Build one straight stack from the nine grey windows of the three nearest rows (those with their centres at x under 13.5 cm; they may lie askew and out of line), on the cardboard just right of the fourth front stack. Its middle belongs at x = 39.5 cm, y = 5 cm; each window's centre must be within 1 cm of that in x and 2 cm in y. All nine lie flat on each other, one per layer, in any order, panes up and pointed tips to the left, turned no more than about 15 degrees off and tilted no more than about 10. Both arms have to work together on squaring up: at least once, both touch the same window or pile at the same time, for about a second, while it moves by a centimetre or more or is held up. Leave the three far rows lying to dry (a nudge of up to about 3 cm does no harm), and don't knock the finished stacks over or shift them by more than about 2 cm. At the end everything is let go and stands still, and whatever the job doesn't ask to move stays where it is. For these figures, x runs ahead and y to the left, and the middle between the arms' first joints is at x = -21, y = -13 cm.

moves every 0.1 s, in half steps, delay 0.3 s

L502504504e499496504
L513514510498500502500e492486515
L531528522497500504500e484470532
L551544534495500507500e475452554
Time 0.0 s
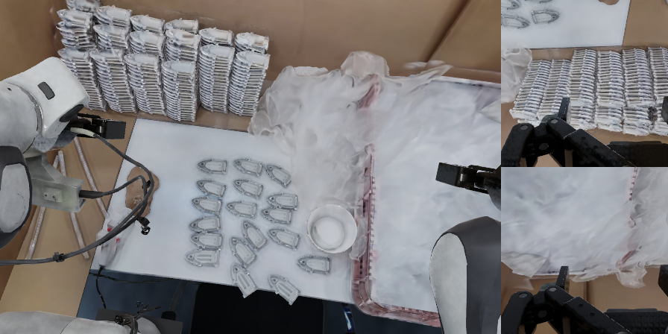C566 R584642310510587549402501518088e539602165 L431645334508587548401500517088e417602185

L568558540495500509500e473442572
L583570538495502511500e477438586
L605580531495506511500e484436599
L621592519495510511500e496436609
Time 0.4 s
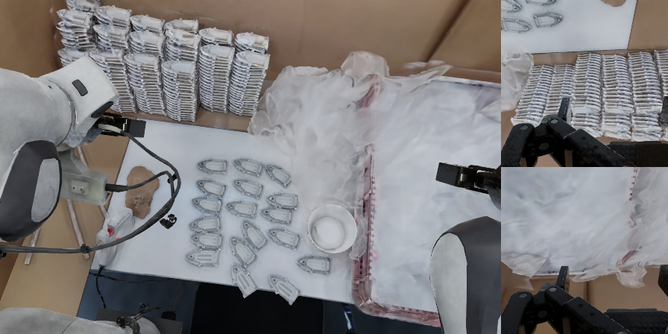C566 R584642310510587549402501518088e539602165 L440654340505589545402496517088e414595194

L637604503497514508500e509440620
L651614481499518506500e526448622
L657622454497520504500e542456622
L654628426494522503500e559466617
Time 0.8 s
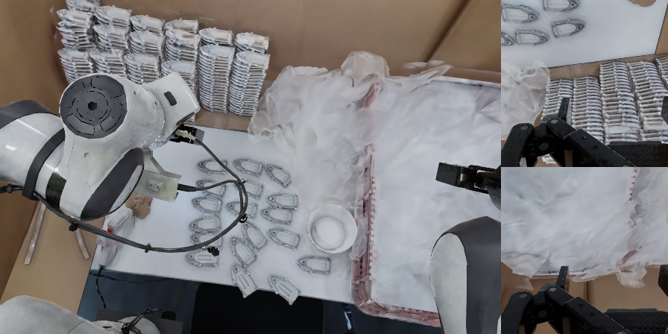C566 R584642310510587549402501518088e539602165 L465673343501591541404490525088e414583214

L646630399492524501500e572476610
L627628375488526500500e581488595
L605624358484524498500e587496580
L580612353484522498500e587504564
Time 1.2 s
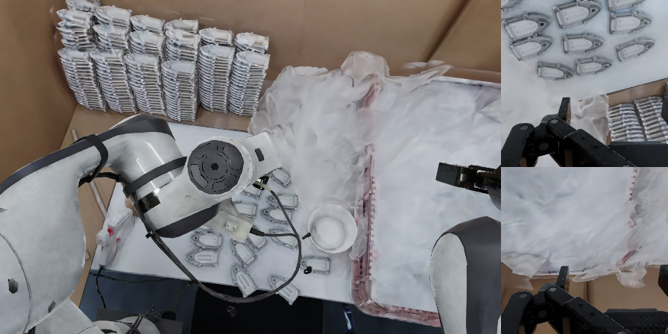C566 R584642310510587549402501518088e539602165 L496700328505593536410489542088e424576237

L556600356484520498500e583510550
L535584364484516500500e573514537
L520566387484514500500e562514524
L508544416488510502500e544512515
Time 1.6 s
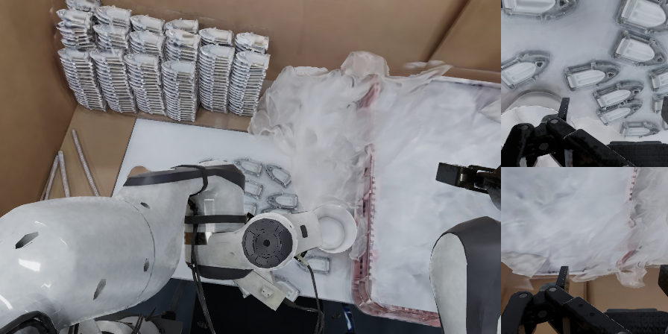C566 R584642310510587549402501518088e539602165 L514724297511597524418495558088e440576251

L502524453492504501500e525506507
L502508482e510502501
hold
hold
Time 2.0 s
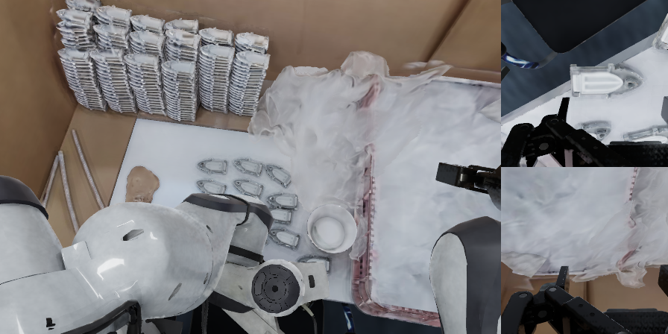C566 R584642310510587549402501518088e539602165 L516734278511598514423500564088e450578256

hold
hold
L500510502
L501520504
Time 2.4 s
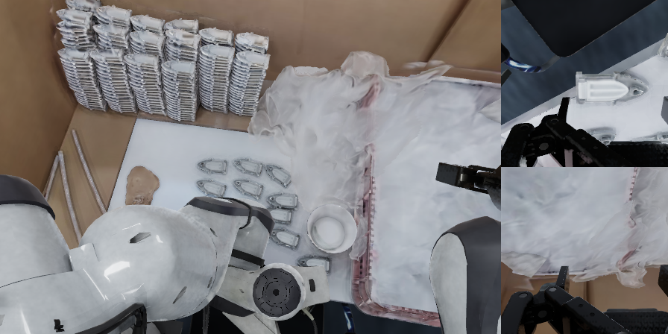C566 R584642310510587549402501518088e539602165 L516734278511598514423500563088e452578256

L502534504
L504540501
L504530499
L504520501
L502504502
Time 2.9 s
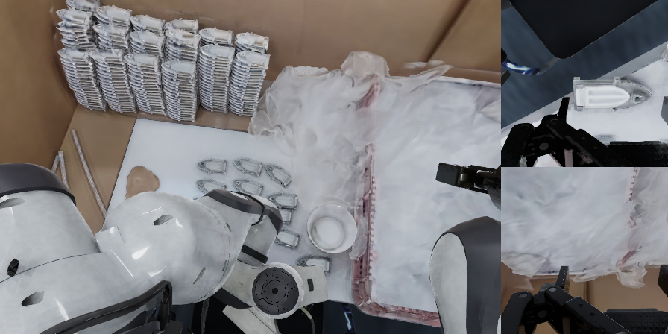C566 R584642310510587549402501518088e539602165 L516740278511599513423500563088e457580260

hold
hold
hold
L500502500
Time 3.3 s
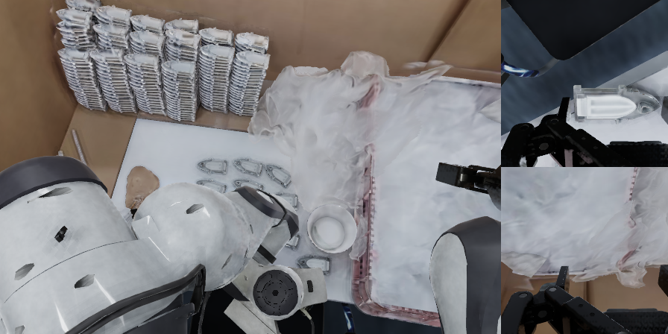C566 R584642310510587549402501518087e539602165 L516742279511598514423500563088e462583262

L498506500
L498508500
L502508500
L502506500
L500506500
L500508500
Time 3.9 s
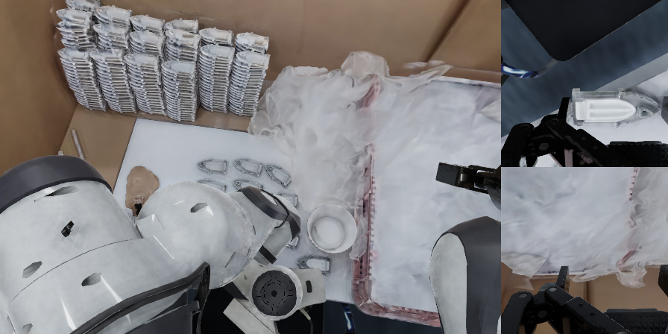C566 R584642310510587549402501518087e539602165 L516743278511598514423500563088e463583262

L500510502
L500500500
hold
L498498500
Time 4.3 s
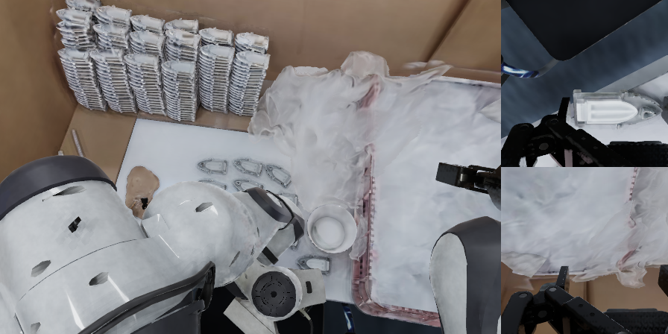C566 R584642310510587549402501518087e539602165 L516743278512598514423500563088e463583263

hold
hold
L498494500
L496490502502500500500
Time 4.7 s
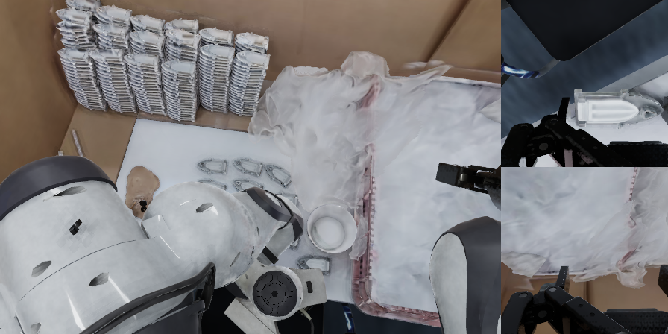C566 R584642310510587549402501518087e539602165 L516743278511598513423500563088e463583262

L496492502502500500472
L498498500502500500472
L500502500500500500475
L500502500500500500481
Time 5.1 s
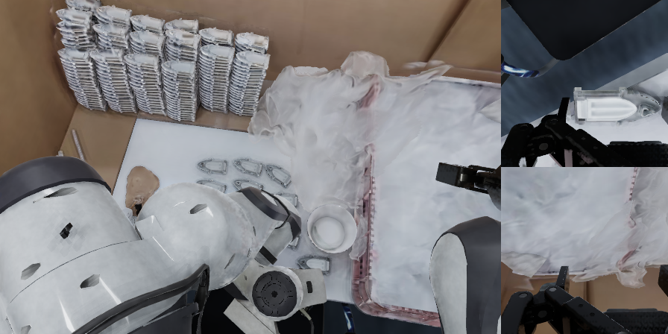C566 R584642310510587549402501518087e539602165 L516742278511598514423500564086e462583262

L500492500500500500481
L500482500500500500481
L498466500
L496456501
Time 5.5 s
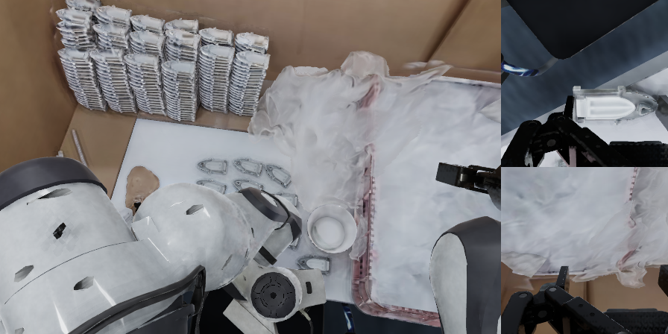C566 R584642310510587549402501518087e539602165 L516742278511598514423500563080e460582261

L494466501
L496480499
L500494498
hold
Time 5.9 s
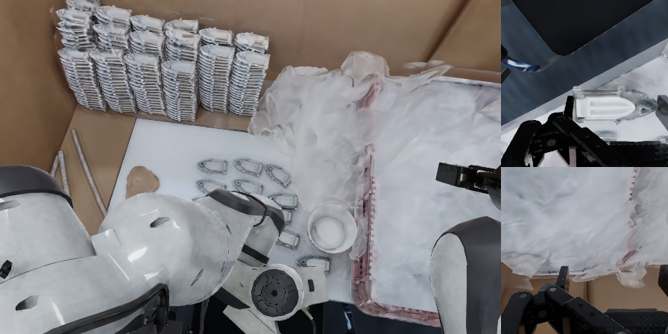C566 R584642310510587549402501518087e539602165 L516735279512598515423500563080e454579258

hold
hold
hold
hold
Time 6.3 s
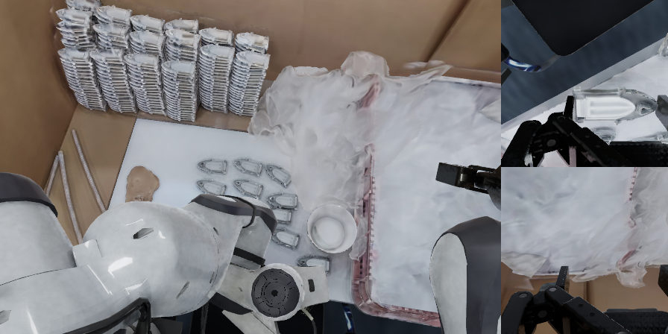C566 R584642310510587549402501518087e539602165 L516734278511598514423500563080e452578256

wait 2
L496498515
L489494528
L476492562500494500490
L464492583498488500490
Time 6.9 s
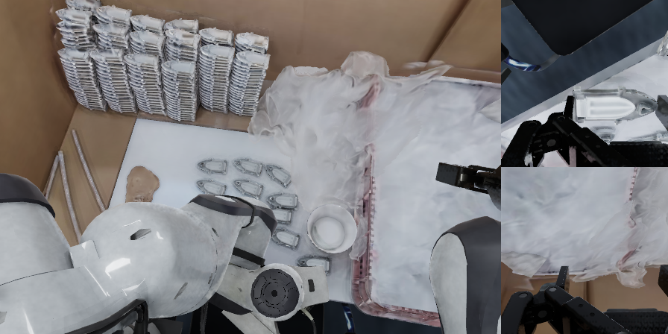C566 R584642310510587549402501518087e539602165 L516734279511598515423500564080e451578256

L452494611498484498490
L447496622500482498490
L444498628500478500490
L448500628500476500490
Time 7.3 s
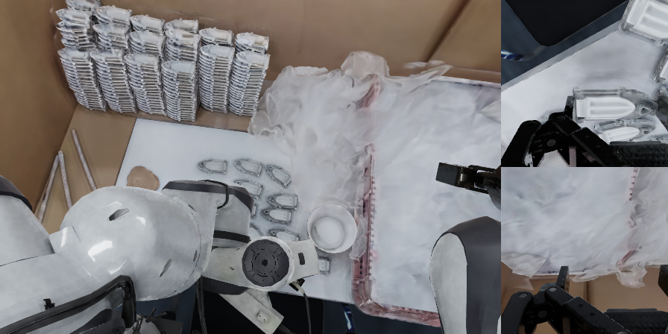C566 R584642310510587549402501518087e539602165 L509732296510598515418500557080e448578258

L452502627500476500490
L448502628500474500490
L448504632500474500490
L452504629500476500490
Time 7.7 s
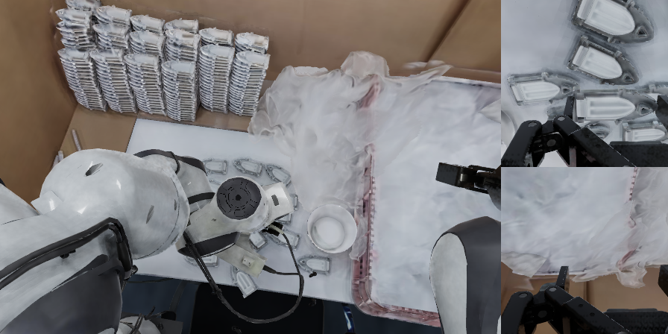C566 R584642310510587549402501518087e539602165 L497732322508598517409500541080e447579265

L456506629500480500490
L454506631498482500490
L461508634498486500490
L465510636498490500490
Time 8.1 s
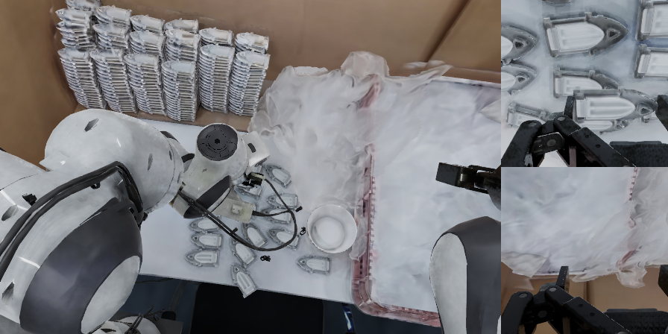C566 R584642310510587549402501518087e539602165 L486732349505598519403500524080e448582275

L485518623
L498524611
L513532585
L513534567
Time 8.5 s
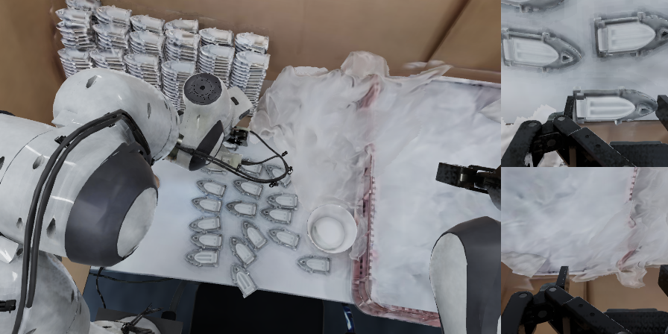C566 R584642310510587549402501518087e539602165 L477733376503598518401500516080e448589288

L509530537
L505524520
L501514504
L502510502
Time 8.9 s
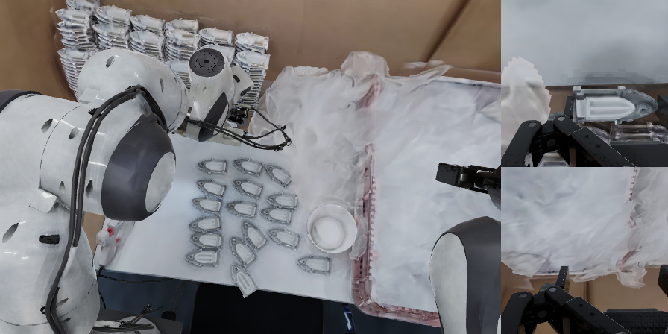C566 R584642310510587549402501518087e539602165 L480739390503598518401500516080e449597297

L502506502502500500514
L500506502502500500509
L500504502500500500509
hold
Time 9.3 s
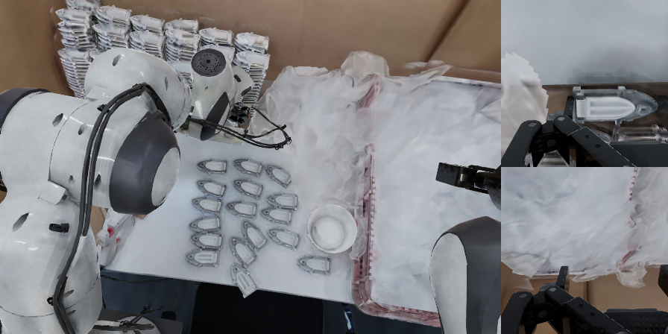C566 R584642310510587549402501518087e539602165 L480741390503598518401500516080e450599299

hold
hold
hold
hold
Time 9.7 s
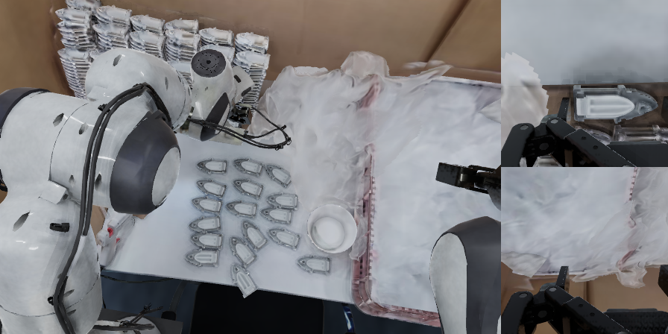C566 R584642310510587549402501518087e539602165 L480741390503598518401500516088e450599300

hold
hold
hold
L499488494
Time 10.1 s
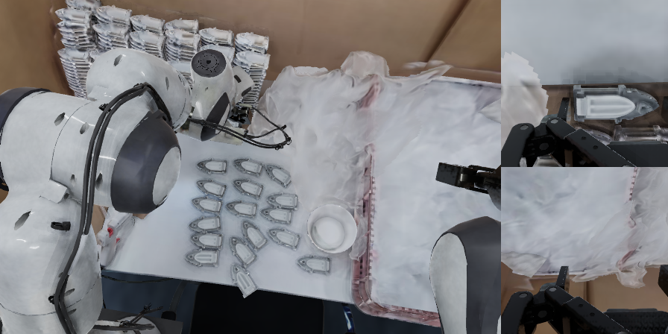C566 R584642310510587549402501518087e539602165 L480741390503598518401500516088e450598298

L498474488
L494460450
L487456417
L503468383
L520480372
L543492365
L548494367
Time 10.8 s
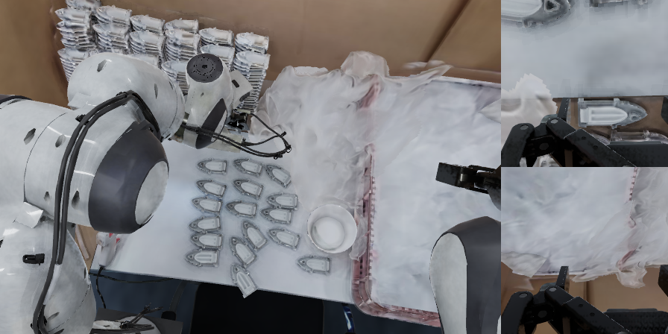C566 R584642310510587549402501518087e539602165 L479733376503598518401500517088e449591289

L550494369502502500500
L552496368502504500500
L556498370500506500500
L559498374500506502500
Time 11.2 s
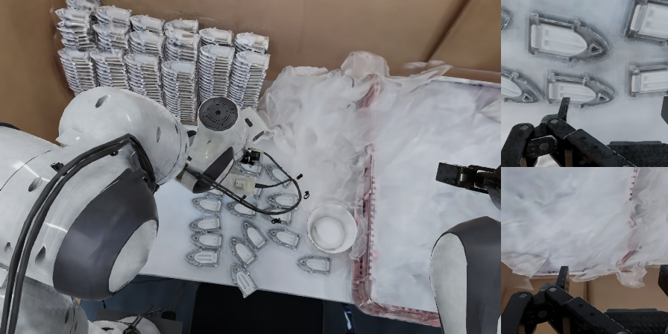C566 R584642310510587549402501518087e539602165 L489732349503598518402500518088e449583276

L563496377500506502500
L565498377500508500500
L572498384500508500500
L578500387500508500500
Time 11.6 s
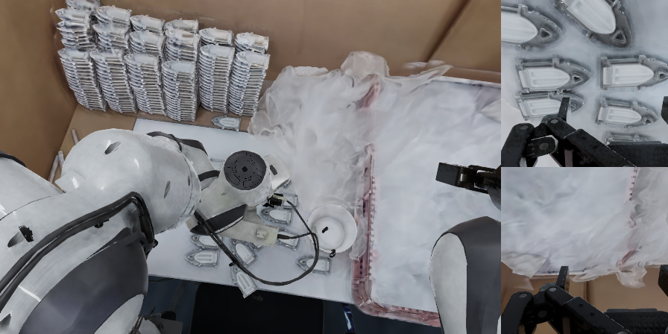C566 R584642310510587549402501518087e539602165 L502732322504598518403500523088e451580266

L591500408502508502500
L599500425500506502500
L587508453500504502500
L572512465500504500500
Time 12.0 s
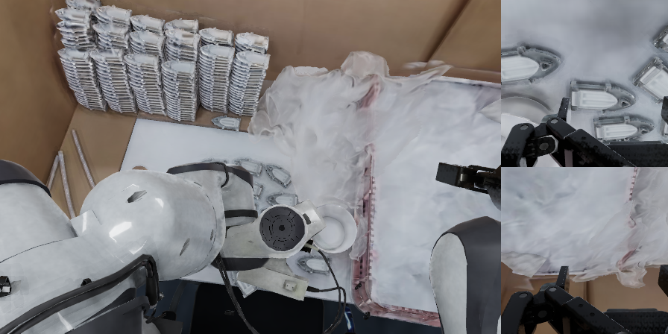C566 R584642310510587549402501518087e539602165 L519732299506598517404501529088e454580260

L540516483
L521516491
L503512496
L502502500
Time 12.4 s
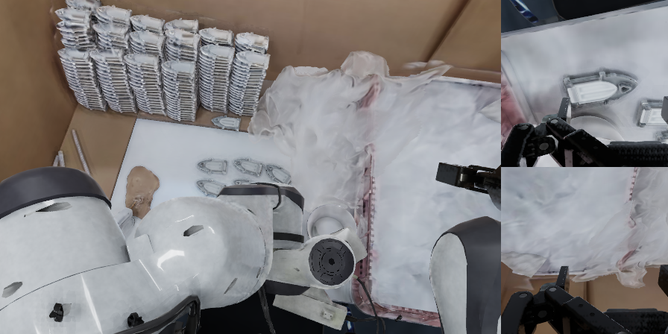C566 R584642310510587549402501518087e539602165 L534734291506598517405500532088e462582259

hold
hold
hold
hold
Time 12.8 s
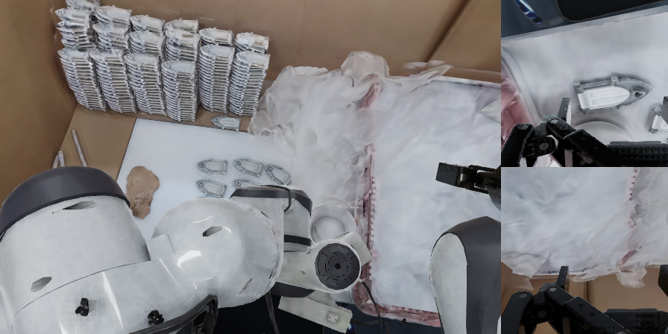C566 R584642310510587549402501518087e539602165 L535735291506598517405500532088e464583259

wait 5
L500512500
L500524498500502500500
L502534498
L504536499
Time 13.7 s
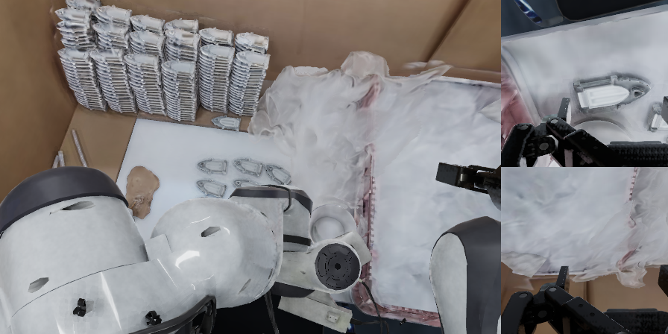C566 R584642310510587549402501518087e539602165 L535735291506598518405500532088e465584260

L504524501
L504516499
L504508499500500500472
L502506500498500502472
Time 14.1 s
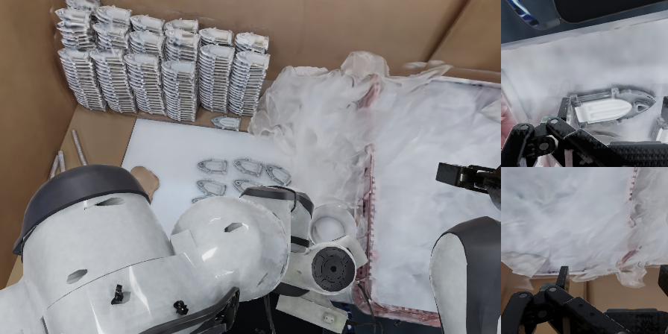C566 R584642310510587549402501518087e539602165 L534742291506598517406500533088e469586261

L502506500498500502475
L502504498498500500479
L502494498500500500479
L500484498500500500479
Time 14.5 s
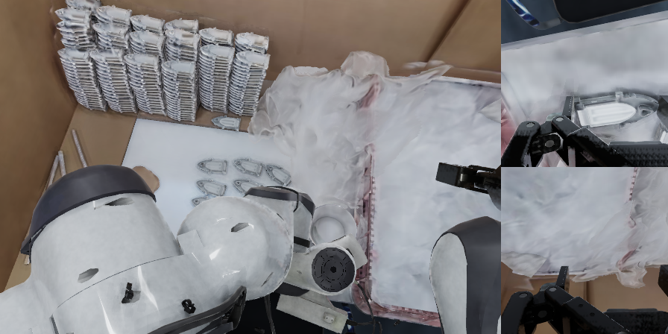C566 R584642310510587549402501518087e539602165 L535742291506598517406500533082e470586261

L500468498
L498456500
L498466500
L500482498
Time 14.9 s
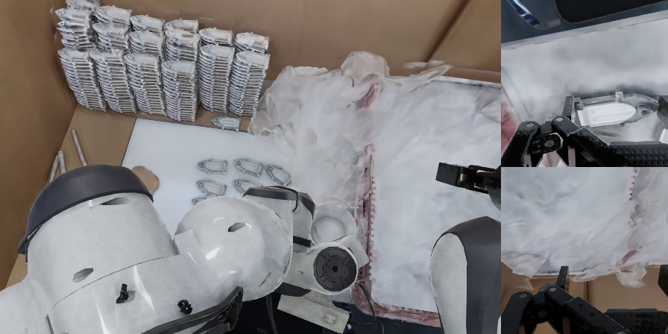C566 R584642310510587549402501518087e539602165 L535739291506598517405500533082e468585260

L499496496
L502500498
L500498500
hold
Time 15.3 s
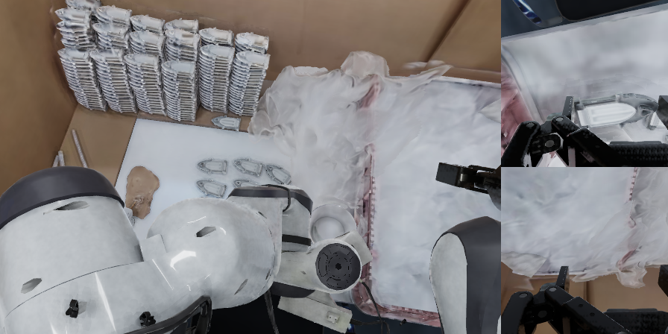C566 R584642310510587549402501518087e539602165 L535734291506598517405500533082e463583259

hold
L491494509
L480490521
L444484533
L414484539
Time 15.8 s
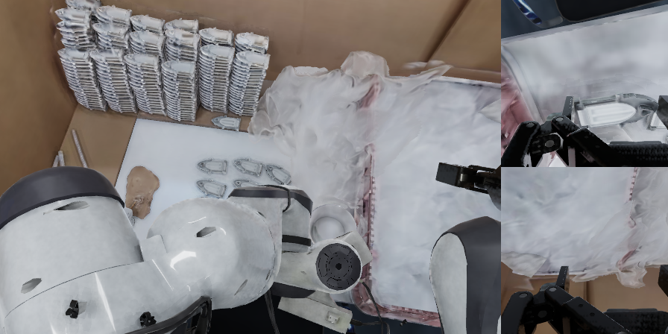C566 R584642310510587549402501518087e539602165 L534734291506598517406500533082e462582259

L383484547
L374486554
L387492579
L404496599
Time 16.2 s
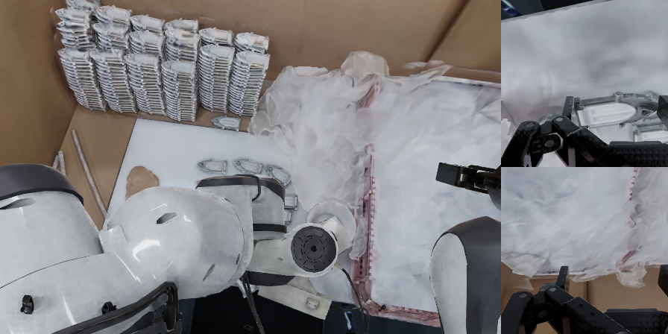C566 R584642310510587549402501518087e539602165 L519731299505598517405499532082e454579259

L425502620
L435504623500500500490
L448506630
L452506633
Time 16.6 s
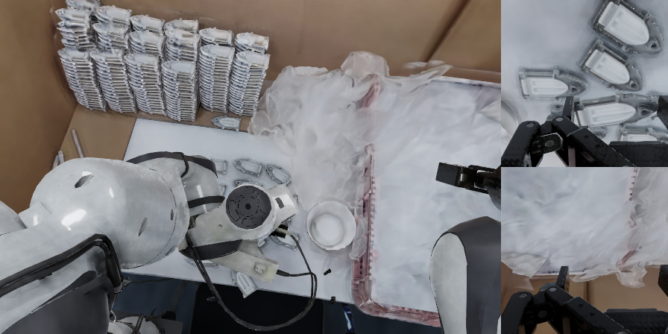C566 R584642310510587549402501518087e539602165 L497730318505598517405499532082e445578262

L455506635500498498490
L457508635
L465508636
L469510637
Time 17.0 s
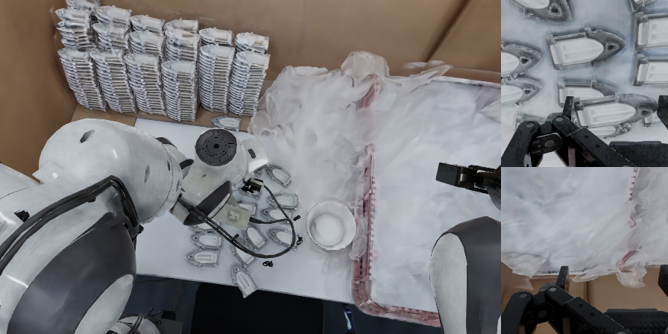C566 R584642310510587549402501518087e539602165 L485731346505598518405500531082e447581272

L486510629
L497512617
L511518589
L513524571
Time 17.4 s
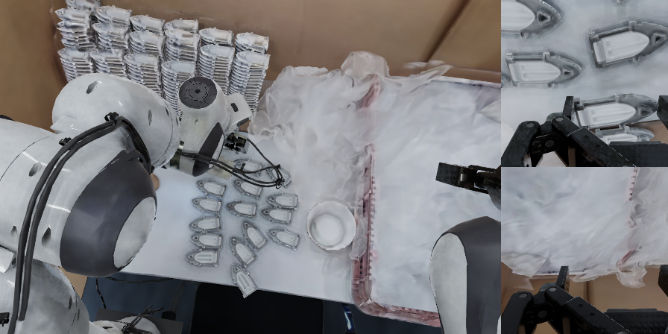C566 R584642310510587549402501518087e539602165 L478732373506598518405500531082e448588285

L509526539
L507522521
L503514506
L501506504
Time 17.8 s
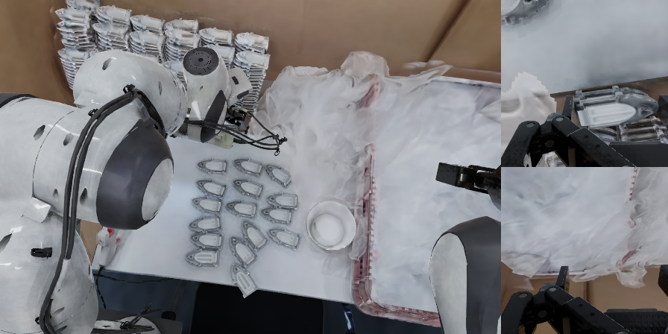C566 R584642310510587549402501518087e539602165 L479736388506598518405500531082e449595295

L500504502500500500514
L502502502500500500507
L502502502500500500507
hold
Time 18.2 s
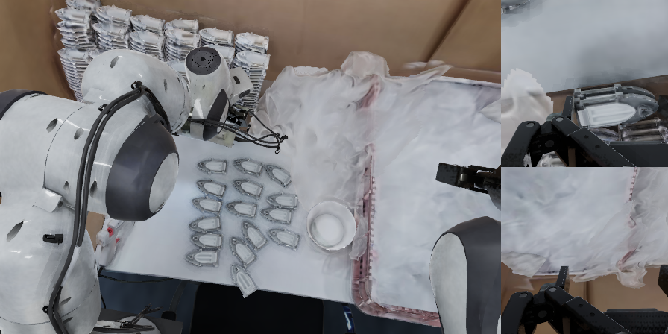C566 R584642310510587549402501518087e539602165 L480738388506598517405500531082e450597297

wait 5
L499488494
L498476488
L494466450
L488468419
L508482388
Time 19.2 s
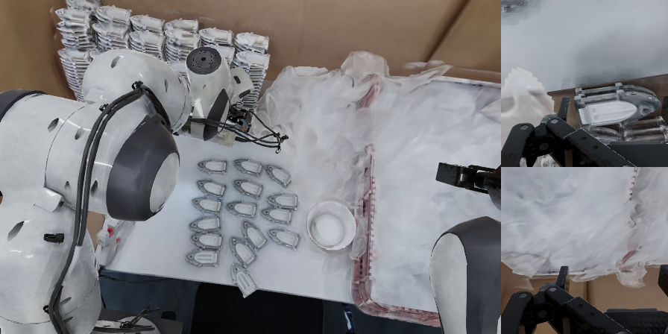C566 R584642310510587549402501518087e539602165 L480737388506598517405500531088e450595295

L531490379
L556498372502504502500
L561496373502508502500
L561496375500510500500
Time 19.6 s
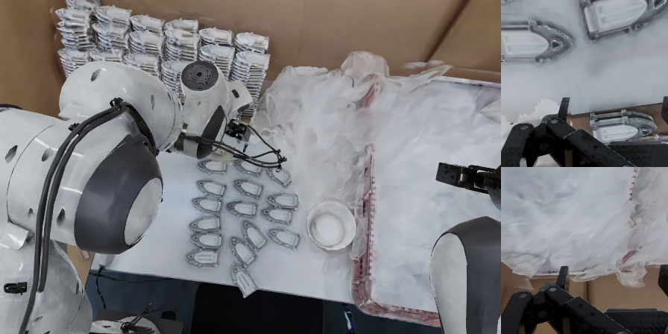C566 R584642310510587549402501518087e539602165 L482733368506598517405500531088e449588284

L565498377500512500500
L567498379502514500500
L571500378502514500500
L566502385500514500500
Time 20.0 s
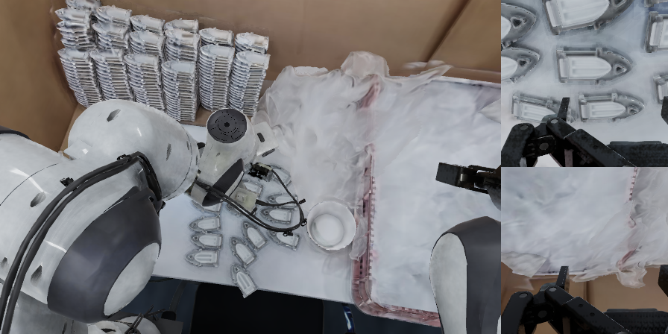C566 R584642310510587549402501518087e539602165 L496732342507598516408500538088e451583273

L561504391500514500500
L549506413500512500500
L539508428500512500500
L521508461500508500500
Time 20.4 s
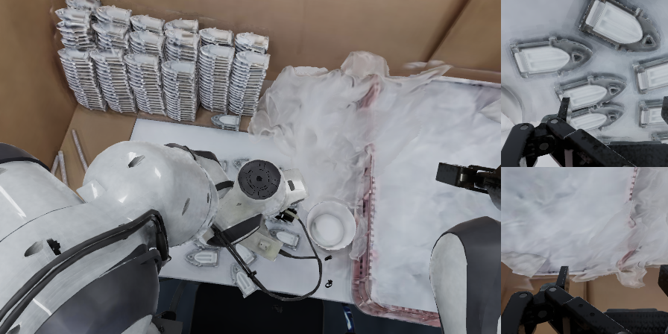C566 R584642310510587549402501518087e539602165 L511733318508598515412500548088e454581265

L513512476
L503508494
L502504498
hold
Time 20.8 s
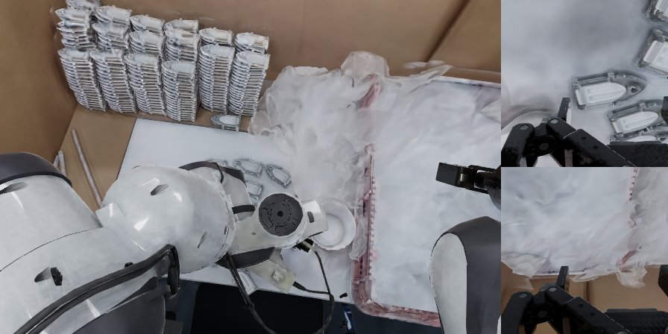C566 R584642310510587549402501518087e539602165 L517735308509599515415500553088e456581263

hold
hold
hold
L498510498
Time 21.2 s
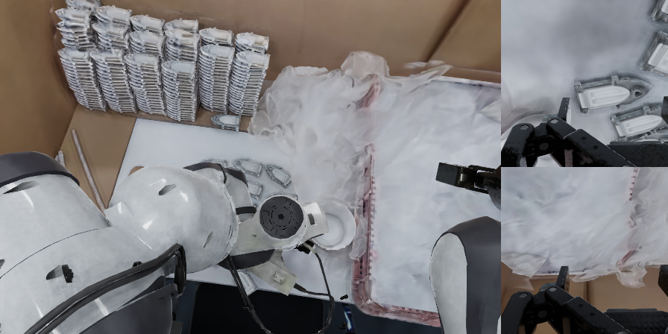C566 R584642310510587549402501518087e539602165 L517735307509598515415500553088e458581263

L500522498
L500532500
L502534502
L502524504
L502514502
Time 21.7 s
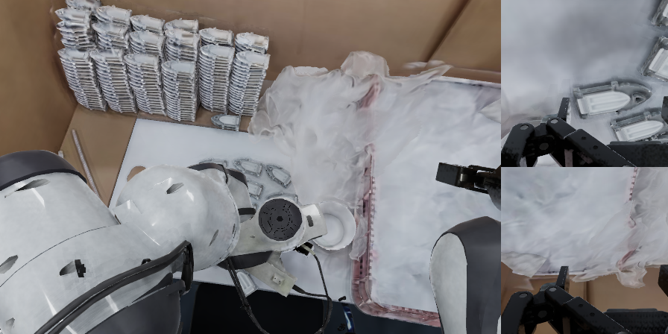C566 R584642310510587549402501518087e539602165 L517739307509599515415500553088e460583264

L502504502502500500472
L500500500502500500472
L502500498500500500475
L500502498500500500479
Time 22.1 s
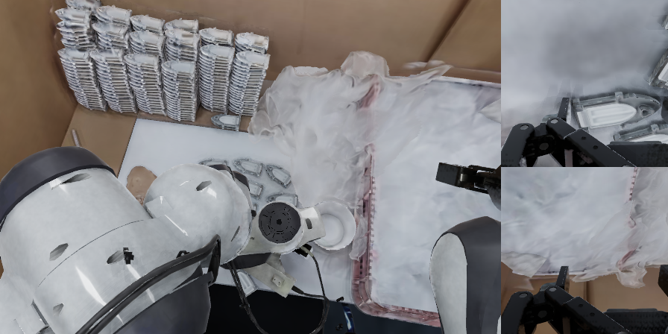C566 R584642310510587549402501518087e539602165 L517742308509598515415500553086e465585266

L498492500500500500479
L498480500500500500479
L500464500
L498456500
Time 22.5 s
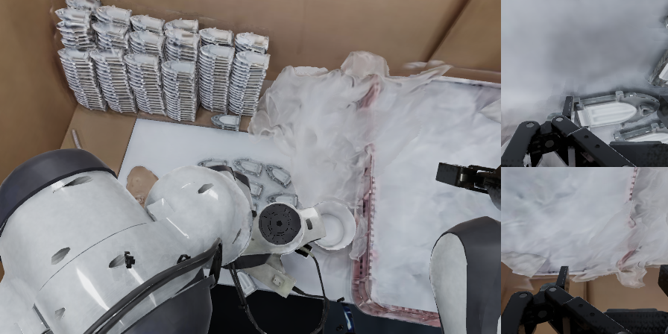C566 R584642310510587549402501518087e539602165 L517742307509598516415499553082e463584265

L498468498
L498482498
L500496498
L500498500
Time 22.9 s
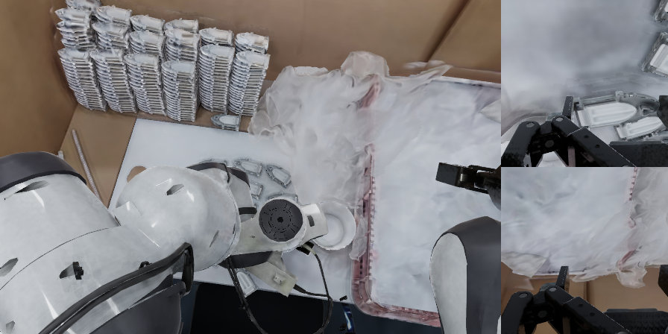C566 R584642310510587549402501518087e539602165 L517735307509598516415499553082e458582263

hold
hold
L491494511
L485490524
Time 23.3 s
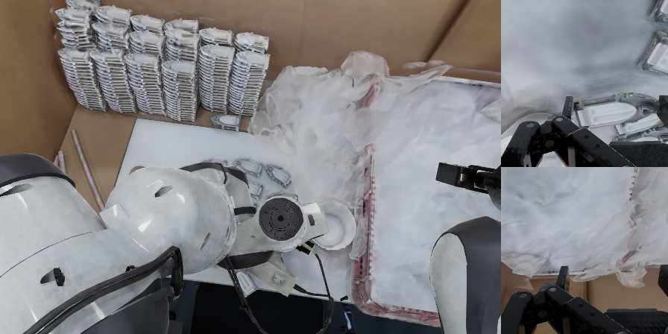C566 R584642310510587549402501518087e539602165 L517735307509598516415500553082e456581263

L465488557500496500490
L452488579500494500490
L435490605500490500490
L428490614500488500490
L426494616498488500490
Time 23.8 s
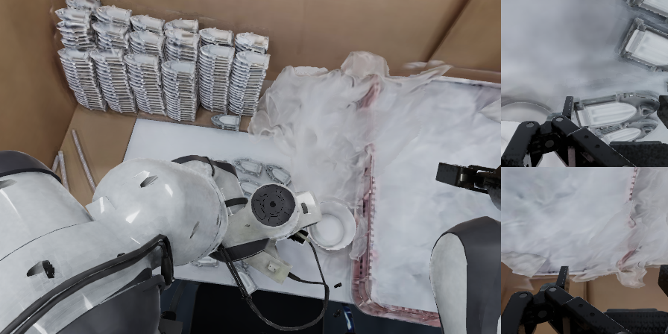C566 R584642310510587549402501518087e539602165 L511733318509598516414499550082e454580265

L426498618498488500490
L431498620500488500490
L433498621500488500490
L439498623500490500490
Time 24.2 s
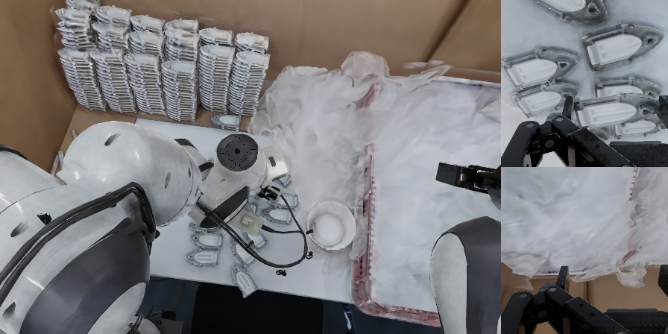C566 R584642310510587549402501518087e539602165 L495731342507598516409500542082e450582272

L443500626498492500490
L467502619
L488504610498498498490
L509512588
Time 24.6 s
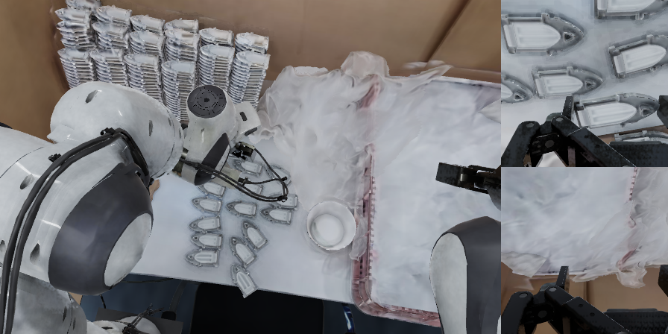C566 R584642310510587549402501518087e539602165 L480730367505598518406499534082e448586282

L511518571
L509522539
L507518521
L501512504
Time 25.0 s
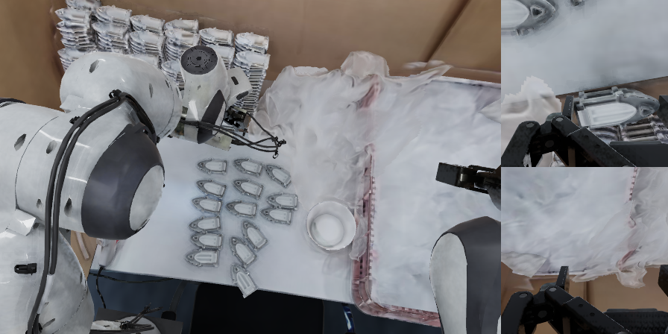C566 R584642310510587549402501518087e539602165 L479733386506598517406500533082e448592292

L501506504
L502504502502500500514
L502502502502500500507
L500502500500500500507
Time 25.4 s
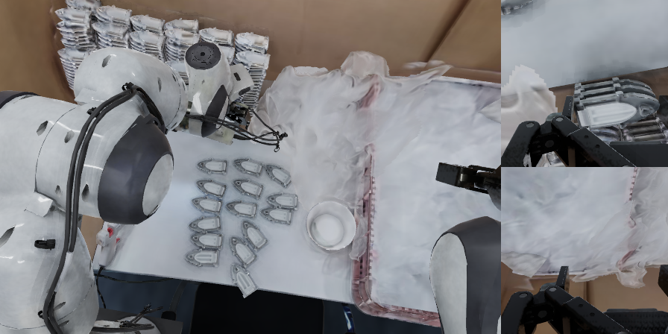C566 R584642310510587549402501518087e539602165 L480735388506598517406500533082e449595296

L500500500
hold
hold
hold
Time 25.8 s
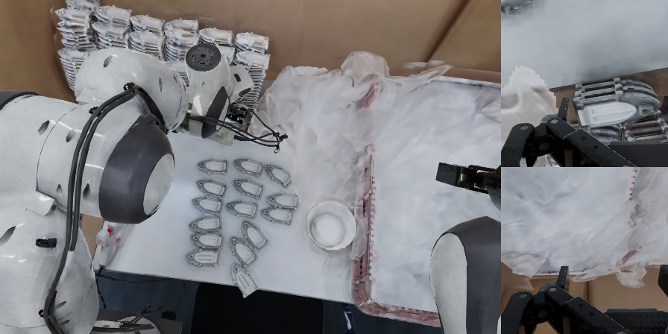C566 R584642310510587549402501518087e539602165 L480736388506598517406500533088e449595296

hold
L499488494
L498478488
L493470461
L490474437
L470480439
L455482459
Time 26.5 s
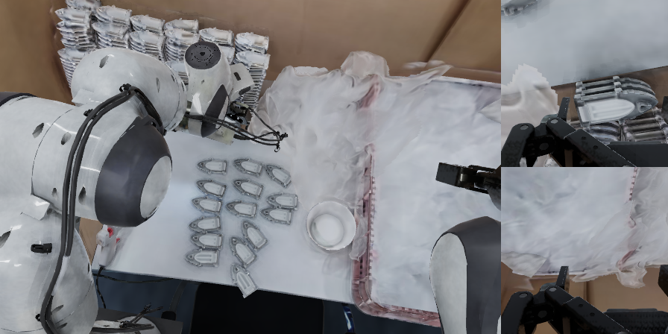C566 R584642310510587549402501518087e539602165 L480732386506598517406500533088e448593293

L413474481
L391464486
L374456492
L374456496502502498500
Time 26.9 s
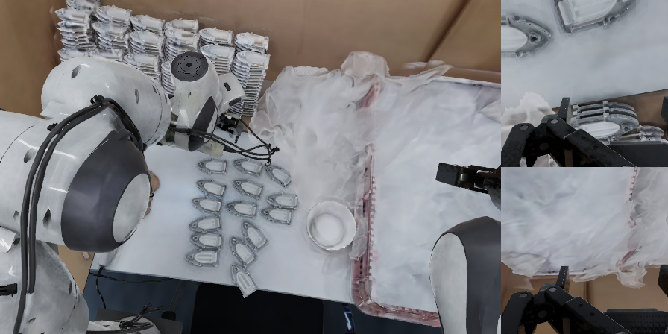C566 R584642310510587549402501518087e539602165 L470728377505598517406499533088e443587285

L377456503
L375458504500504498500
L384458505
L390460508500504498500
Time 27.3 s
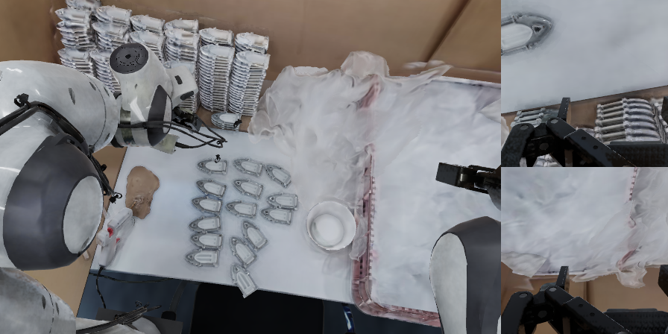C566 R584642310510587549402501518087e539602165 L443720377506598518406499533088e434582278

L412470507
L430476505
L460484503502502498500
L476488503
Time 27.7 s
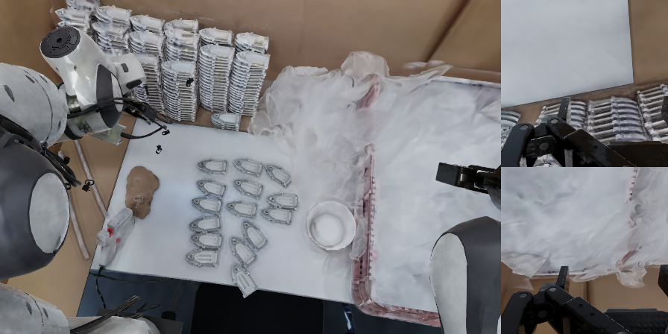C566 R584642310510587549402501518087e539602165 L420712379507598518406500535088e429580274

L492496499
hold
hold
hold
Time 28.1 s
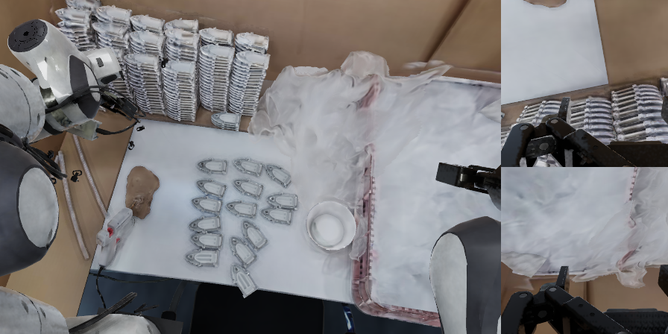C566 R584642310510587549402501518087e539602165 L413710379507598518407500536088e427580273

R498502500e502498500
R495506505498502502500e504496503
R489512509499504504500e511490507
R484518516497506504500e520484512
R478522521497508504500e526480515
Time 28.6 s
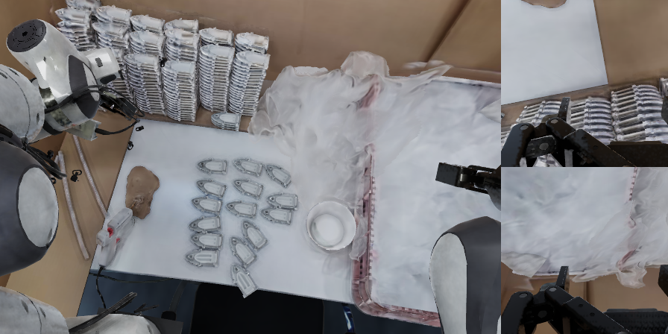C566 R584643310510587548402501519087e540601166 L413710379508598518407500536088e427580273

R473528526495510507500e531476518
R465534529495510509500e533472524
R461538529493512509500e534470530
R455542530493512507500e536468532
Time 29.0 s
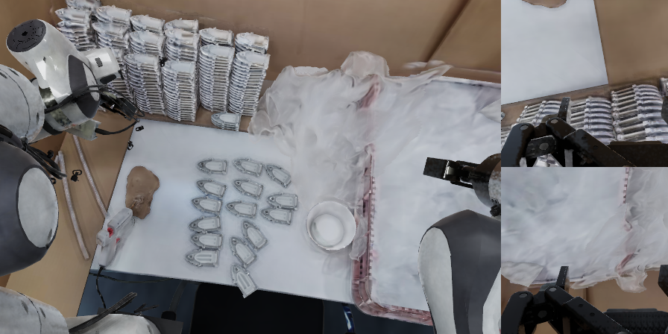C566 R579647314508589545403497524087e544598168 L414710379508598519407501536088e427580273

R449546529493514507500e537468538
R443552529493516509500e538466544
R439556526491516507500e536466548
R432560523491516507500e535466554
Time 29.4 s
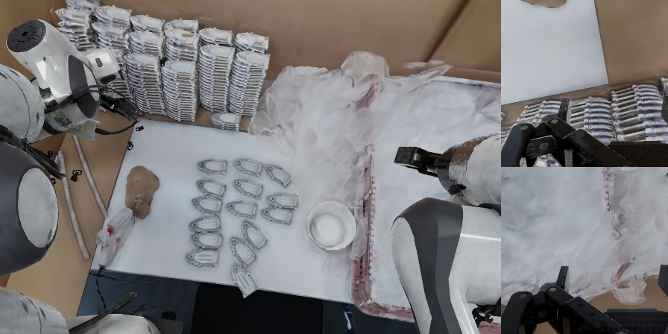C566 R570656319506591540406492533087e551592175 L414710379508598518407501536088e427580273

R428562519491518507500e532466558
R423564516493518505500e528468561
R421568510492516503500e522470566
R416570503492516503500e517472568
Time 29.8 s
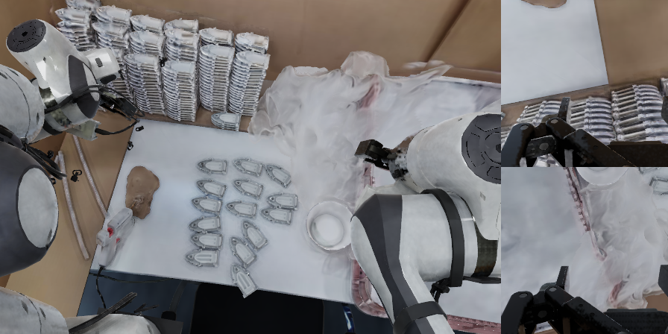C566 R556669323505594533411489545087e557585185 L414710379508598518407501536088e427580273

R415572495493518505500e511474569
R414572489492518503500e503478572
R413574481494518501500e497480573
R416574476494516501500e491482572
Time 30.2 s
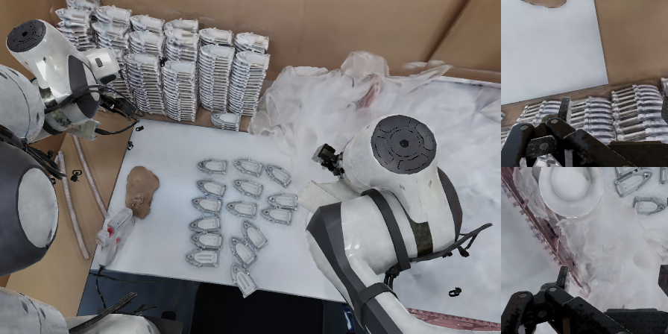C566 R539683323506596526418490556087e561579198 L414710379508598518407501536088e427580273

R417572468494516501500e487486570
R423572461494516501500e480490567
R426570457496516499500e474492564
R431570452496514499500e469496560
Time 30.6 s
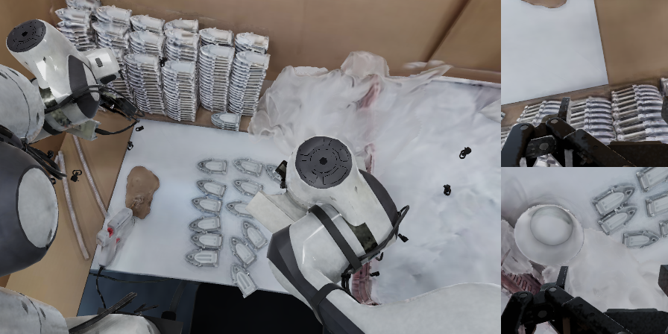C566 R522699318507598520426492566087e559576212 L414710379508598518407501536088e427580273

R439568447496514499500e467498555
R443564445498514498500e466500549
R451558446498512498500e465502543
R457554445498510498500e463504539
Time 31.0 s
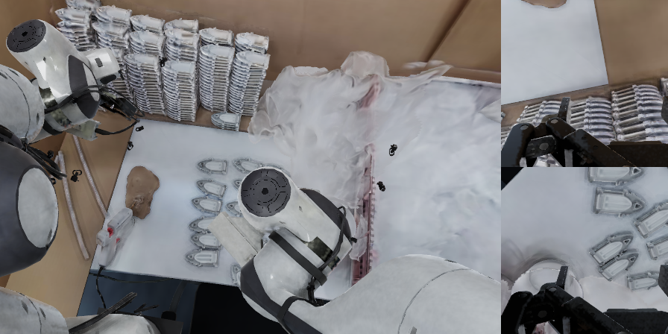C566 R507713307510598515433495574087e554575224 L414710379508598519407500536088e427580273

R463550448498510498500e464506535
R469546447498510498500e465506529
R474542451498510498500e467508526
R481536460500508498500e470506520
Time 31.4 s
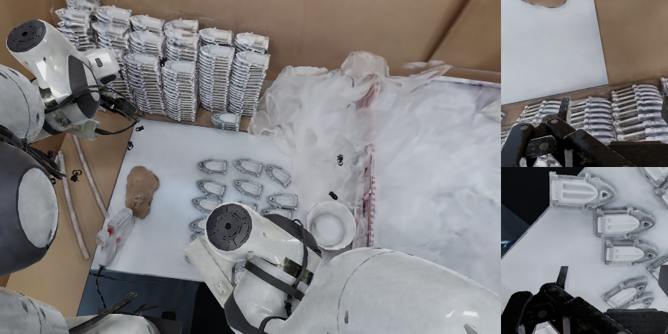C566 R498724296513598512439498579087e547575232 L414710379508598519407500536088e427580273

R484530466500506498500e474506517
R486524472e479506513
R492516481500504500500e487504508
R495508489e493502505
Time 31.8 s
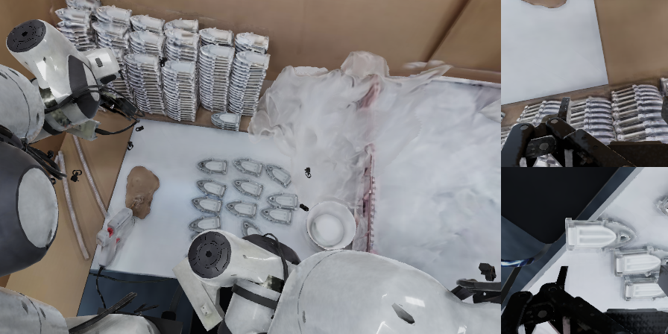C566 R494732286515598510444500583087e541576237 L414710379508598519407500536088e427580273

R497504494e496500502
R500502498
hold
hold
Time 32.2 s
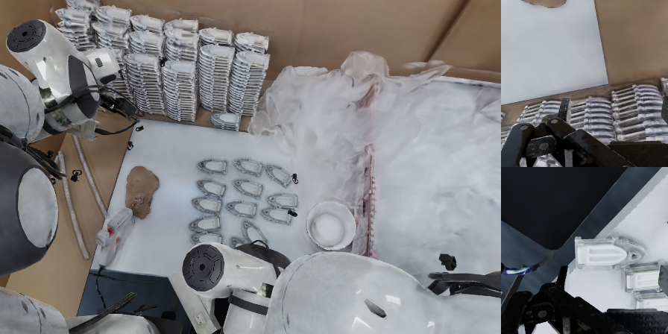C566 R493734283515598510445500584087e539577238 L414710379508598519407500536088e427580273

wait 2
R498510502
R494520501
R494532503
R496538502
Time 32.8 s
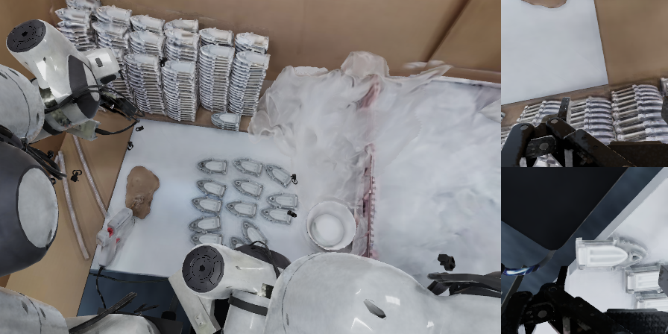C566 R493735283515598510445500584087e538578239 L414710379508598519407500536088e427580273

R501530504
R500520502
R498504502
hold
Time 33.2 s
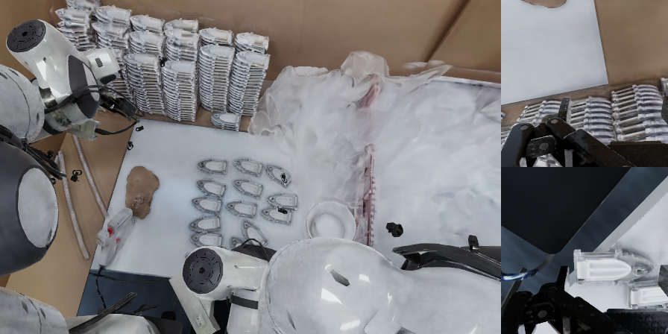C566 R492742283515598510445500584087e533580244 L414710379508598519407500536088e427580273

hold
hold
R498502500
R498504500
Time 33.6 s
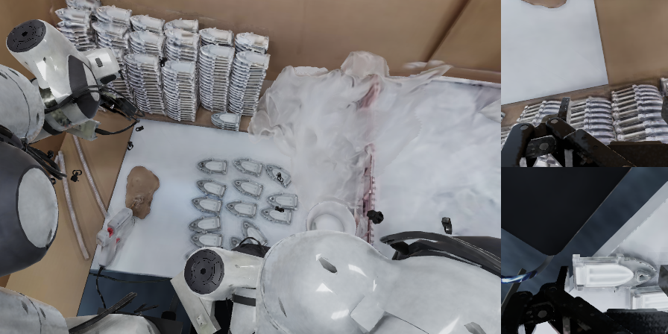C566 R492742283515598510445500584087e532581246 L414710379508598519407500536088e427580273

R500506500
R500508502
R500508502
R500508500
R500506500
R500506500
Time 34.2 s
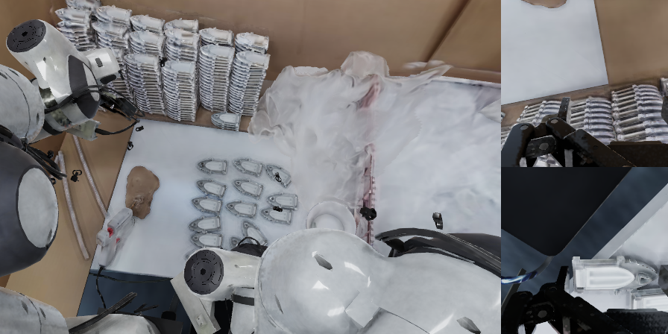C566 R492743283515598510445500584087e531581247 L414710379508598519407500536088e427580273

R498506502
R500510500
R500508500
R500500500
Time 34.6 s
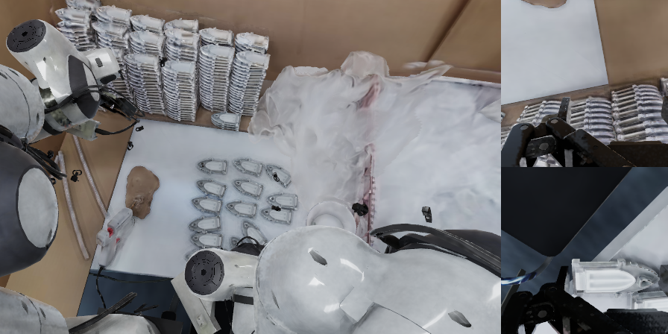C566 R492744284515598510445500584088e530582247 L414710379508598519407500536088e427580273

hold
hold
hold
hold
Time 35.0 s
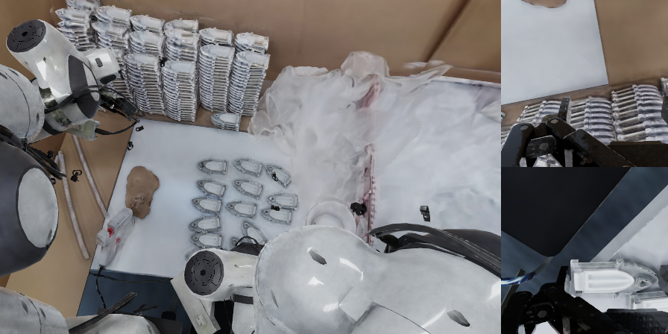C566 R492744284515598510446499584088e530582247 L414710379508598519407500536088e427580273

R502496498
R504492498
R504492498500498500472
R502496500500498500472
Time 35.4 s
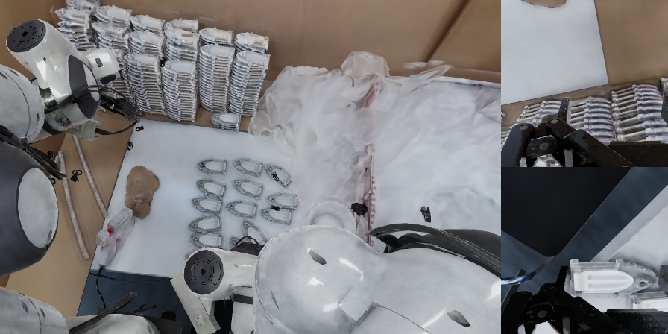C566 R492744284515598510445500584088e530581247 L414710379508598519407500536088e427580273

R502500500500500500474
R500502500500500500480
R502490500500500500480
R502480500500500500480
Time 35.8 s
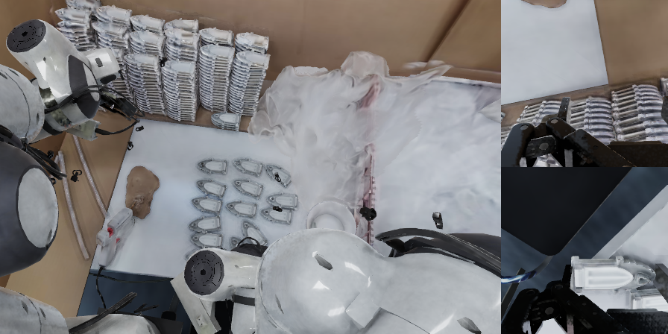C566 R492743283515598510445500583080e531581246 L414710379508598519407500536088e427580273

R502464500
R502458498
R502468498
R502482498
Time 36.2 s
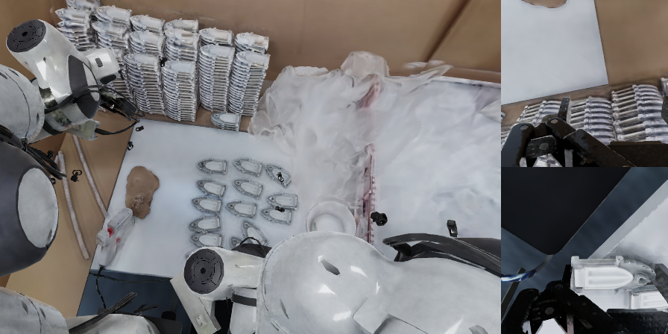C566 R492740284515598510445500583080e534580244 L414710379508598519407500536088e427580273

R500494498
hold
hold
hold
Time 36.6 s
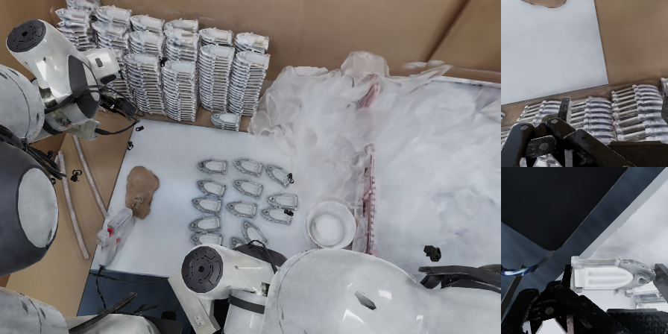C566 R492735283515598510445500583080e538578239 L414710379508598519407500536088e427580273

hold
R500496514
R497492527
R490488568500488500490
R484490595500478500490
R480492628500470500490
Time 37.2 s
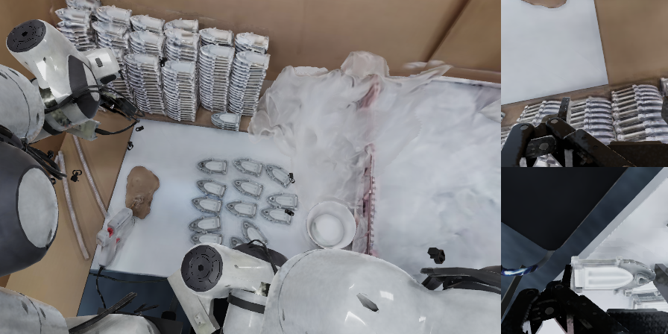C566 R492734286515598510445500583080e537578240 L414710379508598519407500536088e427580273

R477494638500464498490
R474492642500458498490
R474494642500456500490
R473496640498456500490
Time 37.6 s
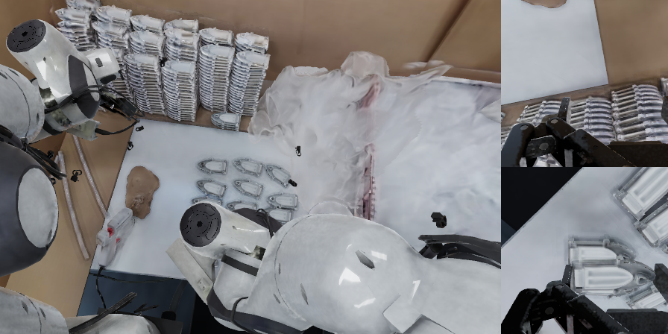C566 R488731309512598514428499570080e535581248 L414710379508598519407500536088e427580273

R474496642498454500490
R473496640498458500490
R474496642500462500490
R480498642500468500490
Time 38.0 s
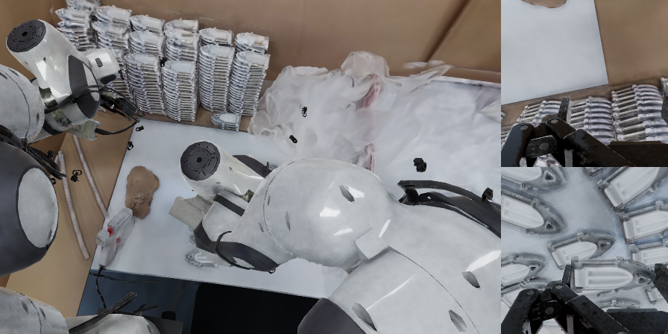C566 R483730338508598517409500542080e531587261 L414710379508598519407500536088e427580273

R480498642500474500490
R490502630498486500490
R499504619
R503512590
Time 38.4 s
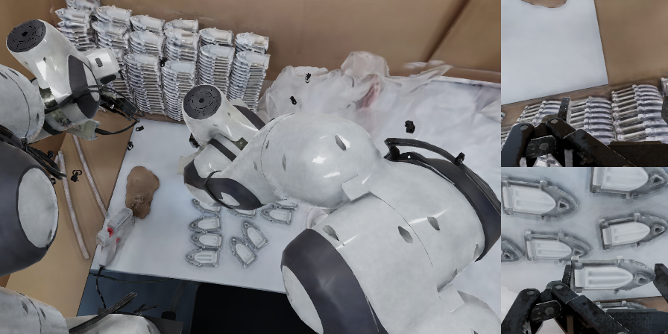C566 R479728367503598519402499519080e530597275 L414710379508598519407500536088e427580273

R505518574
R503522540
R501522522
R499514504
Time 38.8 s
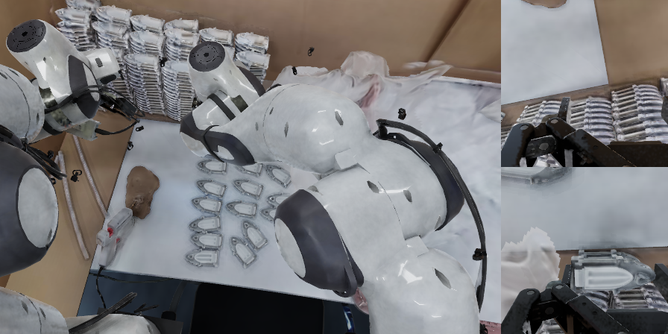C566 R480730387503598518401500517080e530608285 L414710379508598519407500536088e427580273

R500508502
R501504504502498500514
R501504504502498500508
R502504502500500500508
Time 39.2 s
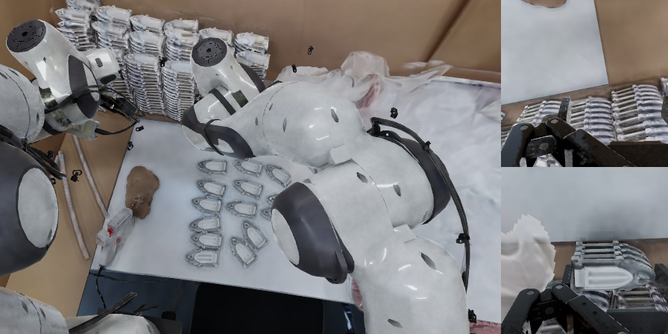C566 R480733389503598517401500517080e529612288 L414710379508598519407500536088e427580273

R502504502
R502504502
hold
hold
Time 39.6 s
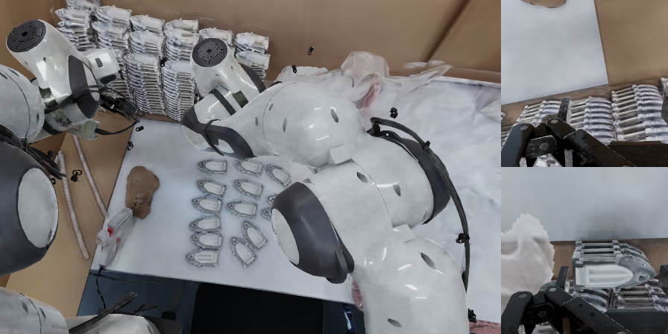C566 R480733390502598517401499516088e529612288 L414710379508598519407500536088e427580273

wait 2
R499488492
R498476486
R493470444
R490476408
R484492371
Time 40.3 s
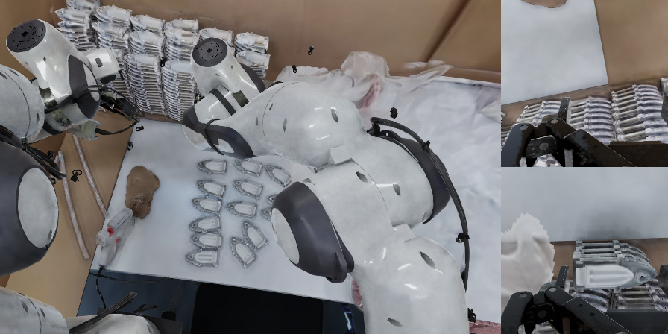C566 R480732389502598518401499516088e529609286 L414710379508598519407500536088e427580273

R485502363
R488508356502498500500
R486506359
R486504359502496500500
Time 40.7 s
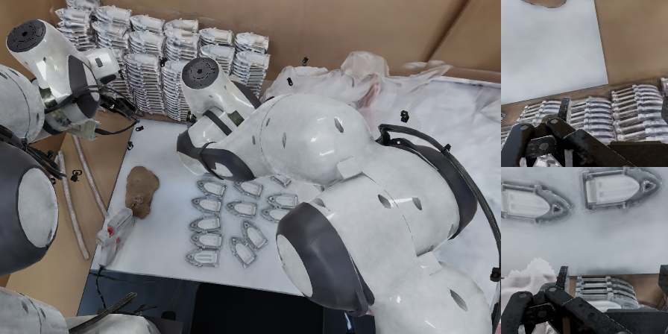C566 R476729366502599517401500516088e530599276 L414710379508598519407500536088e427580273

R486506361502494498500
R488508358502492500500
R486508361502492500500
R487508367500492500500
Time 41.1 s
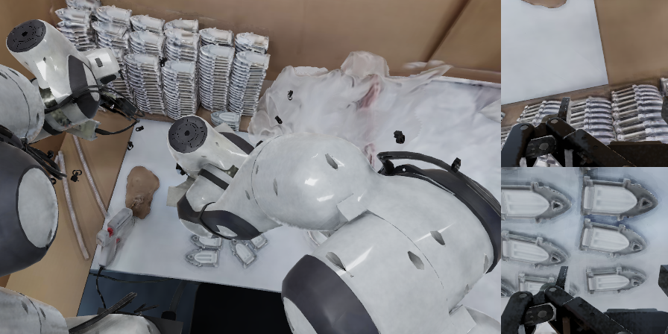C566 R472731337502598517401500513088e529589264 L414710379508598519407500536088e427580273

R488510375500492500500
R489512399500494500500
R494514418502494500500
R496512454
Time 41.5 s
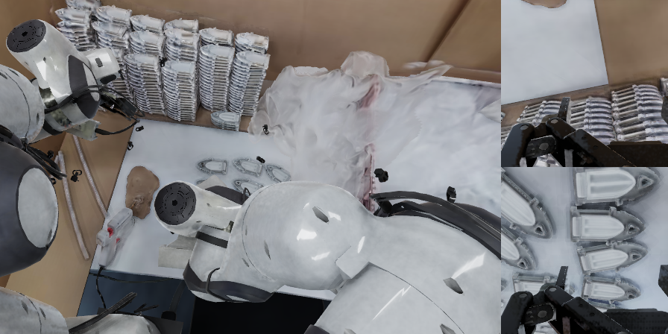C566 R468733309501598517400500506088e529584254 L414710379508598519407500536088e427580273

R499512474
R503506494
R502504498
hold
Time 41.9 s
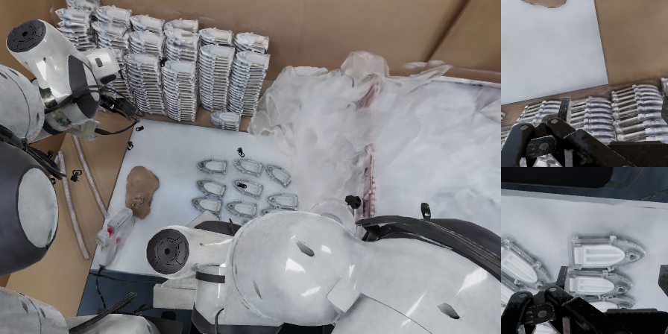C566 R467736297501598518400500503088e528583250 L414710379508598519407500536088e427580273

hold
R502510500
R502522500
R500534498
R498534500
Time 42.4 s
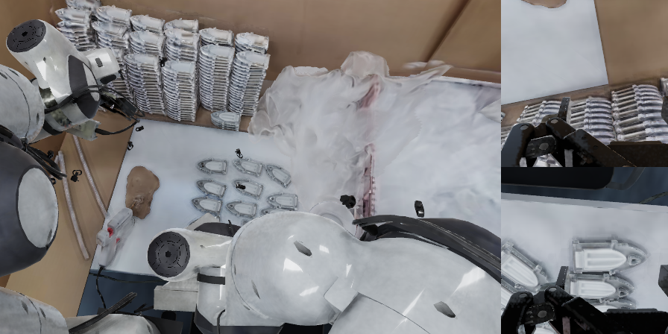C566 R467736297501598518400500503088e527584251 L414710379508598519407500536088e427580273

R498522502
R500514502
R500504502500500500472
R500502500498500500472
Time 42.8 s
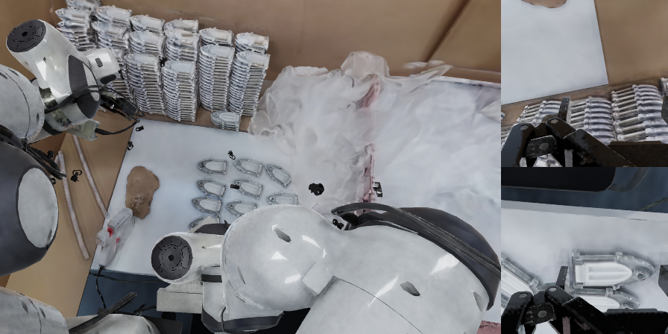C566 R467743296501598518400500503088e524586253 L414710379508598519407500536088e427580273

R500500500500500500474
R502500500500500500480
R502490500500500500480
R500480500500500500480
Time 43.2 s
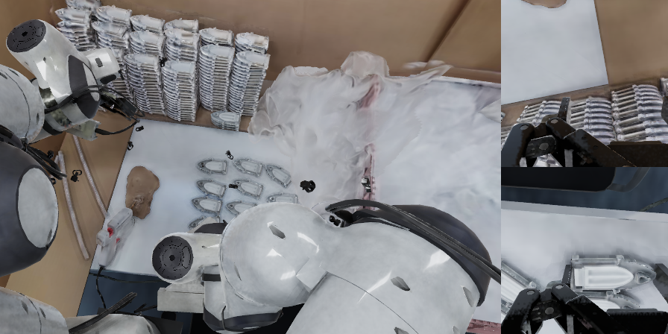C566 R467743297501598518400500503080e523587254 L414710379508598519407500536088e427580273

R502464498
R504458498
R504468498
R504482499
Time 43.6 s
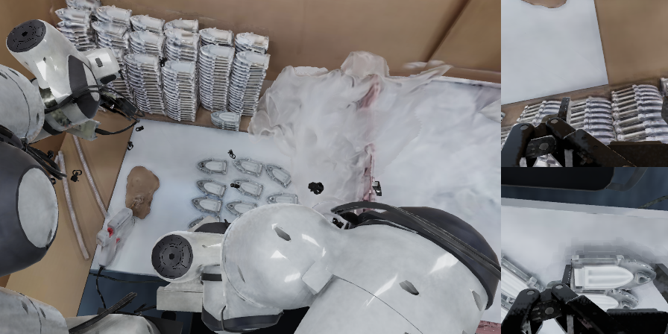C566 R467740297501598519400500503080e525585252 L414710379508598519407500536088e427580273

R502496498
hold
hold
hold
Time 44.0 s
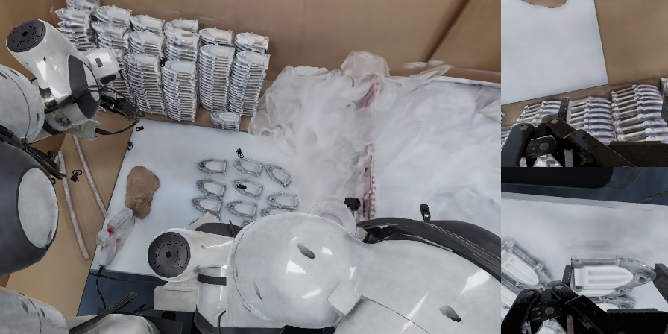C566 R467735297501598518400500503080e528583249 L414710379508598519407500536088e427580273

hold
R503492512
R505484524
R510476563500502500490
R512474593500504500490
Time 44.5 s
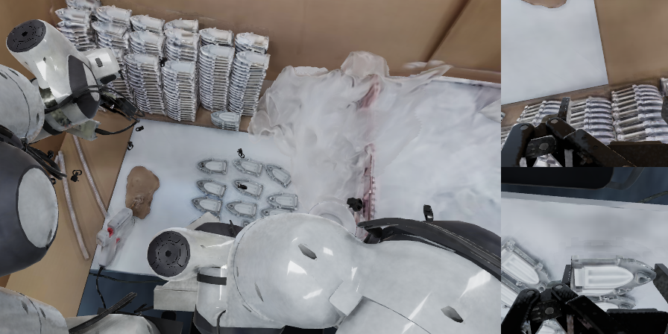C566 R467735297501598518400500503080e529583249 L414710379508598519407500536088e427580273

R516478627498506500490
R515486637498506500490
R514492641498506500490
R514492643500506500490
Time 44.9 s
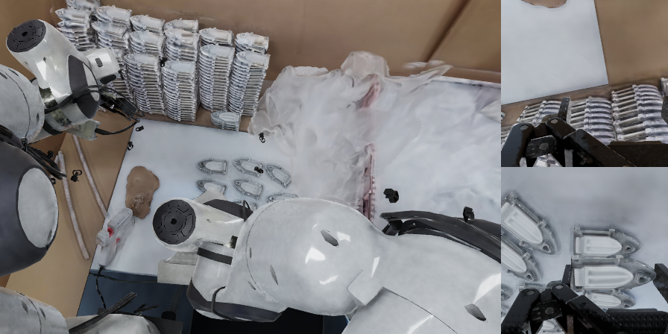C566 R470729315501598519400500506080e531583253 L414710379508598519407500536088e427580273

R514492643500506500490
R514494645500508498490
R514496643500506498490
R514496643500504498490
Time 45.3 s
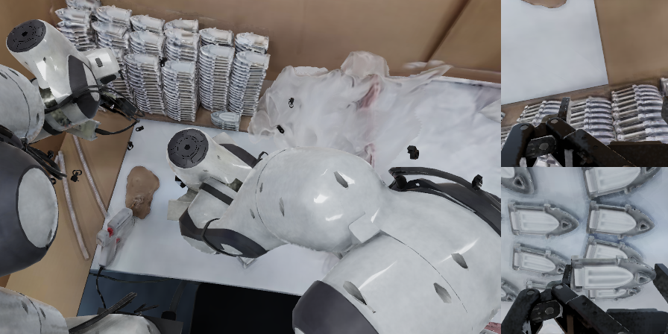C566 R474727345501598519401499511080e531589264 L414710379508598519407500536088e427580273

R517500633
R516502623498502500490
R510512595
R507518574
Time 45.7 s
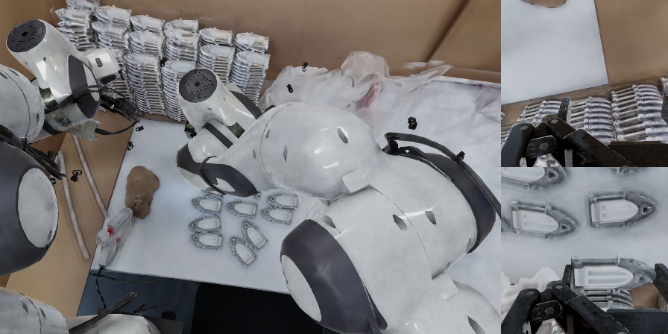C566 R479725374503598519401500515080e530599277 L414710379508598519407500536088e427580273

R503524540
R499522522
R499514506
R499508504
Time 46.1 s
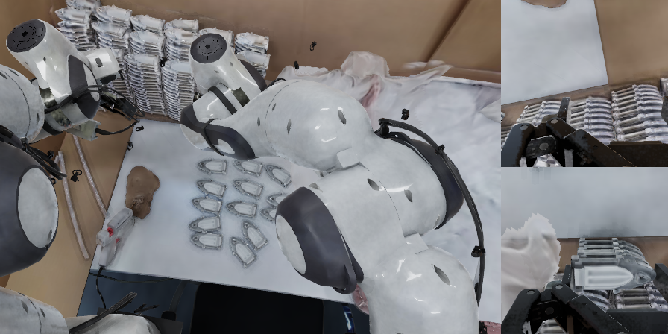C566 R481728389503598518401500515080e530608285 L414710379508598519407500536088e427580273

R500504502500500500514
R500504502502500500508
R500502502502500500508
hold
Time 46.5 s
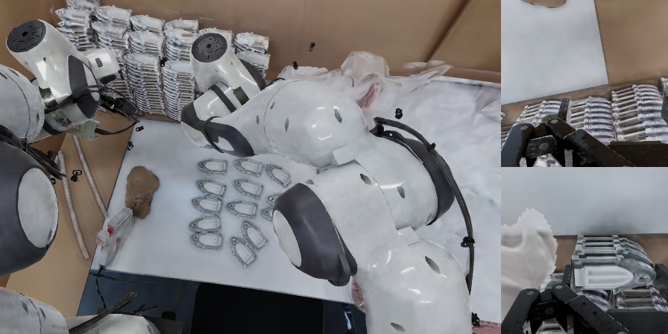C566 R481730390503598517401500515080e530610287 L414710379508598519407500536088e427580273

hold
hold
hold
hold
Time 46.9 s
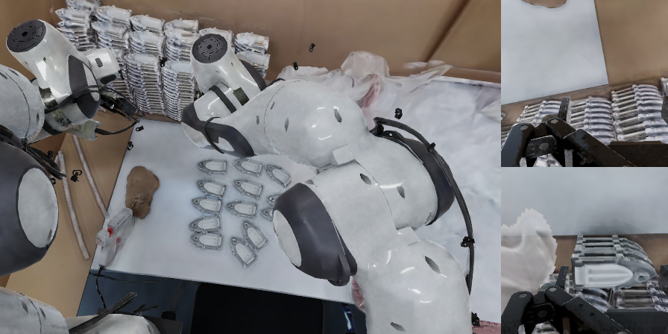C566 R481730390503598518401500515088e530610287 L414710379508598519407500536088e427580273

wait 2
R497490494
R496478486
R493472448
R491474414
R499492377
R509504364
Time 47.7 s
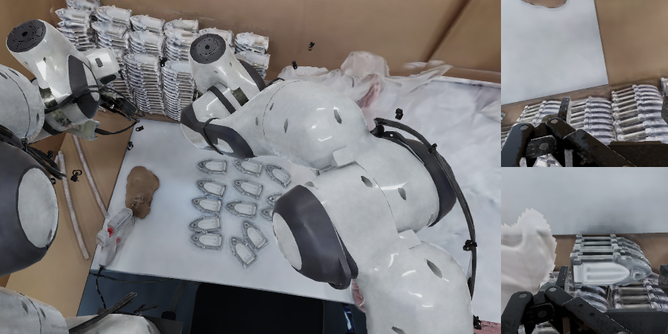C566 R480727387503598518401500515088e530606283 L414710379508598519407500536088e427580273

R522512358500510500500
R525510362500520500500
R523510364500530500500
R525512364502538500500
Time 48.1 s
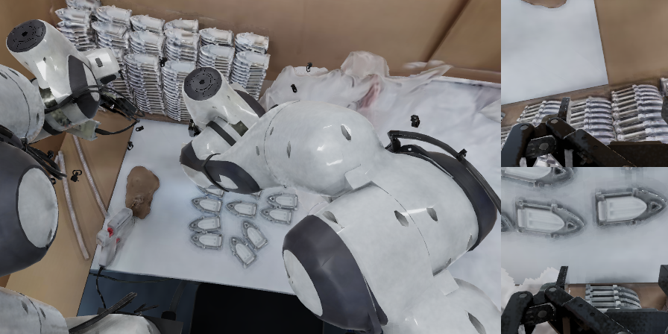C566 R481727360503598518402500518088e531594272 L414710379508598519407500536088e427580273

R529514363502544500500
R527512365500546500500
R526514374500546500500
R525514382500546500500
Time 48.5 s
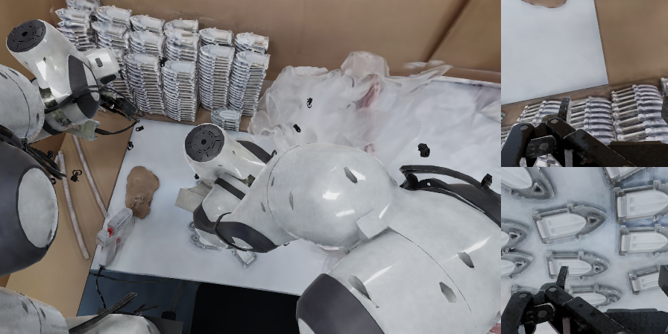C566 R486730332508598516410500544088e533585259 L414710379508598519407500536088e427580273

R520516405502540500500
R516514423500532500500
R509514457500520500500
R505514475500510500500
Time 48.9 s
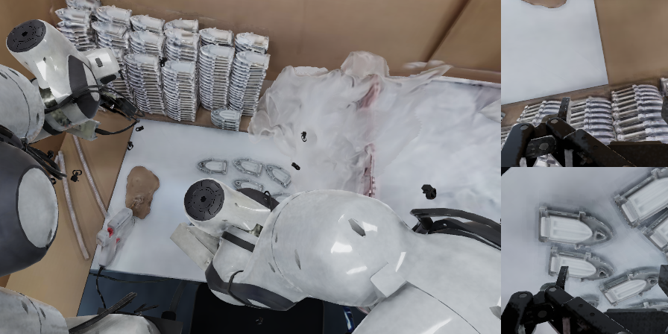C566 R490734307513598512429500571088e534581249 L414710379508598519407500536088e427580273

R501506492
R502504498
hold
hold
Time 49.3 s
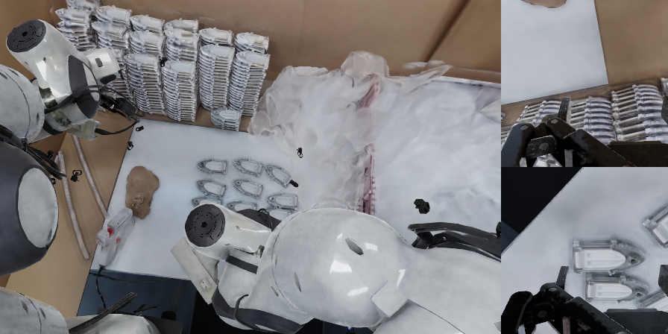C566 R492736301514598511437500577088e534580247 L414710379508598519407500536088e427580273

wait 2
R500510502
R500522502
R500534502500502500500
R498534502
R498522502
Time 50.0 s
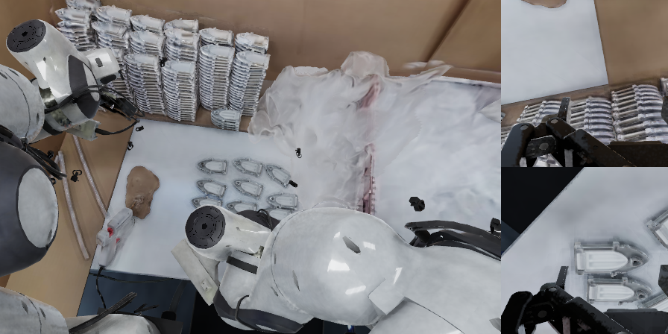C566 R492738301514598511437500577088e533581249 L414710379508598519407500536088e427580273

R500514502
R500506500500502500472
R500502500500502500472
R498500500500500500474
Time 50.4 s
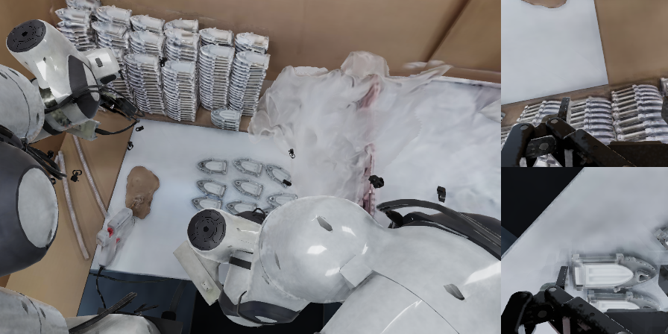C566 R492743301514598511437500578088e530584253 L414710379508598519407500536088e427580273

R500500500500500500480
R500490500500500500480
R500480500500500500480
R502464498
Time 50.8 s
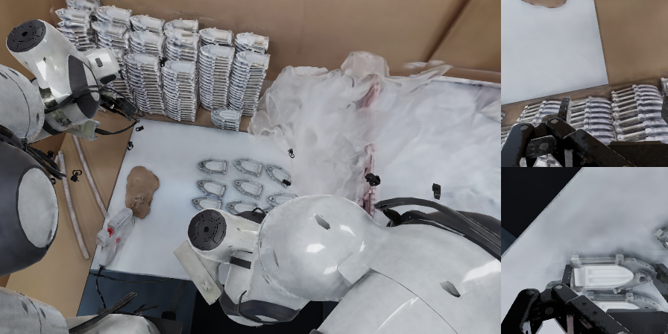C566 R492743301514598511438500578080e530583252 L414710379508598519407500536088e427580273

R501456496
R502468498
R502482498
R502496498
hold
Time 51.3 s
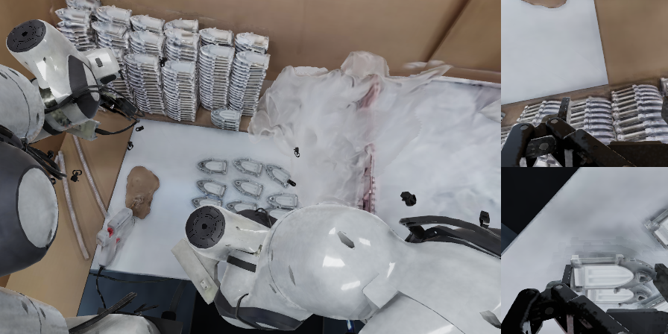C566 R492735301514598512438500578080e534581248 L414710379508598519407500536088e427580273

hold
hold
hold
R499488508
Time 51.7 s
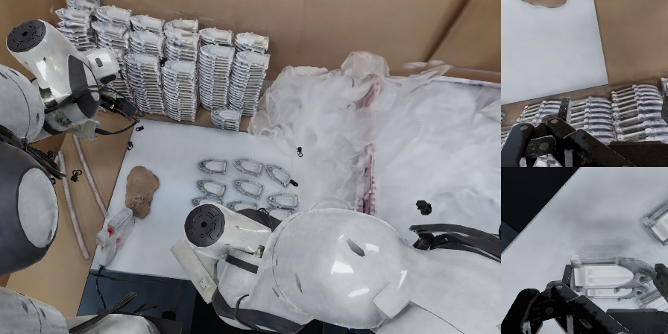C566 R492735301514598511438500578080e535580247 L414710379508598519407500536088e427580273

R498478518500496500490
R491466556500486500490
R484462583500478500490
R475468620500468500490
R471478633498460498490
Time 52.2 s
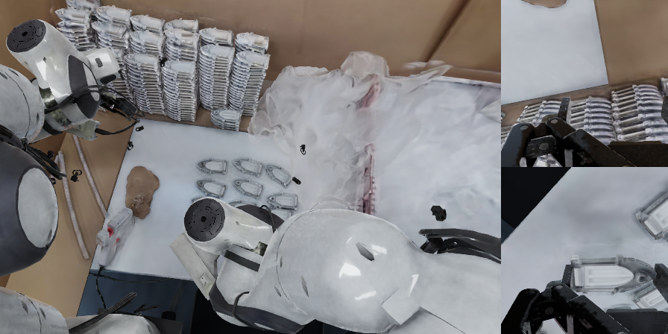C566 R491731306513598512434500575080e536580247 L414710379508598519407500536088e427580273

R468490641498456498490
R470492641498456500490
R467492639500456500490
R472492641500456500490
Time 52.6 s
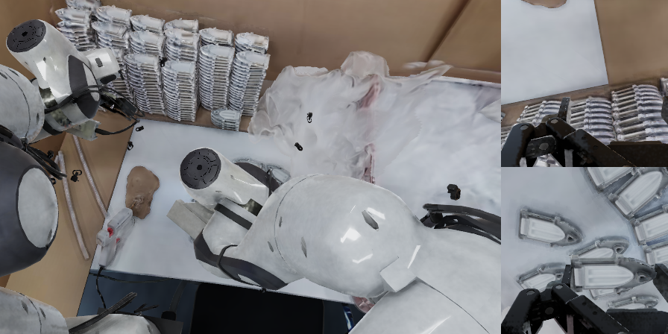C566 R486725332510598515416500554080e534583254 L414710379508598519407500536088e427580273

R474494642500464500490
R477496640498470500490
R488500629498480498490
R495504618498490500490
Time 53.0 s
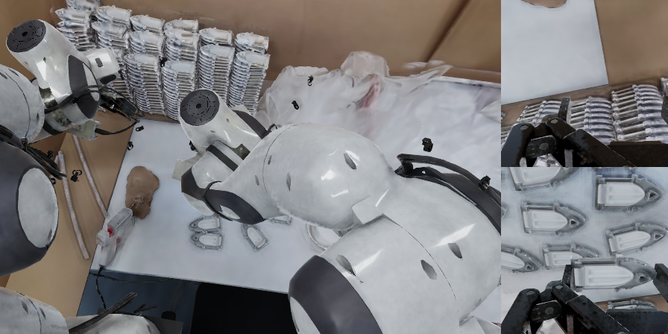C566 R480723361504598518403499526080e531592269 L414710379508598519407500536088e427580273

R504512592
R507518574
R503522540
R499520520
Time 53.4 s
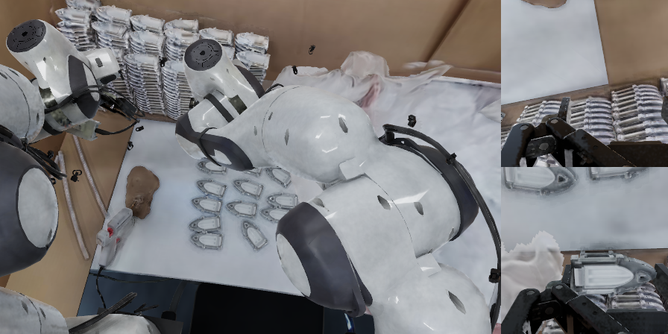C566 R480723385502598518401500516080e530603281 L414710379508598519407500536088e427580273

R499514504
R500508502
R500506502500498500514
R500506502500498500508
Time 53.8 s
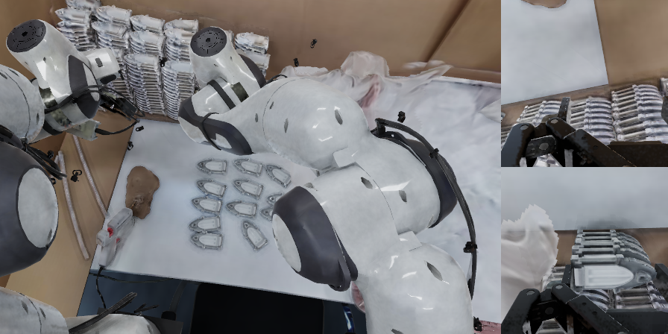C566 R480727390502598517401500516080e529609286 L414710379508598519407500536088e427580273

R498504502500500500508
hold
hold
hold
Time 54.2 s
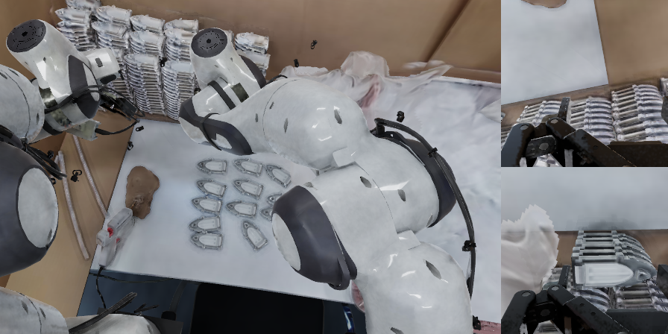C566 R481727390502598517401500515088e529609286 L414710379508598519407500536088e427580273

hold
hold
hold
hold
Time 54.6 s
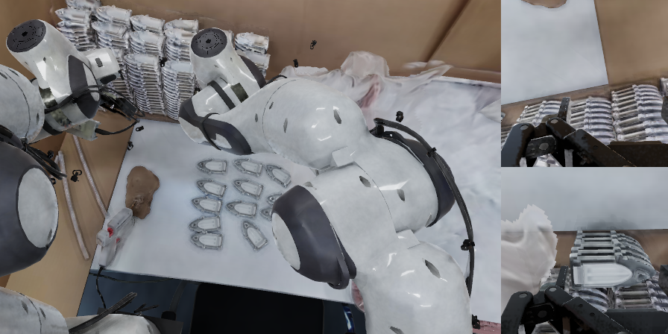C566 R480727390502598517401500515088e529608285 L414710379508598519407500536088e427580273

R499488492
R498474484
R494470440
R489478401
R483500363
R483512353
R485520351
R487520352
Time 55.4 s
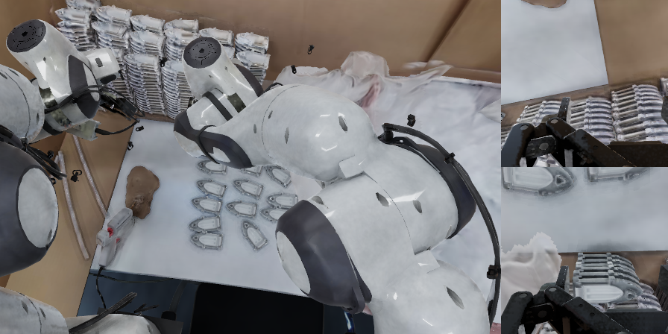C566 R477723373503599517401500515088e530599277 L414710379508598519407500536088e427580273

R486518355
R486520355502498500500
R486522361
R489524366
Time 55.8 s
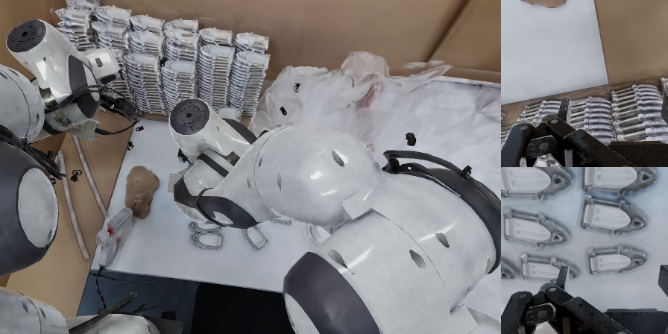C566 R474728342503599517401500515088e529589264 L414710379508598519407500536088e427580273

R490524392502498500500
R493522412
R496518452
R500516472
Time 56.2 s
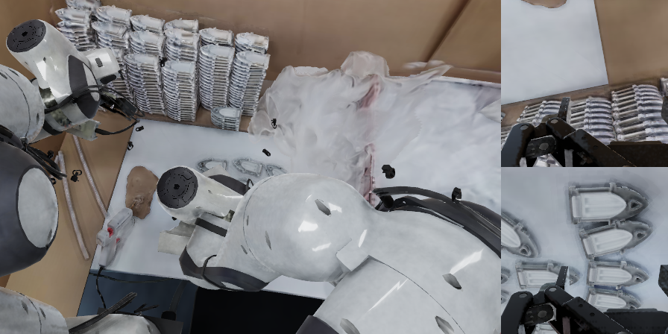C566 R470733315503598517401501514088e529585255 L414710379508598519407500536088e427580273

R501508492
R499504496
hold
hold
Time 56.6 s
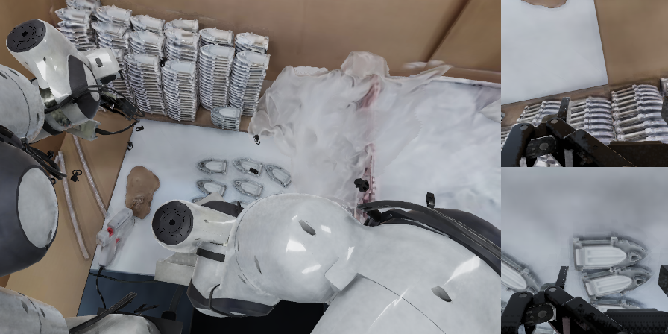C566 R470736308503598518401501514088e527585253 L414710379508598519407500536088e427580273

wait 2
R502512498
R502522498500498500500
R500534498
R496536502
R497524504
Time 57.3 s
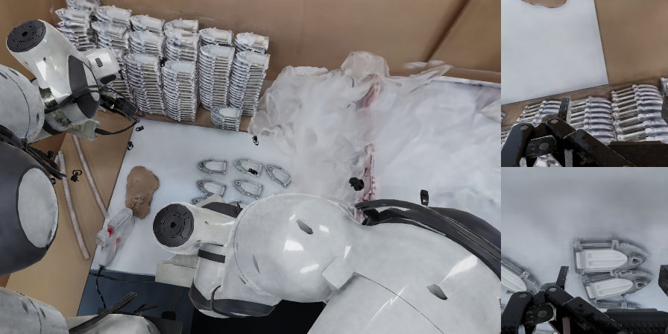C566 R470738307503598518401501513088e526586254 L414710379508598519407500536088e427580273

R496516502
R498504500500500500472
R498502500500500500472
R498500500500500500474
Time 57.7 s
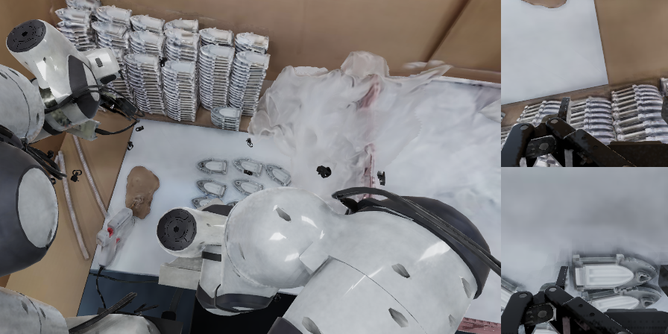C566 R470743307503598518401500513088e523588257 L414710379508598519407500536088e427580273

R500502500500500500480
R500490500500500500480
R500480500500500500480
R500466500
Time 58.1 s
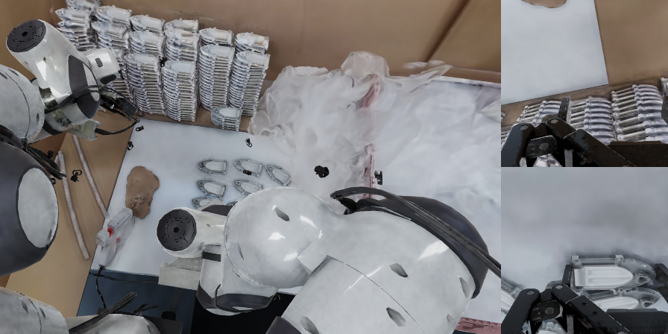C566 R470743307503598518401500513080e524588256 L414710379508598519407500536088e427580273

R502458498
R502470498
R504482498
R502496498
hold
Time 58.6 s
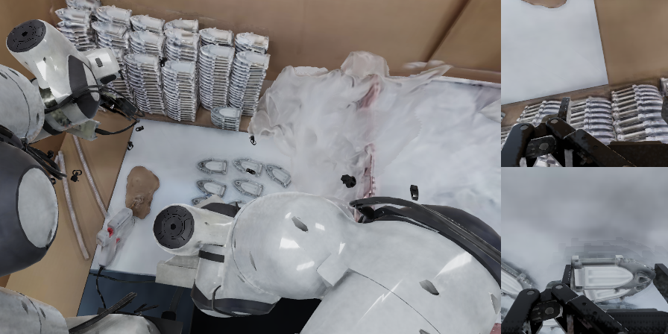C566 R469735308503598518401500513080e526585254 L414710379508598519407500536088e427580273

hold
hold
hold
R501488508
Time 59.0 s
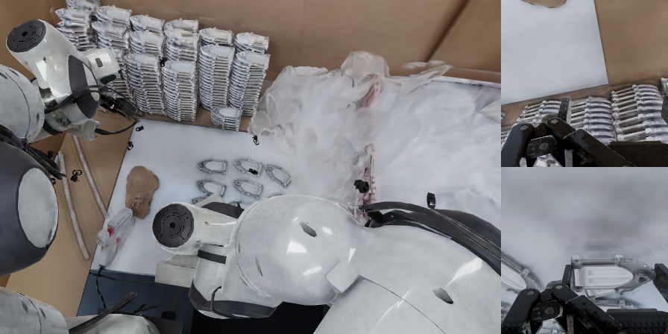C566 R469735307503598518401500513080e528584253 L414710379508598519407500536088e427580273

R502478516
R506466548
R509460573
R514464609
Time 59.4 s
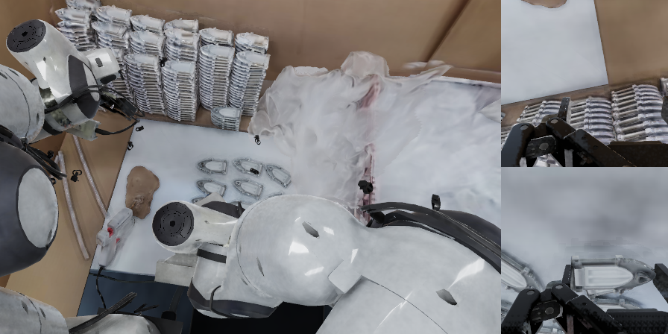C566 R470733309502598518401500513080e529584253 L414710379508598519407500536088e427580273

R514468623
R511480632500502500490
R511484632
R513486631
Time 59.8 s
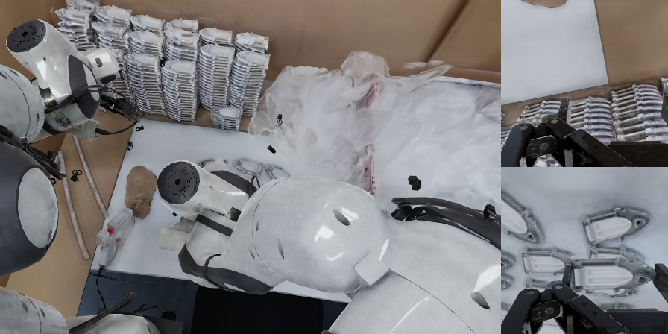C566 R473725329503598518401500513080e531584256 L414710379508598519407500536088e427580273

R513486633498502500490
R513490635
R511492634
R511498620
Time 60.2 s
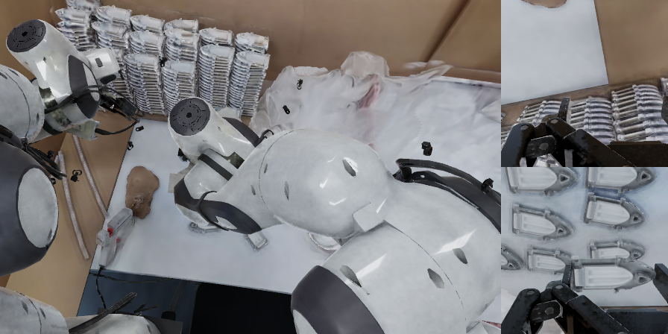C566 R476721356503598519401500515080e531591267 L414710379508598519407500536088e427580273

R512502607
R508512580
R506520564
R500522534
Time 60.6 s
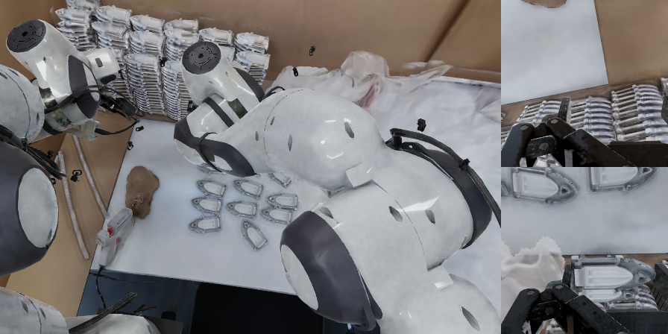C566 R480720381503598518401500515080e530600278 L414710379508598519407500536088e427580273

R498520518
R499512504
R501506504
R501504504502500500514
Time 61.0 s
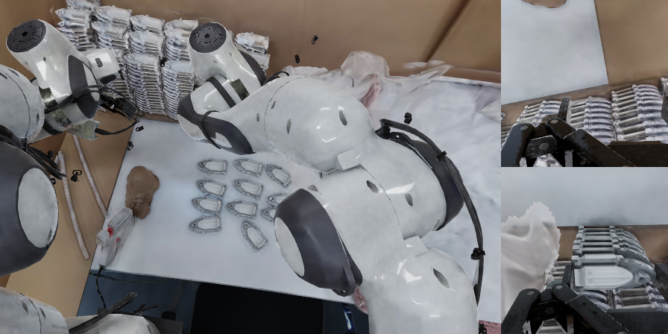C566 R480724390503598518401500515080e530607284 L414710379508598519407500536088e427580273

R501504504502500500508
R500504502500500500508
R500504502
hold
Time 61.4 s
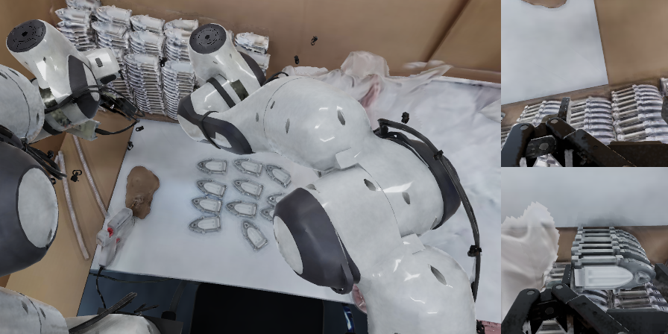C566 R480724390502598518401500515084e529608285 L414710379508598519407500536088e427580273

hold
hold
hold
R499488492
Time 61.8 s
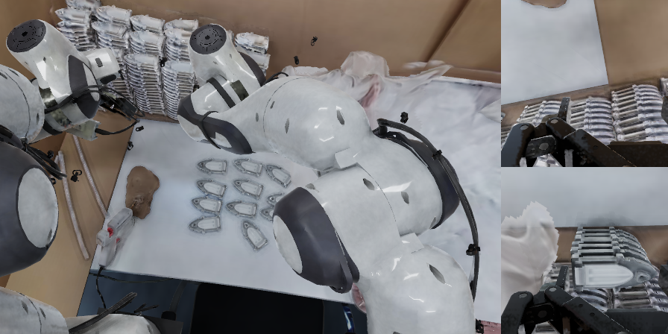C566 R480725390502598518401500515088e529607285 L414710379508598519407500536088e427580273

R498474482
R494472438
R491478400
R503502367502504500500
R522516356502508500500
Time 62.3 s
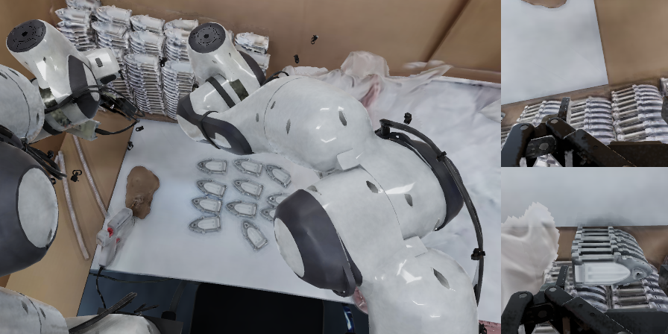C566 R480721386503598517401500515088e530603281 L414710379508598519407500536088e427580273

R540528352502520500500
R542526356502532500500
R543524360502544500500
R543526360502552500500
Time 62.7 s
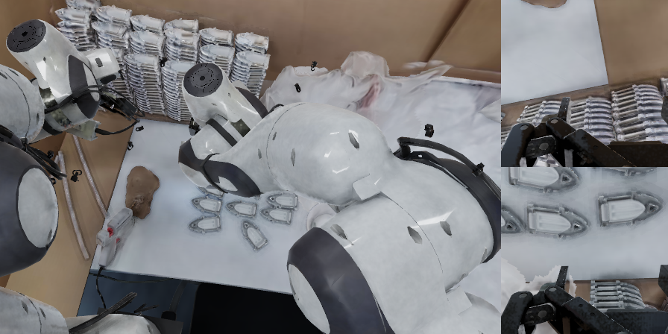C566 R483724358504599517403500522088e532591268 L414710379508598519407500536088e427580273

R543530365502556500500
R542530370502556500500
R533528393502548500500
R527524414502542500500
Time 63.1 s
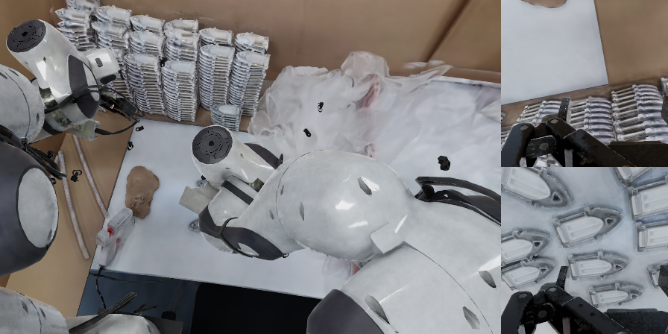C566 R492729329510598514417501556088e534584256 L414710379508598519407500536088e427580273

R516522452502528500500
R511518472500514500500
R505508491500506502500
R501504496
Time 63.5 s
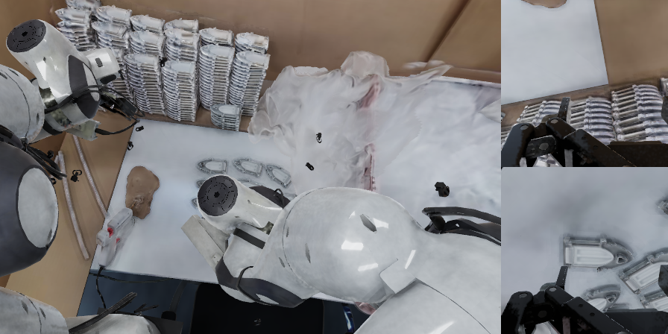C566 R497735311515598511438501578088e535581250 L414710379508598519407500536088e427580273

hold
hold
hold
R502512502500496500500
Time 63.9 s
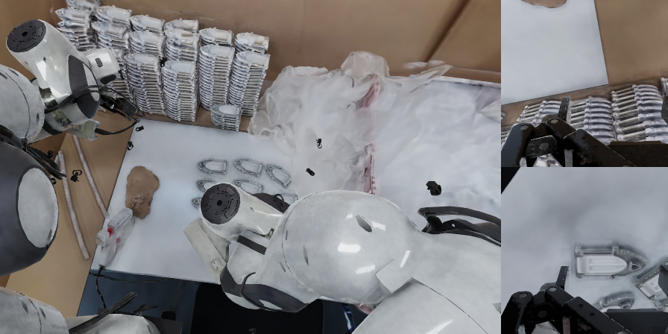C566 R498736310514598511439500580088e535581251 L414710379508598519407500536088e427580273

R506522503500490500500
R505534505500488500500
R503534506502488500500
R499524504502492500500
R500516502
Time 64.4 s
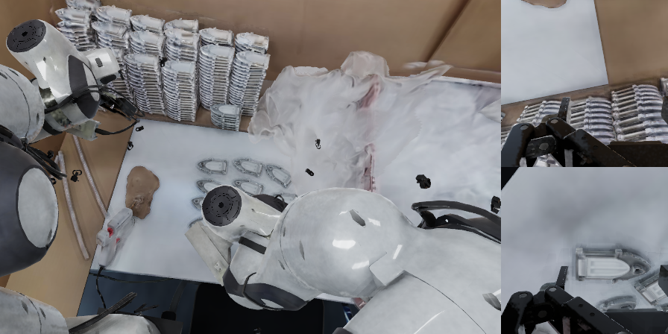C566 R499740310514598511435500576088e533582253 L414710379508598519407500536088e427580273

R500504500500500500472
R498502502500500500472
R498500500500500500474
R500500500500500500480
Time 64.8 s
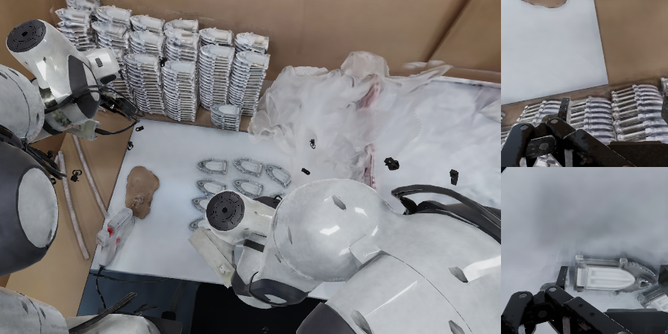C566 R499743310513598512433500574085e531584256 L414710379508598519407500536088e427580273

R500490498500500500480
R500480498500500500480
R500464498
R502458500
R502468500
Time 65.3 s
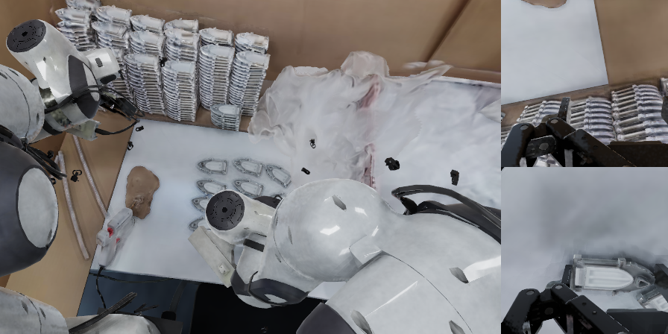C566 R498742310513598512433500574080e532583254 L414710379508598519407500536088e427580273

R502482498
R502496498
hold
hold
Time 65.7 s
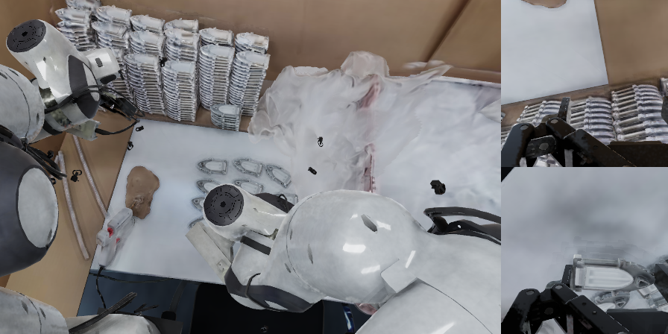C566 R498735310513598512433500574080e536581250 L414710379508598519407500536088e427580273

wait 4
R497490506
R496480515500496500490
R486464546500484500490
R479458569500476500490
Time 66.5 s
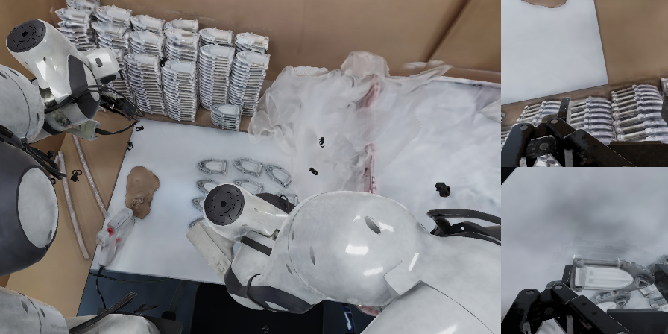C566 R498735311513598512433500574080e537580249 L414710379508598519407500536088e427580273

R464458601500466498490
R458464616500460498490
R454474627498456500490
R456480629498452500490
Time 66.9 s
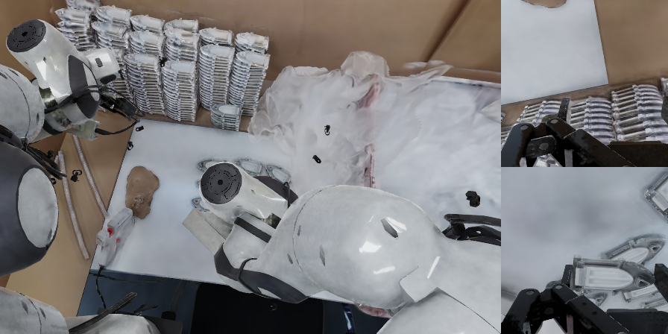C566 R494726324511598515421500561080e537581251 L414710379508598519407500536088e427580273

R456480627498452500490
R456482627500454500490
R462484630498462500490
R468486631498468500490
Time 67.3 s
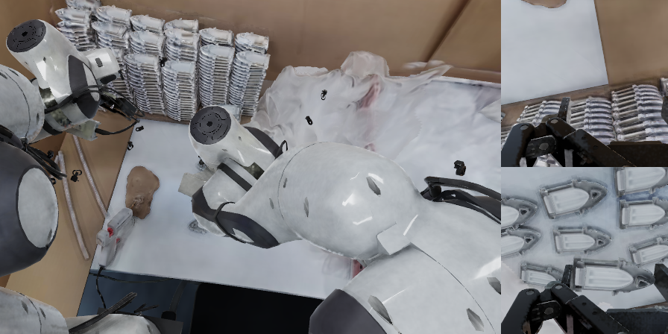C566 R485720350505598518405500531080e534586261 L414710379508598519407500536088e427580273

R481494619498478498490
R496500607500488500490
R506514580
R506520566
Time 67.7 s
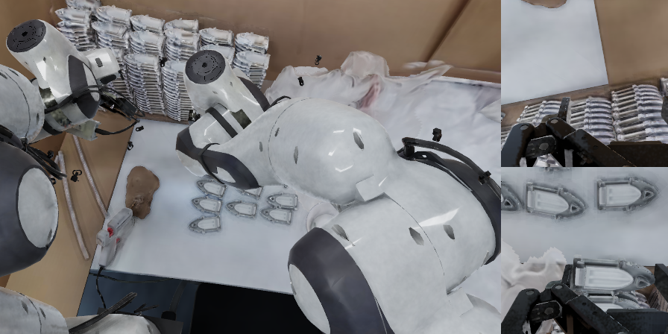C566 R479717376501598518400500507080e532596274 L414710379508598519407500536088e427580273

R502522534
R496518519
R499512504
R501508504
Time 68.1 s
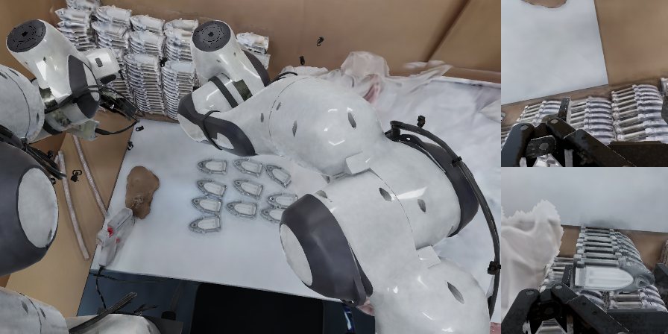C566 R480720389500598518400499505080e531603282 L414710379508598519407500536088e427580273

R501506504500500498514
R501506504500500498508
R501504504502500500508
R498502502
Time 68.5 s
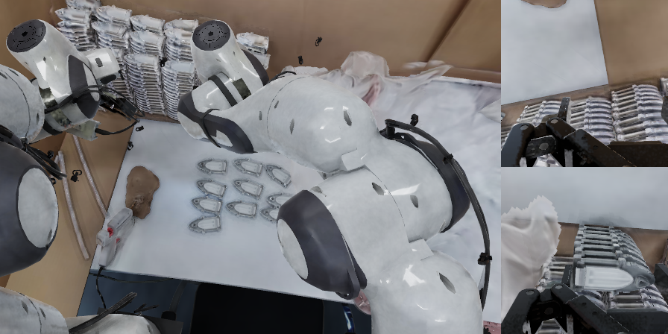C566 R480721389500598518400500505080e530605283 L414710379508598519407500536088e427580273

hold
hold
hold
hold
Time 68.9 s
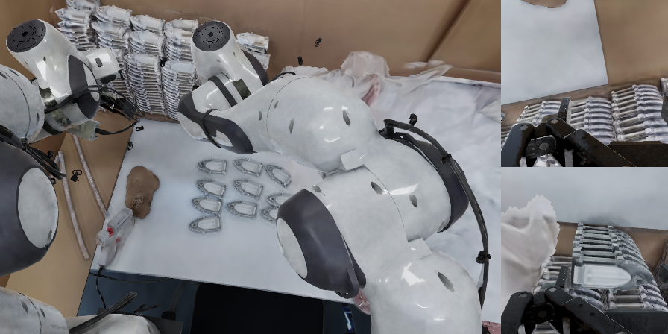C566 R480722389500598518400499505088e530606284 L414710379508598519407500536088e427580273

hold
hold
R499490494
R498478488
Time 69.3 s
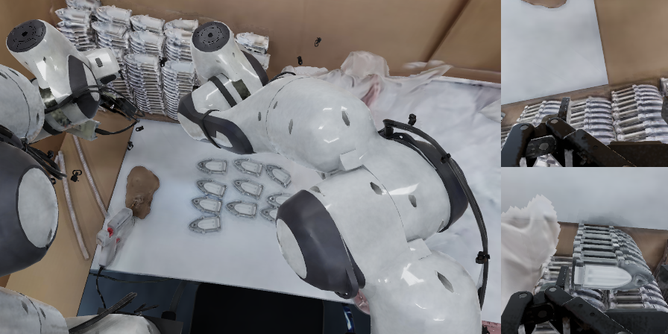C566 R480722389501598518400500505088e530605283 L414710379508598519407500536088e427580273

R494474450
R489478417
R481502379
R479518368
R481534363500496500500
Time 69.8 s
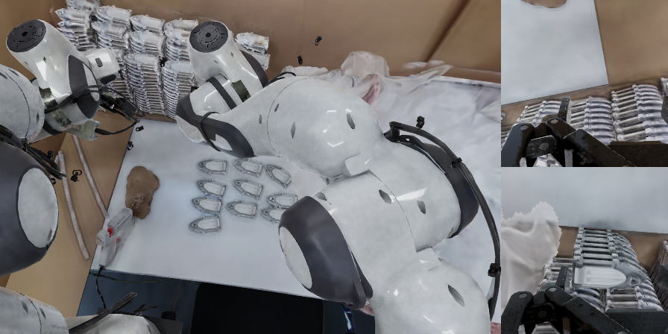C566 R479717381501598518400500505088e531600278 L414710379508598519407500536088e427580273

R481534367500494500500
R479534370500492500500
R477536370500490500500
R478538376502490500500
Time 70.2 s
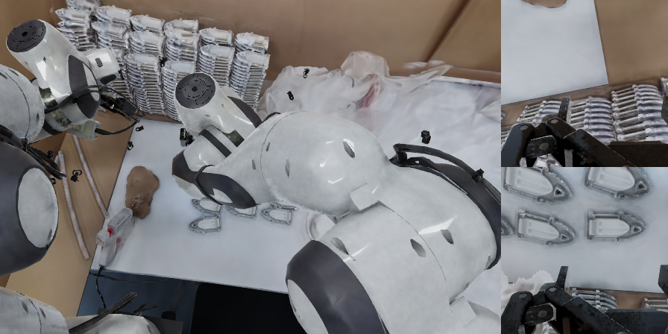C566 R474723354501598518400500503088e530591267 L414710379508598519407500536088e427580273

R482538387502490500500
R487534411502492500500
R491530431500492502500
R495522462
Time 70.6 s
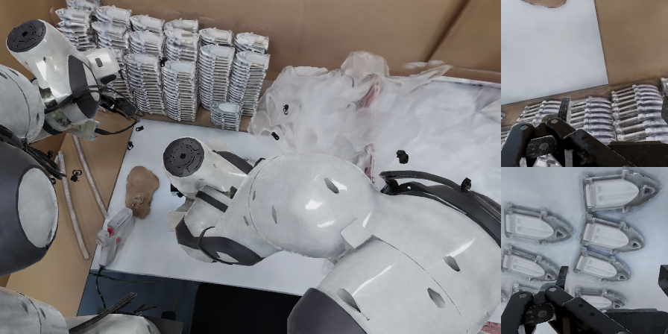C566 R469731328500598518400501495088e529587260 L414710379508598519407500536088e427580273

R497518478
R497510494
R498504500
hold
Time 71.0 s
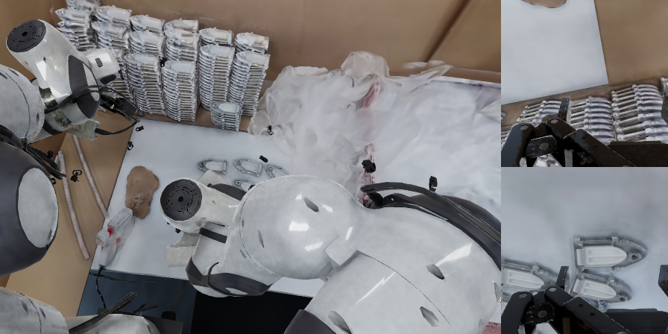C566 R468736317499598518400500491088e527587257 L414710379508598519407500536088e427580273

hold
hold
hold
R498512500
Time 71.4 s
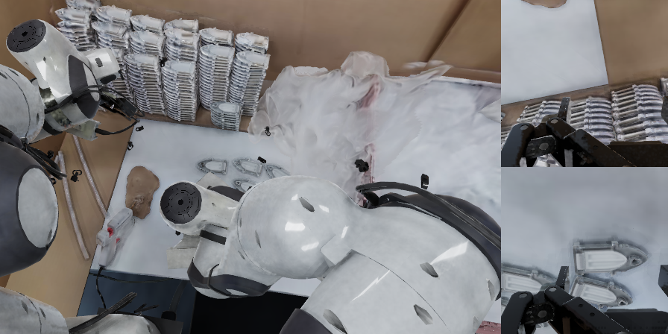C566 R468736317499598518400500491088e526587258 L414710379508598519407500536088e427580273

R500522500500498500500
R500534502
R498534502500498500500
R498524502
R498514502
R500504502500500500472
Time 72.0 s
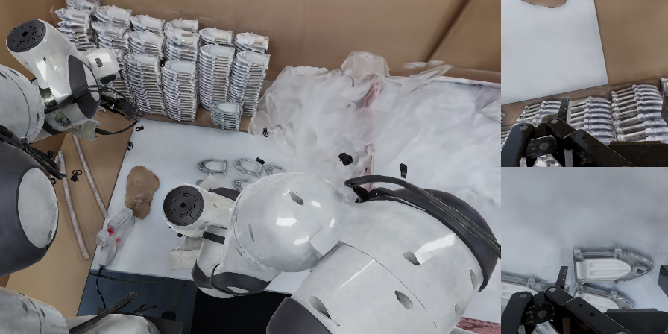C566 R468742317498598518401500490088e524589260 L414710379508598519407500536088e427580273

R498502500500500500472
R498500500500500500474
R500502500500500500480
R500490500500500500480
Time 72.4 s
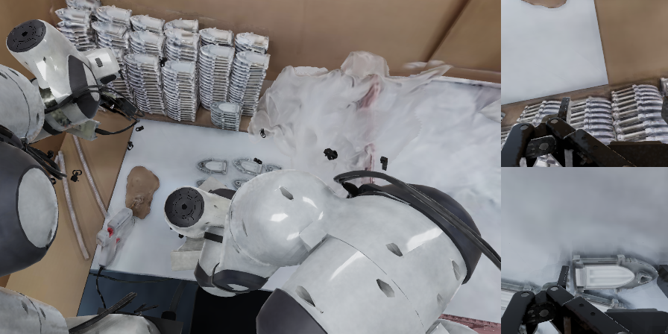C566 R468743317498598518401500490080e523591262 L414710379508598519407500536088e427580273

R500480500500500500480
R500464500
R504458498
R503468496
R503482496
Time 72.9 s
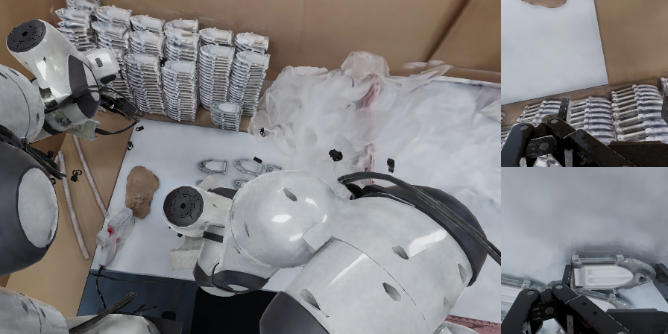C566 R468740318498598518401500489080e524589260 L414710379508598519407500536088e427580273

R499496496
hold
hold
hold
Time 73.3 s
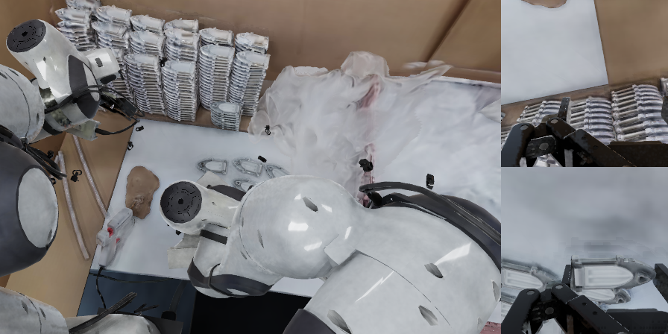C566 R468735317498598518401500489080e527587258 L414710379508598519407500536088e427580273

hold
R503486508
R504474518500502500490
R511456551500508500490
R514448577500510498490
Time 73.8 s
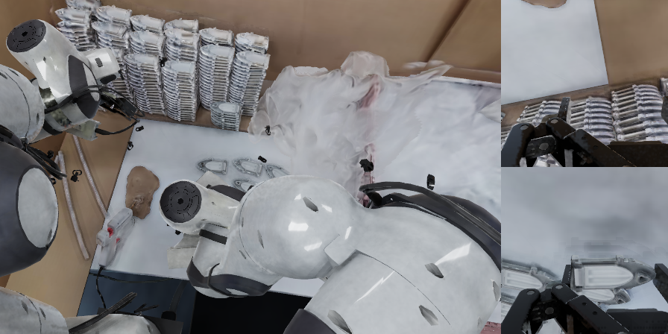C566 R468735317498598518401500490080e528586257 L414710379508598519407500536088e427580273

R518448611500514498490
R518454625500516500490
R519464635498516500490
R520468639498518500490
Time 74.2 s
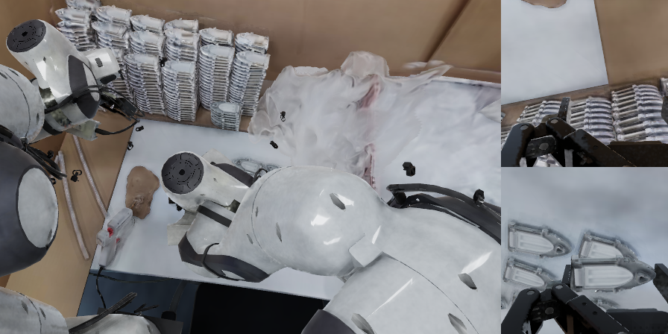C566 R471724333500598519400501497080e531586258 L414710379508598519407500536088e427580273

R520470639498516500490
R517472637500514500490
R518488627500510498490
R515496619500506498490
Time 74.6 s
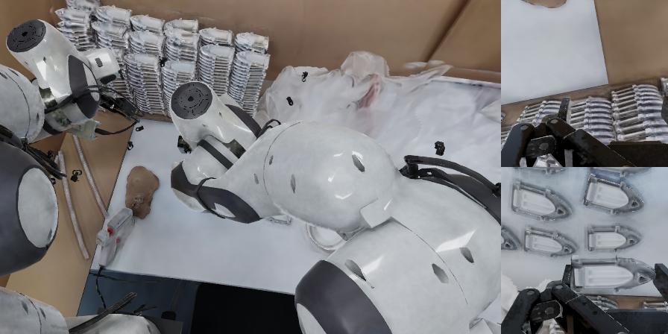C566 R476716361502598518401500510080e532591267 L414710379508598519407500536088e427580273

R510510592
R509516573
R505522540
R499522520
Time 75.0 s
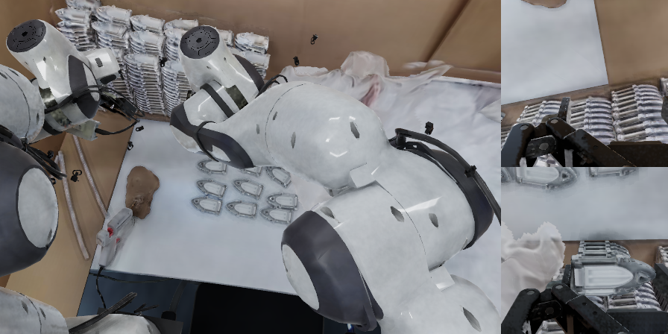C566 R480715385503598518401500515080e530600278 L414710379508598519407500536088e427580273

R499512506
R501506504
R500504502500500500514
R500504502500500500508
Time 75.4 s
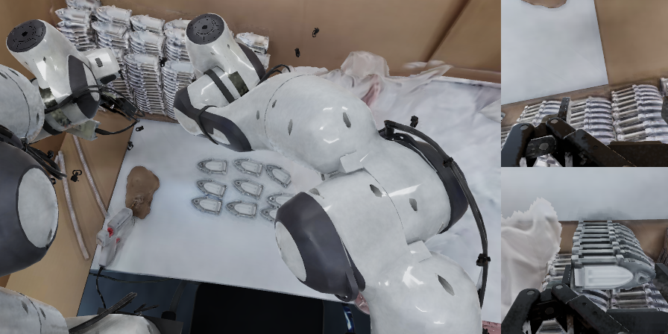C566 R480718390503598518401500515080e530605283 L414710379508598519407500536088e427580273

R500504502500500500508
hold
hold
hold
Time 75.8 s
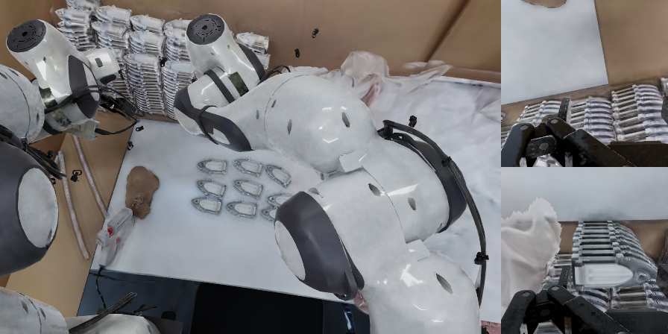C566 R480719390503598518401500515088e530605283 L414710379508598519407500536088e427580273

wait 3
R498494498
R498490496
R500482484
R502478471
R504480451502494498500 L506502499502506502460
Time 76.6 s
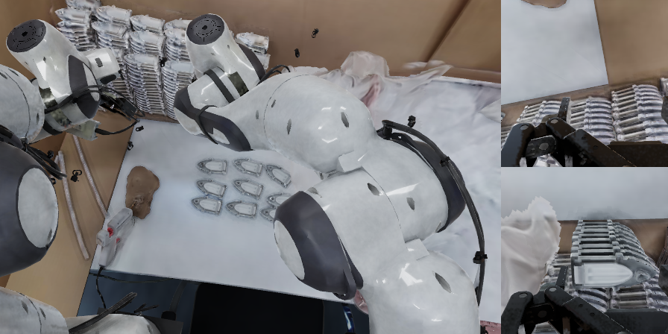C566 R480718390503598518401500515088e530604282 L414710379508598519407500536088e427580273

R502488439504488498500 L514504498504514503460
R507502429509470493460 L531512492511526505460
R511506426513452490460 L545518488515534506460
R522516433518436484460 L566526483521544509460
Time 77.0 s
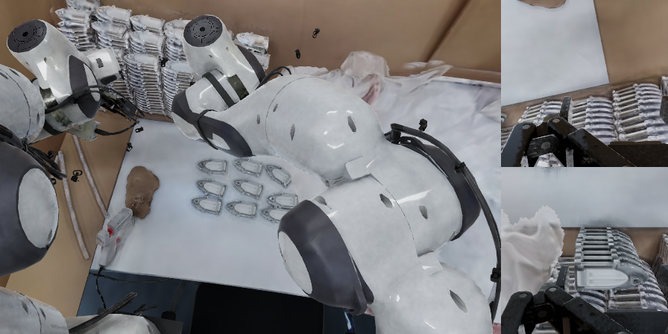C566 R480715382503598519401501511088e531599277 L415710379507598519409499541076e428580273

R533524443522426481460 L579530484524552513460
R544534466525418475460 L592536482526556517460
R550538478527412472460 L593540484527554521460
R531522492516450482460 L557528491518532514469
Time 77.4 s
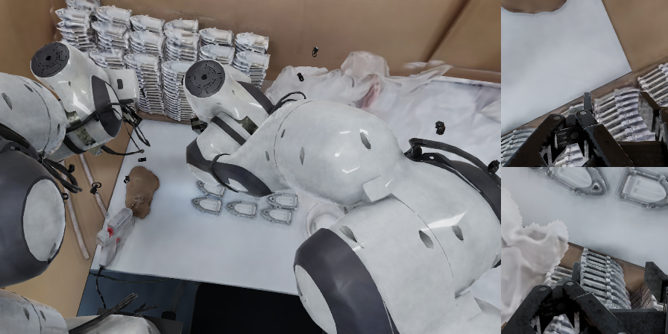C566 R483717370503595531407514467055e533592270 L428715377508595529427486567041e430580273

R522520501516450482465 L542526495514526512478
R505508509512464482475 L526512501511528511487
R513520508516462486485 L560528496520540516500
R515518504512464484495 L542520497514528512500
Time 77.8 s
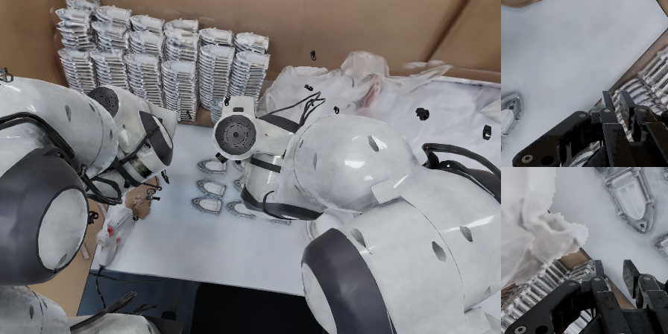C566 R490723367500590544436534431015e534591269 L442721375508591540453468582005e432582279

R508516517516458482500 L544526500518530516500
R506514519512466484500 L527512505509522511500
R501512526514466484500 L547524502516528514500
R505512520512466484500 L522516501509522511500
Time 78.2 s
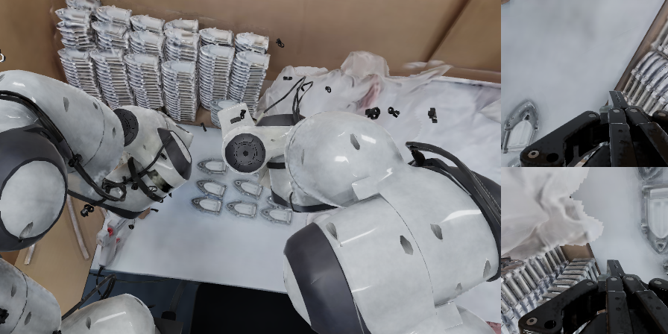C566 R493726369497585552462548420000e530594271 L451725374509588547477456587000e426587287

R505518538514464482500 L530524514514524512500
R505524556518458480500 L527530525516532518500
R505532556512470486500 L534538548516530516500
R502528548507484495500 L529542555511520511500e535550554
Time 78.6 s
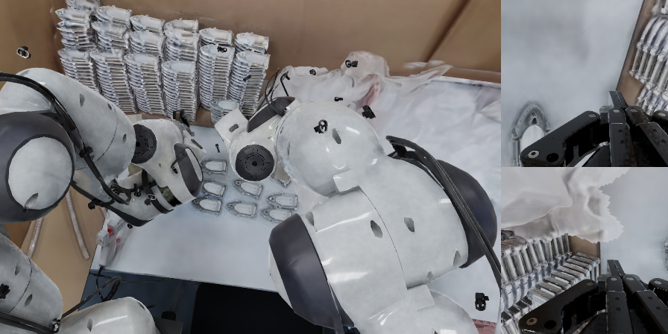C566 R494728374493580559490559419000e529599276 L458729375511584553496447585000e426593295

R501522536502494498500 L516524562507510505500
R496522531 L515516555
R499522520 L511514539
R502520516 L507512535e523512509
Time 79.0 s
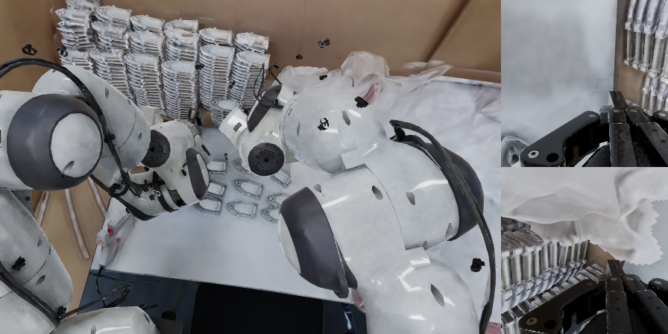C566 R495734385490577563507564423000e531605284 L464736386513580558514440579000e429601304

R501512508 L505504522e522502501
R499508504 L504502514
L499500504
L496500502
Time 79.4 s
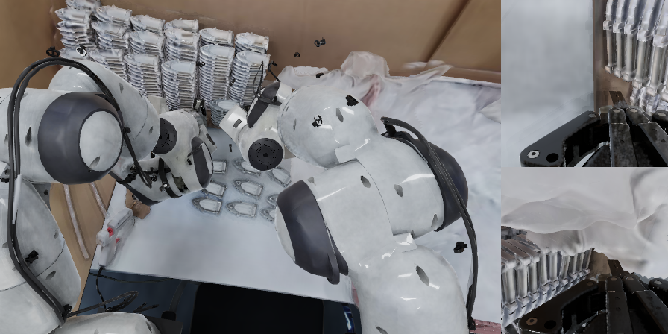C566 R495738388490577563506563423000e531609287 L466738393513580559514440579000e432604307

hold
hold
hold
hold
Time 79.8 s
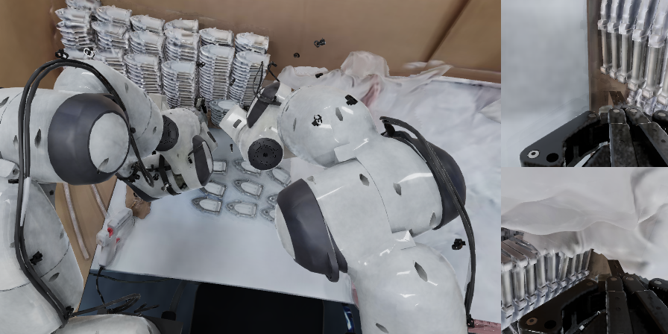C566 R495739388490577563507563423000e531610287 L466738393513580559514440579000e434604307

R496500501 L504500499498502502500
R492498501 L508500499
R490500501 L510498499
R490500501 L508498497
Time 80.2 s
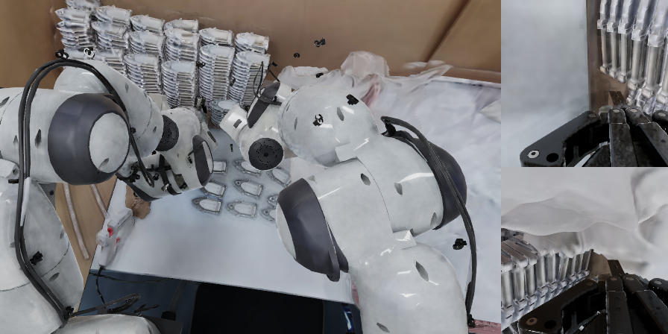C566 R495739388490577563507563423000e531610287 L466738393513580558515440579000e434604307

R492502501 L504500498
R494500503 L504500499
R494500501
R494500501 L502500500
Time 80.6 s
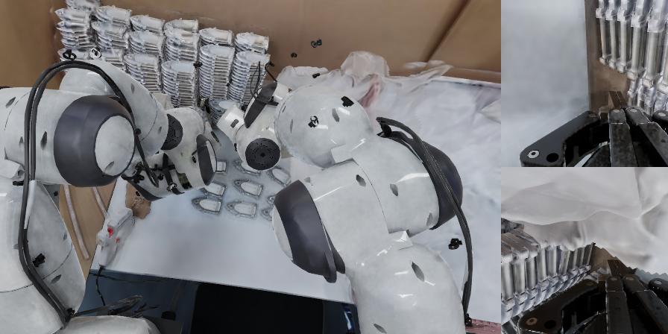C566 R493739389490577563506564423000e530610287 L468738393513581558515441579000e436604307

R492500499 L500500498
R490500499 L498500498
R488500500 L496500499
R486500502 L494498501e507496495
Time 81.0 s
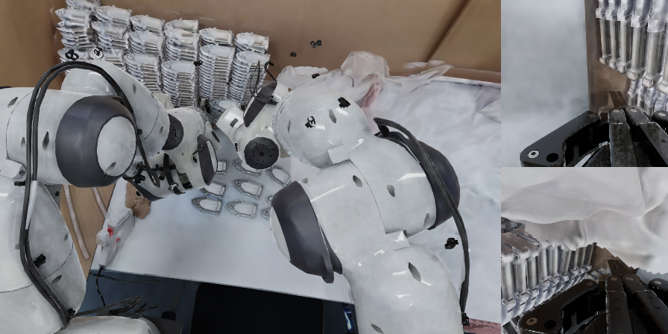C566 R493739389490577563506564423000e529611287 L468738393513581558515441579000e436604307

R486500502 L496498501e507496495
R488500502 L496498499
R490500499 L498498498
R488500500 L496500499
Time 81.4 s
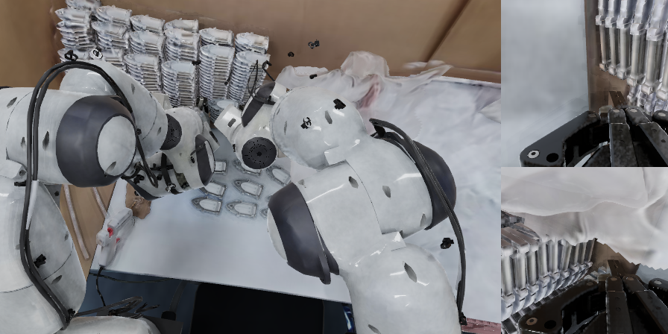C566 R491739389490577563506564423000e528611287 L466738393513581558515441579000e436604307

R488500500 L496498499
R488500502 L498500498
R492500501 L500498498
R492500501
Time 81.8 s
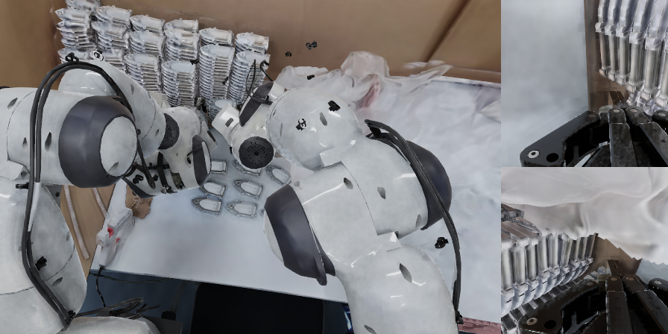C566 R490739389490577563506564423000e527611287 L465738393512581558515441579000e436603306

R494500499
R494500499
R496500499 L504498498
R494500499
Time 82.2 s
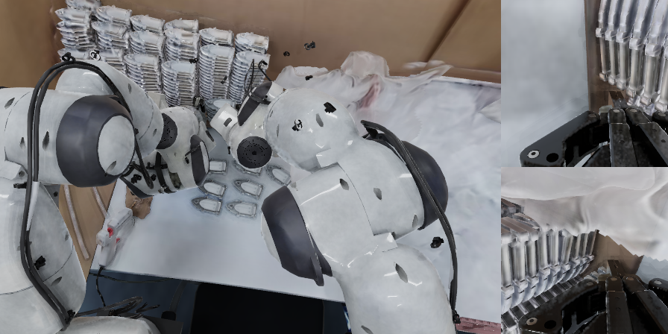C566 R489739389490577563506564423000e526612287 L464738394512581558515441579000e435603306

R494500499
R494500501
R496500501
R496500501
R502500498 L500500500
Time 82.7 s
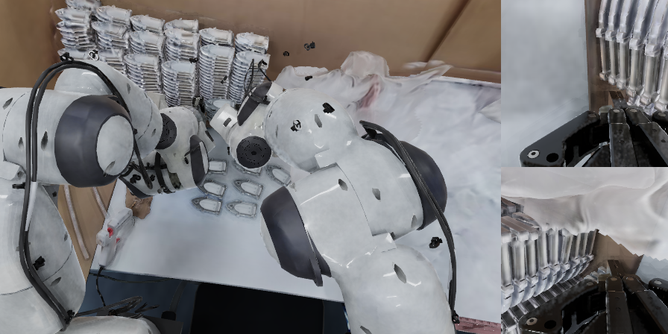C566 R489739389490577563506563423000e526612287 L464738393513581558515441579000e435603306

R510500497 L498500500
R510498497 L496500501
R510498499 L494500501
R506498499 L492502501
R504500498 L494502501
R506498499 L493500491
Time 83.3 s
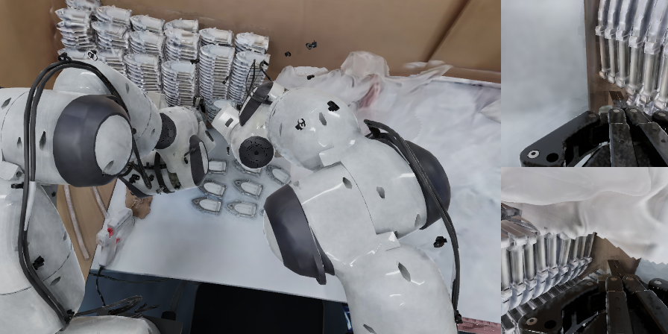C566 R490739389490577563507563423000e527612287 L465738393513581558515441579000e435603306

R504498499 L490500483
R502498500 L483492458
R498500500 L478484440
R492500501 L471462429
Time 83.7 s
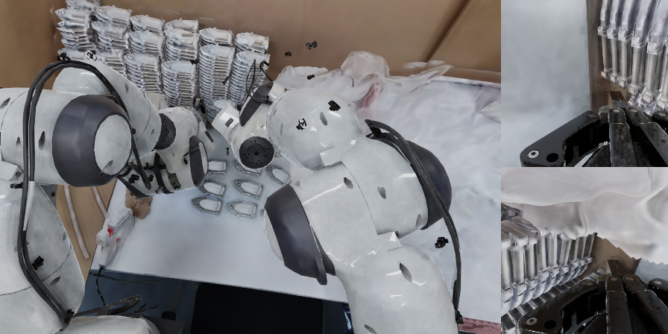C566 R491739389490577563507563423000e527611287 L464738392513581558515441579000e434602305

R488500503 L467444434e495438432
R484500504 L454424451500500500540e491426412
R486502504 L445418463500500500540
R488502503 L443428479500498500540
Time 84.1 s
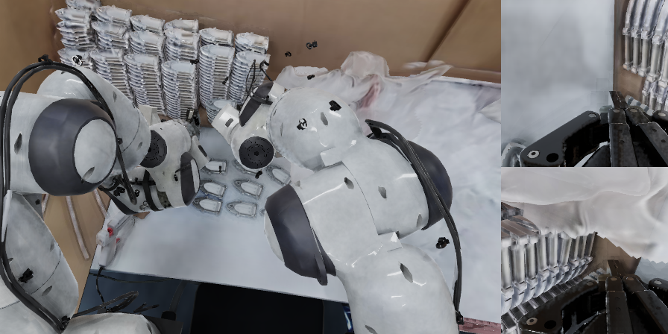C566 R489738389490577563506564423000e527611287 L460731379513580558515440579000e431594297

R488502503 L454446486500500500540
R488502503 L475466493500500498540
R488502502 L482478498500500498540
R492502503 L490492499500500500540
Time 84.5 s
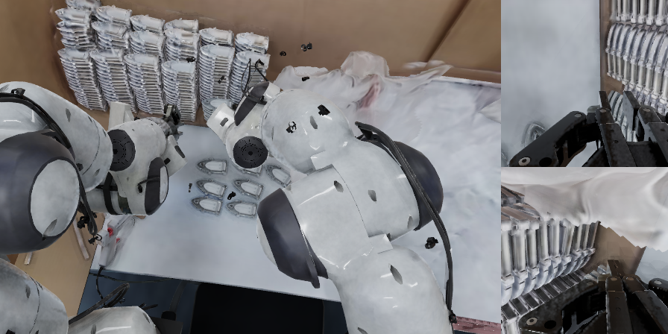C566 R487738390490577563506564423000e525612286 L451717374513580558516440579029e429583281

R496502502 L496498501500498500540
L496500501500498500534
L496498502500498500526
L494498503500500502517
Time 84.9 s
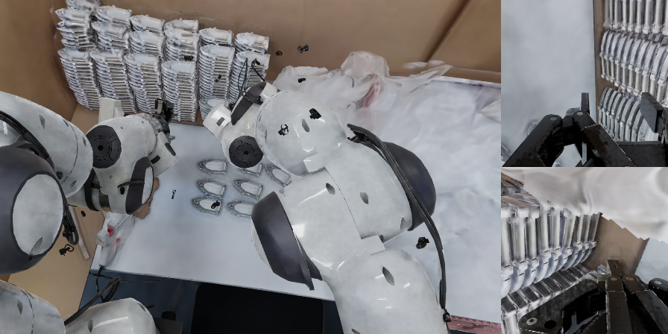C566 R485739390490577563506564423000e523613286 L449714373514580558515440579062e428581276

L494498503500500502509
L496500502
hold
hold
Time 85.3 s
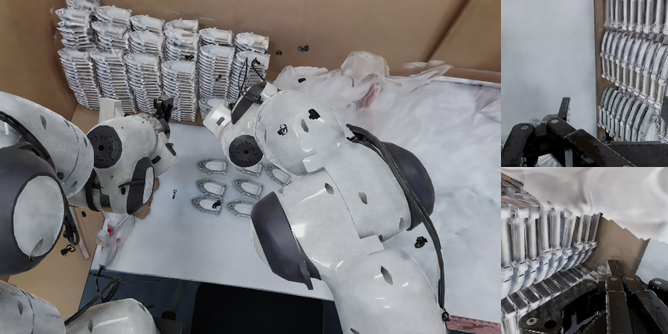C566 R485739390490577563507563423000e523613286 L448714373513580558515440579088e428581276

R504500499
R508500499
R513494488
R515486478
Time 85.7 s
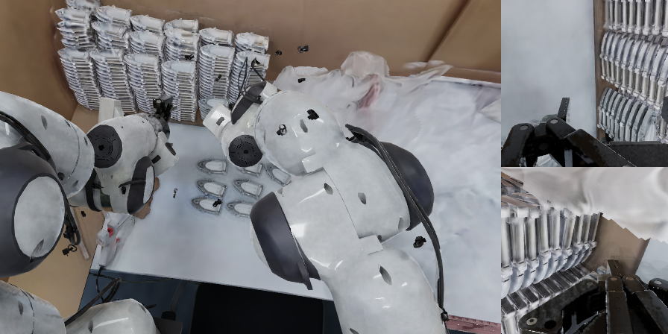C566 R485739390490577563507563423000e523613286 L448714373513580558515440579088e428581276

R514464450
R511448430
R504416423502500500540
R501394431502500498540
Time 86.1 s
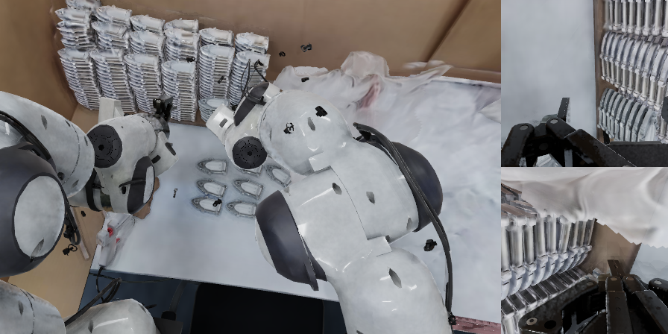C566 R488736386490578562507563423000e525608282 L448714373513580558515440579088e428581276

R497382444502500498540
R498384450500502500540
R501406462500502500540
R502424469498500498540
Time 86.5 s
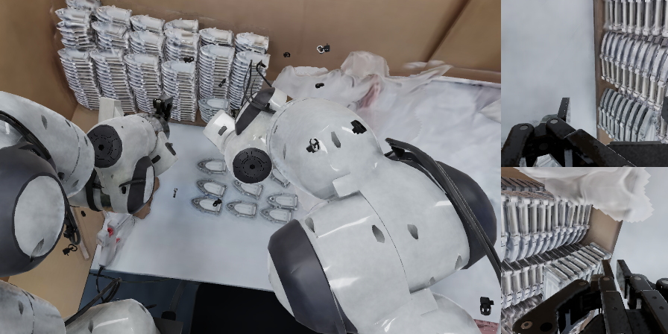C566 R487716372489577563507564423021e529593268 L448714373513580558515440579088e428581276

R503456479500500498540
R502472486500502498538
R503492494500502498529
R501498496498500498519
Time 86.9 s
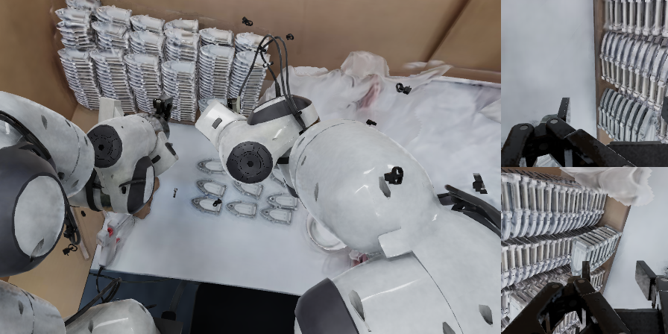C566 R486699367489577563507564423059e533584255 L448714373513580558515440579088e428581276

R501504496500500500510
hold
hold
hold
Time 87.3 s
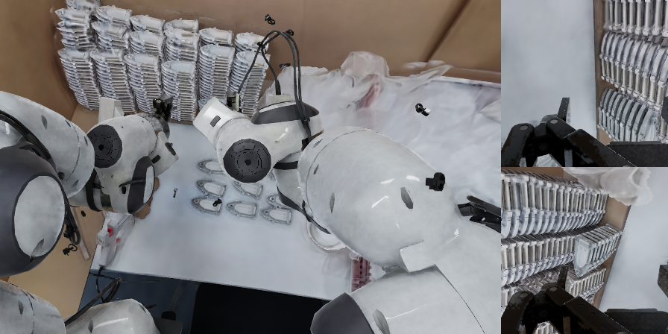C566 R486698366490577563507564423087e535582253 L448714373513580558515440579088e428581276

hold
hold
hold
hold
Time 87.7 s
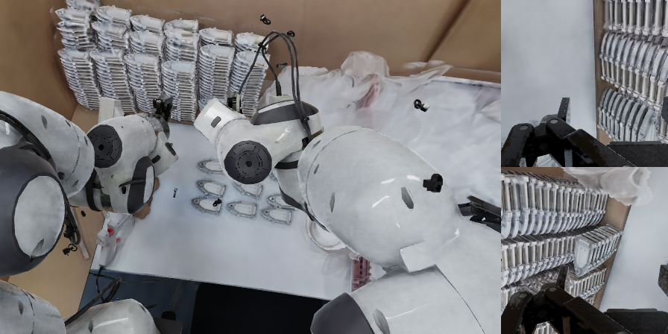C566 R487698366490577563507564423087e535582253 L448714373513580558515440579088e428581276

hold
hold
hold
hold
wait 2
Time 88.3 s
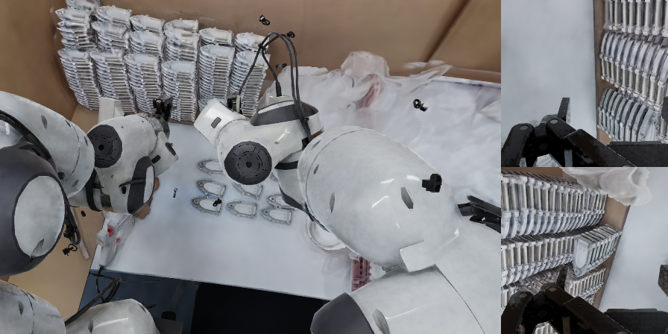C566 R487698366490577563507564423087e535582253 L448714373513580558515440579088e428581276

hold
hold
hold
hold
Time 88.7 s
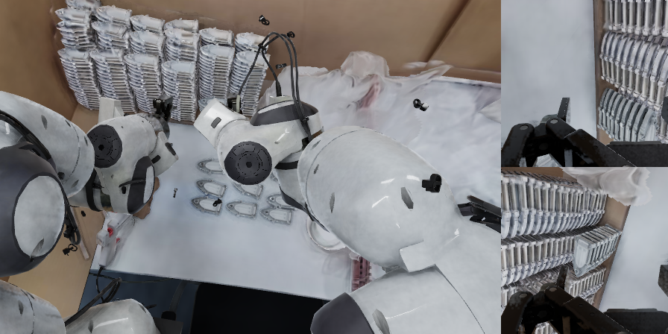C566 R487698366490577563507564423087e535582253 L448714373513580558515440579088e428581276

hold
hold
hold
hold
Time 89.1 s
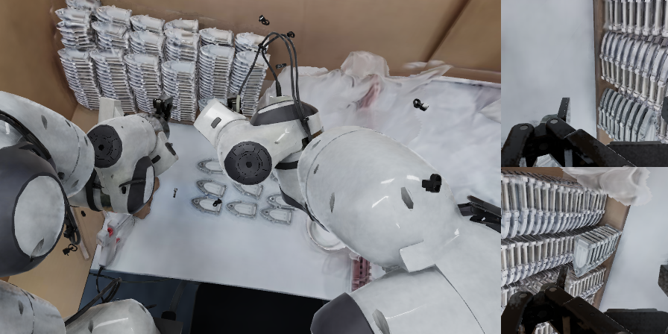C566 R487698366490577563507564423087e535582253 L448714373513580558515440579088e428581276

done
